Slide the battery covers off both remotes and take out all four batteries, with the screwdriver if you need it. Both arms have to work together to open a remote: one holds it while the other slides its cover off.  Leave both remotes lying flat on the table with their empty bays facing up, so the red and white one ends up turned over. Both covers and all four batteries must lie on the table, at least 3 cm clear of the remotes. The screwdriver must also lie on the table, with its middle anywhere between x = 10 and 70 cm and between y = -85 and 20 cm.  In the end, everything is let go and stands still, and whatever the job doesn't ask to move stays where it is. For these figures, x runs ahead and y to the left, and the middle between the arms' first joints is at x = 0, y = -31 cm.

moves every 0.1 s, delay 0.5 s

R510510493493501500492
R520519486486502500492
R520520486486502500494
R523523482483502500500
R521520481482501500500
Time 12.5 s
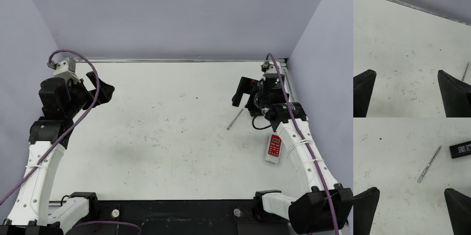C559 R562686376492562578596524490090 L435665374521535591590457496090

R518514484486500500500
R522515483484501500500
R522516481483501500500
R518511485486500501500
R521515483484501501500
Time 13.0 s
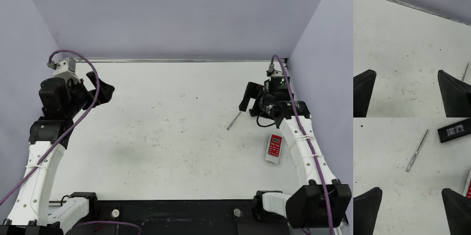C559 R569695371496575565596522482082 L435665374521535591590457496090

R522517481483500501500
R519512485486500501500
R521515483484500500500
R522516481483500500500
R519511484486500500500
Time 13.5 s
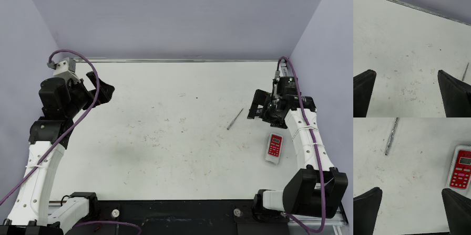C559 R578703365498587549595517474082 L435665374521535591590457496090

R524515482484501500500
R525516480482501500500
R522512483485501499500
R523514482484501499500
R520512483485501498500
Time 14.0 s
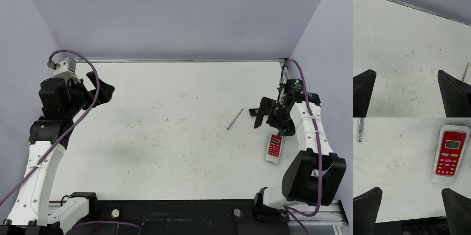C559 R586711359498595530594512468082 L435665374521535591590457496090

R520512484485501498500
R517509487488501498500
R512508491492500498500
R508506495496499498500
R506507496497499498500
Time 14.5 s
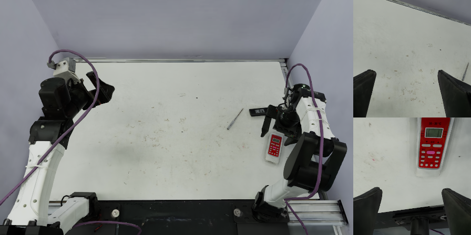C559 R593719353496599512593508463082 L435665374521535591590457496090

R505509496
R504511495
R504512495
R505512495
R505511496
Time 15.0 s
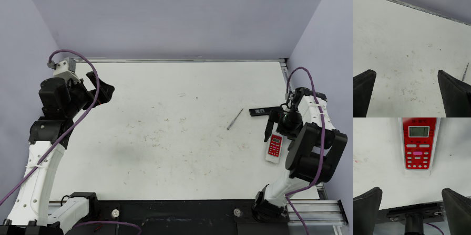C559 R597724350497600502592503462082 L435665374521535591590457496090

R505508496
R504505496
R504503496
R503503495
R503502495
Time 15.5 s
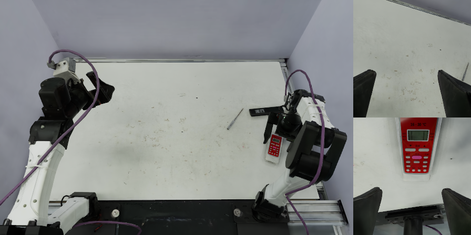C559 R597727350497600501593503462082 L435665374521535591590457496090

R503502495
R503502495
R502501496
R500501497
R499500498
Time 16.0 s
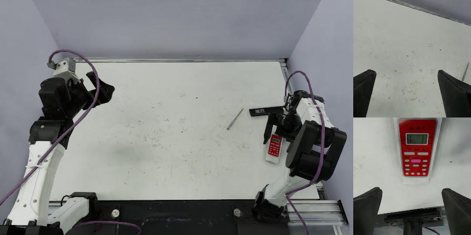C559 R598728350498600501593503463082 L435665374521535591590457496090

hold
hold
R497510494
R495519490
R496519490
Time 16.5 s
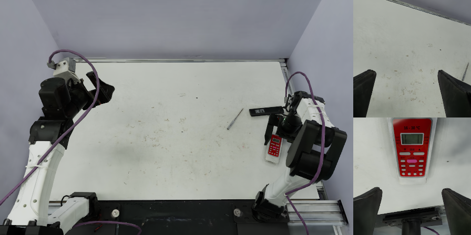C559 R599729349499600500593501462082 L435665374521535591590457496090

R499517497503500499500
R502513505506500498500
R502512505506500498500
R503511506505500499500
R503509508505500499500
R504509509505500499500
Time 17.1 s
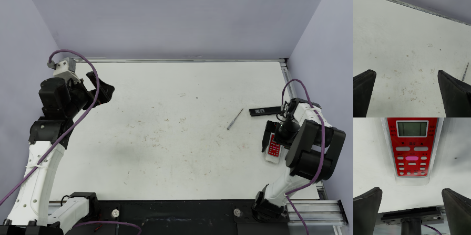C559 R596735344497600494593501462082 L435666374521535591590457496090

R502509507504500499500
R502509506
R502509506
R502509506
R501507505
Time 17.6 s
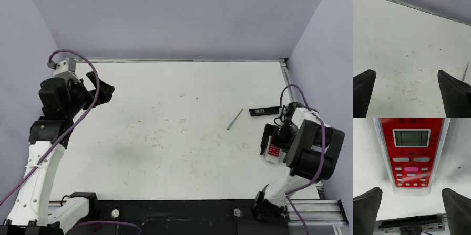C559 R597739343498600497593501463082 L435666374521535591590457496090

R501504505
R501503505
R501503505
R501503505
R501503505
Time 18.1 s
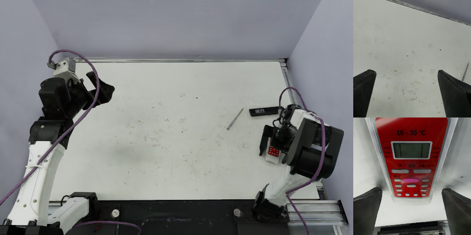C559 R597742344498600498593501463082 L435666374521535591590457496090

R501503505
R501503505
R501500505
R501498505
R501498505502500500460
R501498505502500500460
R501498505502500500460
R501498505502500500460
R501498505502500500460
R501498505502500500460
R501498505
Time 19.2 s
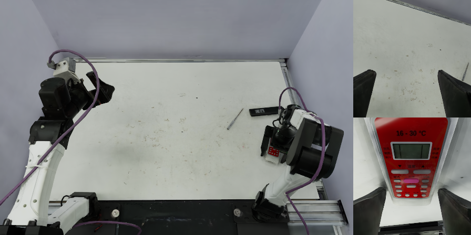C559 R597742344498600498593501463063 L435666374521535591590457496090

R501498505
R501498505
R501498505
R501498504
R502498504
R501499502
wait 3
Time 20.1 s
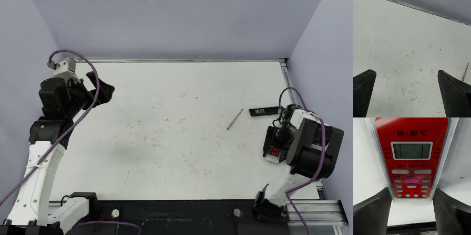C559 R597742344498600498593501463054 L435666374521535591590457496090

R500491500 L506503499499501497490
R500482500 L512507499498503494490
R497470501501499499490 L517510498497504492492
R494460499502498499490 L520513498497505490500
R485463499506492497490 L524512498497506489500
R478469500510487495490 L525509499498506488500
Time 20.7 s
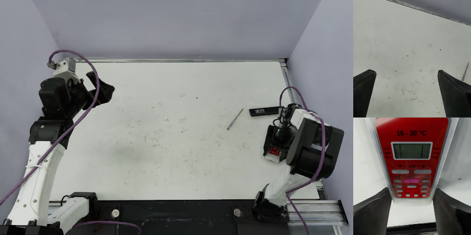C559 R597742345499600499593501463054 L435666374521535591590457496089

R471480502512482493490 L526507499499506488500
R468489502513480493490 L526506499499506488500
R471495503514480492490 L526507499499506487500
R474495509516480491490 L525506500499506487500
R477494513518481490490 L525507500499507487500
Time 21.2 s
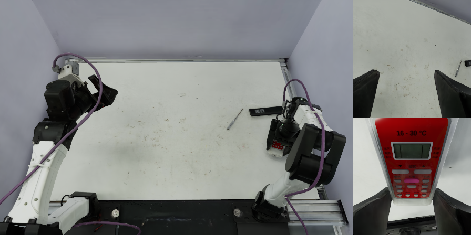C559 R598732348502600506594501465054 L439670373525538589586449497080

R478493515519481489490 L525507500499507488500
R479493516519481489490 L526507499499507488500
R478493517520481489490 L527507499499507488500
R478492518520482489490 L526507499499507487500
R478491519521482489490 L526507499499506487500
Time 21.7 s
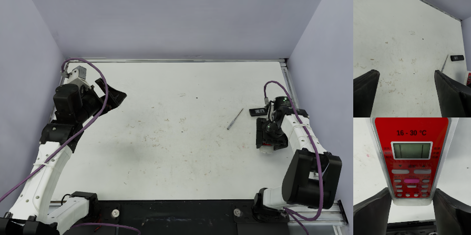C559 R585726349504597524599498490054 L446674373534538586579438496080

R478490519522482489490 L525507499499506487500
R478489520522482489490 L526506499499507487500
R478489521523482489490 L525505499499507487500
R478487522523482489490 L525505499499507487500
R477487522524482489490 L526505497499507487500
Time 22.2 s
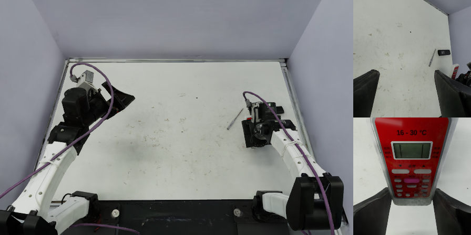C559 R575723353504589545598488514054 L454679372543536583570429495080

R476485523525482490490 L526505497499507487500
R475483523525482491490 L526505497499507488500
R475482524525482491490 L525505498499507488500
R474480524526482491490 L525504497499506487500
R473479523526482492490 L524505497499506487500
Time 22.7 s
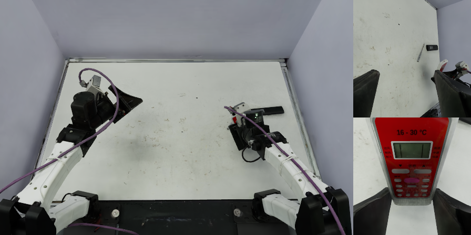C559 R565721357499577563590473535054 L461683372551534579560420495080

R472478522527482492490 L524504496500506487500
R472476522527482493490 L524503497500507487500
R470475522527481494490 L524503496500507487500
R470475521527480494490 L524502496500507487500
R467476520526479494490 L525502495500507487500
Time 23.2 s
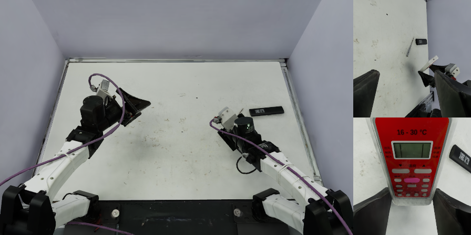C559 R556719362488563577575455549054 L469688371559530575549413497080

R465476517526478494490 L524501495500507487500
R462474516526477495490 L524501495500506487500
R462473515527476495490 L523501495500506487500
R462472514527476496490 L523501494501506486500
R462471512527476496490 L522501494501506486500
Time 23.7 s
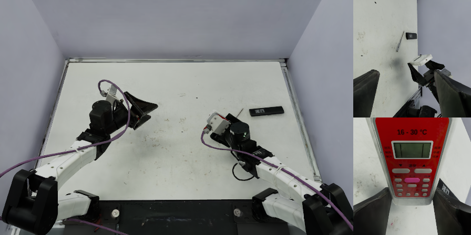C559 R548716368475546585557436552054 L476692371566526571537407499080

R462469511528476496490 L522501494501506486500
R463468510528476496490 L522499494501507486500
R464468509528475496490 L522497494501507486500
R464467508528475496490 L522498493501507486500
R465464509529476497490 L522498492501506486500
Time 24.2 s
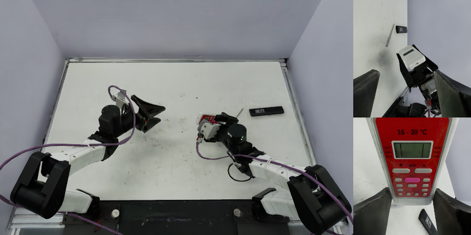C559 R536714374455532584534419549054 L485698370572519566524403502080

R463460510529476497490 L522499491501506486500
R464458510529476498490 L515495492502505489500
R469460508527479498490 L508491494503503492500
R474465505523481499490 L502487496504502495500
R481472500518486500490 L501489496504502497500
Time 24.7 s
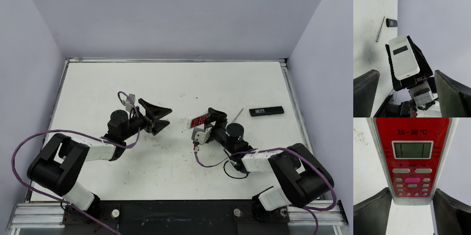C559 R525713377435522573513409538054 L492702370578512562511401506080

R484475499515488500490 L501493496503502498500
R486478499514490500490 L501494495503502498500
R486480500513491500490 L501495496502502498500
R487482501512491500490 L501497496
R488483501512491500490 L501500497
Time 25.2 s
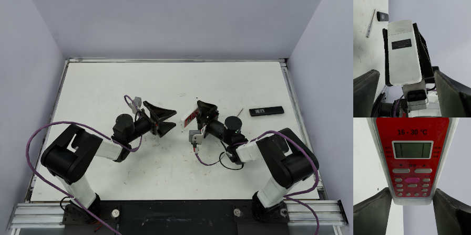C559 R516707381422512561502402521054 L496702369580507560504400506080

R488483502512491500490 L500501498
R491484501510494501490 L500502499
R493486499508495502490
R496486497506497503490
R497487498506498503490
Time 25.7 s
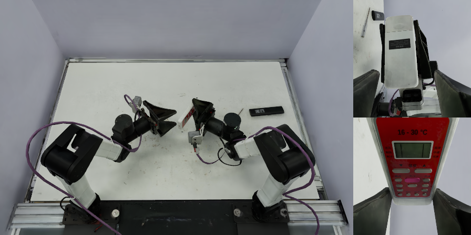C559 R512705382416509554498401512054 L496700368581503559501400504080

R498487499505498503490
R498487499505499503490
R498489499505499502490
R499492500503499502490
R499495500
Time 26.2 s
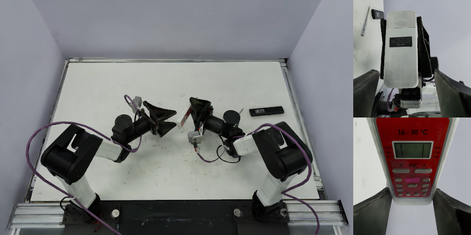C559 R510704382413507549496400507054 L496700368581503558501400504080

R499498500
hold
hold
R501502500
R501502500
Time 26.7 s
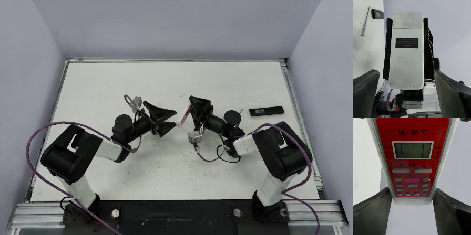C559 R509700382412503548498400502054 L496700368581503558501400504080

R501502500
R500502500
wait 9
L508500504
L514499507
L519498509
L519495512
L515492513502498499500
L509493512502497499500
L508493512502497499500
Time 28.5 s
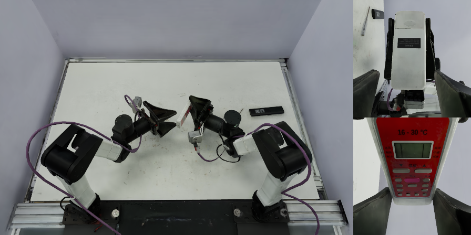C559 R509700382412503548498400503054 L497701368581504558502400504080

L508493512502497499500
L510493513
L511493513
L509493511
L506493509502499499460
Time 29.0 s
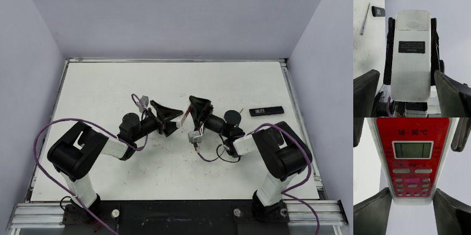C559 R509700382412503548498400503054 L502702369582505557503400505080

L503492508502499499460
L503492507502499499471
R501496500 L502496506501499500487
R501496500 L502497506501499500487
R500496500 L502496506501499500487
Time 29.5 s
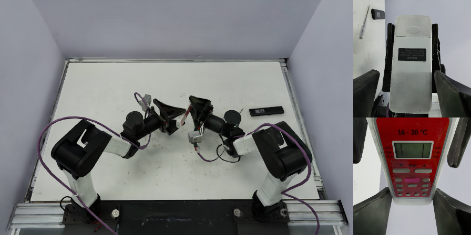C559 R509700382412503548498400503054 L505702371582505557503400505075

R500496499 L501497505
R500496500 L500497504
R499497499 L499497504
R499497499 L499497503
R499497499 L499498503
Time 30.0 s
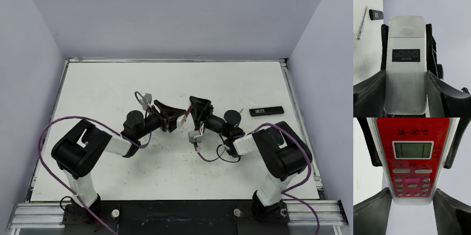C559 R509701382413504548498400505054 L506701371582504557502400505054

R499498498 L499498503
R498498498 L499498503
R498498498 L499498502
R498498498 L499499502
R498499498 L499499502
R498499498 L499499502
R498499498 L499499502
R498499498
R499499498
R499499498
R499499498
R499499498
R499500498
R499500499
R498500498
R499500498500499500523
R499500499500500500523
R499500499500500500522
R503505502498502499500 L502499494501503501490
R506508505496503499500 L504498490501506501490
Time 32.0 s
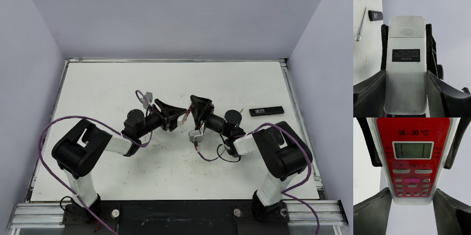C559 R510701383413503550498400503054 L506700372582504557502400503054

R507508505496504499500 L504498490501506501490
R506508505496503499500 L503498491501505501490
R519508499496503499500 L503498492501505501490
R532507492497502499500 L502498493501504500490
R530505492497502499500 L501497495502502500490
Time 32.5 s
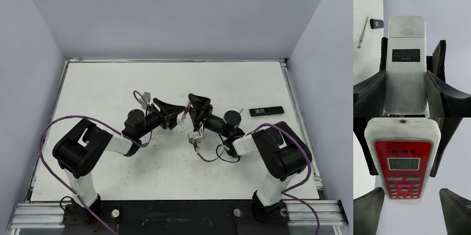C559 R508698381411500546499400499076 L505701375578504562501400505054

R532502495 L498498494509504502490
R531501497 L495501493516506505490
R524506496498497500500 L495501494515505504490
R515506497479497511500 L493503493519506505490
R499503495461496523500 L491509493521507506490
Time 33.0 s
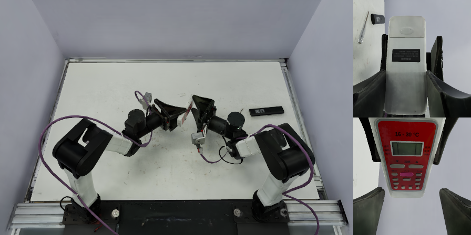C559 R516700380414503550498400502076 L506702373581505559502400506054

R494502494444495533500 L490514491524508508490
R496502497434497538500 L490519490524509509490
R496504500429497540500 L490520488525509510490
R497506501426498541500 L490518486526510510490
R498507500424498541500 L490518486526510510490
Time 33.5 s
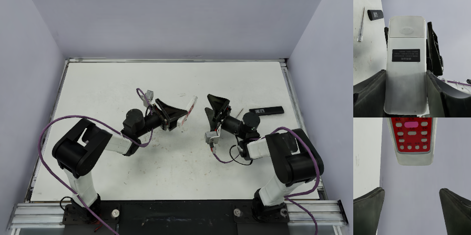C559 R525700381414502552502400507076 L506699371585500552506401490054

R498507498424498542500 L490519487526510510490
R497505498424498542500 L490521487526510510490
R496505498424498543500 L490522488525510510490
R496507498423497543500 L489522488525510510490
R496506498423497543500 L489522488525509510490
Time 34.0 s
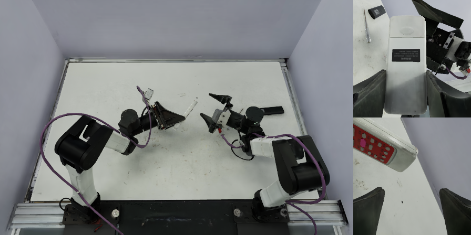C559 R524699380413500549538437567076 L504702367591495541512409460054

R497502499425498543500 L489523488525509510490
R497497500427498542500 L490523488525509510490
R498493501429499542500 L489523488524509510490
R499491502430499542500 L489523488523509511490
R498495492447495527472 L488523488523509511490
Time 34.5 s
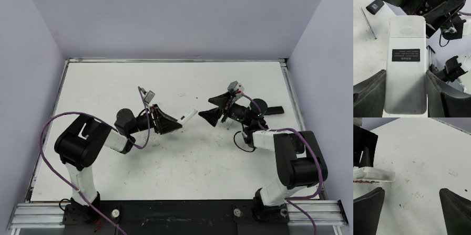C559 R525701380414500550546539580076 L501704363597493524513431429054

R497498483464489512472 L488521487523509511490
R496501474479483500480 L488520487523509511490
R496504468486480493500 L488522487522509511490
R496504465490479490500 L488524486521509512490
R497510462491478488500 L487526486520509512490
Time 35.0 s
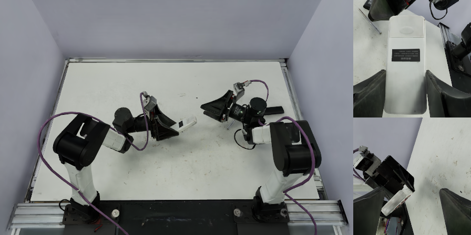C559 R524702379414503551517596523072 L499708359599497510508456411054

R497515460490477488500 L489524489513506510490
R497517460490478488500 L491521492505503507490
R497514464491482491500 L493518495499501505490
R493511466492485495500 L494515496496500504490
R490508470494489498500 L495512497496500503490
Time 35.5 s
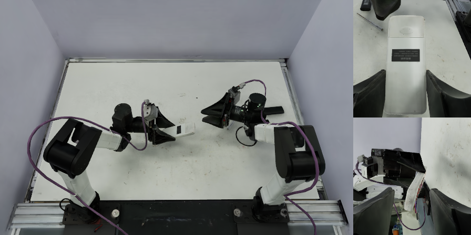C559 R523702371407514534515599501048 L497710356600506498499489401054

R488504477496491500500 L495510497495500502490
R489501482498493500500 L496508497496500502490
R490500484498494500500 L497506497496500501490
R492501486498496500500 L499506497497500501490
R492502486498496500500 L499504497
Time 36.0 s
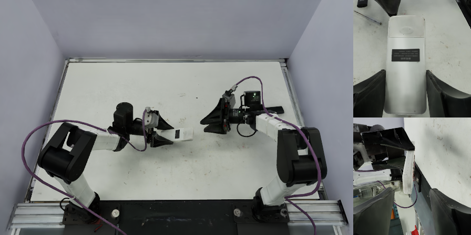C559 R522707362406529516529596496048 L495714354599512495495501400054

R492504487498497500500 L499504498
R493503490498497500500 L500503498
R495502493 L500502499
R497500496
R498500497
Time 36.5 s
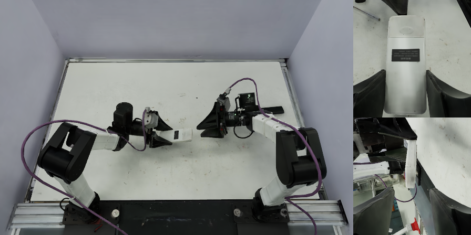C559 R519707357405530510530595497048 L494715354599513495495499400054

R498500497
R498500497
R498500498
R499500498
hold
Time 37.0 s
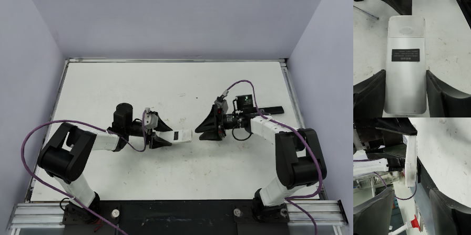C559 R517708355405531508530595496048 L494715353599513495495498400054

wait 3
R492502499
R485504500
R480506500
R482506504
R487506508
R490507509501503499500
R491509509500503499500
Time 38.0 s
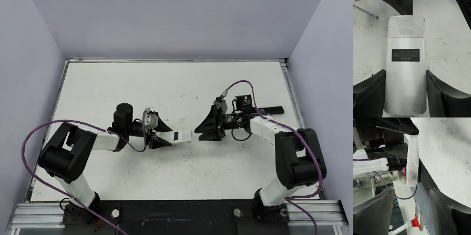C559 R516708354405530506530595496048 L494716353599513495495497400054

R491511507
R492510507
R492510507
R492509507
R494509506
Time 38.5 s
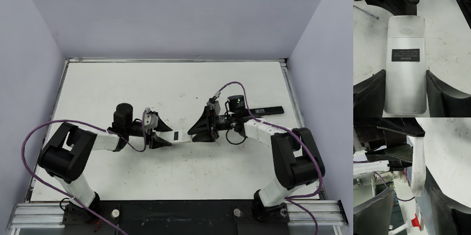C559 R510708353405530505530595497048 L494716353599513495495497400054

R497509506
R499508505500502499491
R500508505500502499491
R500508505500502499482
R500507505500502499482
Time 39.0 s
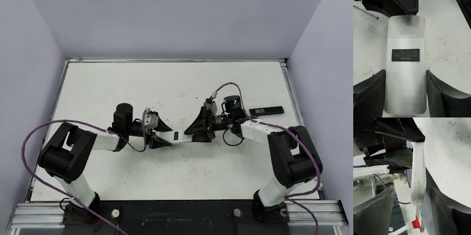C559 R507710353405530505530595496048 L494716353599513495495497400054

R500506505500501499482
R500504503500501499483
R500501502501501500485
R500499502501500500488
R500499502501500500489
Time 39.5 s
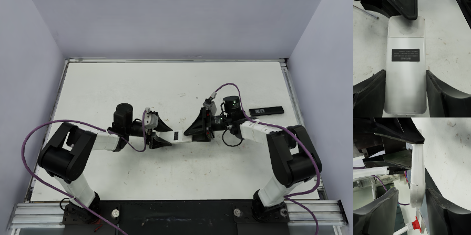C559 R507711354405530506530595496027 L494716353599513495495497400054

R500499502501500500493
R500498502501500500493
R500498502501500500493
R500499502
R500499502
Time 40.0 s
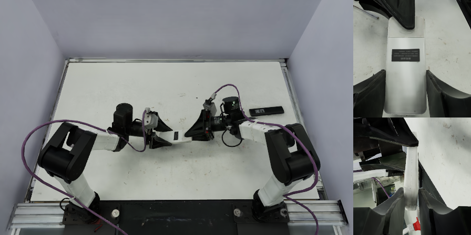C559 R507712354405531506531595494016 L494716353599513495495497400054

R500499501
R500499501
R500499501
R500499502
R500499501
R500499501
hold
R500499501
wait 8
R511495500 L494500500
R522492499 L489500501
R531488497 L484500501
R541486495 L479501500
R545486494 L479503498496500501490
R547489494495503501490 L477508498493498502490
R500500500500500500490 L500500500500500500490
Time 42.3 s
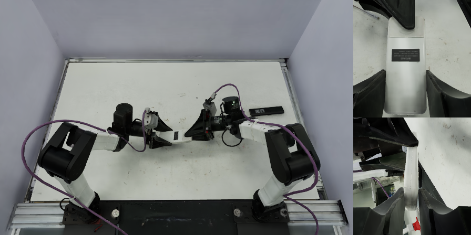C559 R507712354405532506531595496016 L494715353599513495495499400054

R500500500500500500490 L500500500500500500490
R496502501 L500501501
R499503502
R499503501
R509500501 L492504501
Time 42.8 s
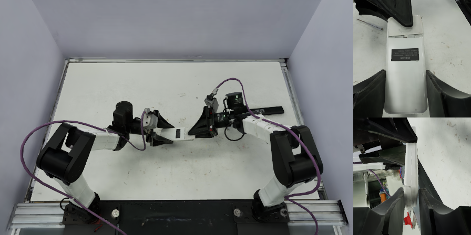C559 R510707354405530502530595505017 L495711354599510492491509401054

R519496500 L484506501
R527494498 L477509501
R533492497497502500490 L471512501
R533494496496503500490 L471513500495500501490
R537494497494505500490 L471514500492499502490
R500500500500500500490 L500500500500500500490
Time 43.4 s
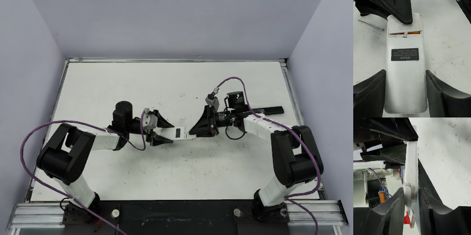C559 R510707354405530502530595507016 L495711354599510493492510401054

R500500500 L500500500
R499502501 L500501501
R500502501 L499502501
R510498501 L491504501
R521495500 L484507502
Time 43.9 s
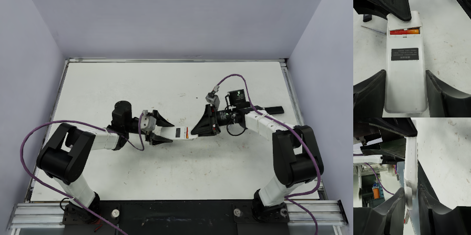C559 R512705354405530499530594514015 L495710354599508490489518402054

R529492499 L477509502
R535492498497502500490 L470513501496499501490
R535495497494504501490 L470515500494499502490
R538496497491506501490 L470518498490498503490
R537497496489507501491 L473517499489497503490
R519494486491500502494 L493503495497502500490
R509493482492497503495 L501499492500504499490
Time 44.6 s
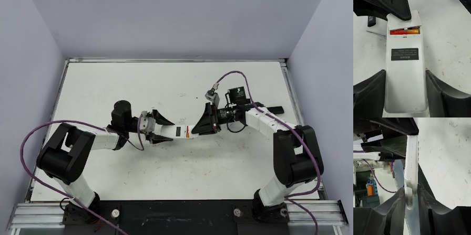C559 R513703354405531497530593523015 L496708355599506490488527404054

R509493483491497503495 L501498494501503500490
R506495485490498504494 L501499495
R506495487490499504494 L501499497
R506495486490499504494 L501497498
R507494487490500505494 L500496500
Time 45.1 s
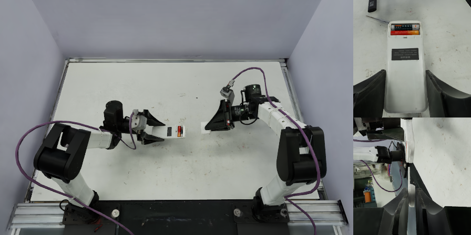C559 R525702357406533505533592520007 L487713357599508494493516401054

R507493489490500505494 L500495501
R504494488490500505494 L500496501
R501494489490499505494 L500498501
R498494489490500505494
R498494490490500505494
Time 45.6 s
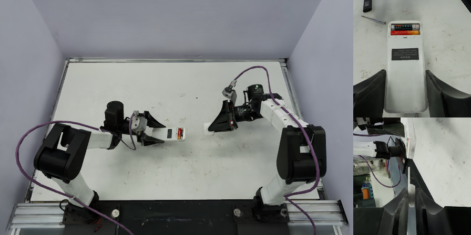C559 R528701356406534503534592521007 L487713355599509492491515402054

R498495490490500505494
R498495490490500505494
R498495491491501505494
R498495493493501505494
R499496496496501504494
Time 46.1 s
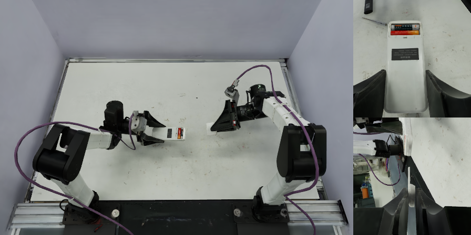C559 R530701356406534503534592521007 L487713355599509492490516402054

R499499496496501502494
R500501496
R500502497
R500502498
hold
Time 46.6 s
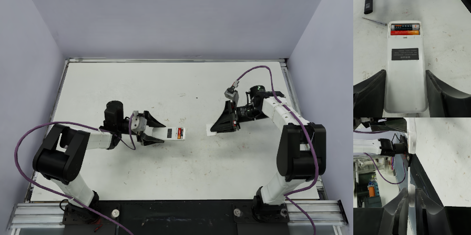C559 R529699354405531501530594516007 L487713355599509492490516402054

hold
hold
hold
hold
R505512493501498494494 L504509498499503505490
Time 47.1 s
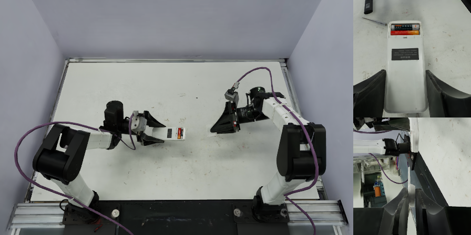C559 R529700353405530500530595512007 L487713355599509492490516402054

R509526487500497488494 L507518495498507510490
R511533483499496485494 L509522494497508512490
R515541480499496481494 L509529490495509515490
R517545479499495479494 L506541485492509518490
R517543481500495480494 L504544485491508519490
R518544480500495479494 L503545483491509520490
R519545480501494478494 L503542482492510520490
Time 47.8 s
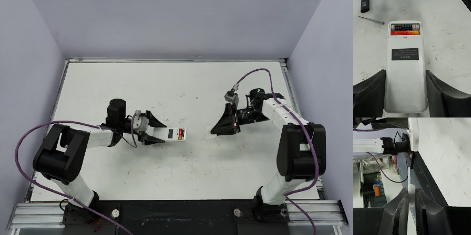C559 R530702352405532499532594512007 L489713355599512488486517402054

R518543482501494479494 L502537484493509518490
R518542485503494479494 L501534485494508516490
R517539489504494481494 L498530486495506513490
R516536490504494482494 L497526490495505511490
R513530492504494484494 L498522492496504508490
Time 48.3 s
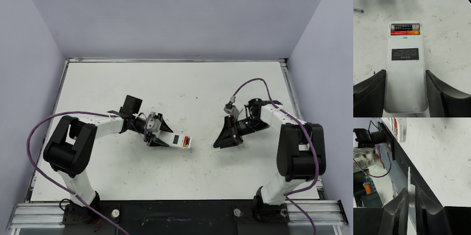C559 R534716343413549493548587508007 L493722353593528476473510404054

R510526497504495488494 L498521494496502506490
R507523500504496491494 L497520494497502504490
R505521502503496494494 L497519495497501503490
R504518501503497495494 L498517495498501503490
R504518501502497495494 L498516496498501502490
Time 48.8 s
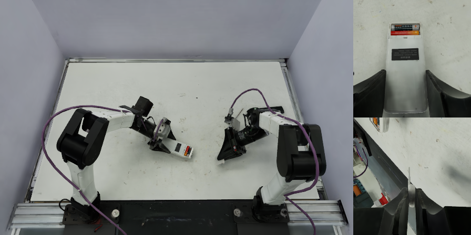C559 R539728337423563488563577507007 L495732350586540467463502407054

R504519499501497495494 L498515496
R504519500501497495494 L498517494497501502490
R503520500500497495494 L498517494497501502490
R503518500500497496494 L497515494497501502490
R503514500501497496494 L497513494497501502490
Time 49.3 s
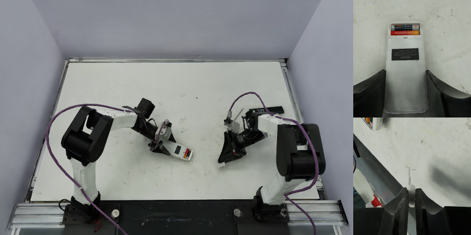C559 R540733336427567489566574510007 L495736350584542466462500407054

R503512499501497496494 L497512493497501502490
R503510499501497496494 L497512493497500502490
R503509499500497496494 L497512493497500502490
R503509499500497496494 L497512493497500502490
R503508499500497496494 L497512493497500502490
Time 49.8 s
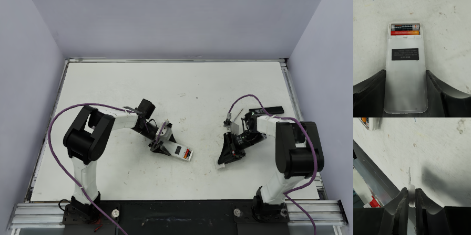C559 R540736336427568489567574510007 L495738350584542466462500407054

R502506500501498497494 L496511493497500503490
R502503501 L496508494497500503490
L496506495497500503490
L497504495498500503490
L497504496498500503490
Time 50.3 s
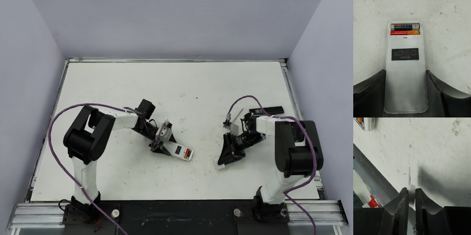C559 R540738336429569488568572511007 L495738350584541466462501408054

L497504496498500503490
L497504496498500503490
R499499500500500501516 L497501496498500503490
R499499500500500501516 L497499496498500503490
R508490502500500501514 L497499496498500503531
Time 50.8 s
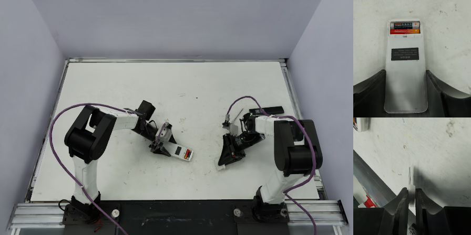C559 R541739336430571488570571513007 L495739350584541465462501408054

R517481503 L497499497498500502531
R525474508500498500540 L498499498499500502526
R530471513501497499540 L499499501
R531476517504489496535 L499499502
R531483517505482493509 L499499502
R532490519505477491505 L499494502
R533493521506475490500 L499489502
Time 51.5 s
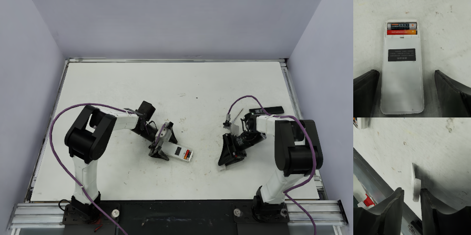C559 R543737336430570487569571513027 L495739348584541464461498408082

R535493522507475490500 L499483502
R536493522507475490500 L499477502
R537492522507474490500 L497466505501499502479
R537492522507474490500 L496455509502498500479
R537493522507474489500 L487456522503495498484
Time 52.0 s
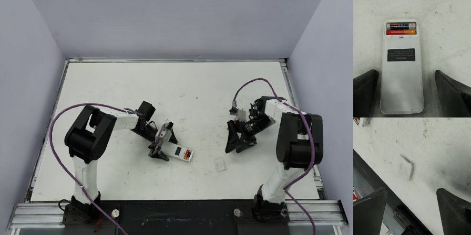C559 R554731349437576485569564534067 L494739348584541464461499408083

R537493522507475489500 L479459533505492496500
R529494512503481492500 L481467532506492495500
R528494512503482492500 L476474536507491495500
R529494513503482492500 L475476536507491494500
R525494513503485493500 L480476535508493494500
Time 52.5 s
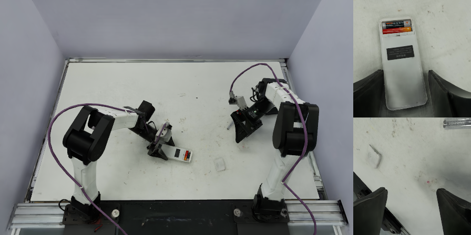C559 R564729361450585481562550560067 L492737346581544462461492408063

R528493517504483493500 L476477540509492494500
R529493517504482492500 L474480540508491495500
R526494514503485493500 L479483534507493495500
R528494515504483492500 L474485536506492495500
R529494516504482492500 L472485538506491496500
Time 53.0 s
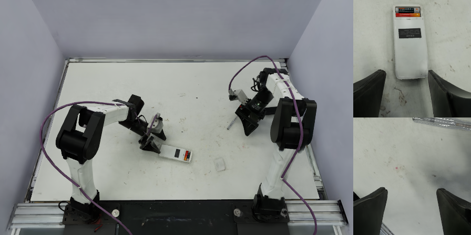C559 R572728371463591480549537579067 L483733353584545469471490405062

R526494514504485493500 L477484535506492496500
R528495518505484492500 L473484537506491496500
R530495519505482491500 L471485538506491496500
R526495518504485492500 L476485534506493496500
R528495520505483492500 L471485536506491496500
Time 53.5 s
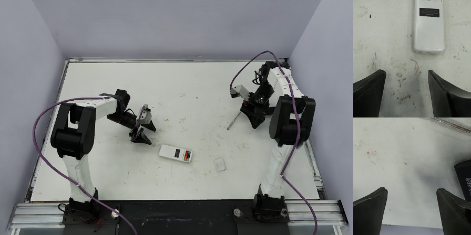C559 R580727379474595483535526590067 L474732363587545479480492402062

R529495520505483492500 L470485536506491497500
R527495518505485493500 L475484533507492497500
R528495520506485492500 L482484527507494497500
R526496520506485492500 L491484518506497497500
R525496522507485492500 L497484514506498497500
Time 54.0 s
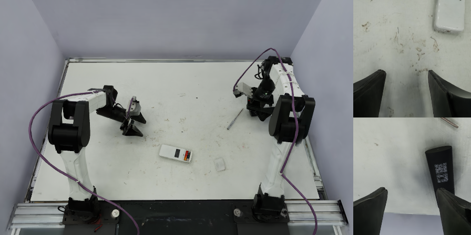C559 R587726388485598488517515597067 L463732372589545488490492401062

R521496519506489494500 L497484515507499497500
R518501513504493495500 L497484514507498497500
R514505509503496496500 L497484514507498497500
R512508507502498497500 L497485513506498497500
R510511504501499497500 L498486512505499497500
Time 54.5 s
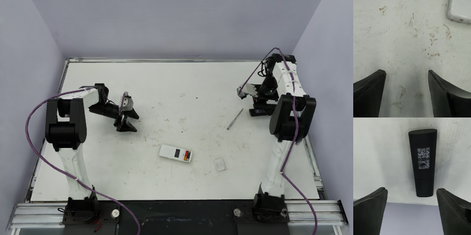C559 R595725395494600494497506600067 L457732378589544494497492400062

R510513501 L500488508504499497500
R510515499499500498500 L502491504503500497500
R510514500 L503495498
R509512499 L503496498
R509509499 L502497498
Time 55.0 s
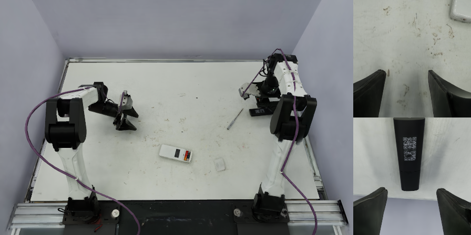C559 R597726399497600498489501599067 L456731380589545495498495400062

R508507497 L501498498
R508505497 L501499498
R507505496498501498500 L500499498
R507505496498501498500 L500500498
R506505496 L500500498
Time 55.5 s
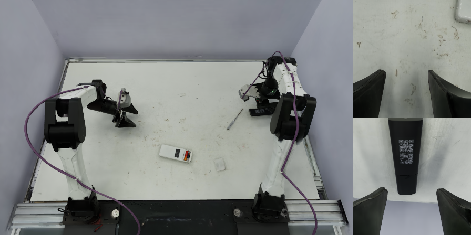C559 R598729400497600499488500599067 L456729382590543497498498400062

R505503497 L500501498
R503502499 L500501498
R501500500
hold
hold
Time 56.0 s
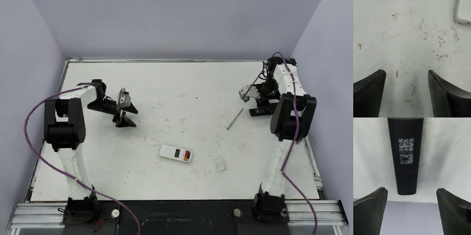C559 R599730400498600499488501599067 L456729382591542498498499400062

hold
R502508498
R505516497
R505516497
R506513500501501500500
R504510504
R502509503
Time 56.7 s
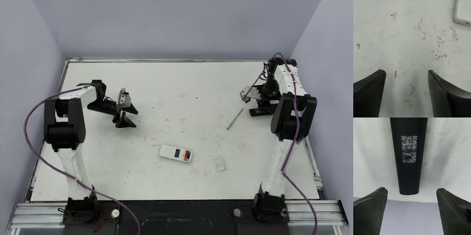C559 R600731399499600498488502599067 L456729381591542497498498400062

R501511502
R501510502
R501510502
R501507501
R501507501
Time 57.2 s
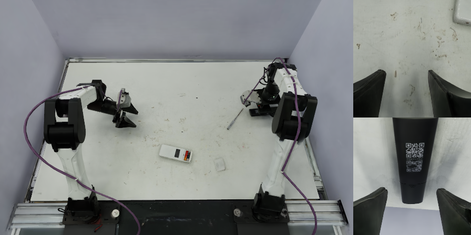C559 R602736398499600497489503599067 L456729381591542497498498400062

R501508501
R501509500
R501508500
R501505500
R501502501
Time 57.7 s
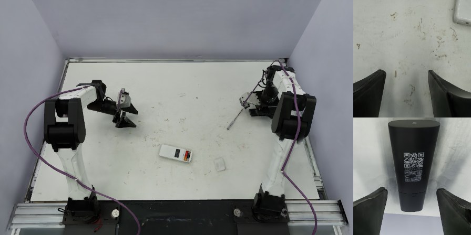C559 R602740398499600497489503599067 L456729381591542497498498400062

R501502500
R501503500
R501503500
R501502500
R501502500
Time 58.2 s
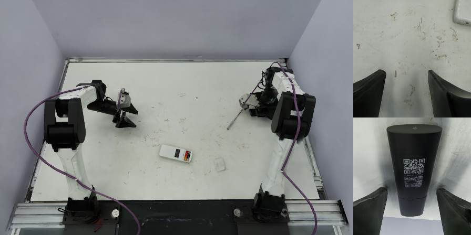C559 R602742398499600497489503599067 L456729381591542497498498400062

R501501500
R501499500
R501499500501501500460
R501499501501501500460
R501499500501501500460
R501499499500501500461
R501499499500501500461
R501499499500501500461
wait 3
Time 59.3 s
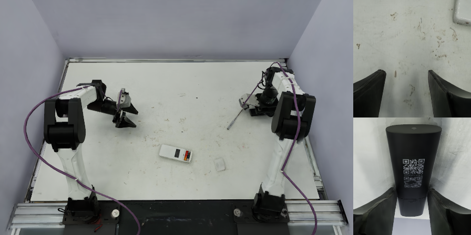C559 R602742399499600498488502599040 L456729381591542497498498400062

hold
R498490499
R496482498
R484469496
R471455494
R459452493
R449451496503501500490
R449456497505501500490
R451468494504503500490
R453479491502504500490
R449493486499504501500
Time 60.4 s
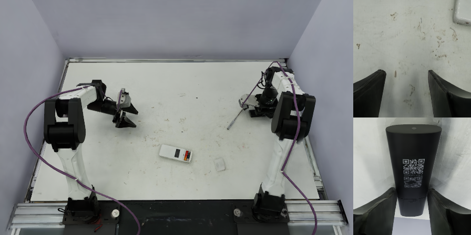C559 R598739396499600494490506599040 L456729381591542497498498400062

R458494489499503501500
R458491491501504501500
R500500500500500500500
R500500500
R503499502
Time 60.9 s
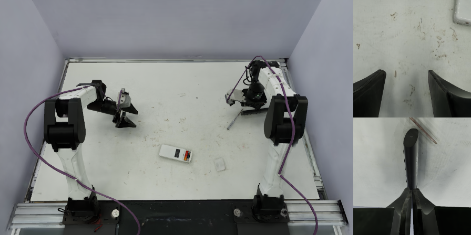C559 R583730395500600498490502599000 L456729381591542497498498400062

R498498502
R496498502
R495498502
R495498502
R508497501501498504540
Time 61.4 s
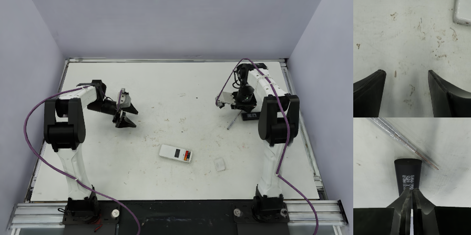C559 R575732393501600495491505600000 L456729381591542497498498400062

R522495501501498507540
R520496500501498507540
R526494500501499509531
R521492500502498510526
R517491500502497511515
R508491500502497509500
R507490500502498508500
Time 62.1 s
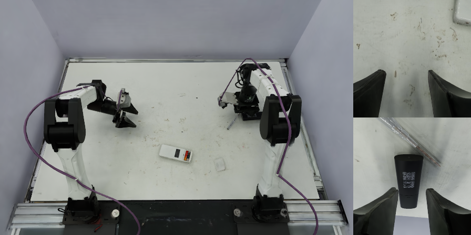C559 R579732393499600495491505599040 L456729381591542497498498400062

R505489500501498508500
R505488500501498508500
R505488501502498507500
R506489502502499507500
R505491501501499506500
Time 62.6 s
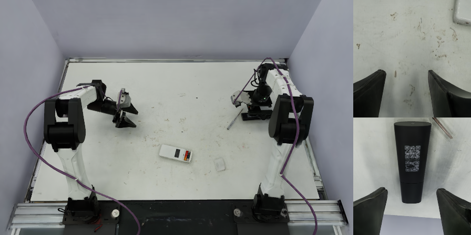C559 R590733392491600495492504600067 L456729381591542497498498400062

R504490502501499506500
R503491502501499506500
R500493501501499506500
R498496500500499505500
R496496500500499504500
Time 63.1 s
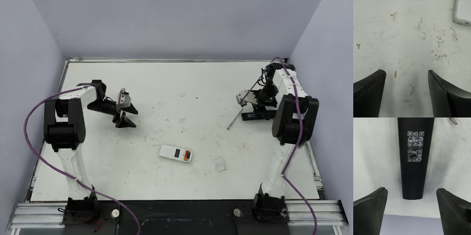C559 R593732392487599496490503599067 L456729381591542497498498400062

R495496501500500504500
R495496501500500504500
R495496501500500504500
R496497501500500503500
R497498500
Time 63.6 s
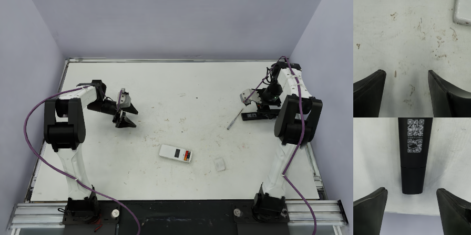C559 R595730392485599497490502599067 L456729381591542497498498400062

hold
hold
hold
hold
hold
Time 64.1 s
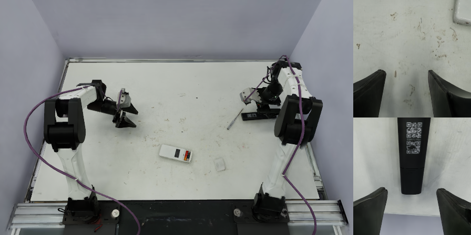C559 R594729393482598497490501599067 L456729381591542497498498400062

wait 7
R503509503
R504517504500501500500
R504518504
R503520504
R502519502
R500516500
R500517498
R500517498
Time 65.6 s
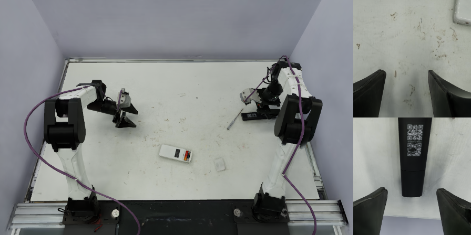C559 R595732393481598496490502599067 L456729381591542497498498400062

R500517498
R499515498
R499514498
R499514498
R499516497
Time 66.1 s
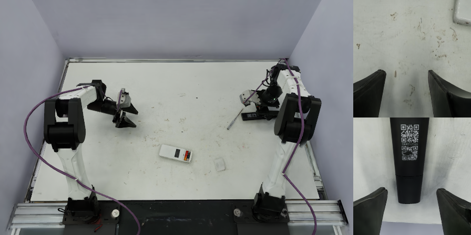C559 R595735394482598497491501600067 L456729381591542497498498400062

R499515496
R499512496
R499509497
R499507497
R499507497
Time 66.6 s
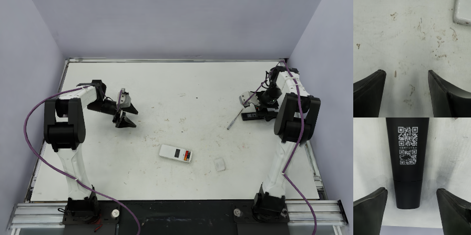C559 R595738394482598498491501600067 L456729381591542497498498400062

R499507496
R499506497
R499504498
hold
hold
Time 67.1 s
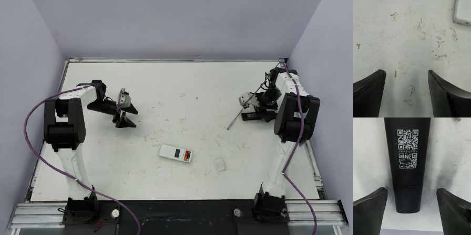C559 R595740394482598497491501600067 L456729381591542497498498400062

hold
R500499500
R500497500
R500497500500500500460
R500497500500500500460
R500497500500500500460
R500497500500500500461
R500497500500500500461
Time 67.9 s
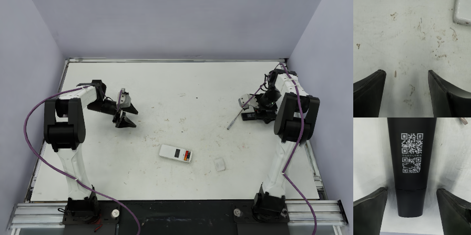C559 R595741393481598496491502600067 L456729381591542497498498400062

R500497500500500500461
R500497500
R500497500
R500497500
R500497500
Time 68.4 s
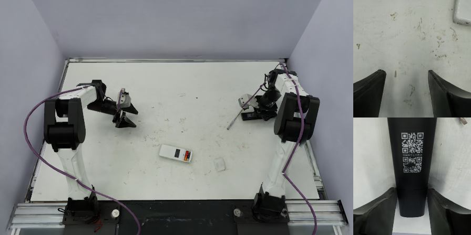C559 R595741393481598497491502600040 L456729381591542497498498400062

R500497500
R500497500
R500497500
R500497500
R500497501
R500497501
R500497502
R500497502
R500497502
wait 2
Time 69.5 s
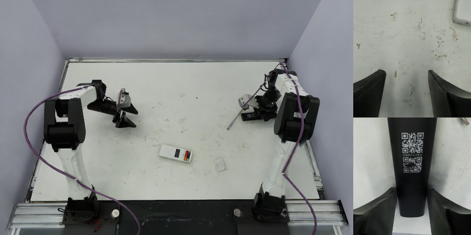C559 R595741393481598496491502600040 L456729381591542497498498400062

hold
R498490500
R496482500
R484469498
R474459495
R460461492500502500490
R451466492
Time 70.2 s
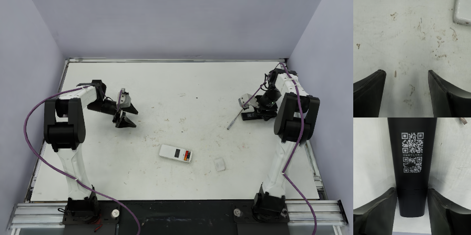C559 R595741393481598496491502600040 L456729381591542497498498400062

R453477491500504500490
R454489489499505500490
R456496487499507500490
R454501486498507501490
R464501490500506501490
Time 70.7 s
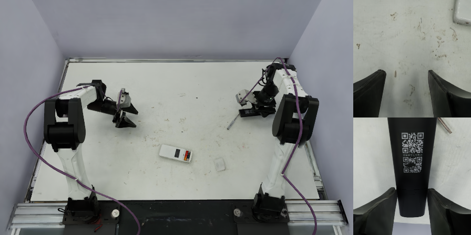C559 R587730393482598497489501599040 L456729381591542497498498400062

R463501495501506501490
R462501495502507501490
R455501494502507501490
R461501495502505501490
R460500495502505501490
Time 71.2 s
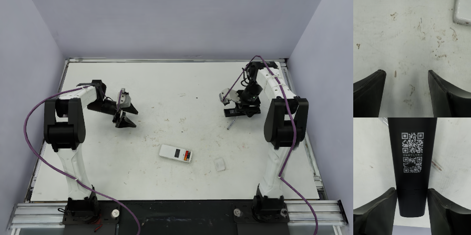C559 R571727389483598495490504599040 L456729381591542497498498400062

R461500495503506501490
R456500495503507501490
R462500496503506501490
R460501495502505501490
R461501497502506501490
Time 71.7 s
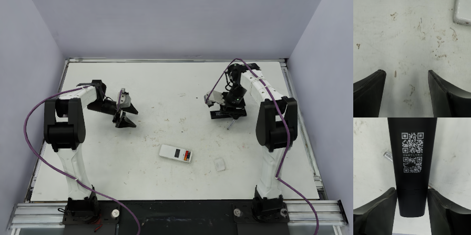C559 R556728387483598494492504600040 L456729381591542497498498400062

R456501497502507501490
R462502500503506501490
R460505500502505500490
R460509499501506500490
R455510500501506499490
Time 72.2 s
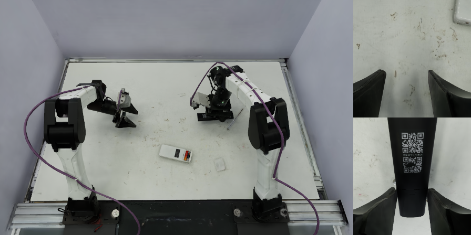C559 R543728384483598494495505600040 L456729381591542497498498400062

R462510499500505499490
R462514498500505499490
R466517498500506498490
R470518499500506498490
R477525499500505498490
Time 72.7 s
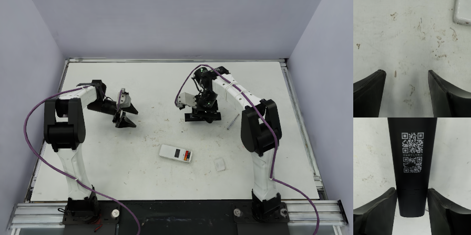C559 R528726382482598497498503600040 L456729381591542497498498400062

R485528500501504498490
R491530503501504499490
R495527505502504499490
R496529503501503498490
R497529502
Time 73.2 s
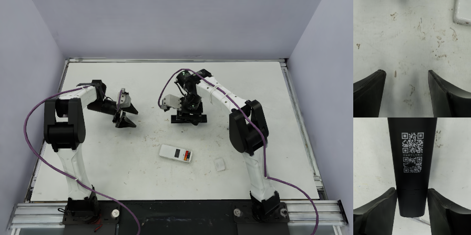C559 R514728380482598497500503600040 L456729381591542497498498400062

R497528502
R498528501
R498527501
R498526501
R498526501
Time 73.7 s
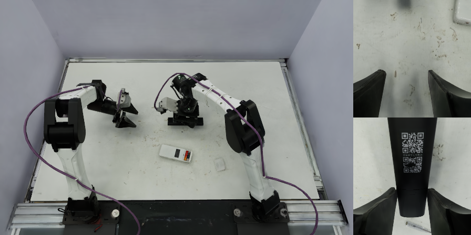C559 R512733380482598497502503600040 L456729381591542497498498400062

R498523501
R498521501
R498518501
R498517500
R499517500
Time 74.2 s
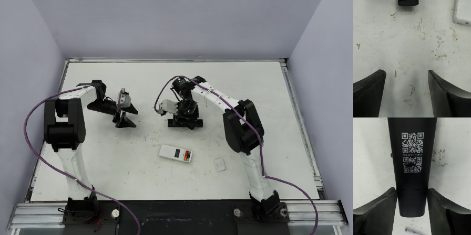C559 R512737380482598497502503600040 L456729381591542497498498400062

R499517500
R499516499
R499510499
R499503501
hold
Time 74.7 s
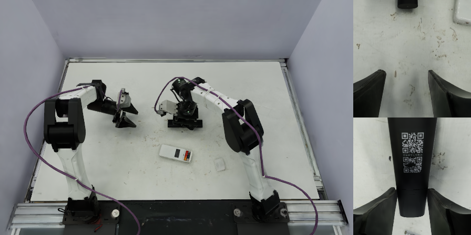C559 R511738380482598498502503600040 L456729381591542497498498400062

hold
hold
hold
hold
hold
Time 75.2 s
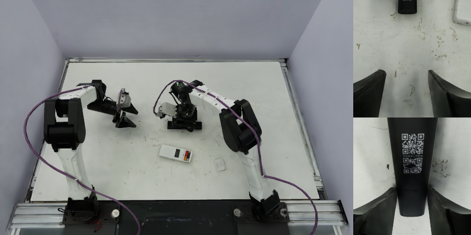C559 R511742380483599498503502600040 L456729381591542497498498400062

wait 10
R501500500
R500498499
R500498499500500500517
R501498499500500500517
R501498499500500500517
R501498500
R501498501
R501499501
R501498501
R503497501500500508500
R505496501500500516500
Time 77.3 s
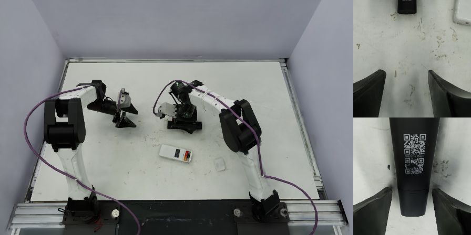C559 R511742380484599498504503600055 L456729381591542497498498400062

R505495500499500522500 L515502500
R505493500498500526500 L530504500
R505494501498501522500 L533505500
R506493500498501521500 L542505501
R508493500498501520500 L543504505
R508493499498500518500 L535504508502497500500
R509493499499500518500 L538504509503497500500
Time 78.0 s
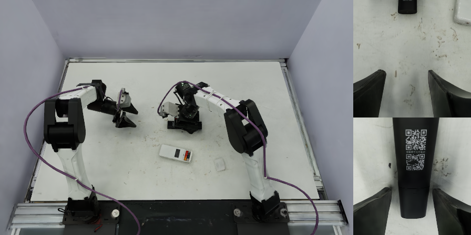C559 R511741380468595499503502600056 L458729381591542498499497400062

R510492499499501519500 L540504510503497500500
R511492499499501516500 L536503509503497500500
R511491500499502517500 L539503509503498500500
R511491500499502516500 L537503509503497499500
R511491499499502516500 L535505509503497499500
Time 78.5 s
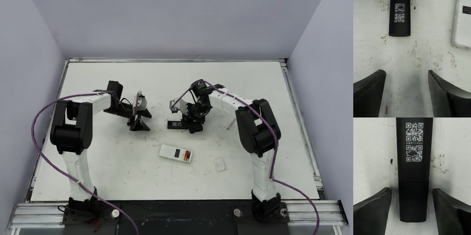C559 R512740380447585497503505600056 L472732378590543494496495400062

R511491499499502511500 L524506507502497500500
R511491498499502511500 L520510507502498500500
R511490498499502510500 L516514507
R511490498499502511500 L516516506
R511490498499502510500 L517518504
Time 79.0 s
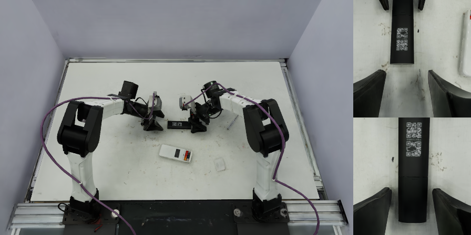C559 R513739380429570497502506600056 L486732379590543495497496400062

R509490498499502508500 L513517503
R508489498499501509500 L508518504
R509488498499501512500 L504519505
R509487498499501515500 L503521504
R507487498499501514500 L502521503
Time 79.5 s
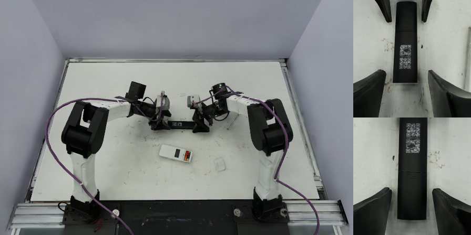C559 R515739380418557497502507600056 L494733380590543497498497400062

R503487499499500510500 L502521502
R500488499499500507500 L502520502
R498488499499499505500 L502519501
R498488499499499505500 L501518501
R498488498499499505500 L501516500
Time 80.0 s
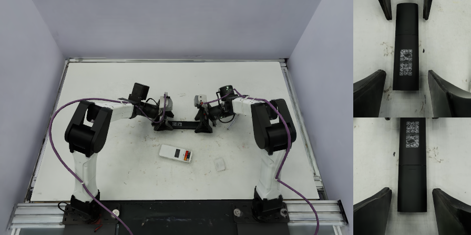C559 R517738380413548498503508600056 L495735380590543497498497400062

R499488499499500505500 L502515501
R499490499500500504500 L502515501
R499492499 L502515501
R499493499 L501513500
R499494500 L501508499
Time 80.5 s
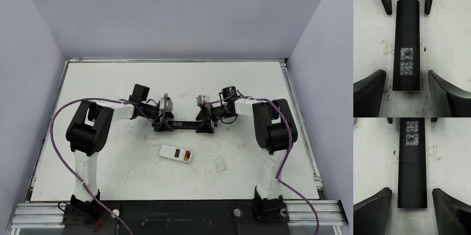C559 R518738380411545499503508600056 L495736381590543497498498400062

R499494501 L501503500
R500495502 L500503499
R500495502 L500503499
R500496503 L499502498
R500498502 L499502498
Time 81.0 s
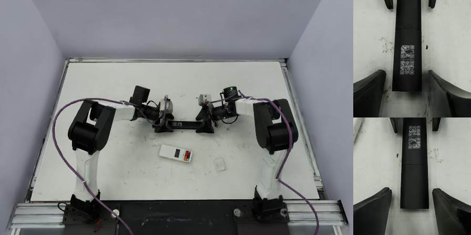C559 R518737380409542498502510599056 L495739381590543498499498400062

L499502498
L499502498
L499502498
L499502498
L499502498
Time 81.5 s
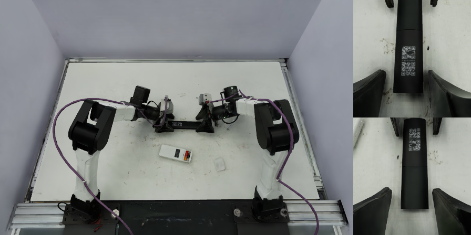C559 R518735380409542499502509600056 L496739381590543498499499400062

L499502498
L499502498
L499502498
L499502498
L499502498
L499502498
L499502498
R500503500 L499502499499499500464
R500504500 L499502499499499500464
R500506500 L499502498499500500474
R500508500 L499502498499500501486
R501508500 L499502498499500501486
R501507500 L499502498499500501486
R501507499 L499502499
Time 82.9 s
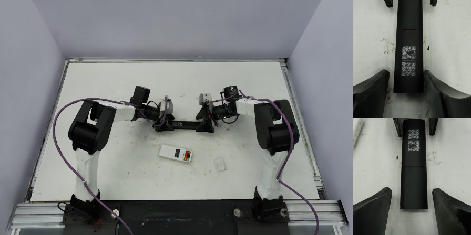C559 R518735380409541499502508600056 L496739381590543499499499400047

R500507499 L499501499
R500507499
R501507499
R501507499
R501507499
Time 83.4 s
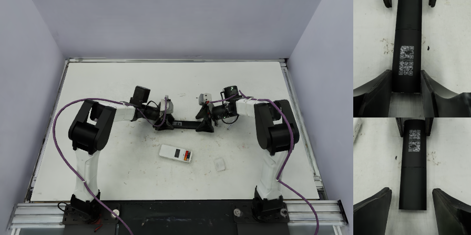C559 R518735380409541499502507600056 L496739381591542499499499400041

R500507498
R500506499
R501504499
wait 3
R500500500500500499494
R500500500500500500494
R500500500500500500489
R500499500499500500489
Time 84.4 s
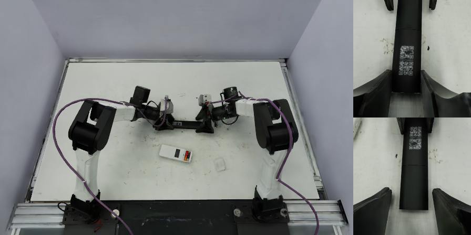C559 R518737380409541499502509600056 L496739381591542499499499400041

R500500500499500500489
R500499500499500500489
R500499499499500500489
R499499499499500500489
R499499499499500500494
R500499499499500500494
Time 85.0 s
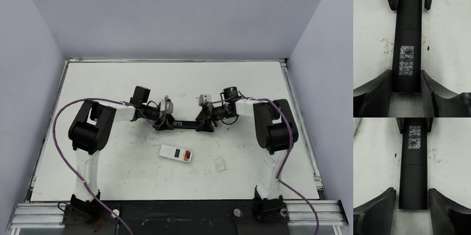C559 R518737380409542499503508600042 L496739381591542498499499400041

R500499499499500500494
R500499499499500500504
hold
hold
R507499500 L498501500
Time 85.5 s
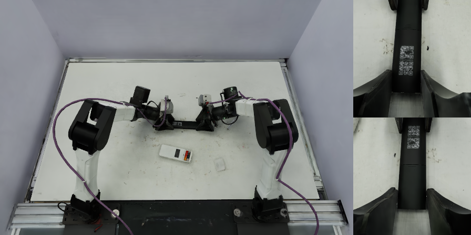C559 R518737380409542499503507600039 L496739381591542498498499400041

R515499500 L496501500
R521499499 L494500500
R527499500 L491500501
R531500502 L489500502
R535500504 L485500505
R539501507502503499500 L481500508501497501490
R544502509503504497500 L477500510501496501490
R547504511504505495500 L475501512501495502490
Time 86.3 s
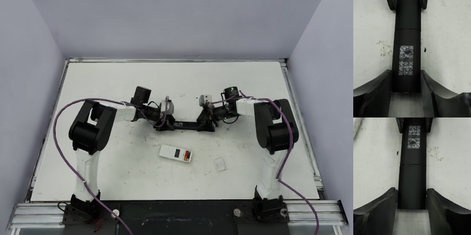C559 R519737379409542497501509600039 L497739380591542496497498400041

R549506513505505493500 L472502513501494503490
R550509515505506491500 L471503514501493504490
R536507511504504493500 L476499514502494502490
R515507501503499495500 L484500510502495502490
R503505496502496497500 L486499509502496503490
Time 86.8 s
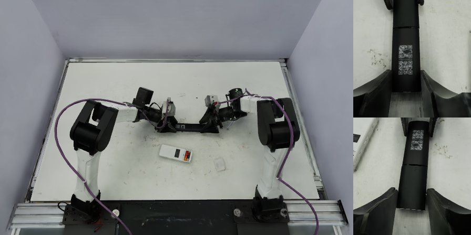C559 R522734376406534492496513599039 L499738377591540492492498400040

R505503498503497498500 L485499509502496503490
R508502500503498499500 L485499509502495503490
R510502501503498499500 L484499510501495502490
R508502502 L485499509501495502490
R506501503 L486499509501495502490
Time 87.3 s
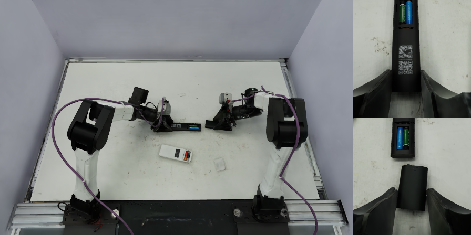C559 R537736380409540500505511599039 L494739378591540493494496400040

R504501502 L487499509502495502490
R502501502 L487499509502495502490
R502501503 L487499509502495502490
R502501503 L488499509502495502490
R502501503 L488499509502495502490
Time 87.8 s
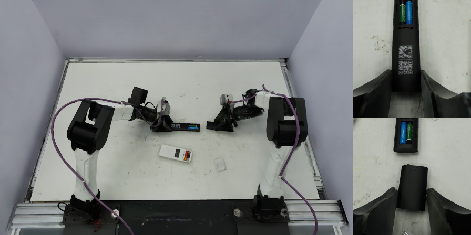C559 R539736379409541498503510599039 L494739378591540493494497400040

R502501502 L488499509502495502490
R501501501 L488499510502495502490
L488499509502495502490
L488499509502495502490
L488499510502495502490
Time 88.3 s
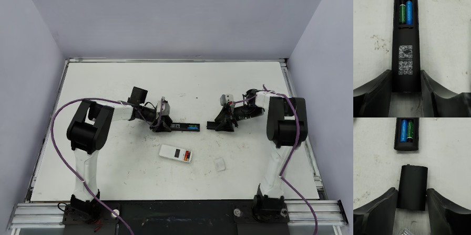C559 R539736379409541498502509600039 L493739378591540493494497400040

R503491494 L488499509502495502490
R506482488 L488499509502495502490
R511482475501502500500 L488499509502495502490
R515483463504502500500 L488499510502495502490
R516486456505503500500 L488499510502495502490
R512489469506501500500 L488499509501495502490
R510494474506501500500 L488499510502495502490
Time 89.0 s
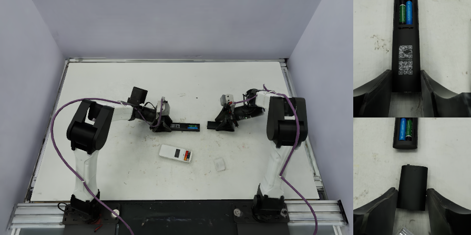C559 R540737380409542498502508600039 L493739378591540493494497400040

R508498478505500500500 L488499510502495502490
R507500474504500500500 L488499509502495502490
R507498479505500499500 L488499509502495502490
R503500485504500499500 L488499510502495502490
R501503490503499499500 L488499510502495502490
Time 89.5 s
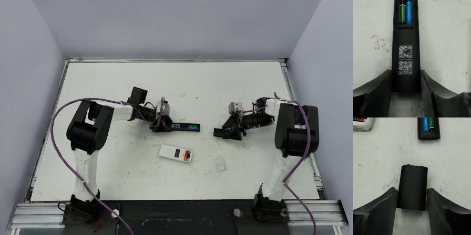C559 R546733368409541503506506600039 L493739378591540493494497400040

R499505494 L489499510502495502490
R499507497 L488499510502495502490
R499510497 L488499510502495502490
R499512496 L488499510502495502490
R499512496 L489499510502495502490
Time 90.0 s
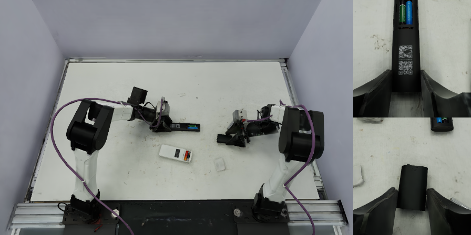C559 R548734361409541504507504600039 L493739378591540493494497400040

R499509495 L489499510502495502490
R499506496 L488499510501495502490
R499504495 L488499510502495502490
R499504495 L489499510502495502490
R499504495 L489499510502495502490
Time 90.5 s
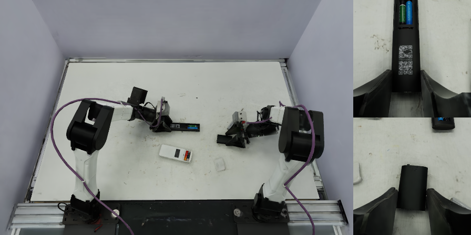C559 R549736362409542505506502600039 L493739378591540493494497400040

R499503496 L488499510502496502490
R499502498 L488499510502495502490
L488499510502495502490
L489499509501495502490
L488499510501495502490
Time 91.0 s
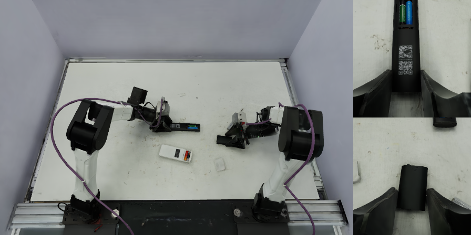C559 R548737361409542504506502600039 L493739378591540493494497400040

L488499510502495502490
R500499500500500500518 L489499510502495502490
R500499500500500500518 L489499510502495502490
R500499500500500500515 L488499510501495502490
L488499510501495502490
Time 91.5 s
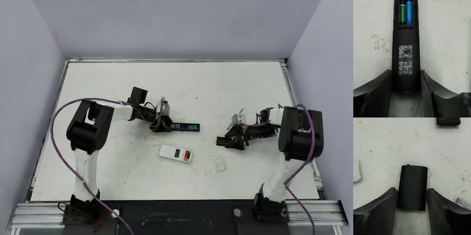C559 R548738360409542505506502600039 L493739378591540493494497400040

L489499510502495502490
L489499510502495502490
L489499510502495502490
L488499510501495502490
L489499510502495502490
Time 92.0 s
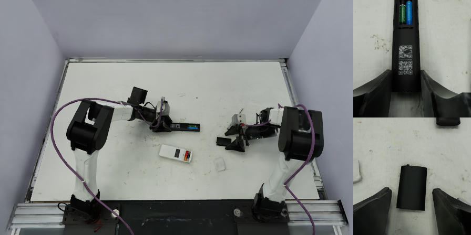C559 R548738360409542505506502600056 L493739378591540493494497400040

R502492500 L488499510502495502490
R504486499 L489499510502495502490
R508475500 L489499510501495502490
R512466502 L489499510502495502490
R513467508504497494482 L489499510502495502490
R511474508504494489482 L488499510502495502490
R508485509504490482486 L488499510501495502490
R507493510505488478500 L489499510502495502490
R504497512505486476500 L489499510502495502490
R505498513506486474500 L489499510502495502490
R508498515506487474500 L488499510502495502490
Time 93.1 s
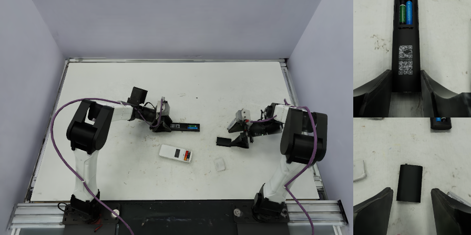C559 R552730362411545505506500600039 L493739378591540493494497400040

R510498515507488473500 L489499510502495502490
R510498515506488473500 L489499510502495502490
R510499516506488473500 L489499510502495502490
R510498517506488473500 L489499510502495502490
R511500517506488473500 L488499510501495502490
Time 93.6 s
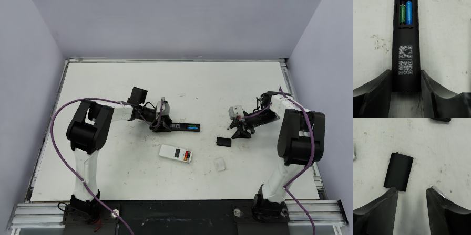C559 R553730367425567496488493599038 L493739378591540493494497400040

R512503516506488472500 L489499510502495502490
R512505516505488472500 L489499510502495502490
R513505517505487472500 L489499510502495502490
R513503520506487472500 L488499510501495502490
R513502520506488473500 L488499510502495502490
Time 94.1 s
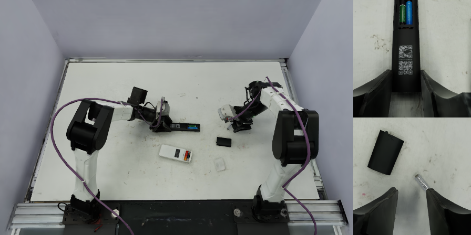C559 R555729373447585494472489595038 L493739378591540493494497400040

R512500518506489475500 L489499510502495502490
R510500516505490479500 L488499510502495502490
R509502514505492483500 L489499510502495502490
R507504513504493486500 L489499510502495502490
R506506513504494488500 L489499510502495502490
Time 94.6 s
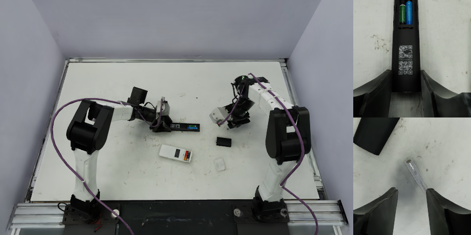C559 R557730378476597495455493589038 L493739378591540493494497400040

R504508513504495489500 L488499510501495502490
R502506512504496492500 L488499510502495502490
R501505510503497495500 L489499510502496502490
R500503508502498496500 L489499510502495502490
R499504506501498497500 L489499510502495502490
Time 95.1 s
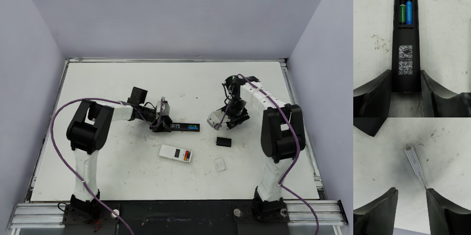C559 R560731381496600497446500584038 L493739378591540493494497400040

R499504506501498497500 L489499510502495502490
R499503506501498498500 L488499510501495502490
R498502506 L489499510502495502490
R499500505 L489499510502495502490
R499498505 L489499510501495502490
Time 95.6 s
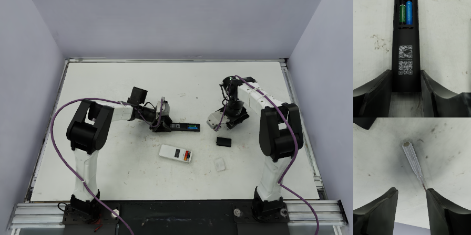C559 R561732383502600499444502583038 L493739378591540493494497400040

R499497504 L489499510501495502490
R499497503 L489499510502495502490
L489499510502495502490
L488499510501495502490
L489499510501495502490
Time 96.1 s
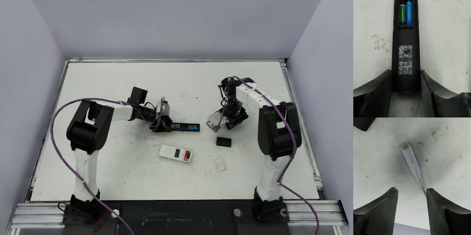C559 R561733383504600499442503582038 L493739378591540493494497400040

L489499509501496502490
L490499509502496502490
L491499508502496502490
R500505500504501493500 L491499509502496502490
R499510501509501487500 L491499508502496502490
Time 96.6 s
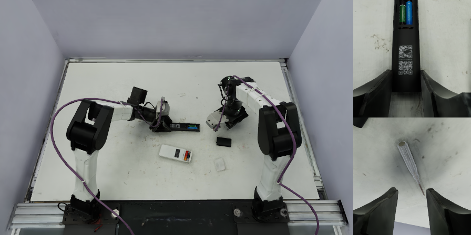C559 R561733384504600501442502582038 L493739378591540493494497400040

R499516500511501485500 L491499509502496502490
R502519498510503485500 L491499508502496502490
R507511502509505490500 L491499508502496502490
R509508505508505494500 L491499508502496502490
R508510502505505496500 L491499509502496502490
R507514498502504497500 L491499509502496502490
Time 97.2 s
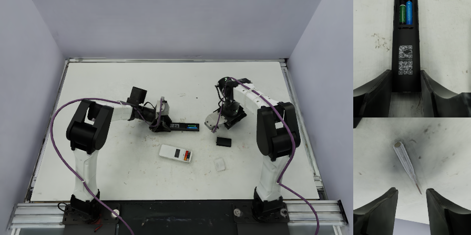C559 R559734385510599504440502580038 L493739378591540494494497400040

R506515496500504498500 L491499508502496502490
R506513495500503499500 L491499508502496502490
R505513494500503499500 L491499508502496502490
R505513494500503499500 L491499509502496502490
R505512494500503499500 L491499509502496502490
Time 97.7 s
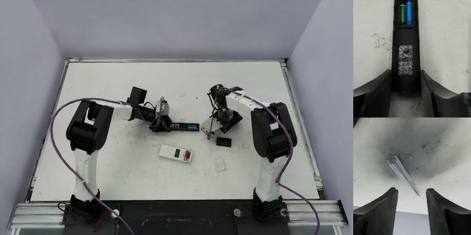C559 R559738386519597513440501580038 L493739378591540494494497400040

R505510494499503499500 L491499509502496502490
R506508493499503499500 L491499508502496502490
R505506494499503499500 L491499509502496502490
R505506494499503499500 L491499509502496502490
R506506494499503499500 L491499508502496502490
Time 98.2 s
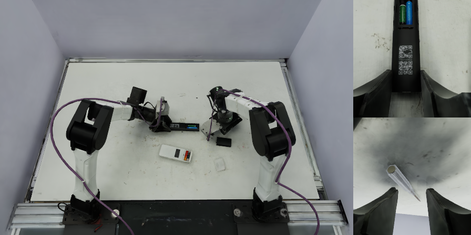C559 R559741386520597513441501581038 L493739378591540494494497400040

R505505494 L491499509502496502490
R504504495 L491499508502496502490
R503502498 L491499509502496502490
R502501498 L491499509502496502490
R502501498 L491499508502496502490
R501501498 L491499508502496502490
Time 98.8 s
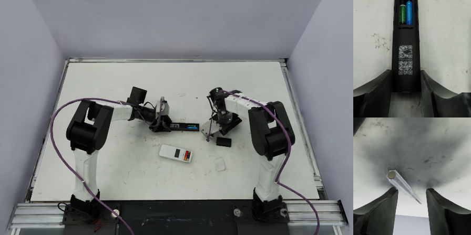C559 R559742385520597512442502581038 L493739378591540494494497400040

L491499508502496502490
R500501499499500500462 L491499508502496502490
R499501499499499500462 L491499509502496502490
R499501498499499500475 L491499509502496502490
R499501498499499500490 L491499509502496502490
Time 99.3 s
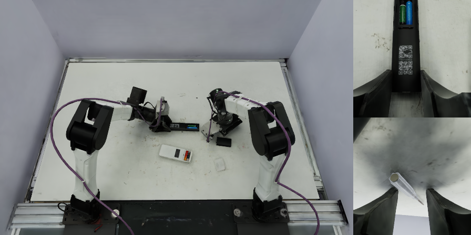C559 R560743385521597513443501582038 L493739378591540494494497400040

R499501498499500500490 L491499508502496502490
R500501498499500500490 L491499508502496502490
L491499509502496502490
L491499509502496502490
L491499509502496502490
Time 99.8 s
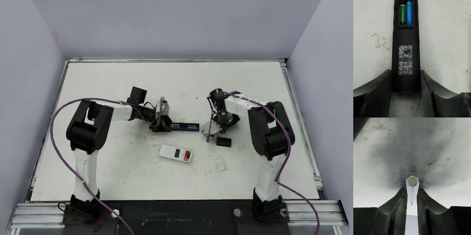C559 R560743385521597513443501582011 L493739378591540494494497400040

L491499508502496502490
L491499508502496502490
L491499508502496502490
L491499508502496502490
L491499509502496502490
R500493499 L491499508502496502490
R500485499 L491499509502496502490
R498470499499500501490 L491499509502496502490
R496456500 L491499509502496502490
R484450506500503510490 L491499508502496502490
R473447510501506519490 L491499509502496502490
R465451510500508525490 L491495509502496502490
R462456506499509528490 L491492508502496502490
R462460504497509530490 L496492508502488503490
R463462504496509531490 L502493508502481503490
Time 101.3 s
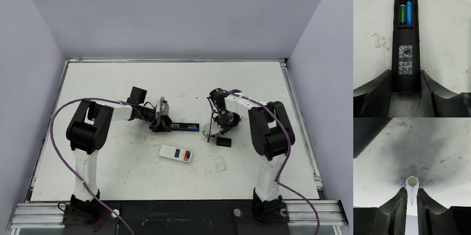C559 R560739383523597506443508582011 L493739378591540494494497400040

R464463505496510531490 L509493508502475502490
R464465506496510531490 L515492512503471502490
R463469505495509531490 L520492513504470501490
R464471506494509532490 L523493512503469500490
R465472507494509532490 L523493511503469499490
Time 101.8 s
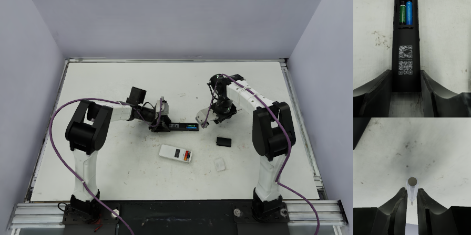C559 R550729385499600502449498586011 L492739378591542497498496400040

R466471508494509533490 L522493510503469499490
R466469508495509533490 L520493508502469498490
R466468509496509533490 L519493506502469498490
R500500500500500500490 L500500500500500500490
R500500500500500500490 L500500500500500500490
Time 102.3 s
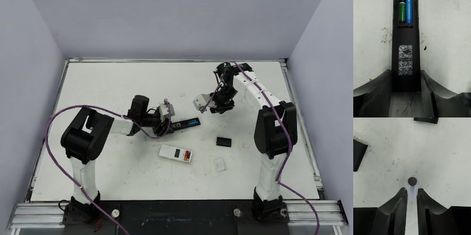C559 R540720386468595496462491592011 L495739378585547524528498404040

R503502501502499497490 L494501499499509499490
R498498502 L496499501500505499490
R497495504503499501490 L500499500500504500490
R497493506503499501490
R497493506504499501490
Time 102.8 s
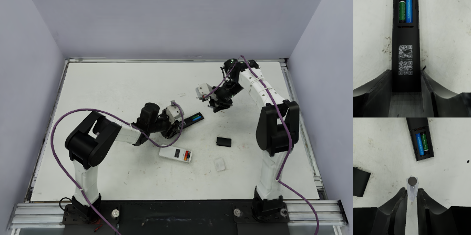C559 R535717386446584493474492596011 L501739378578548541547500412040

R497493506504499501490
R497493506504499501490
R491487508503501508490 L502495501
R484482510501503516490 L504491501
R479477512500505522490 L509490501501498499490
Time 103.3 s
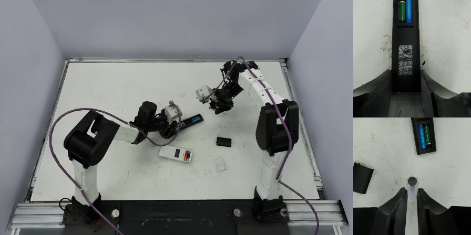C559 R536718385449585491474494596011 L499739378580548537543499410040

R475476511498507527490 L514489500501493498490
R476478510497508529490 L519488500502487497490
R476478510496509530490 L522490500503482496490
R475479509496509531490 L524490500504480495490
R475481507495508531490 L524490500504479494490
R476480506495508531490 L519491502504485495490
R478476508497508532490 L513493504504491495490
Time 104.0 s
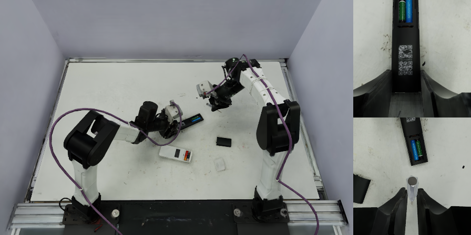C559 R531713387434575494479490597011 L500740378577550541548499412040

R481474507499507529490 L508495505504496495490
R484471507501506527490 L508497505504499495490
R487468507503504521490 L508498504504500496490
R490469506504502515490 L508500503504500496490
R494473505504501511490 L504507498501501499490
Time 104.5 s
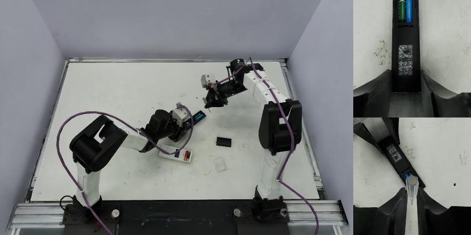C559 R525712389417555497491493599011 L506739377567549556564500423040

R496478502504500508490 L500515494498501502490
R498481499503499506490 L497522490496502504490
R499482498503499506490 L494530487493502506490
R499483497503499505490 L494529487493502506490
R499491497503499505490 L494529487493502506490
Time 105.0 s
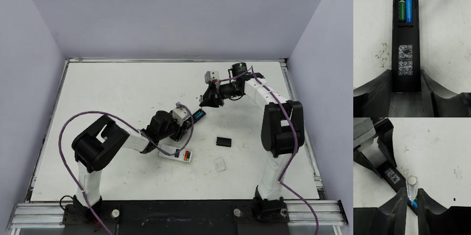C559 R520709391407537502501496600011 L506739378566546560567500426040

R500501498502500503490 L494528487494502506490
R500511500 L494528487494502506490
R500516501 L494528487494502506490
R501514503 L494528487494502506490
R501514503 L494527487493502506490
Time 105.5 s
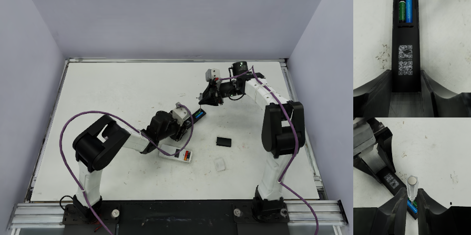C559 R520706391406533503500493600011 L507739378566546560567500426040

R501515502 L494527487493502506490
R501518502 L494528487493502506490
R501520501 L494528487493502506490
R501518502 L494528487493502506490
R501516502 L494528487493502506490
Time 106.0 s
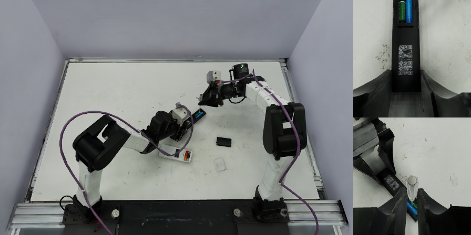C559 R519707391405531503500492600011 L507739378566546560567500426040

R501515502 L494527487493502506490
R501515501497500500490 L494527487493502506490
R501515501497500500490 L494527487493502506490
R501515501496500499490 L494528487493502506490
R501515501496500499490 L494528487493502506490
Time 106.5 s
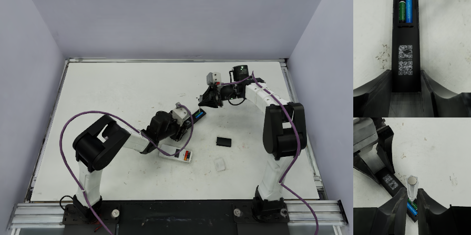C559 R519709391405531503500490599011 L507739378566546560567500426040

R501512500497500499490 L494527487494502506490
R501505500 L494528487494502506490
L494528487493502506490
R500498500 L494527487493502506490
R500498500 L494527487493502506490
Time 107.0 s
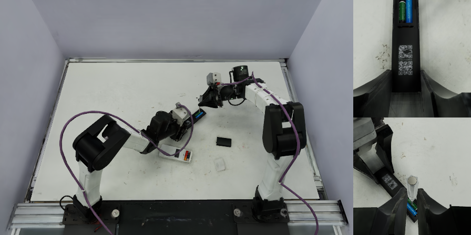C559 R519710391405531503500491600011 L507739378566546560567500426040

L494528487493502506490
L494528487493502506490
R500498500 L494528487493502506490
R500498501 L494527487493502506490
R500498501 L494528487493502506490
R500497501 L494528487493502506490
R500497501 L494528487493502506490
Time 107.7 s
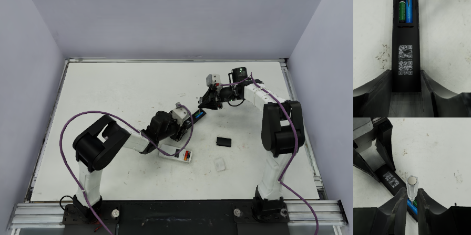C559 R520713391405531502500494600011 L507739378566545560567500426040

R500498501 L494528487493502506490
R500498501 L494528487493502506490
R500498501 L494528487493502507490
R500498501 L494528487493502507490
R500498501 L494528487493502506490
R500498501 L494528487493502506490
R499500505500501500490 L494527487493502506490
R499502509499502499490 L494528487493502506490
R499503509 L494528487493502506490
R499506508 L494528487493502506490
R499511505 L494527487493502506490
R500514504497501499490 L494528487493502506490
R500516503497501499490 L494528487493502506490
R500517503497501499490 L494528487493502507490
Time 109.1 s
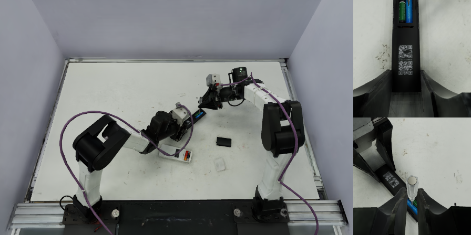C559 R520712391405531503500493600011 L507739378566545560567500426040

R499519502497501499490 L494527487493502506490
R500520502 L494528487493502506490
R500521502497501499490 L494528487493502506490
R500523501496501499490 L494527487493502506490
R500523499496501499490 L494527487493502506490
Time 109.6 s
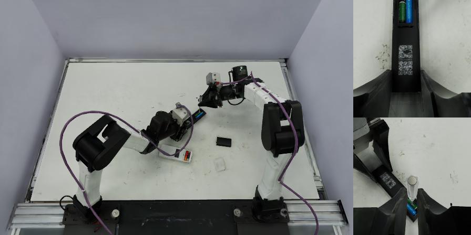C559 R520712392405531503501492600011 L507739378566545560567500426040

R500522499496501499490 L494527487493502506490
R500521498495501499490 L494528487493502506490
R500520498495501499490 L494528487493502507490
R500520497495501499490 L494528487493502507490
R501520497495501499490 L494527487493502506490
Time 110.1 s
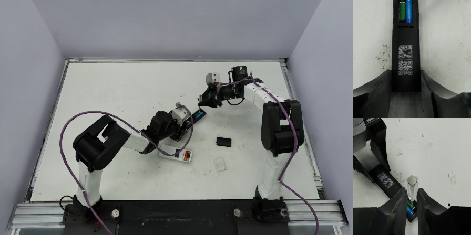C559 R519713393405531504501490600011 L507739378566545560567500426040

R501518497495501499490 L494527487493502506490
R501512499496501499490 L494528487493502506490
R500506499 L494528487494502507490
R500506499 L494527487494502507490
R501506499 L494527487494502507490
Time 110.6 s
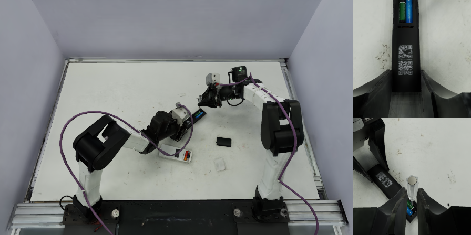C559 R519714394405531504501490600011 L507739378566545560567500426040

R501506499 L494528487494502507490
R501505499 L494527487494502507490
R501505498 L494528487494502507490
R501493500 L494528487494502507490
R500480501 L494528487494502507490
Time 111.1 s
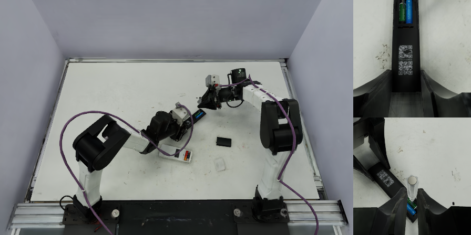C559 R519716393405531504502493600011 L507739378566545560568499426040

R500484500 L494527487494502507490
R500487501 L494528487494502507490
R500487502 L494528487494502507490
R500487502 L494527487494502507490
R499487502 L494527487494502507490
R499487502 L494528487494502507490
R499487502 L494527487494502507490
R499487502 L494527487494502507490
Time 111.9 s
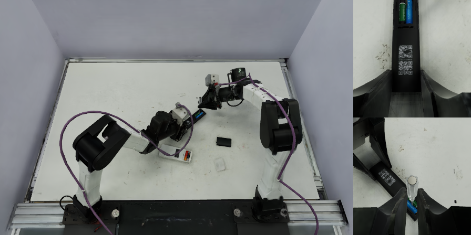C559 R520716393405532504502496600011 L507739378566545560568499426040

R499488502 L494528487494502507490
R499489502503500501490 L494528487494502507490
R499491502503500501490 L494527487494502507490
R499492502503500501490 L494527487494502507490
R499492502503500501490 L494527487494502507490
R499492502503500501490 L494527487494502507490
R499492502503500501490 L494528487494502507490
R499492501503500501490 L494528487494502507490
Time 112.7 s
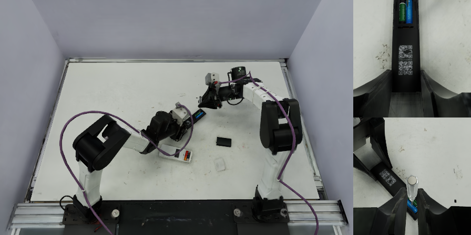C559 R520715393406533503503497600011 L507739378566545560568499426040

R500493501 L494527487494502507490
R500496500 L494527487494502507490
L494528487494502507490
R499503498 L494528487494502507490
R500503498 L494527487494502507490
R500503498 L494527487494502507490
R500503498 L494527487494502507490
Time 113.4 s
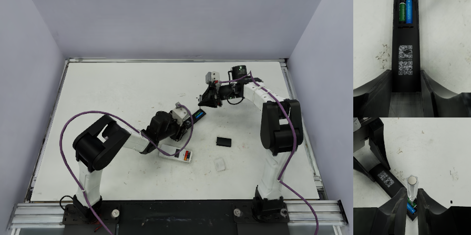C559 R520713394406532505503494600011 L507739378566545560568499426040

R500504498 L494527487494502507490
R500503498 L494527487494502507490
R500503498 L494528487494502507490
R500503498 L494527487494502507490
R499503498 L494527487494502507490
R500508495497499501490 L494528487494502507490
R500511493496498501490 L494528487494502507490
R500512493496498501490 L494527487494502507490
R499512494497498501490 L494527487494502507490
R499513495497499501490 L494527487494502507490
R500515496 L494527487494502507490
R500515498 L494527487494502507490
R499513501 L494528487494502507490
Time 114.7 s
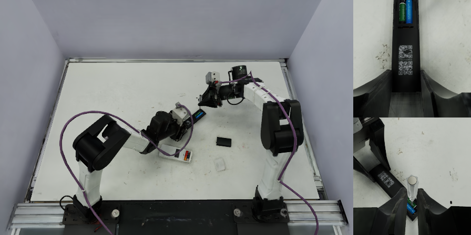C559 R520713394405532504503494600011 L507739378566545560568499426040

R499514501 L494527487494502507490
R499515501 L494527487494502507490
R499515501 L494528487494502507490
R499512501 L494527487494502507490
R499512501 L494527487494502507490
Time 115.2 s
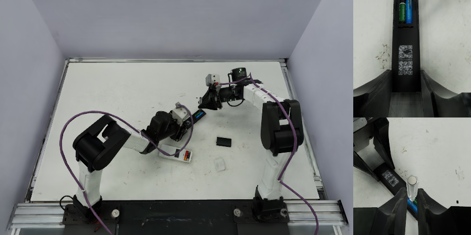C559 R520715392405532503502497600011 L507739378566545560568499426040

R499512501 L494528487494502507490
R499512501 L494527487494502507490
R500512501 L494527487494502507490
R500512500 L494527487494502507490
R501510499 L494527487494502507490
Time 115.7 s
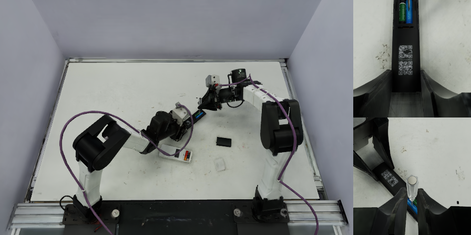C559 R520716392405531503502496600011 L507739378566545560568499426040

R501509498 L494527487494502507490
R502509499498500498490 L494528487494502507490
R502509499498500498490 L494528487494502507490
R502508499498500497490 L494527487494502507490
R502508499498501497490 L494527487494502507490
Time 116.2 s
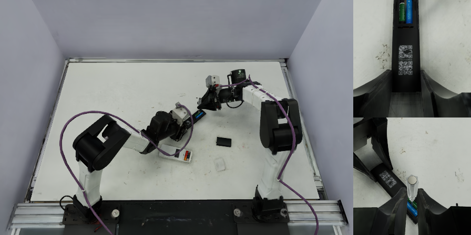C559 R519717392404529502501495600011 L507739378566545560568499426040

R502508500498501496490 L494528487494502507490
R502508500498501496490 L494528487494502507490
R504520495495503493490 L494527487494502507490
R505531490492505491490 L494528487494502507490
R510543486490504489490 L494527487494502507490
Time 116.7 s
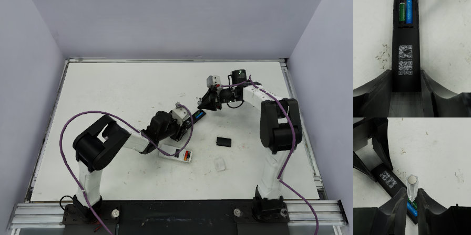C559 R519717392404528502501495600011 L507739378566545560568499426040

R514553482487503486490 L494528487494502507490
R517559481486497483490 L494527487494502507490
R520564479486491480490 L494528487494502507490
R520563480487485479490 L494528487494502507490
R522563478490481477490 L494527487494502507490
R521562477491491477490 L494527487494502507490
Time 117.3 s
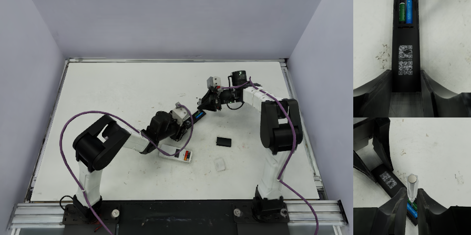C559 R519717392404526502500492600011 L507739378566545560568499426040

R521562475491501477490 L494528487494502507490
R521560477491511478490 L494528487494502507490
R520559483488518478490 L494527487494502507490
R519558490481512474490 L494527487494502507490
R518557494475504469490 L494527487494502507490
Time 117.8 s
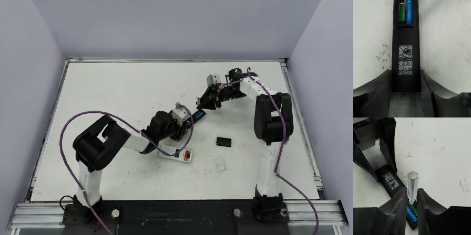C559 R518717392403523489487496599011 L507739378566545560568499426040

R516558497466502464490 L494527487494502507490
R515558494465500459490 L494528487494502507490
R517559488470500458490 L494527487494502507490
R520559485473499459490 L494527487494502507490
R522558483476499461490 L494527487494502507490
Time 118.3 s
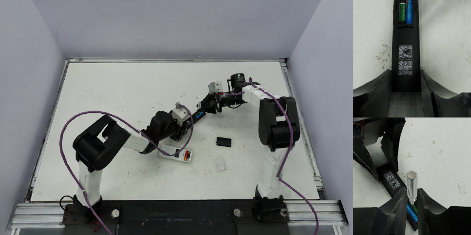C559 R518718390403522493490486599011 L507739378566545560568499426040

R523557483476499462490 L494527487494502507490
R520546487480500467490 L494528487494502507490
R516535492484500472490 L494528487494502507490
R513524495490500479490 L494528487494502507490
R510512498495501485490 L494527487494502507490
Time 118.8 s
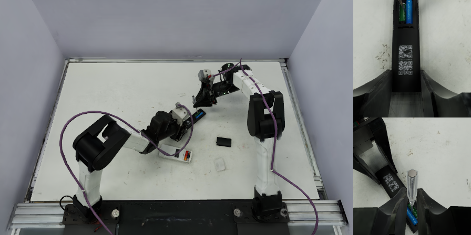C559 R514719395407533485488512599011 L507739378566545560568499426040

R509504499499501490490 L494528487494502507490
R506497501501501493490 L494527487494502507490
R506495502501501493490 L494527487494502507490
R505494502501501493490 L494527487494502507490
R505491503501501493490 L494527487494502507490
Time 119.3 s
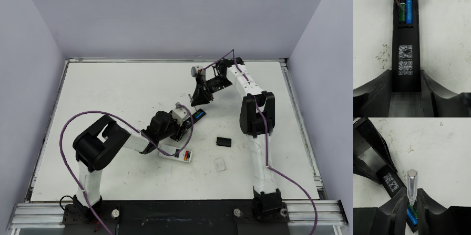C559 R512720397411541480489523597011 L507739378566545560568499426040

R505490503501501494490 L494528487494502507490
R505487504501501494490 L494527487494502507490
R504484504502501495490 L494528487494502507490
R503481504502501496490 L494528487494502507490
R503478504502502497490 L494528487493502507490
R503479504502502497490 L494527487493502507490
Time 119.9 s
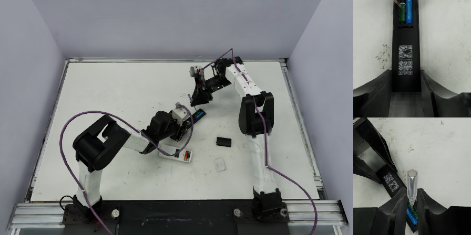C559 R512720397412543479488523597011 L507739378566545560568499426040

R503481503502502498490 L494528487493502507490
R502483502 L494527487493502507490
R501484501 L494527487493502507490
R501484501 L494528487493502507490
R501484501 L494528487493502507490
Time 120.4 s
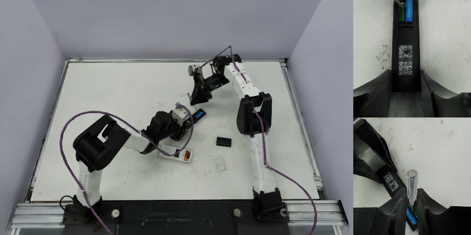C559 R512719398414546479489524597011 L507739378566545560568499426040

R501484502 L494527487493502507490
R500484502 L494527487493502507490
R500486502 L494528487493502507490
R500491501 L494528487493502507490
R501492500 L494528487493502507490
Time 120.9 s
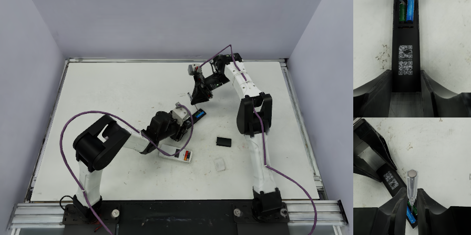C559 R512719398414547479490524596011 L507739378566545560568499426040

R500492501 L494527487493502507490
R500492501 L494527487493502507490
R500493500 L494528487493502507490
R500495500 L494528487493502507490
R500497500 L494528487493502507490
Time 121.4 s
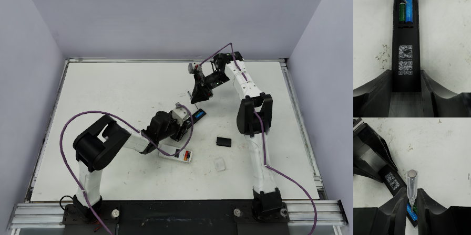C559 R512717398414548480491525596011 L507739378566545560568499426040

L494527487493502507490
R500504500 L494527487493502507490
R500504500 L494527487493502507490
R500504500 L494527487493502507490
R499504500 L494528487493502507490
R499504500 L494528487493502507490
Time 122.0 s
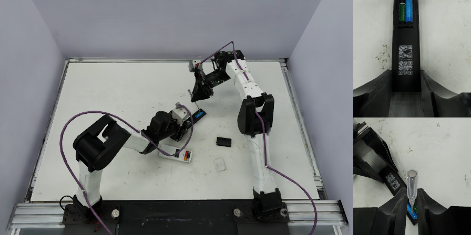C559 R512714398414548481491522597011 L507739378566545560568499426040

R499504500 L494528487493502507490
R499504500 L494527487493502507490
R499504500 L494527487493502507490
R500493498 L494527487493502507490
R501481495 L494527487493502507490
R504480481 L494527487493502507490
R508482468 L494528487493502507490
R510488460 L494528487493502507490
R509483464506500501490 L498517491496502504490
R509484469509500502490 L502507495499502501490
R509490466508500502490 L506496499502502499490
R506494478507500502490 L506496499502502499490
R504496477508498503490 L505498498501502499525
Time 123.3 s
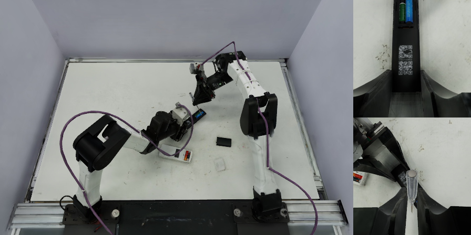C559 R514712390415548477491530595011 L507739378566545560568499426040

R502496474508497504490 L505498498501502499525
R502497464507496504490 L505498498501502499521
R498493460509492507490 L507498496501504499500
R493491460512489511490 L507498496501504499500
R490493460512487513490 L507498496501504499500
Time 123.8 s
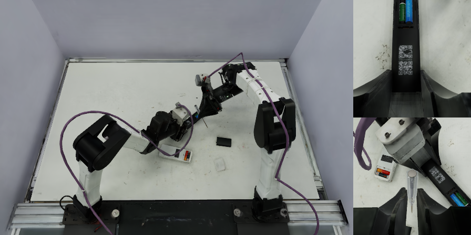C559 R518708375415548478491528596011 L507739378566545560568499426041

R487496457511485514490 L507498496501504499500
R485496455512484514490 L506498496501504499500
R485494455511484514490 L506498496501504499500
R486494453511484514490 L506495497501503499500
R487494452510484515490 L504492498
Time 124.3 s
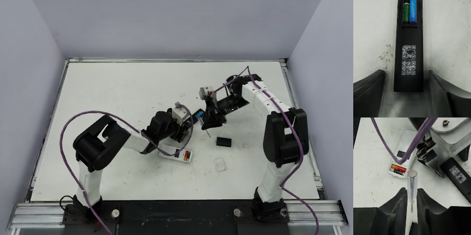C559 R520708360414546476485522596011 L506739379564545562569500428063

R488496452508485514490 L503489500
R491495466505490511490 L502482500
R493494481503494508490 L502474500
R495494492501497506490 L502461500
R496495493499498504490 L502447502
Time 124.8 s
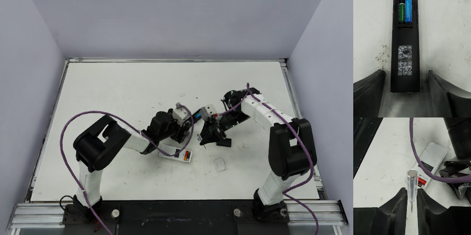C559 R517708344414539466466506594011 L507739378566545560568500426063

R497496493497499503490 L499443501504506496513
R497497493497499502490 L497440502507512493513
R497498494497499502490 L494443500509518491509
R498499495 L488451497509522491500
R499500496 L483459493508524491500
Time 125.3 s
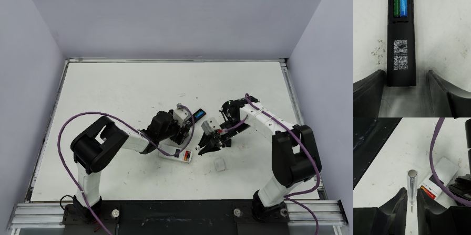C559 R516708335415535461457495590011 L506739375565550557566499425063

R500501498 L483464488508526492500
L485464485509528491500
L486463484510529491500
L485464483510529491500
L483466483510529491500
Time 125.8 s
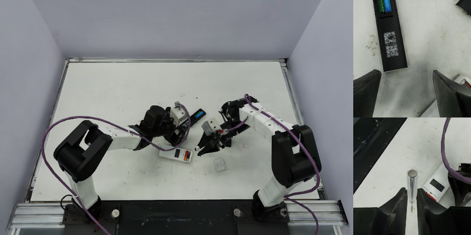C559 R515707334414532459456495590011 L502732369574553542552495414076

L483467483509529492500
L483467484509530491500
L484465486510530491500
L483466486510530490500
L488473490508522492500
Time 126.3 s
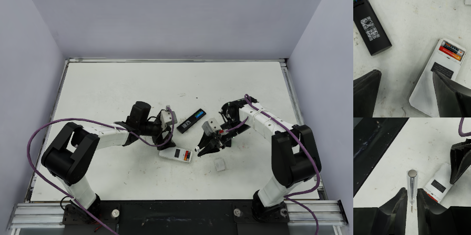C559 R515706334414531459456496590011 L494730359585551512519490402076

L490487491506517493500
L492496492505512494500
L494495499505508494500
L497493508507504494500
L500491514508502493500
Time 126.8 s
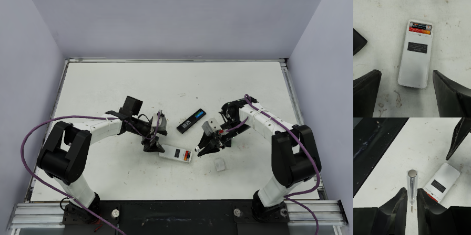C559 R515707334414531459456496590011 L487725352587547486488492401076

L502491517508500493500
L503493517507499493500
L503493517507499494500
L503494517507498493500
L503495517507498494500
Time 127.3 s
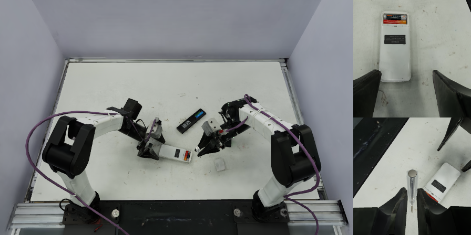C559 R515707334414531459456496590011 L484729345584546472474490404076

L502493516507498494500
L502491516506498494500
L502489515506498494500
L502489515506498494500
L502489515506498494500
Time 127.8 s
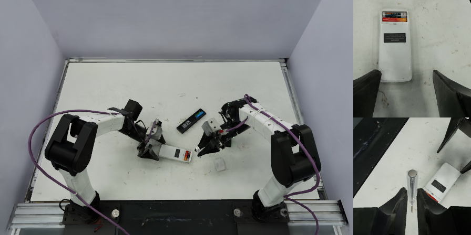C559 R515707334414531459456496590011 L484731345584546471472491404076

L501488515506498494500
L501489513505498495500
L502491509504499496500
L502492506504500497500
L502493503503500498500
L501495502
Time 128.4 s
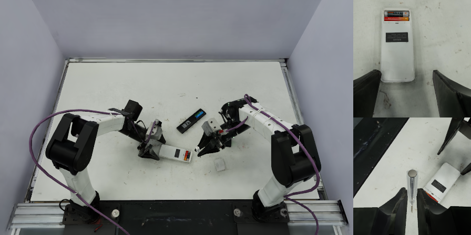C559 R515707334414531459456496590011 L484732347585545473473493404076

L501495501
L500496500
hold
hold
L499502499
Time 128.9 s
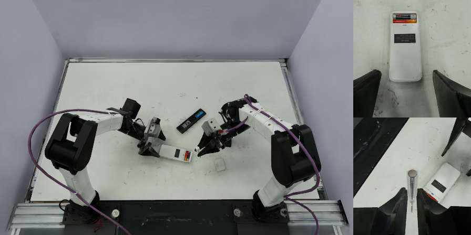C559 R515707334414531459456496590011 L484731349587543475474496404076

L499502499
L499502499
L499502499
L499502499
L499502499
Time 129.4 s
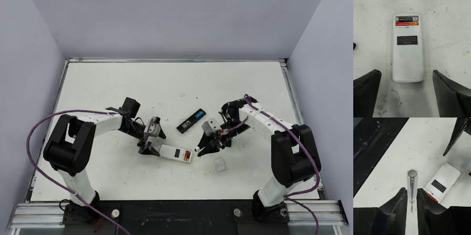C559 R515707334414531459456496590011 L485729349587542476474499403076

L499502499
L499502499
L500502499
L500502499
L505510498498499501500
L509517497498498502500
L510518497
L511520499
L512520501
L511520502501499502500
L509519502501499502500
L507517503502499502500
L504517503502499503500
L503517502502499503500
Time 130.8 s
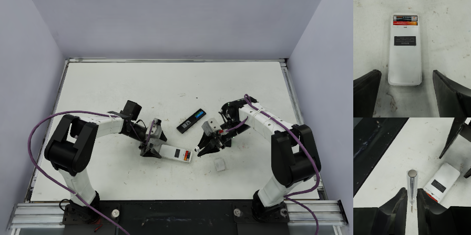C559 R515707334414531459456496590011 L486732348588542477476496403076

L503517502502499503500
L503517501502500503500
L503514502503500503500
L502512502503500503500
L502510501503500503500
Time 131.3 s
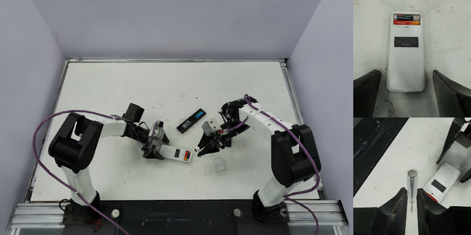C559 R515707334414531459456496590011 L488736348588541477477495403076

L502510501502500503500
L502510501502500503500
L502509500502500503500
L502508500
L501506500
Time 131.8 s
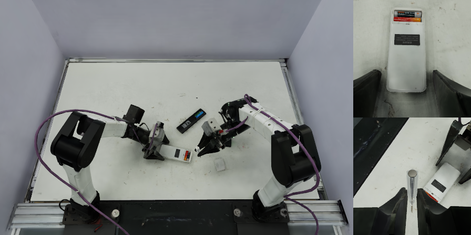C559 R515707334414531459456496590011 L488738348588541478478495403076

L499505500
L498505499
L498505499
L498504499
L498504499498500501464
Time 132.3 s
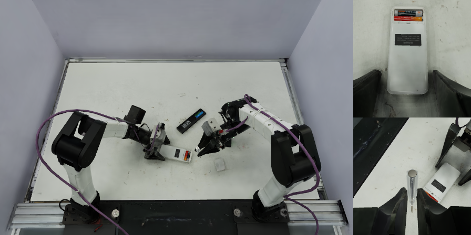C559 R515707334414531459456496590011 L489739349588543478477497403076

L498504498498500501464
L497503497498500501474
L497503498498500502486
L497503498498500502486
L497503498498500502486
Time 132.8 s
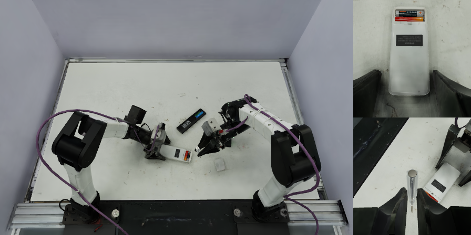C559 R515707334414531459456496590011 L489739349588543479477499403071

L497503498
L497503498
L497503498
L497503498
L497503498
L497503498
L497503498
L497503498
L497503498
L497503498
L497503498
L497503498
L497500498
L497496499
R487496508497502506490 L497496501498505502490
R475493515495504512490 L497495502498510502490
R472491517494504514490 L497495502498511501490
R474496517495505514490 L496496500499515500490
R480503514495504513490 L495497498499518500490
R486504510496503510490 L495496498499516499490
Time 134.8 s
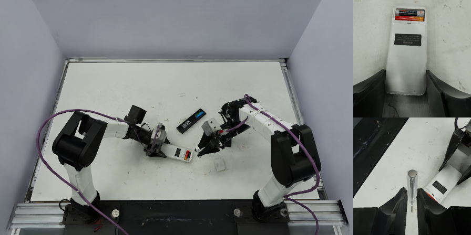C559 R515707334414532459456496590011 L489739349588543478477499403054

R490509504495502508490 L494498496499511499490
R494509501496501506490 L492500493500506500490
R496508499496501505490 L493500494
R496504499496501505490 L494501494
R497500498497501504490 L495503496
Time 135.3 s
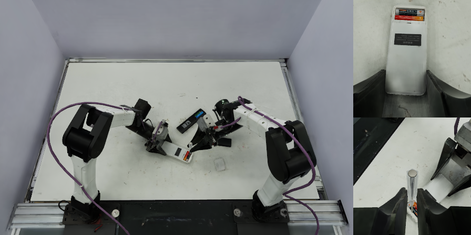C559 R508709339411523461459494591011 L490739352582544464462497408054

R497496497497501504490 L494506497498500502490
R497494497497500504490 L492509497498500504490
R498494496497500504490 L492510496498500504490
R498493496497500504490 L491512496498500505490
R499494496497500504490 L489515496498500507490
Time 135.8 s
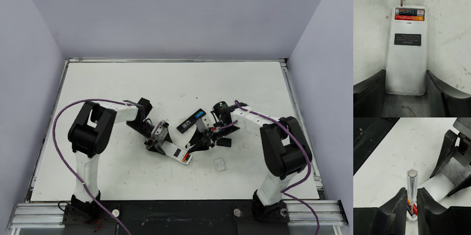C559 R506714340410521462460494592011 L490739351580543459455500411054

R499496497497500503490 L489516496498500507490
R500497498 L489515496498500507490
R500499499 L489515496498500506490
L489515496498500506490
L489515496498500506490
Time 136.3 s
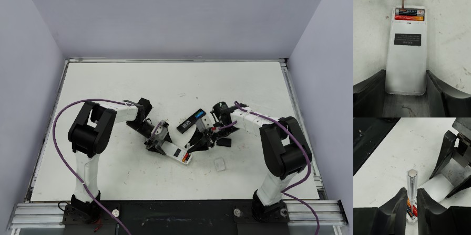C559 R506713340409519462460495592011 L490739351581543459455500411054

L489515496498500507490
L490515496498500507490
L489515496498500507490
L490515496499501507490
L489515496499501507490
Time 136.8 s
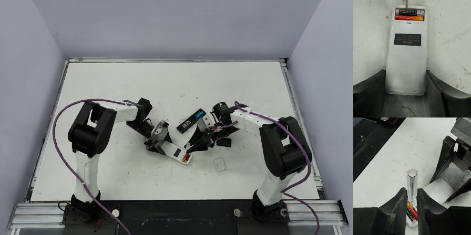C559 R506712340409515462461495592011 L490739351581543459455500411054

L489515496499501507490
R500504502 L489515497498500507490
R500507503502500499490 L490515496498500507490
R500508503 L489515496498500507490
R500508503 L489515496499500507490
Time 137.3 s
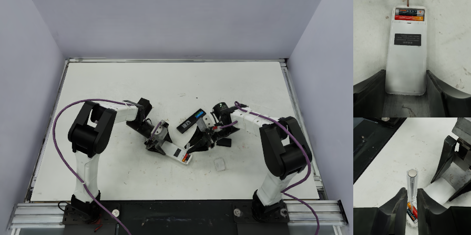C559 R506712339409515461461496592011 L490739351581543459455500411054

R500509503 L490515496499501507490
R500510503 L490515496499501507490
R500510503503500500490 L490515496499501507490
R500510503503500500490 L489515497498500507490
R500509504504500500490 L489515497498500507490
R500509504504500500490 L489515497498500507490
R500508504504500500490 L490515496498500507490
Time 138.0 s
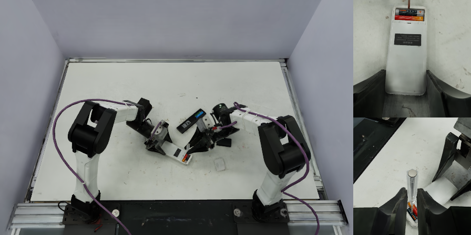C559 R506714339409515461460497592011 L490739351581543459455500411054

R500508504503500500490 L489515496498500507490
R500508503503500499490 L489515496499500507490
R501508503503500499490 L490515496499501507490
R501508504503500498490 L490515496499501507490
R501508503503500498490 L489515496499501507490
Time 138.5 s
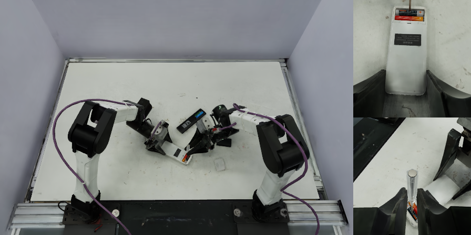C559 R506716339409515461460498592011 L490739351581543459455500411054

R501507503503500498490 L489515497498500507490
R502506502502500497490 L489515497498500507490
R502505501502500497490 L489515496498500507490
R502505501 L489515496498500507490
R502505501 L489515496499500507490
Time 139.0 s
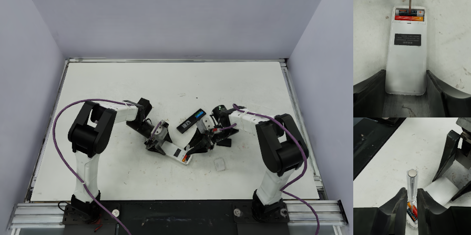C559 R505716339409513461460496592011 L490739351581543459455500411054

R502504501 L489515496499500507490
R502504501 L490515496499501507490
R501504501 L489515496499501507490
R505512498502499495490 L489515496499501507490
R510521495503499491490 L489515496498500507490
R514529492503497490490 L489515496498500507490
R518537488503495488490 L489515496498500507490
R521546487502498483490 L489515496499500507490
R524555486499501478490 L490515496499501507490
R523552486499498478490 L490515496499501507490
R521548489499494479490 L489515496499500507490
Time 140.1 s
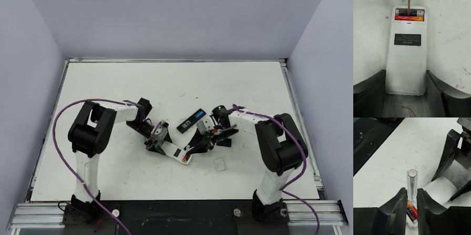C559 R505716339409514461460493591011 L490739351581543459455500411054

R520550491494498476490 L489515497498500507490
R520549492493503476490 L489515497498500507490
R520552491493507475490 L489515496499501507490
R519553494493511474490 L490515496499500507490
R518552496491505472490 L490515496498500507490
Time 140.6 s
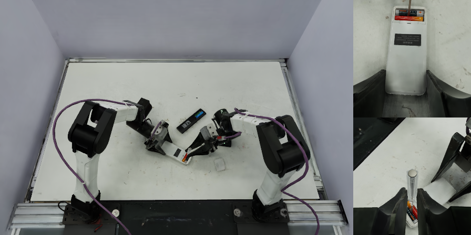C559 R507717337409512461460485590011 L490739351581543459455500411054

R517550497489500470490 L489515496498500507490
R517549495488495468490 L489515497499500507490
R518548492491491468490 L489515496499501507490
R520550489493492466490 L490515496499501507490
R520552487493493463490 L489515497499500507490
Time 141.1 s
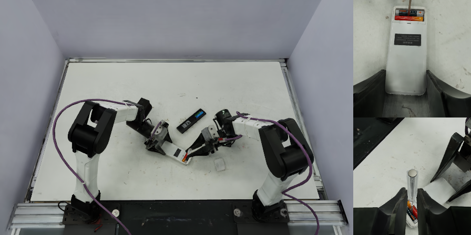C559 R507717337408511464462482591011 L490739351581543459455500411054

R519553487493495460490 L489515496498500507490
R519554490491497459490 L489515496498500507490
R516552492486499455490 L490515496499501507490
R514551494482501452490 L490515496499501507490
R509541498484501459490 L489515496499500507490
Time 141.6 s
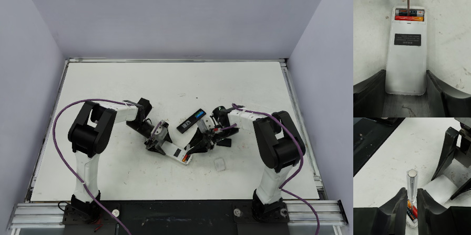C559 R506717340409513461460496592011 L490739351581543459455500411054

R505530500487502468490 L489515497498500507490
R504521500492502479490 L489515497498500507490
R502512501496502488490 L490515496499501507490
R501505502497502494490 L489515496499500507490
R499499503498502498490 L489515496498500507490
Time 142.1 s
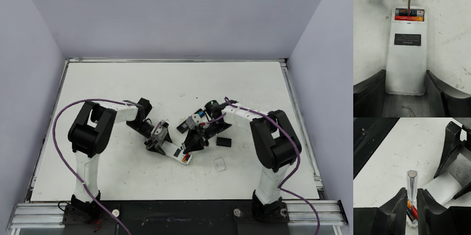C559 R502718341414525456457510590011 L490739351581543459455500411054

R498497503 L489515497498500507490
R498496503 L490515496499501507490
R498493502 L490515496499501507490
R497491503 L489515496499500507490
R496488503 L489515497498500507490
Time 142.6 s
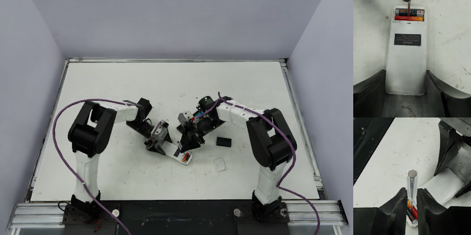C559 R499719342416531455459519589011 L490739351581543459455500411054

R496485504 L489515497499500507490
R495482504 L490515496499501507490
R495479504 L489515496499501507490
R495479504 L489515496499500507490
R495479503 L489515497499500507490
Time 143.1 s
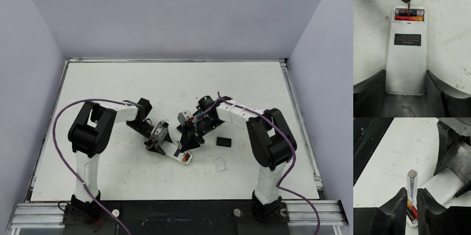C559 R499719343416532455460520589011 L490739351581543459455500411054

R495479503499500504490 L489515496499500507490
R494479503499500504490 L490515496499501507490
R494479503499500504490 L489515496499501507490
R494480502499501505490 L489515497499501507490
R494481502499501506490 L489515496499500507490
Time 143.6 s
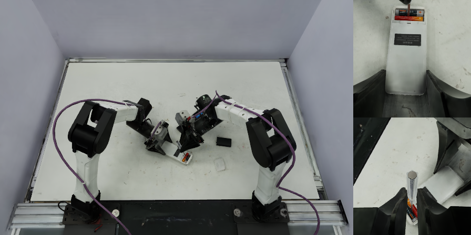C559 R499719343418537455460521589011 L490739351581543459455500411054

R495484501499500506490 L489515496499500507490
R495486500499500506490 L489515496499500507490
R496487499499500505490 L489515496499501507490
R498491496498500504490 L489515496499501507490
R499494497498500502490 L489515496499500507490
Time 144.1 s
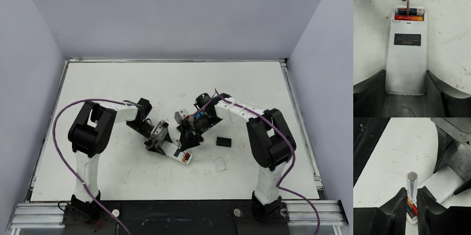C559 R499718343419538455461522589011 L490739351581542459455500411054

R500498497 L489515496499500507490
R501502498 L489515496499500507490
R502503498 L489515496499501507490
R502503498 L489515496499501507490
R501503499 L489515497499500507490
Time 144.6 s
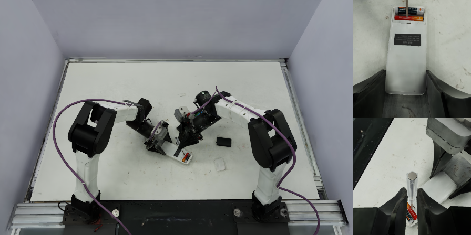C559 R497713344417534456460519590011 L490739351581542459455500411054

R501503499 L489515496499500507490
R501503500 L489515496499500507490
R501503500 L489515496499501507490
R501503500 L490515496499501507490
R501503500 L489515496499501507490
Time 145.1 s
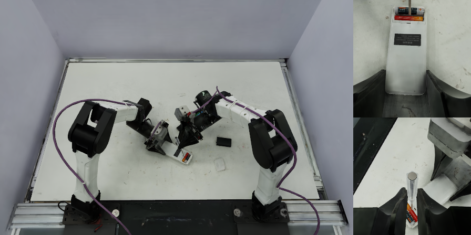C559 R497713344417533455460520589011 L490739351581542459455500411054

R501503500 L489515496499500507490
R501503500 L489515497499500507490
R501503500 L489515496499500507490
R501492500 L489515496499501507490
R502481501 L489515496499501507490
R510482505500504494490 L489515497499500507490
R517484512501507488490 L489515496499500507490
R526493515501510482490 L489515496499500507490
R531499517501512477490 L489515496499501507490
R534504517500513474490 L490515496499501507490
R535507517500513473490 L489515496499500507490
R536507518500513472490 L489515496499500507490
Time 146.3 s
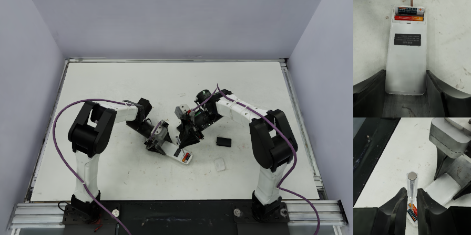C559 R499711344417534455462524589011 L490739351581542459455500411054

R537506519501514472490 L489515497499500507490
R538506519501514472490 L489515496499501507490
R538506519501514472490 L489515496499501507490
R539506520501514472490 L489515496499500507490
R539506520501514472490 L489515496499500507490
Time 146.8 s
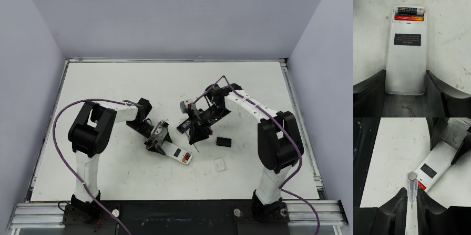C559 R510713349423554466484536592011 L490739351581542459455500411054

R540508520500514471490 L489515496499500507490
R540510519499514471490 L490515497499501507490
R541513519498514471490 L489515496499501507490
R542515519497514470490 L489515497499500507490
R543514519497515470490 L489515496499500507490
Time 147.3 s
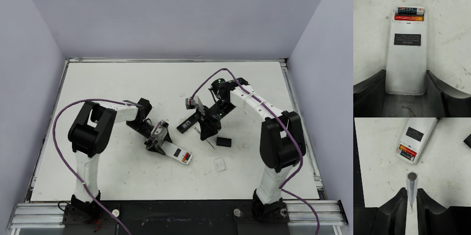C559 R521715354436572474507539592011 L490739351581542459455500411054

R543512519498515470490 L490515496499500507490
R543511519498514470490 L489515496499501507490
R543510518498514470490 L489515496499501507490
R543510519498514470490 L489515497499500507490
R544509518498514469490 L489515496499500507490
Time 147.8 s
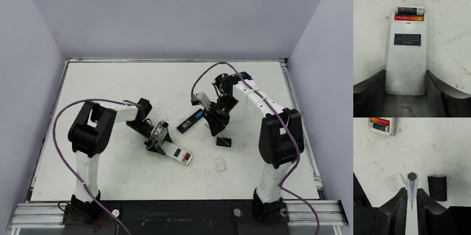C559 R533718360456588480532536588011 L490739351581542459455500411054

R545508517498514469490 L489515496499500507490
R545507517498514469490 L489515496499501507490
R543509515498514470490 L489515496499501507490
R540511514498513470490 L489515496499500507490
R532519510499509477490 L489515496499500507490
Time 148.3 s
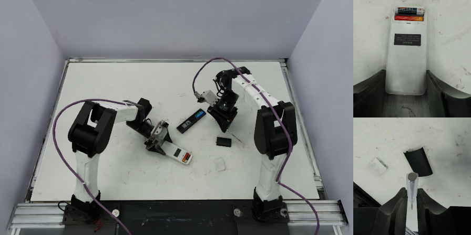C559 R546723366480596481556527579011 L490739351581542459455500411054

R524523507500505483490 L489515496499500507490
R518518505501502489490 L489515496499501507490
R513520505502500491490 L489515496499501507490
R510522505502500493490 L489515496499500507490
R509524505502499493490 L489515496499500507490
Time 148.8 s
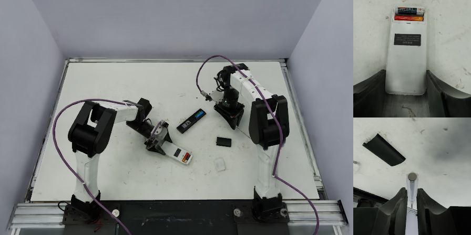C559 R557728372504597478573512567011 L490739351581542459455500411054

R508521505502499494490 L489515496499500507490
R508518506502499494490 L489515496499501507490
R508516506503499494490 L489515496499501507490
R508516506502499494490 L489515496499500507490
R508516504502499494490 L489515496499500507490
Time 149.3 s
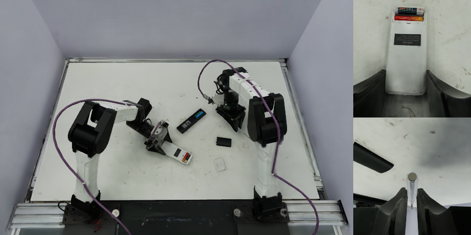C559 R561733372510597476576508564011 L490739351581542459455500411054

R508514505502499494490 L489515496499500507490
R508513504501499494490 L489515496499501507490
R508513504501499494490 L489515496499501507490
R508511504501499494490 L489515496499500507490
R509509504501499494490 L489515496499500507490
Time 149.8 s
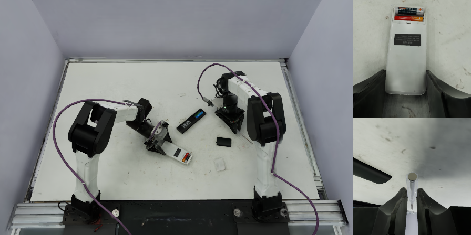C559 R561738372510597477576507564011 L490739351581542459455500411054

R509507503501499494490 L489515496499500507490
R509506503501499494490 L489515496499501507490
R509506503501499494490 L489515496499501507490
R509506502501499494490 L489515496499500507490
R508506502501499494490 L489515496499500507490
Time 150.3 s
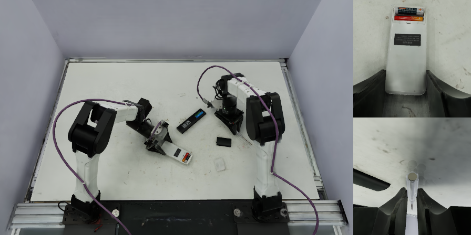C559 R561741372510597477576507564011 L490739351581542459455500411054

R506504501501500495490 L489515496499500507490
R503501502 L489515497499501507490
L490515497499501507490
L489515496499500507490
L489515496499500507490
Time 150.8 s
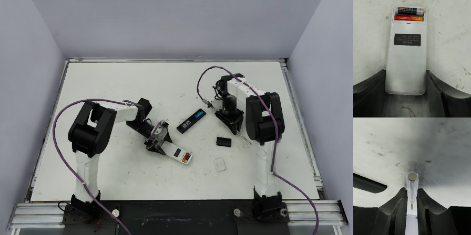C559 R562742372513597478576505565011 L490739351581542459455500411054

L489515496499500507490
L490515496499501507490
R499500500500500501514 L489515496499501507490
R499500500500500501514 L489515497499500507490
R499500500500500501513 L489515497499500507490
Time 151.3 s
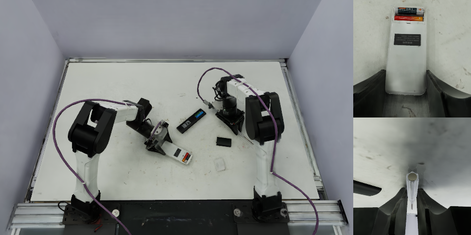C559 R563742373516596479576501565011 L490739351581542459455500411054

L489515496499500507490
L490515496499501507490
L490515496499501507490
L489515497499500507490
R499493499 L489515497499500507490
R499485499 L489515497499500507490
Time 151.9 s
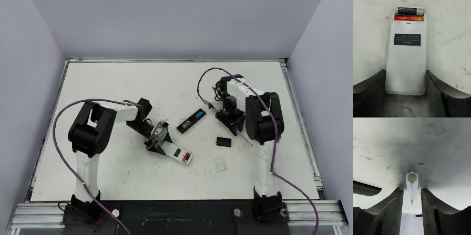C559 R563742373516596479576501565023 L490739351581542459455500411054

R496476498500501501496 L489515496499501507490
R494466497500502501500 L490515496499501507490
R483466492503510503500 L489515496499500507490
R473469486505518504500 L489515497499500507490
R463473479506524506500 L489515497499500507490
R457476475506526507500 L489515496499501507490
R455481473506528507500 L490515496499501507490
R455484476507529507500 L489515497499500507490
R454485479509530507500 L489515496499500507490
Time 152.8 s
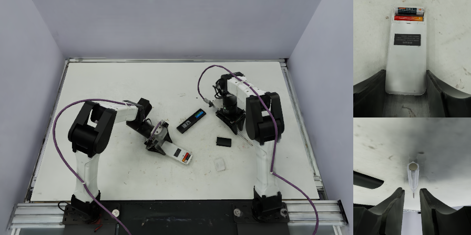C559 R562738372515596478580501560020 L490739351581542459455500411054

R453485482510531508500 L489515497499500507490
R453485484511531508500 L489515496499500507490
R453486485511531509500 L490515496499501507490
R452487485510531509500 L489515497499501507490
R452487485510531509500 L489515496499500507490
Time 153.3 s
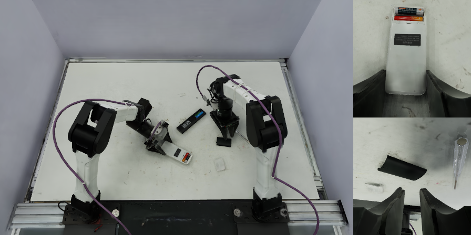C559 R550735363506598479593502537020 L490739351581542459455500411054

R452487486510531509500 L489515497499500507490
R452486487510531509500 L489515496499500507490
R452486487510532509500 L489515496499501507490
R454486489510531509500 L489515496499501507490
R464488494509524508500 L489515496499500507490
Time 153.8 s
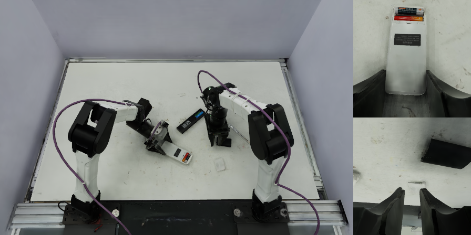C559 R536733354496599487600505504020 L490739351581542459455500411054

R469489497508522508500 L489515496499500507490
R473490499507521507500 L489515496499500507490
R475491498507519507500 L490515496499501507490
R478491498507515506500 L489515497499500507490
R484494502507511505500 L489515497499500507490
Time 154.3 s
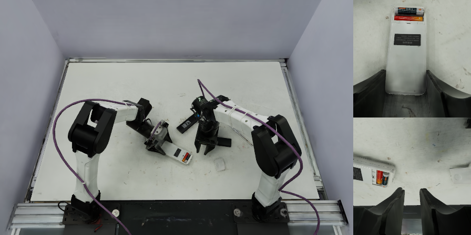C559 R520731344489599498595510471020 L490739351581542459455500411054

R489497506506507504500 L489515496499500507490
R493500507506505503500 L489515496499501507490
R494502506506502502500 L489515496499501507490
R495504505505501502500 L489515496499500507490
R494504505505500502500 L489515497499500507490
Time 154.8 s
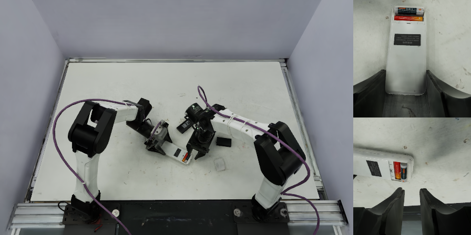C559 R514731341485599503588515455020 L490739351581542459455500411054

R494501505505500501500 L489515496499500507490
R495500505504500501500 L489515496499501507490
R496499504504500501500 L490515496499501507490
R497499504504500501500 L489515497499500507490
R497499504503500500500 L489515497499500507490
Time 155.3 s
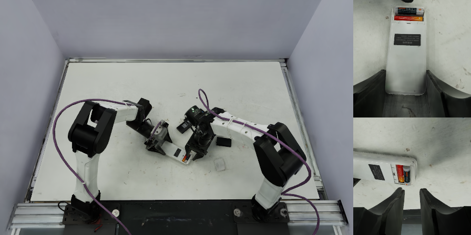C559 R512733341483598505585517451020 L490739351581542459455500411054

R497498504503500500500 L489515496499500507490
R497498503503500500500 L490515497499500507490
R497498503 L489515496499501507490
R498498503 L489515496499501507490
R499498502 L489515497499500507490
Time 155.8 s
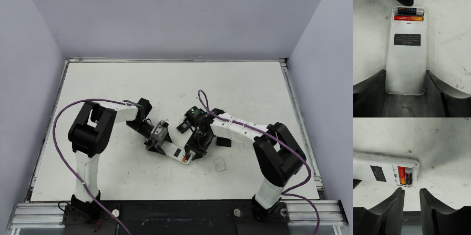C559 R512733342483598506585518451020 L490739351581542459455500411054

R500498501 L489515497499500507490
R500498501 L489515496499500507490
R499498501 L490515496499501507490
R499498501 L489515496499501507490
R500498501 L490515497499500507490
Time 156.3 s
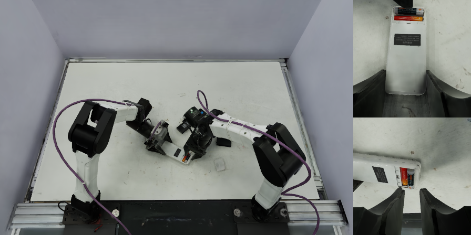C559 R511734342483598508585519451020 L490739351581542459455500411054

R500498501 L489515497499500507490
R499498500 L489515496499500507490
R500498500 L489515497499501507490
R500498501 L489515496499500507490
R499498501 L489515496499500507490
R500498501 L489515496499500507490
R500498500 L489515496499501507490
R499498500 L490515497499501507490
R499498500 L490515496499500507490
L490515496499500507490
L489515496499500507490
L489515497499500507490
R497500503500501501500 L489515497499500507490
R495500505501502501500 L489515497499501507490
R496502505 L489515497499501507490
R497505503 L490515497499500507490
R498507502 L489515496499500507490
R498509502 L489515496499500507490
R499513501 L489515497499500507490
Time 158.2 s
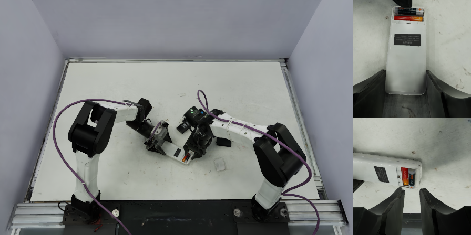C559 R511733343483598509585520451020 L490739351581542459455500411054

R500516500 L490515497499500507490
R501516499 L490515496499501507490
R502519497498501498500 L489515497499500507490
R504522495497501497500 L489515497499500507490
R505523494496501497500 L489515497499500507490
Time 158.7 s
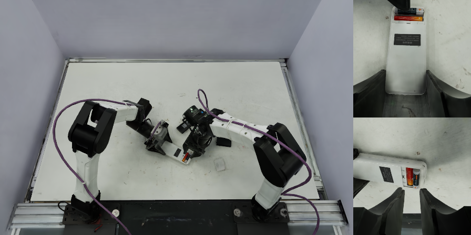C559 R510733344481598511584522450020 L490739351581542459455500411054

R505524494496500497500 L490515497499500507490
R505524494497500497500 L490515496499500507490
R505523494497500497500 L489515496499500507490
R505521494497500497500 L489515497499500507490
R505519495497500497500 L489515497499500507490
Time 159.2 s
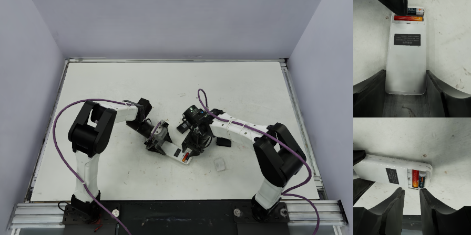C559 R509733345479597513583524450020 L490739351581542459455500411054

R505518494497500497500 L490515497499500507490
R505518494496500497500 L489515497499500507490
R505516494496500497500 L489515496499500507490
R503510496498500498500 L490515496499500507490
R501503499 L490515497499500507490
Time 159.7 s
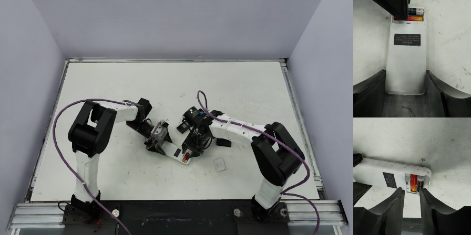C559 R509735345479597513583524450020 L490739351581542459455500411054

L489515497499500507490
L489515497499500507490
L490515497499500507490
R500502500 L490515496499500507490
R501502500500500500480 L489515497499500507490
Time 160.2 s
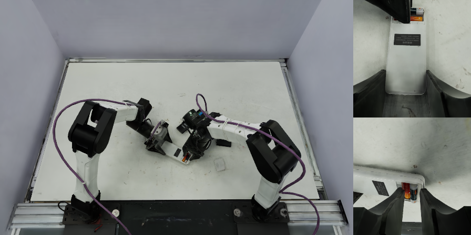C559 R510739344482598510584520450020 L490739351581542459455500411054

R500502500500500500480 L489515497499500507490
R500501500500500500489 L489515497499500507490
R501501499500500499492 L489515496499500507490
R501501499500500499492 L490515496499500507490
R501501499500500499492 L490515497499500507490
L489515496499500507490
L489515497499500507490
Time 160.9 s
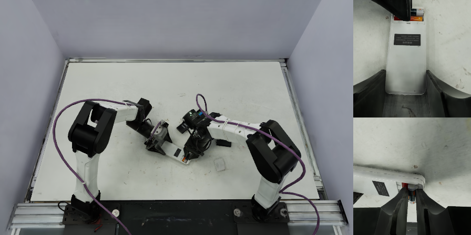C559 R510739344482598510584521450009 L490739351581542459455500411054

L489515496499500507490
L489515496499500507490
L489515497499500507490
L489515497499500507490
L490515496499500507490
L489515496499500507490
R501497500 L490515496499500507490
R501493500 L489515497499500507490
R501489500 L489515497499500507490
R501484500 L489515497499500507490
R501475500 L489515497499500507490
R500465501 L490515496499500507490
R508464513500500499492 L490515497499500507490
R518467524499499498492 L489515497499500507490
R519475522 L489515497499500507490
R528485525497499495492 L489515497499500507490
R531494523494497493492 L490515497499500507490
R532497526493496492492 L489515497499500507490
R535497531494496492492 L490515497499500507490
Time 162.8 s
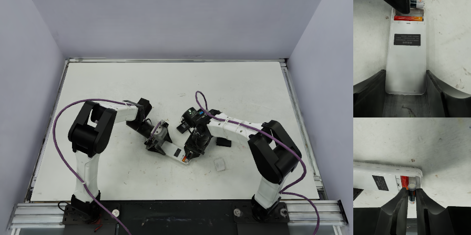C559 R511735344485599508584517449009 L490739351581542459455500411054

R536495530495496492492 L490515496499500507490
R533494526495496492492 L489515497499500507490
R525493517495495494492 L489515497499500507490
R519499510496496496492 L489515497499500507490
R514503504497496498492 L489515497499500507490
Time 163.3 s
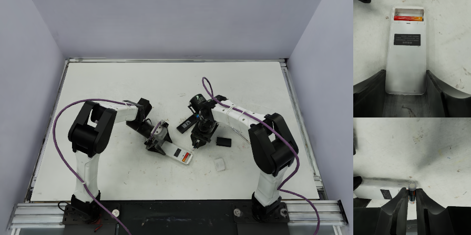C559 R519733355491599506584511447009 L490739351581542459455500411054

R511506504498497499492 L490515496499500507490
R508503504 L490515496499501507490
R506504503 L489515496499500507490
R505504502 L489515497499500507490
R505506502 L489515497499500507490
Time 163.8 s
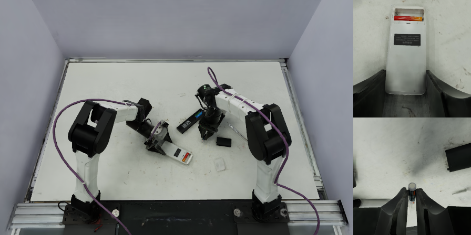C559 R528735364499600501585502448009 L490739351581542459455500411054

R505505502 L490515496499500507490
R505505502 L489515497499500507490
R504504503 L490515497499500507490
R504504503 L489515497499500507490
R504504502 L490515497499500507490
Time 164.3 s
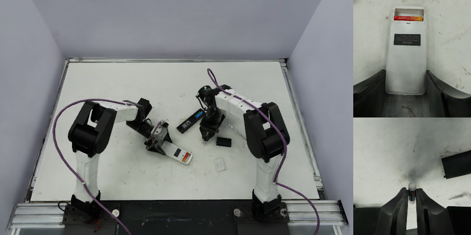C559 R530738364500600500586500449009 L490739351581542459455500411054

R505502502 L489515497499500507490
R505500502 L489515497499500507490
R504498503 L490515497499500507490
R504498502 L490515497499500507490
R505498502 L489515497499500507490
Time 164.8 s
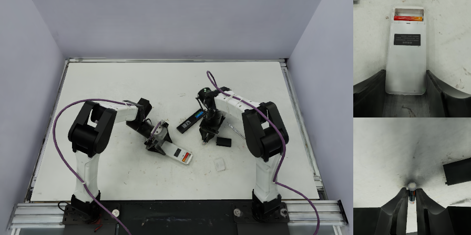C559 R530741364500600500586500449009 L490739351581542459455500411054

R504497502 L489515497499500507490
R503497501 L490515497499500507490
R500497501 L489515497499500507490
R498497501 L489515496499500507490
R498497500 L490515497499500507490
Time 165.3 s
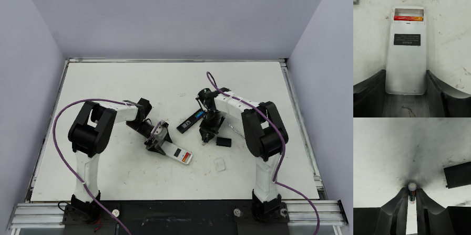C559 R530742364500600500586500449009 L490739351581542459455500411054

R497498500 L490515497499500507490
R498498501 L489515497499500507490
R498498501 L489515497499500507490
R498498501 L489515497499500507490
R498498500 L490515497499501507490
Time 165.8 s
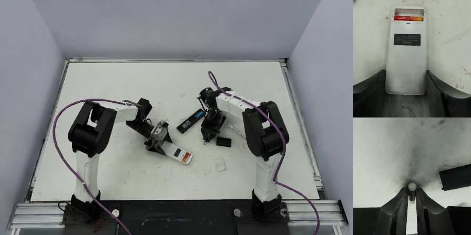C559 R531742365500600500587500450009 L490739351581542459455500411054

R499499499 L490515496499501507490
R499499498 L489515497499500507490
L489515497499500507490
L489515497499500507490
R499500500500500500514 L490515496499500507490
R500500500500500500511 L490515497499500507490
R500500500500500500510 L489515497499500507490
L489515497499500507490
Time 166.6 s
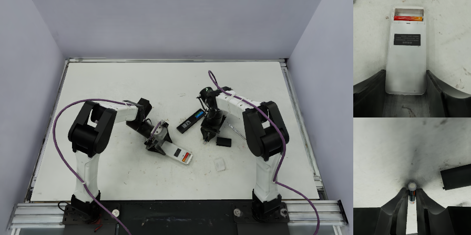C559 R531741365500600500587500450009 L490739351581542459455500411054

L489515496499500507490
L490515497499500507490
R500494500 L489515497499500507490
R500488500 L489515497499500507490
R498479499501500501493 L490515497499500507490
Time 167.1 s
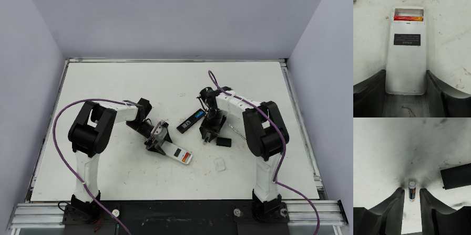C559 R531741365499600500587500450020 L490739351581542459455500411054

R497472497501500502493 L489515496499500507490
R489474488505500509495 L490515497499500507490
R481475481510501515500 L490515496499500507490
R473480474514501521500 L489515496499500507490
R466486473515501524500 L489515497499500507490
R460490478517501526500 L489515497499500507490
R458492482518501528500 L490515496499500507490
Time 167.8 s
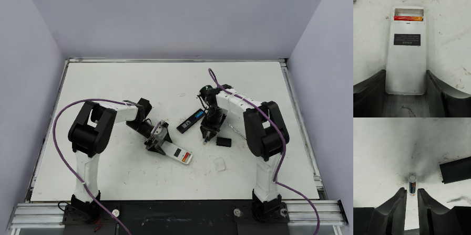C559 R531738365499600499587500450013 L490739351581542459455500411054

R458490484518502528500 L490515497499500507490
R459488488518502528500 L490515497499500507490
R464487496515502523500 L489515497499500507490
R468490499514502521500 L489515497499500507490
R472492500512502518500 L489515497499500507490
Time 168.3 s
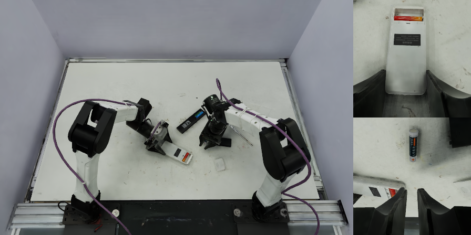C559 R525733352480597509585522451013 L490739351581542459455500411054

R476495497511502517500 L490515496499501507490
R480492499509501514500 L490515497499500507490
R484493504508501511500 L489515497499500507490
R487495506507501509500 L489515497499500507490
R490500505506500507500 L489515497499500507490
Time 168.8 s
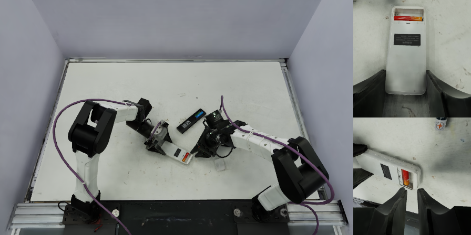C559 R515733344458588522576547456013 L490739351581542459455500411054

R492505502504500505500 L490515497499500507490
R493506501504500505500 L490515496499501507490
R493507501503500504500 L489515497499500507490
R495506499502500503500 L489515497499500507490
R494503500502500503500 L489515497499500507490
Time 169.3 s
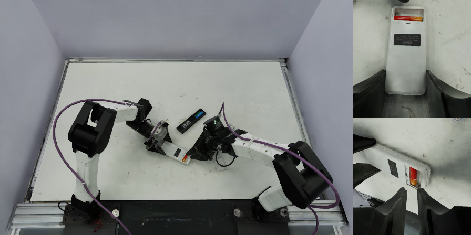C559 R511733343451582528571557457013 L490739351581542459455500411054

R494501500502500503500 L490515497499500507490
R495501500502500503500 L490515496499500507490
R495501500502500503500 L489515497499500507490
R495501500502500503500 L489515497499500507490
R496501500502499503500 L489515497499500507490
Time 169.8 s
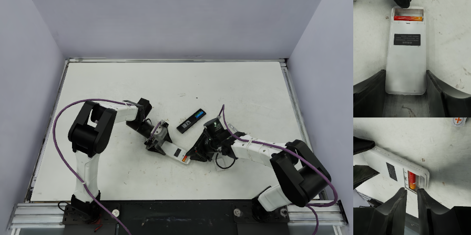C559 R511735344450581529570558458013 L490739351581542459455500411054

R497500501 L490515496499500507490
R498499501 L489515497499500507490
R499499501 L489515497499500507490
L489515497499500507490
L490515497499501507490
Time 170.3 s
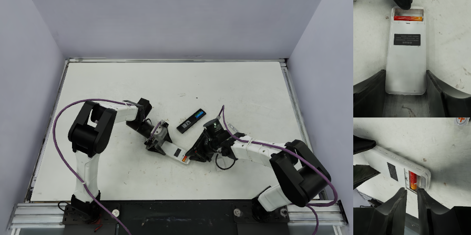C559 R510735343449581530569559458013 L490739351581542459455500411054

L490515497499500507490
L490515497499500507490
R500503502500501499500 L489515496499500507490
R499506503 L489515497499500507490
R499508504 L490515497499500507490
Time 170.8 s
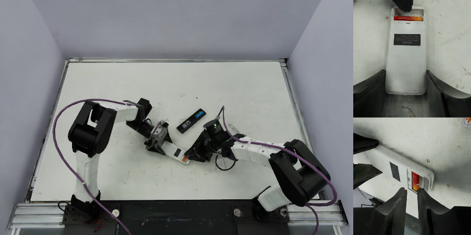C559 R509735344447579531568561460013 L490739351581542459455500411054

R499509503 L490515497499500507490
R499507503 L489515497499500507490
R499507503 L490515497499500507490
R499506504501501499500 L490515496499501507490
R500505504 L489515497499500507490
R501505504501502498500 L489515497499500507490
R502505503501502497500 L489515497499500507490
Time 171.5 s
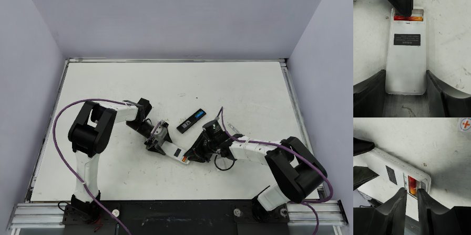C559 R509738344447580530568561459013 L490739351581542459455500411054

R503506503501502497500 L490515497499500507490
R503506503502502498500 L489515497499500507490
R503506503502502499500 L489515497499500507490
R504506502503502499500 L489515497499500507490
R504505502502502500500 L490515496499501507490
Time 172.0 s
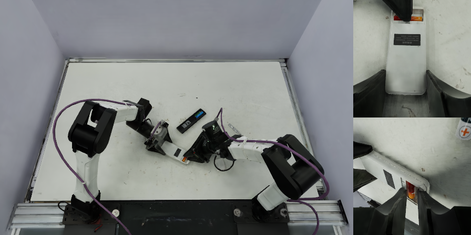C559 R509739344447579530568561459013 L490739351581542459455500411054

R504505501502502500500 L490515497499500507490
R505505501 L489515497499500507490
R505505500 L489515497499500507490
R505505500500502498487 L490515497499500507490
R505504500500502498487 L490515496499501507490
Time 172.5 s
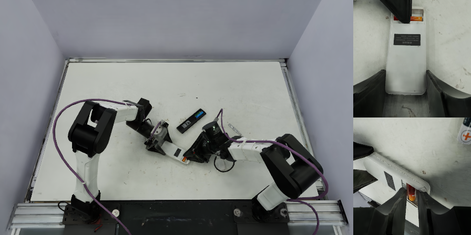C559 R508740345446578532567563461013 L490739351581542459455500411054

R505505500500502497490 L490515497499501507490
R505504501500502497492 L489515497499500507490
R505504501500502497492 L489515497499500508490
R505504501500502497492 L490515496499500507490
R505504501499502497492 L490515497499500507490
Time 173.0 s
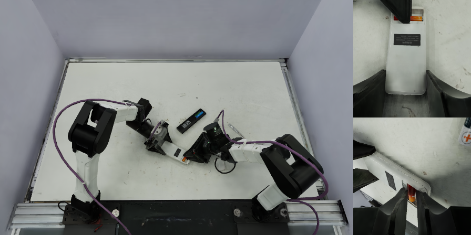C559 R508740345444576533565565462010 L490739351581542459455500411054

R504504501500502497492 L489515497499500507490
R504504501500502497492 L489515497499500507490
R504504501500502497492 L489515496499500507490
R504504501499502498492 L490515497499500507490
R504504501499502498492 L490515496499500507490
R504504501 L490515497499500507490
R504504501 L489515497499500507490
R504504501 L489515497499500507490
R504504500 L490515496499500507490
R503501500 L487520496499501510490
R502499500499500499492 L484525495499501512490
R501497500 L481529495499501514490
R501494500499499500492 L479534494500501516490
R500490499 L479534494500502516490
R500486499 L479534494500502516490
R500485500 L479533494500501515490
R500483500 L478533495500501516490
R499481500 L478534495500501516490
R498478501 L477534495500501517490
R497476501501498503492 L477534495500501517490
R497475501501498503492 L476534496500501518490
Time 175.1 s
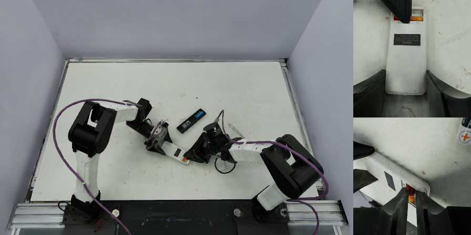C559 R508740345445577533566564461009 L490739351581541459455500411054

R496476502501498503492 L475534497501501518490
R495478503502498504492 L474534497501501518490
R494481503502498504492 L474534497501501518490
R491481505503497506492 L474534497501501519490
R489479506503497507492 L474534497501501519490
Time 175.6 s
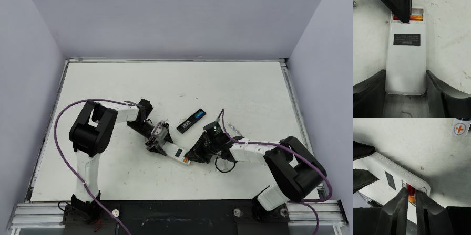C559 R510738344447579532567562459009 L491739350582539458454500411054

R488479506504497508492 L474534497501501519490
R488479506504497508492 L474534497501501519490
R488480506504497508492 L474534497501501519490
R489484506503497506492 L474534497501501519490
R491491502502497505492 L474534497501501519490
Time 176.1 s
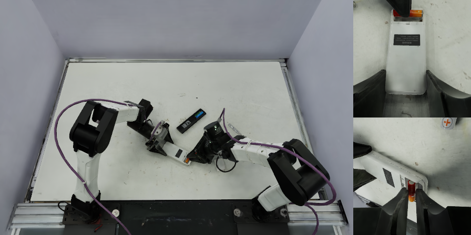C559 R511738343450581531569559457009 L491739350582539458454500411054

R494497499500497503492 L474534497501501519490
R497500498 L474534497501501519490
R499502498 L474534497501501519490
R500503499 L474534497501501518490
R501503499 L474534497501501519490
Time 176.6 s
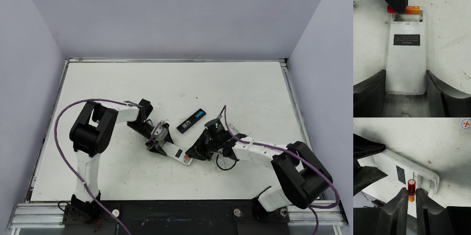C559 R510733345447578533567563460009 L491739350582539458454500411054

R501503500 L474534497501501519490
R501504499 L474534497501501519490
R501504499 L474534497501501518490
R501503499 L474534497501501518490
R501502500 L474534497501501519490
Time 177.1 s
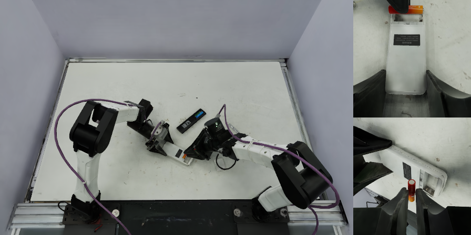C559 R508732345444576532565565461009 L491739350582539458454500411054

R501501500 L474534497501501519490
L474534497501501519490
L474534497501501519490
L474534497501501518490
L474534497501501518490
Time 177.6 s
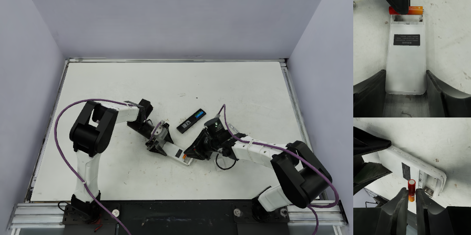C559 R508733345444576532566564461009 L491739350582539458454500411054

R509497508498501495492 L474534497501501519490
R518492516495501491492 L474534497501501519490
R528493526492501486492 L474534497501501518490
R534497528490500483492 L474534497501501518490
R536507519487498482492 L474534497501501519490
R539512512485497480492 L474534497501501519490
R541512511484497479492 L474534497501501519490
R539508512485498480492 L474534497501501519490
R540507514486498479492 L474534497501501519490
R542507513485498478492 L474534497501501518490
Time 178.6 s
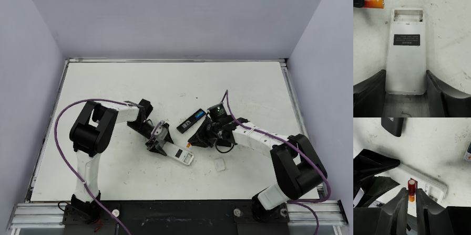C559 R514728357452582532570558458009 L491739350582539458454500411054

R540506510485498479492 L474534497501501518490
R542506511484499479492 L474534497501501519490
R544505510483499478492 L474534497501501519490
R542504509484499479492 L474534497501501519490
R536509502486499482492 L481520498500500513490
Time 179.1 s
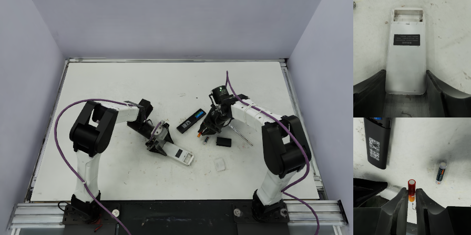C559 R526730370471594519581535452009 L491739350582539458454500411054

R530513494487499485492 L488506500500499507490
R523514488488499488492 L491500500499499504490
R517515489491499491492 L491501500499499505523
R513516489493500493492 L490501500499499505523
R510513490495500495492 L490501500499499505520
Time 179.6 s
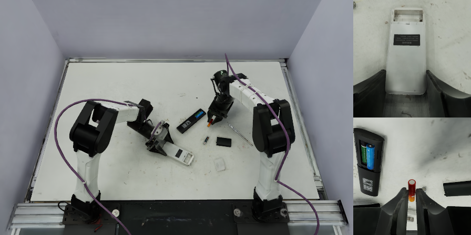C559 R536732382488599510585516450009 L491739350582539458454500411054

R509512490496501496492 L492502503502499504500
R508512489495501496492 L492502504502499504500
R508512489495501496492 L492502504502499504500
R508510489496501496492 L492497504502499504500
R508508489496501496492 L492492504502499504500
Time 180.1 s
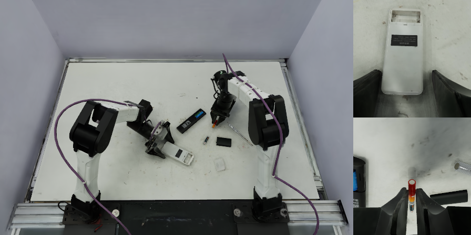C559 R541738382497600503587504451009 L491739349581539457454497411075

R508506489496501496492 L492484504502499504500
R507505489496501496492 L492475504502499504500
R507504489496501496492 L493462505502499504500
R507504490496501497492 L495449507502499502500
R505502492497501498492 L503447515503491499489
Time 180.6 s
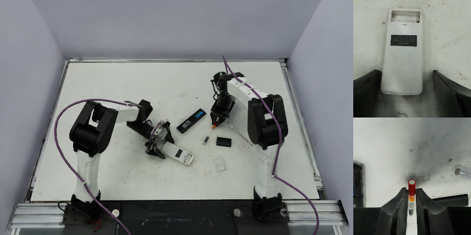C559 R541740382497600503587504451009 L491739349581539457454497411075

R503501495 L509449521504483496489
R503501495 L513458525504476496491
R502500495 L517467530504472495500
R502500495 L521472536505470494500
R502500496 L523472541507470494500
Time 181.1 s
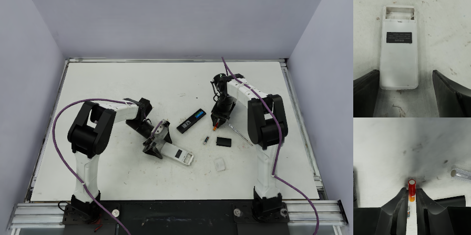C559 R543741381499600501587501451009 L488736349578545456454492411074

R502500496 L526469542508470493500
R502500496 L527464543510470492500
R502500496 L526462543511470492500
R502500496 L525461543511470492500
R502500496 L524459543511470492500
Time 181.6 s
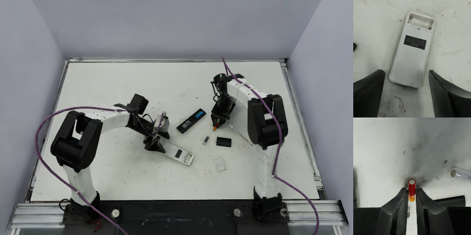C559 R543741381499600501587501451009 L489731353584549478482488402064

R502500496 L523459542511470492500
R502500496 L521459541511470492500
R502500497 L520458540512469492500
R502500497 L519459540512469492500
R501500497 L519460540512469492500
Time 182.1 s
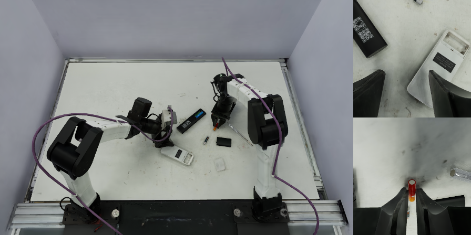C559 R543741381499600501587501451009 L496732362585553509517489402064

R501500497 L516467537511473492500
R501500497 L515472535511478492500
R501500497 L513472531511485492500
R501500497 L513473527511491491500
R501500498 L514470523512496490500
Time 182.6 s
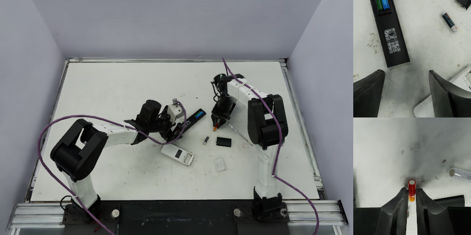C559 R543741381499600501587501450009 L501731370574555538549494413064

R501500498 L516469521512498490500
R501500498 L516471518511500490500
R501500498 L515473516511501491500
L515475514510501491500
L514476514510501491500
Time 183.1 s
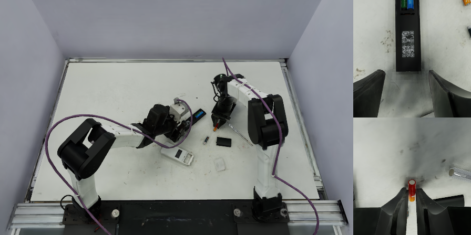C559 R543741381499600501587501450009 L501735375562557554567497426064

L513474513510501491500
L513473512510502492500
L512472511509502492500
L512472510509502492500
L511472510509502492500
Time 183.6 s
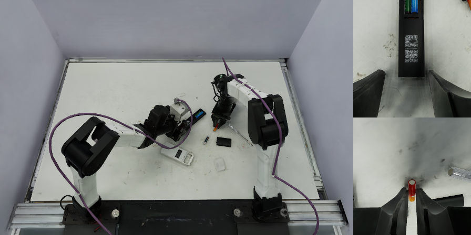C559 R543741380500600500587501450009 L502736377562555556568497427064

L511473510509501493500
L510475509508501493500
L508478507506501495500
L506482505505501496500
L505485503503501497500
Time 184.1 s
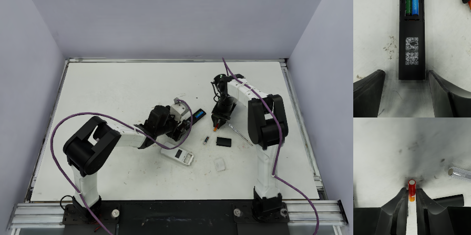C559 R543741380500600500587500450009 L503736378563554557568497427064

L504487502503501498500
L503489501
L503491501
L502495501
L502498501
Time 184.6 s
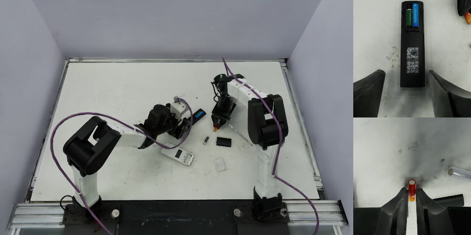C559 R543741380500600500587500450009 L504733380565548559568498427064

L501500500
hold
hold
hold
L506509502
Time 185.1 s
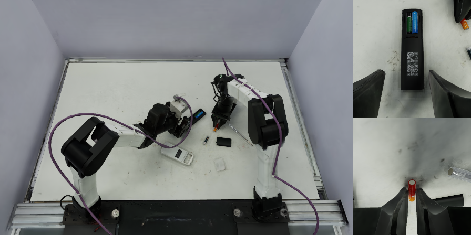C559 R543741380500600500587500450009 L505730380566546560568499427064

R501499500 L512517505
L515524506
L515534506498498501500
R501498501500500500514 L506536503497497502500
R501499501500500500511 L501530503498497501500
R500493502500500500510 L498522504499496500500
R497487504 L497518505499496500500
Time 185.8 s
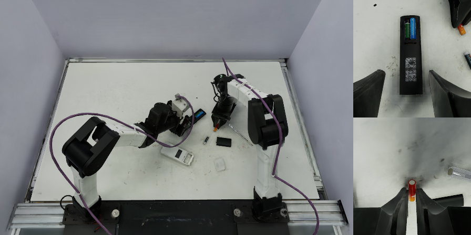C559 R543741380500600500587500450009 L508729381567543560567499426064

R495478507 L495517504499496500500
R493469511503499502500 L495517503498496501500
R483467523507505505500 L494516502498496501500
R475469530510511508500 L494516502497496502500
R468476532510515510500 L493517501497496502500
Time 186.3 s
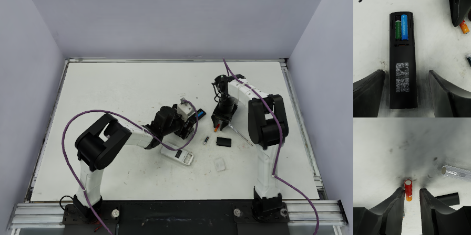C559 R545741378502600497586497450019 L512736381568544558565499424064

R466481532510516512500 L493517501497496502500
R465484530509514512500 L494516501497497502500
R469490523507510510500 L495511500498497501500
R469492522506508510500 L496505500
R470492522507506510500 L496504500
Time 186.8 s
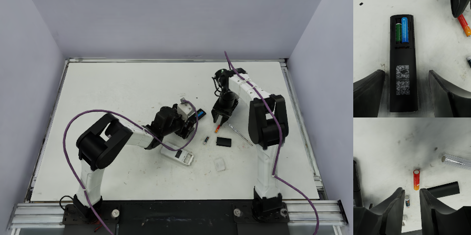C559 R544734382501600500584499445019 L512736382569543559565499424064

R471491524508506510500 L497504499
R472490523508505509500 L498504498
R472490523508504509500 L498504497
R472490523508503509500 L498504497
R473490523508503509500 L498504498
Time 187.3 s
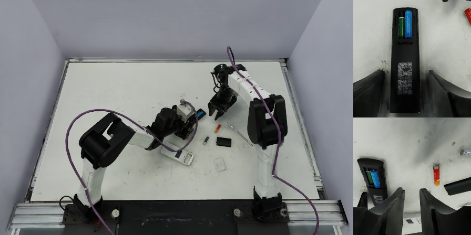C559 R538731387496600505573506432019 L511739382566544560568499427064

R474490522508503509500 L498504498
R476490521508501508500 L498504498
R477491518507500507500 L499504498
R478491517507499507500 L499504497
R479492516506499507500 L499504498
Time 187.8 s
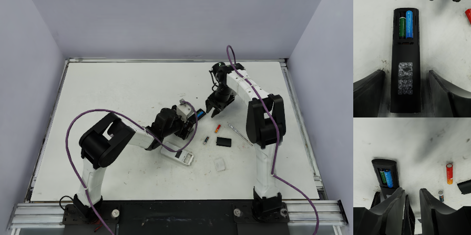C559 R536731390494600507568509427019 L511739382566544561568499427064

R480492515506498507500 L498504498
R481492515506498507500 L498504499
R483493513506498506500 L499504498
R488495508504499504500 L499503498
R494497504502499502500 L499503498
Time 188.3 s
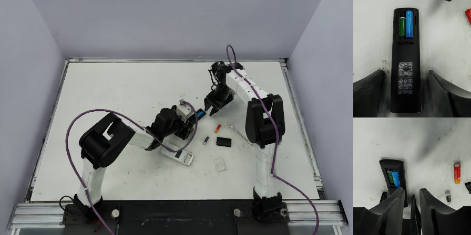C559 R534730392493599509565511425019 L511739382566544561568499427064

R498499502 L498503499
R501500501 L498503499
R502501500 L499503498
R502501499 L499503498
R502501499 L499503498
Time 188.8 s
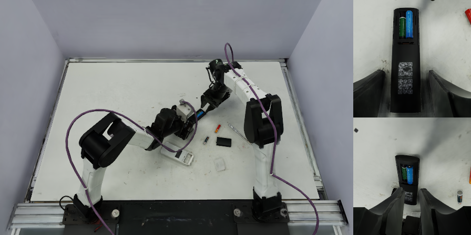C559 R529728395487598514566519427019 L511739382566544561568499427064

R502500499 L498503499
R502500499 L499503499
R502500499 L499503499
L499503498
L499503499
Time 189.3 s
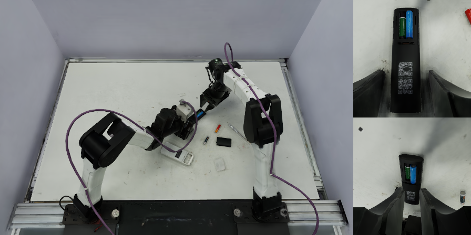C559 R529728396487598514566520427019 L511739382566544561568499427064

L499503499
L499503499
L499503499
L499503499
L499503499
L499503499
R500510499 L499502499499500501462
R500519499 L499502499499500501462
R500521499 L500502498499501501472
R501519499 L499502498499501501487
R500513500 L499502499499501501487
R500508501 L500502499499501500487
R499507500 L500502498
R500507500 L498508495497501502490
R500507499 L496513493495501504490
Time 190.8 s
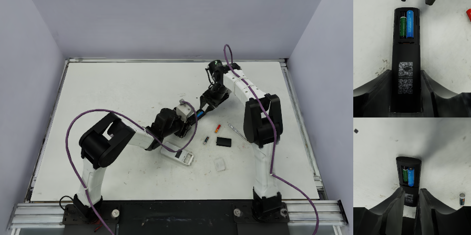C559 R529731395487598514566519427019 L511739383566544561568499427040

R501506499 L495517491494501504490
R500504500 L495516492495501504490
L494519491494501505490
L493522490493501506490
L492524489493501506490
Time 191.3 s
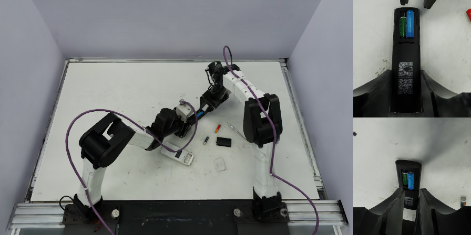C559 R529732395487598514566519427019 L511739383566544561568499427040

L491527488492501507490
L490529487491501508490
L489531486491500508490
L489531486491500508490
L489531487491500508490
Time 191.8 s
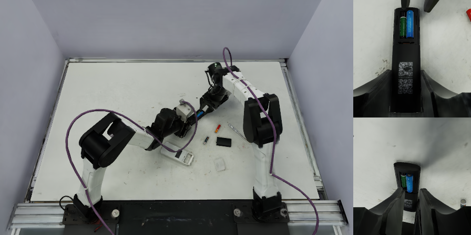C559 R529734395487598514566519427019 L511739383566544561568499427040

L488531487491500508490
L488531487491500508490
L488531487491500508490
L488531487491500508490
L488530487491500508490
L488531487491500508490
R493500500 L488531487491500508490
R487501499501500501500 L488531487491500508490
R486501500 L488531487491500508490
R487501500 L488531487491500508490
R490502501 L488531487491500508490
R494504502 L488531487491500508490
R496505502 L488531487491500508490
R496507501 L488531487491500508490
R496510500 L488530487491501508490
R497511499 L488531487491500508490
R497513498 L488531487491500508490
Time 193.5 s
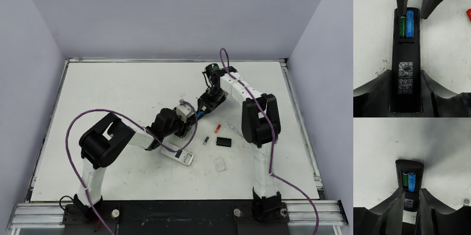C559 R527734395487598514567519429019 L511739383566544561568499427040

R497513497 L489531486491501508490
R497512497 L489531487491501508490
R497511497 L489531486491501508490
R497510497 L489531486491501508490
R497508497 L489531486491501508490
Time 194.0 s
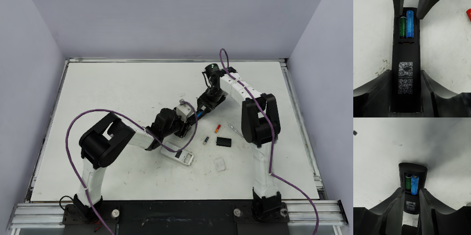C559 R526735396486598515567521429019 L511739383566544561568499427040

R497507497 L489531487491500508490
R497506497 L489531486491500508490
R498506497 L489531486491501508490
R498506497 L488531487491500508490
R498505497 L488531487491500508490
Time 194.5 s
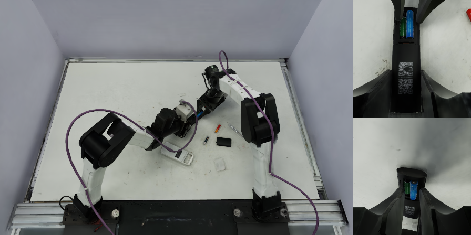C559 R526738396486598515567521429019 L511739383566544561568499427040

R498503497 L489531487491500508490
R498502498 L488531487491500508490
R498502498 L488530487491500508490
R498501498500500500481 L488531487491500508490
R498501499500500500481 L488531487491500508490
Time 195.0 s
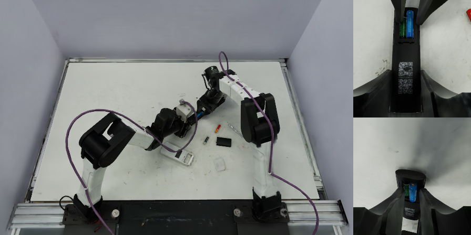C559 R526739396486598515566521428019 L511739383566544561568499427040

R497501501501500500488 L488530487491500508490
R499502499500499500492 L488530487491500508490
R499502499500499500492 L488531487491500508490
R499502499500499500492 L488531487491500508490
R499502499 L488531487491500508490
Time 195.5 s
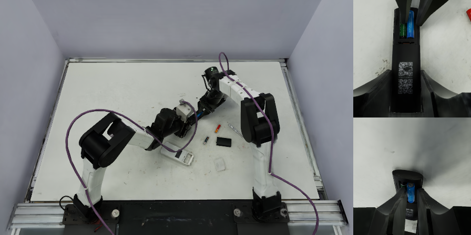C559 R526739395486598515565520427011 L511739383566544561568499427040

R499502499 L488531487491500508490
R499502499 L488531487491501508490
R499502499 L488531487491500508490
R499502499 L489531487491501508490
R499501499 L489531486491501508490
R499502499 L489531486491500508490
R499502499 L489531486491501508490
R499497499 L489530486491501508490
R499493499 L488531487491500508490
R499485499 L489531486491500508490
R499476499 L489531486491501508490
R509471498498499498492 L488531487491500508490
R519466498498499497492 L488531487491500508490
R534473496496500496492 L488531487491500508490
R547481494494500494492 L488531487491500508490
R558484495494500493492 L488531487491500508490
R549484497496499494492 L489531487491500508490
R547485497496498493492 L488531487491500508490
R546486497496497492492 L488531487491500508490
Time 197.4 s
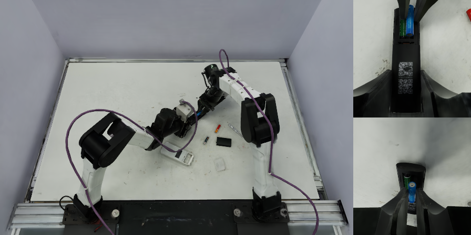C559 R526735395487598513566518427009 L511739383566544561568499427040

R547487496496497492492 L488531487491500508490
R543489496496497493492 L488531487491500508490
R540498496496498494492 L488531487491500508490
R532503496496497494492 L488531487491500508490
R525507497497497495492 L488531487491500508490
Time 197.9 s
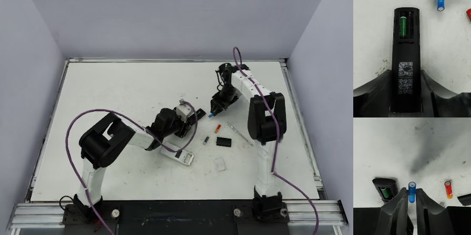C559 R541735393492600505564509424009 L511739383566544561568499427040

R519505496497497496492 L488531487491500508490
R516506497498498497492 L488531487491500508490
R515506497498498497492 L488531487491501508490
R514508498499499497492 L488531487491501508490
R514507499499499497492 L489531487491500508490
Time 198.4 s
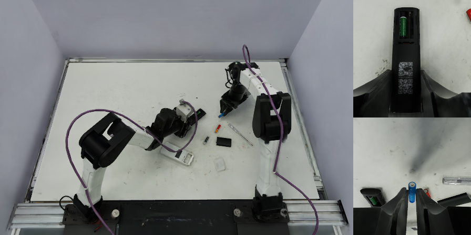C559 R552735393496600502565504424009 L511739383566544561568499427040

R513507500 L490531486491501508490
R513506501 L489531486491501508490
R513505500 L488531487491500508490
R513505500 L489531487491500508490
R513502500 L489531486491501508490
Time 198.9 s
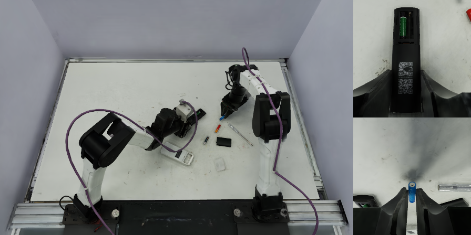C559 R553739392497600500566501425009 L511739383566544561568499427040

R513500500 L488531487491500508490
R513500500 L488531487491500508490
R513500500 L489531486491501508490
R513500500 L489531487491500508490
R513500500 L488531487491500508490
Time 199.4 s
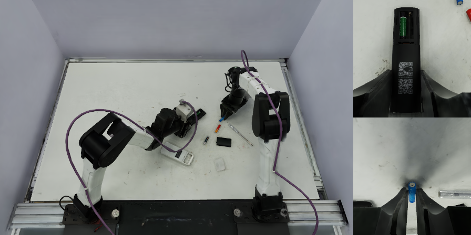C559 R553741391497600500566501425009 L511739383566544561568499427040

R512500500 L488531487491500508490
R510500500 L488531487491500508490
R506500499 L488531487491500508490
R503500499 L489531487491501508490
R502500499 L488531487491500508490
L489531487491500508490
R501499500 L489531486491501508490
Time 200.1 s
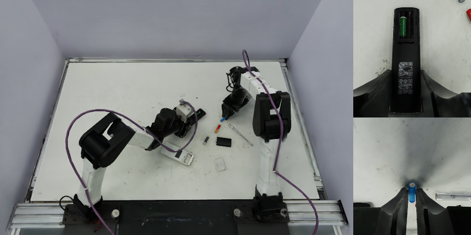C559 R555741392498600500566501425009 L511739383566544561568499427040

L489531487491500508490
R500498501 L488531487491500508490
R500497501 L489531486491500508490
R500497501500500499514 L488531487491500508490
R499498501500500500511 L488531487491500508490
R498498501500500500510 L488531487491500508490
R495496501 L488531487491500508490
R494494502 L488531487491500508490
R495494501 L488531487491500508490
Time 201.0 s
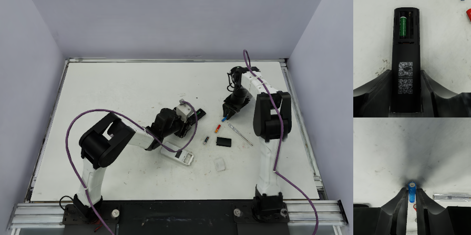C559 R556741392499600500567500426009 L511739383566544561568499427040

R495490501 L488531487491500508490
R495486499 L488531487491500508490
R493478499500500503494 L488531487491500508490
R491471500501500503494 L488531487491500508490
R477473501506500508495 L488531487491500508490
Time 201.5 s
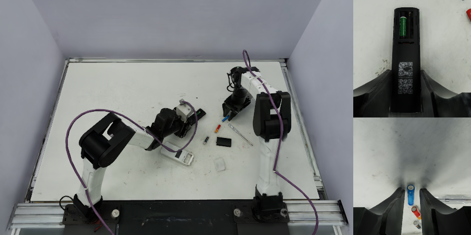C559 R557742392502600500567499426019 L511739383566544561568499427040

R463476502512500512500 L488531487491500508490
R450480503516500516500 L488531487491501508490
R440480507520501519500 L488531487491501508490
R449480514520501517500 L489530487491501508490
R451482518520502517500 L489531486491501508490
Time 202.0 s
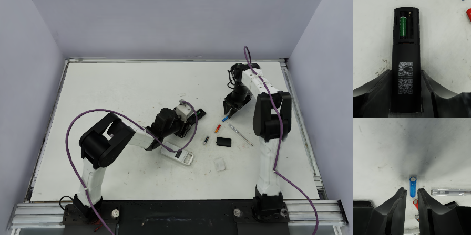C559 R556737393501600500567499426014 L511739383566544561568499427040

R454484519520503517500 L490531486491501508490
R456484516519503516500 L489531486491501508490
R458484514518502516500 L489531486491501508490
R462483516517501514500 L489531486491501508490
R467484515515501513500 L489531486491501508490
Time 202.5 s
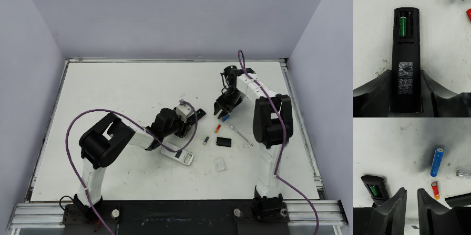C559 R542735391487598512567517428013 L511739383566544561568499427040

R472484514513501511500 L489531486491501508490
R478487510511501510500 L489531486491501508490
R483488508509501508500 L489531486491501508490
R487491506508500507500 L489530486491501508490
R489491506507500506500 L489531486491500508490
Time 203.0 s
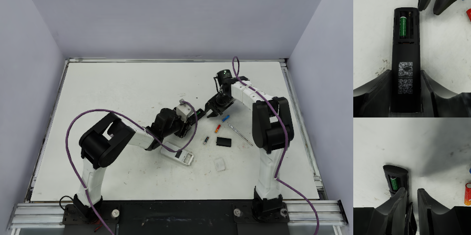C559 R532736393478595524563532429013 L511739383566544561568499427040

R489493505507500506500 L489531486491500508490
R489493504506500506500 L489531486491500508490
R490492503505500505500 L488531487491500508490
R490490503505499505500 L488531487491500508490
R490489503505499505500 L488531487491500508490
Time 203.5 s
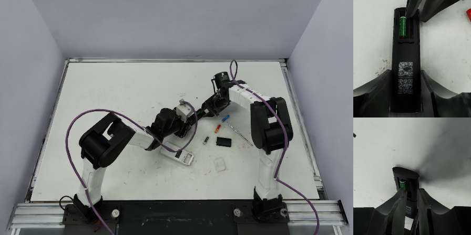C559 R529738395475592529561538431013 L511739383566544561568499427040

R490489503505499505500 L488530487491500508490
R490489503505499505500 L488531487491500508490
R491489502504499504500 L488531487491500508490
R492489502504500504500 L488531487491500508490
R494491502503500503500 L488531487491500508490
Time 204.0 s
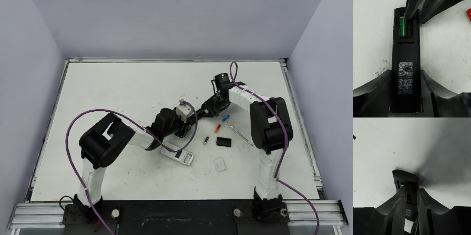C559 R528739395474592530560540431013 L511739383566544561568499427040

R498495501 L488530487491500508490
L488531487491500508490
R502502500 L488531487491500508490
R502503499 L488531487491500508490
R502503499 L488531487491500508490
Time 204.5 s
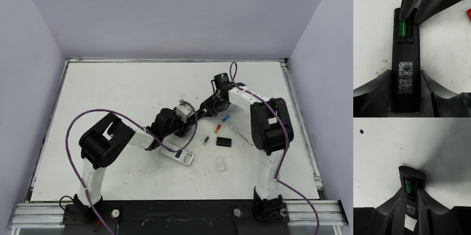C559 R526737396470590533559544433013 L511739383566544561568499427040

R502503499 L488531487491500508490
R502503499 L488531487491500508490
R502503499 L488531487491500508490
R502503499 L488531487491500508490
R502503499 L488531487491500508490
R502502499 L488531487491500508490
R502502499 L488531487491500508490
R502502499 L488531487491500508490
R501502499 L488531487491500508490
R501502499 L488531487491500508490
R501502499 L488531487491501508490
R501502499 L488531487491501508490
R499504499 L488531487491501508490
R497505499498499499500 L489531486491501508490
R496507499 L490531486491501508490
R496509499 L490531486491501508490
R495510501 L489531486491501508490
R495512501 L489530486491500508490
R495513502 L489531486491500508490
R495513502 L489531486491501508490
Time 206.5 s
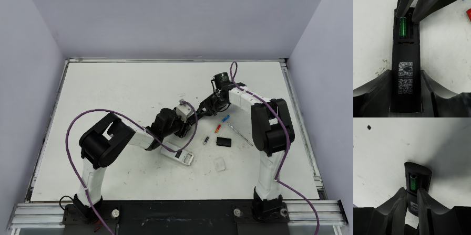C559 R525736396469589534559546433013 L511739383566544561568499427040

R496514503500499499500 L488531487491500508490
R497515503 L488531487491500508490
R498518503500500498500 L488531487491500508490
R498521502 L488531487491500508490
R498521502499500497500 L488531487491500508490
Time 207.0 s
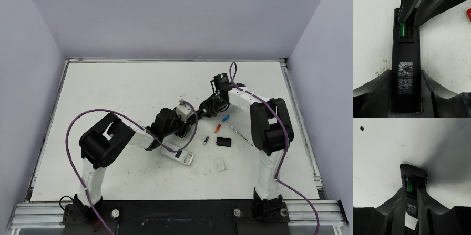C559 R525738395470590532559544432013 L511739383566544561568499427040

R499524502500500498500 L488531487491500508490
R500526501 L488531487491500508490
R501527501501500498500 L488530487491500508490
R501528501504501500500 L488531487491500508490
R501529502506501502500 L488531487491500508490
R501528502508501504500 L488531487491500508490
R501527503508501505500 L488531487491500508490
R501527503506501502500 L488531487491500508490
R500527503503501499500 L488531487491500508490
R501528502501501497487 L489531487491501508490
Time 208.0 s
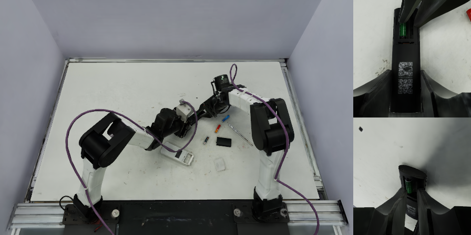C559 R525738395468588535558547434013 L511739383566544561568499427040

R502528501499501496487 L489530486491501508490
R502527500498501496493 L489531486491501508490
R502520497498500496500 L490530486491501508490
R502520497498500496500 L489531486491501508490
R503519497498500496500 L489531486491501508490
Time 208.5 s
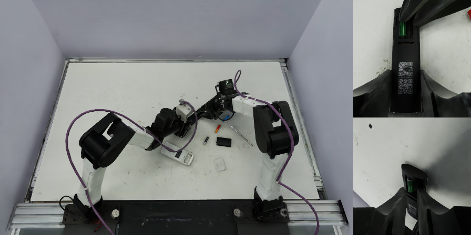C559 R525738396461582542553558438010 L511739383565544562569499428040

R503519497498500496500 L489531486491501508490
R502519497498500496500 L489531486491501508490
R503519497498500496500 L489531486491501508490
R503519497498500496500 L489530486491501508490
R502519497498500496500 L489531486491501508490
R502519497498500496500 L489531486491501508490
R503519497498500496500 L489530486491501508490
R503519497498500496500 L489531486491501508490
R500509497492499492500 L489531486491501508490
R497499498486498488500 L489531486491501508490
R497493497487499488514 L489531486491501508490
R497488497492498490513 L489531486491501508490
R498483497497499495512 L489531486491501508490
R500480496498499497500 L489531486491501508490
R501485499 L489531486491501508490
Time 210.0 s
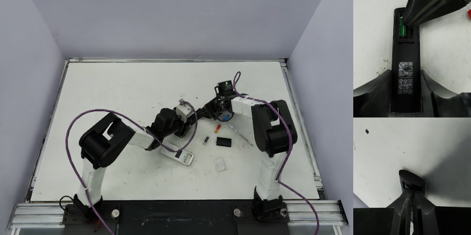C559 R525740397462583541554556437000 L511739383565544562569499428040

R501489500 L489531486491501508490
R500493501 L489531486491501508490
R500494501 L488531486491501508490
R500494502 L488531486491501508490
R500494501 L489531486491501508490
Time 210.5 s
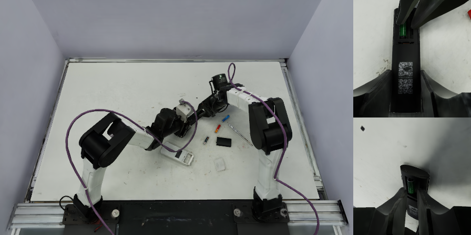C559 R524738396469589532559545432013 L511739383565544562569499428040

R500494501 L489531486491501508490
R500494501 L489531486491501508490
R500494502 L489531486491501508490
R500494501 L489531486491501508490
R500494501 L489531486491501508490
R500494501 L489531486491501508490
R500494501 L489531486491501508490
R500494501 L489531486491501508490
R500495501 L489531486491501508490
R500495502 L489531486491501508490
R498494504 L489531486491501508490
R497493505 L488531487491501508490
R497494505 L488531486491501508490
R497495504 L489531486491501508490
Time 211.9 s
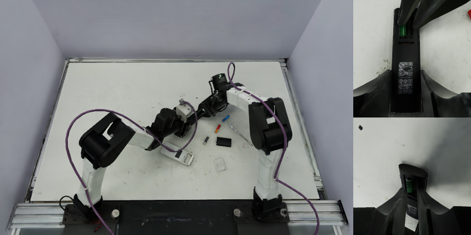C559 R525738395471590531560543432013 L511739383565544562569499428040

R498497503 L490531486491501508490
R498499503 L489531486491501508490
R498499502 L489531486491501508490
R498499503 L489531486491501508490
R499500502 L489531486491501508490
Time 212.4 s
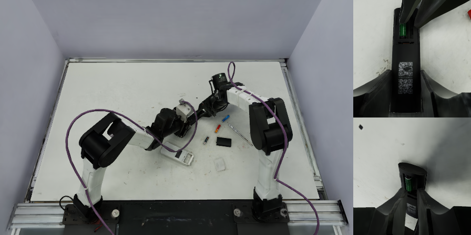C559 R525737395471590532560543432013 L511739383565544562569499428040

R499500502 L489531486491501508490
L488531486491501508490
L489530486491501508490
L489531486491501508490
L489531486491501508490
R497503499 L489531486491501508490
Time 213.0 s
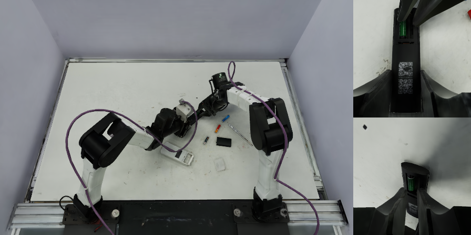C559 R525737396471590533560544433013 L511739383565544562569499428040

R495506499 L489531486491501508490
R495508500 L489531486491501508490
R495511499 L489530486491501508490
R496514498 L489531486491501508490
R498517497 L489531486491501508490
R500521496497501499500 L488531486491501508490
R501525494496502498500 L489530487491501508490
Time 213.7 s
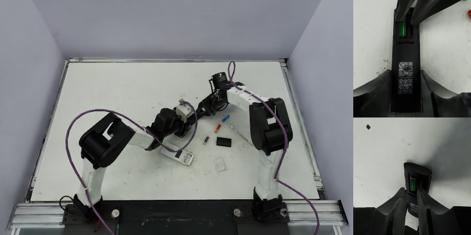C559 R524737396470589534560545434013 L511739383565544562569499428040

R503530492494502497500 L489531486491501508490
R504534490493502496500 L489531486491501508490
R505535488492502496500 L489531486491501508490
R505535487493502497500 L489531486491501508490
R506534487495502498500 L489531486491501508490
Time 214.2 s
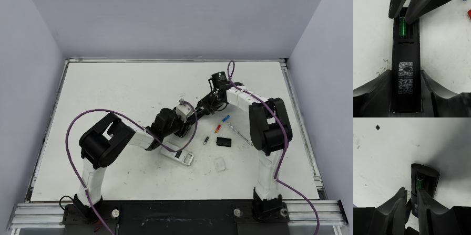C559 R523736398469588537559548435013 L511739383565544562569499428040

R507534487496502498500 L489531486491501508490
R507532488499502500500 L489530486491501508490
R507533488501502502500 L489531486491501508490
R507531489503502504500 L489531486491501508490
R507530490505502505500 L489530486491501508490
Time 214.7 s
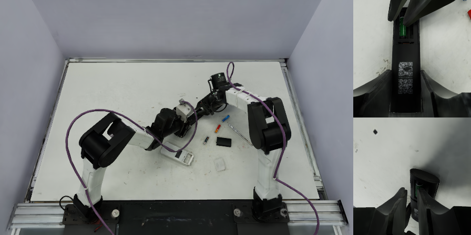C559 R523738399469588537559548435013 L511739383565544562569499428040

R507530490502502503500 L489530486491501508490
R506530490 L489530487491501508490
R506530490496502497487 L488531487491501508490
R507531490495502496487 L489531486491501508490
R506529491495502496493 L489531485491502508490
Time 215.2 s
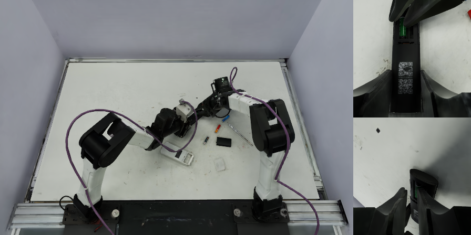C559 R523738398463582544555557439013 L511739383565544562569499428040

R505527492495502496500 L490531485491502508490
R505527492495502496500 L489531485491502508490
R505527492495502496500 L490531485491502508490
R505527492495502496500 L490531485491502508490
R505527492495502496500 L490531485491502508490
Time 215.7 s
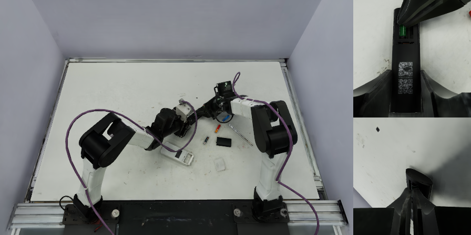C559 R523739398459578547552562441000 L510739383565544562570499428040

R505526492495502496500 L490530485491502508490
R505527492495502496500 L490530485491502508490
R505527492495502496500 L490531485491502508490
R505527492495502496500 L490531485491502508490
R505526492495502496500 L489531486491502508490
R505527492495502496500 L489531486491502508490
R503521492492501494500 L490531485491502508490
R501515492488500491500 L490531485491502508490
R500510492485500488500 L490531485491502508490
R498504492483499487500 L490531485491502508490
R500500490486499489514 L490531485491502508490
R504498485488500491513 L490531485491502508490
R509498483489500493512 L489531485491502508490
R509496484491500494500 L490531485491502508490
R506497489494500496500 L490530485491502508490
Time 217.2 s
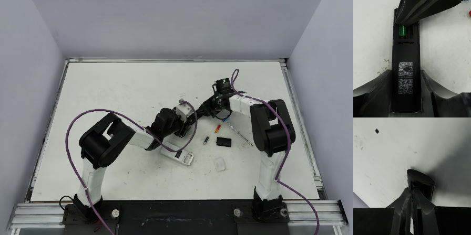C559 R522738399462582543554557438000 L510739383565544562570499428040

R505501492496500497500 L490531485491502508490
R504506493497500497500 L489531486491502508490
R504506493497500497500 L489531485491502508490
R504506493497500497500 L490531485491502508490
R504506493497500497500 L490531485491502508490
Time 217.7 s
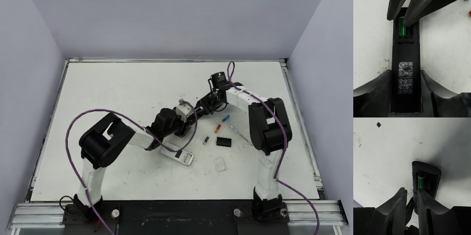C559 R522735398467587535557548434013 L510739383565544562570499428040

R504506493497500497500 L490531485491502508490
R504506493497500497500 L490531485491502508490
R504506493497500497500 L490531485491502508490
R503505493497499498500 L490531485491502508490
R502504494 L489531486491502508490
R501503496 L490531485491502508490
R500502497 L490530485491502508490
R500502499 L490531485491502508490
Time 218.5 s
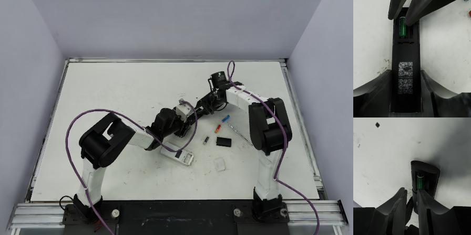C559 R522735398468588535557547433013 L510739383565544562570499428040

L490531485491502508490
L489531486491502508490
R499504500501500500500 L490530485491502508490
R498507500 L490530485491502508490
R498509500 L490531485491502508490
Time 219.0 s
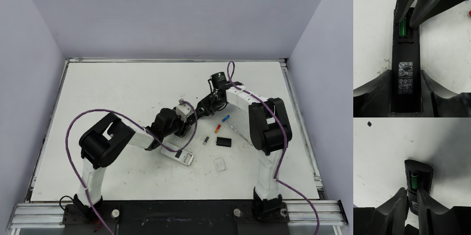C559 R523736396469589533559545433013 L510739383565544562570499428040

R497508503 L490531485491502508490
R498508505 L489531486491502508490
R499510505 L490531485491502508490
R500514505 L490531485491502508490
R501516505501501499500 L490531485491502508490
R502521504500502498500 L490531485491502508490
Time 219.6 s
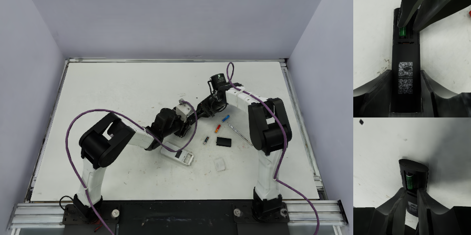C559 R523738395470590531559544432013 L510739383565544562570499428040

R503525504500502497500 L490531485491502508490
R504526504500502497500 L490531485491502508490
R505528503501502497500 L490530486491502508490
R506531503502502498500 L489531486491502508490
R506534502502503499500 L490531485491502508490
R506534503502503498500 L490531485491502508490
R507534503504503501500 L490531485491502508490
R507534504507503503500 L490530486491502508490
R506532504511504506500 L490531485491502508490
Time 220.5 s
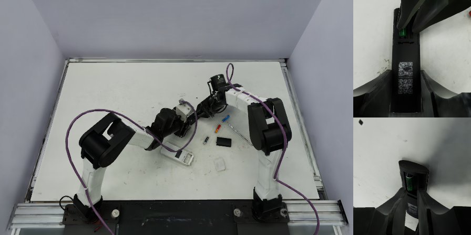C559 R523738395469589532559545433013 L510739383565544562570499428040

R507525502511503507500 L490531485491502508490
R508523498505503504500 L490531485491502508490
R508523498501504502500 L489531486491502508490
R508524497497504499488 L489531486491502508490
R509525498497504498488 L490530486491502508490
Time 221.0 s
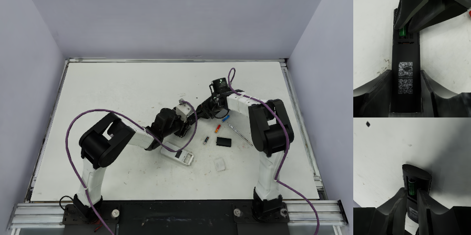C559 R522740396464584541556555438012 L510739383565544562569499428040

R509523499497504498492 L490531485491502508490
R509523499497504497493 L490531485491502508490
R509523499496504497493 L490531485491502508490
R509523499496504497493 L490531485491502508490
R509523499497504497493 L490531485491502508490
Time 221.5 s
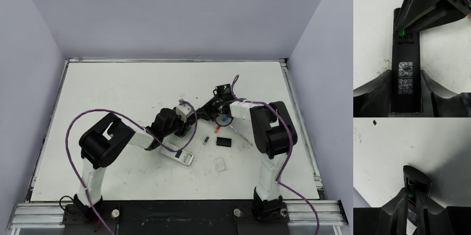C559 R522740396458577548552564444008 L510739383565544562569499428040

R508523499497504497493 L490531485491502508490
R509523499496504497493 L490531485491502508490
R509523499496504497493 L490531485491502508490
R509523499497504497493 L489531485491502508490
R509523499497504497493 L490531485491502508490
R508523499496504497493 L490531485491502508490
R507520499497504498493 L488534484490502509490
R506517499497504499493 L486537482489502510490
R504514498497503499493 L485541481488502511490
R503511498498503500493 L484544478487502512490
R501508498498502500493 L484544478487502512490
R500505498498502501493 L484544479487502511490
R499502498 L483544479487502511490
R497499498499502502493 L483544479487502512490
R496495496 L484543478487502512490
R495491495 L484544478487502511490
R495491495 L484544479487502511490
R494488495 L484544479487502512490
R493485494498501502493 L484544478487502512490
R493482493498501503493 L484544478487502511490
R493480493498501503493 L483543479487502511490
R491478493499501503493 L483544479487501512490
R490477494499500504493 L483544480487501512490
R489477495500499505493 L483544480487500512490
R489477496500499505493 L482544481487500512490
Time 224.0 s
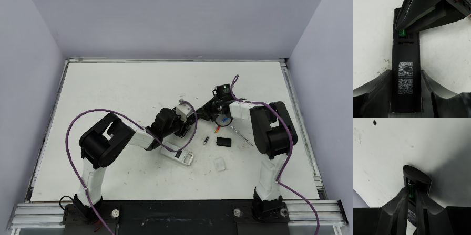C559 R522740396459577549553563444008 L510739383565544562569499428040

R488477496501498506493 L482544481487499512490
R488477496501498506493 L481544482487499512490
R488477496501498506493 L481544482487499512490
R488478497501498506493 L481544481487499512490
R487479498502497506493 L481544482487499512490
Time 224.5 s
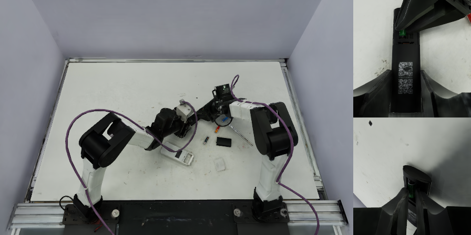C559 R523740395462579548553561441008 L511739382566544560568499426040

R486480499502497506493 L480544483487498512490
R486481499503496506493 L479544484487498512490
R486483500503496506493 L480544483488498513490
R485483500503496506493 L480545483487498513490
R485484500503496506493 L480545482487498513490
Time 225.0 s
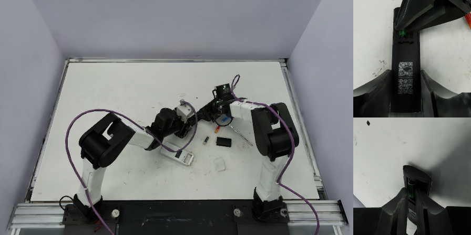C559 R524739395464580547552560439008 L512739382568544559566498425040

R485484500503496506493 L479545484487497513490
R486485500503496506493 L480545483488498513490
R486487500503495506493 L480545483488498513490
R499498506 L480544484488497512490
R514510513501505497493 L479544484488497512490
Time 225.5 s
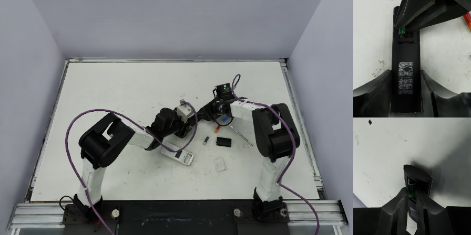C559 R524738394464580548552560439008 L512739382568544559566498425040

R517513515501506495493 L479544484488497512490
R516513514501506495493 L479544484488497512490
R511513510500505496493 L479544484488497512490
R507511505500503496493 L479544484488497512490
R503507501 L479544484488497512490
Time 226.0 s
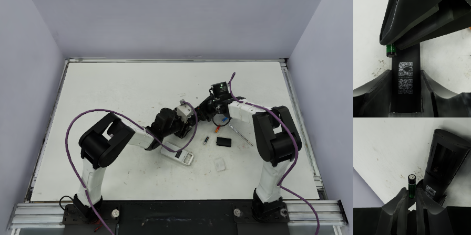C559 R515731391452575545551566445008 L512739382568544559566498425040

R501502500 L480544484488497512490
L480544484488497512490
R499500498 L479544484488497512490
R499500498 L479544484488497512490
R499500498 L479544484488497512490
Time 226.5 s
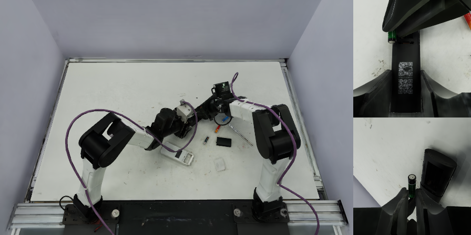C559 R519734394456576547551564443008 L512739382568544559566498425040

R507496500496499497493 L479544484488497512490
R516491502492499494493 L480544484488497512490
R529492505486499489493 L479544484488497512490
R542499504481499484493 L479544484488497512490
R551511497475499480493 L479544484488497512490
R554519487470499478493 L480544484488497512490
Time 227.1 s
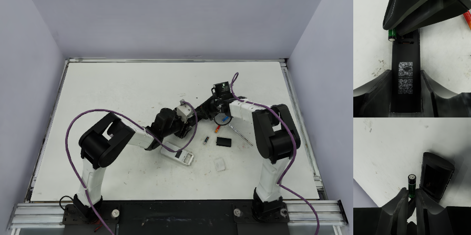C559 R519734394458577548551564443008 L512739382568544559566498425040

R554520481468498477493 L480544484488497512490
R553517479467498477493 L479544484488497512490
R553514478468497477493 L479544484488497512490
R550512476469497479493 L479544484488497512490
R542510471472497483493 L479544484488497512490
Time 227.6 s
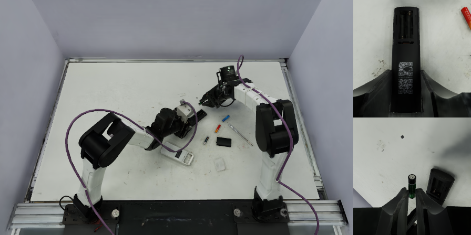C559 R529728404467585542556553437008 L512739382568544559566498425040

R533515468476498486493 L480544484488497512490
R525517468479498489493 L480544484488497512490
R518517472483498492493 L479544484488497512490
R513516479487498494493 L479544484488497512490
R510514481490499496493 L479544484488497512490
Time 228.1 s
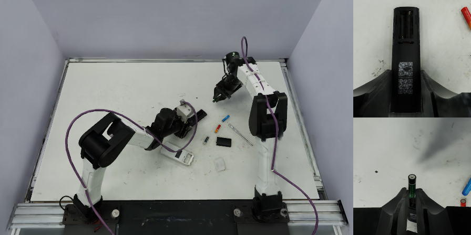C559 R545731409488597520564523427008 L512739382568544559566498425040

R509511483492499497493 L480544484488497512490
R508511484493499498493 L479544484488497512490
R508513484493499498493 L479544484488497512490
R507513485493499498493 L479544484488497512490
R506511487494499498493 L479544484488497512490
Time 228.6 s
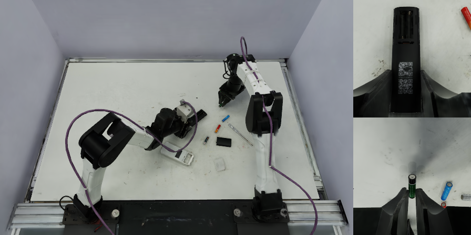C559 R551737406498600506566506425008 L512739382568544559566498425040

R506510488495499498493 L479544484488497512490
R506510486494500498493 L479544484488497512490
R506509485494500498493 L480544484488497512490
R506506487494500498493 L480544484488497512490
R506505487494500498493 L480544484488497512490
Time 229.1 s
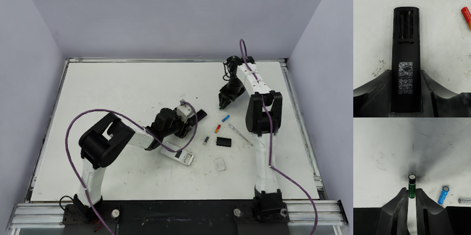C559 R552739405498600504567504426008 L512739382568544559566498425040

R506504487494500498493 L479544484488497512490
R505504488495500498493 L479544484488497512490
R505504489495500498493 L479544484488497512490
R505504489495500498493 L479544484488497512490
R504503491495500498493 L484532489491497509490
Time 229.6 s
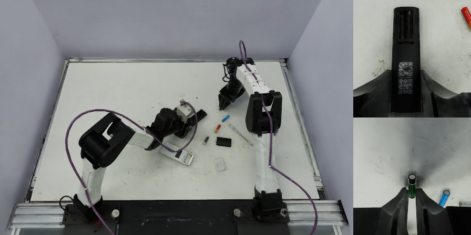C559 R552740405498600504567504426008 L512739382568544559566498425040

R503502493495500498493 L489520494494498506490
R502501495496500499493 L493509499497498503490
R499500500 L498498503500498500490
R497499504 L498498502500498500525
R496498507 L499499502500498500525
R496499506500499500514 L498499502500498500521
R496499506500499500512 L496499504500497501500
R496499505501499501510 L496500504500497501500
R495497505 L496500504500497501500
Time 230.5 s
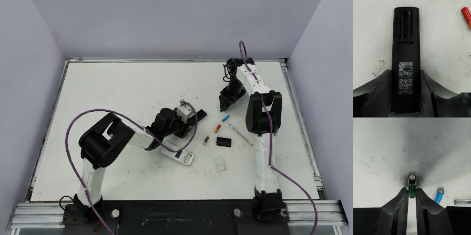C559 R553741403500600500567500425008 L512739381568544559566498425042

R494495505 L496499504500497501500
R494495505 L496499504500497501500
R494490505 L496499504500497501500
R495486504 L496499504500497501500
R497481502 L496495504500497501500
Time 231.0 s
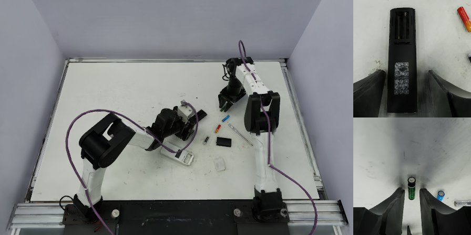C559 R553742403501600498567498425019 L512739381569544558565498424063

R498478498 L496491504500497501500
R502473489 L496485504500497501500
R506471480 L497480504
R511468470497500501500 L499467505
R515457466 L501455506502499498500
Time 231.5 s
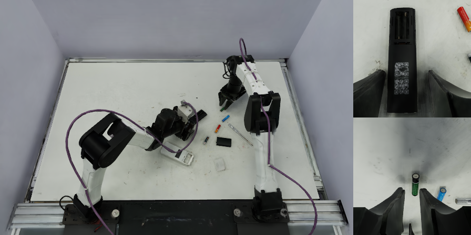C559 R553739405501600501567500425019 L512739381569544558565498424063

R519447468503501502500 L498444503504499496500
R520446469505500502500 L497432502506499494500
R519452468504500502500 L492423498510500491500
R517458465 L486420493511500489500
R516461464 L480425488512500489500
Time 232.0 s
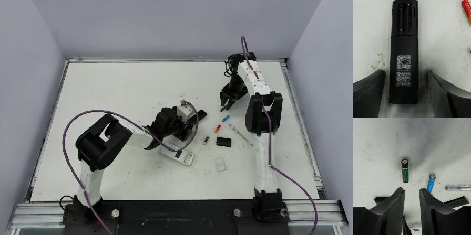C559 R555732398501600495567496426019 L509739379564552556567498426063

R516462463 L479430486511500489500
R511471472 L490441494511501490500
R505480482 L501452503511501490500
R500490490 L510461510511502490500
R497496493 L512466512511502490500
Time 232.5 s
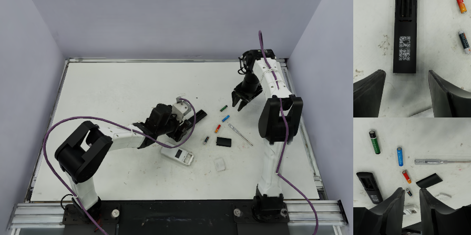C559 R563717388501600499566499425019 L502729372561557555568498427063

R497496494 L513465513511502489500
R497496494 L513464513512502489500
R497496495 L513464513512502489500
R497494497 L513465513511502490500
R498494499 L512468512511502491500
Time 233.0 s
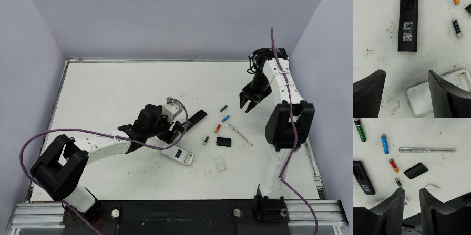C559 R567709382501600500567499425019 L495721367560557556569498428063

R498496500 L510475510509501493500
L509481509507501494500
L506487507505500496500
L504491505503500498500
L502495503
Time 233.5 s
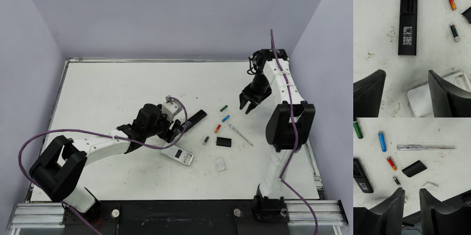C559 R567709380500600499567500426019 L496717368563552557568497427063

L501497502
L501498502
hold
hold
L499502499
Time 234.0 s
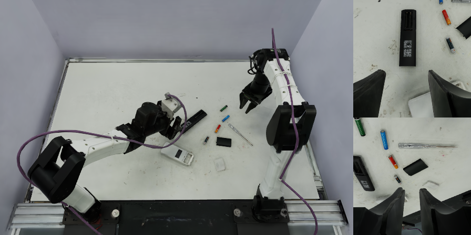C559 R566708380499600500567501426019 L498713370566546559568498426063

L499503499
L499503499
L499503499
L499503499
L499503499
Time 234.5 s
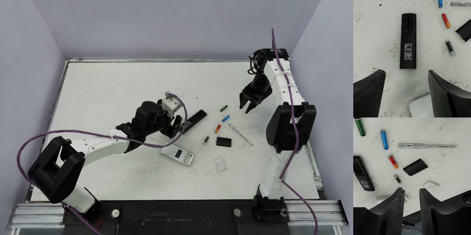C559 R566708380499600500567501426019 L498712370566545560567498426063

L499503499
L499503499
L500502499
L500502499
hold
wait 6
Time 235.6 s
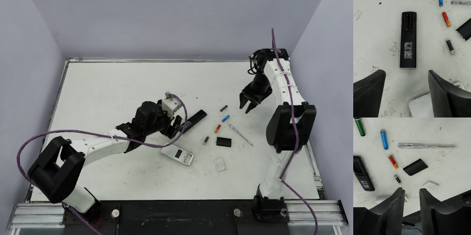C559 R566708380499600500567501426019 L498712370566546560568498426063

done
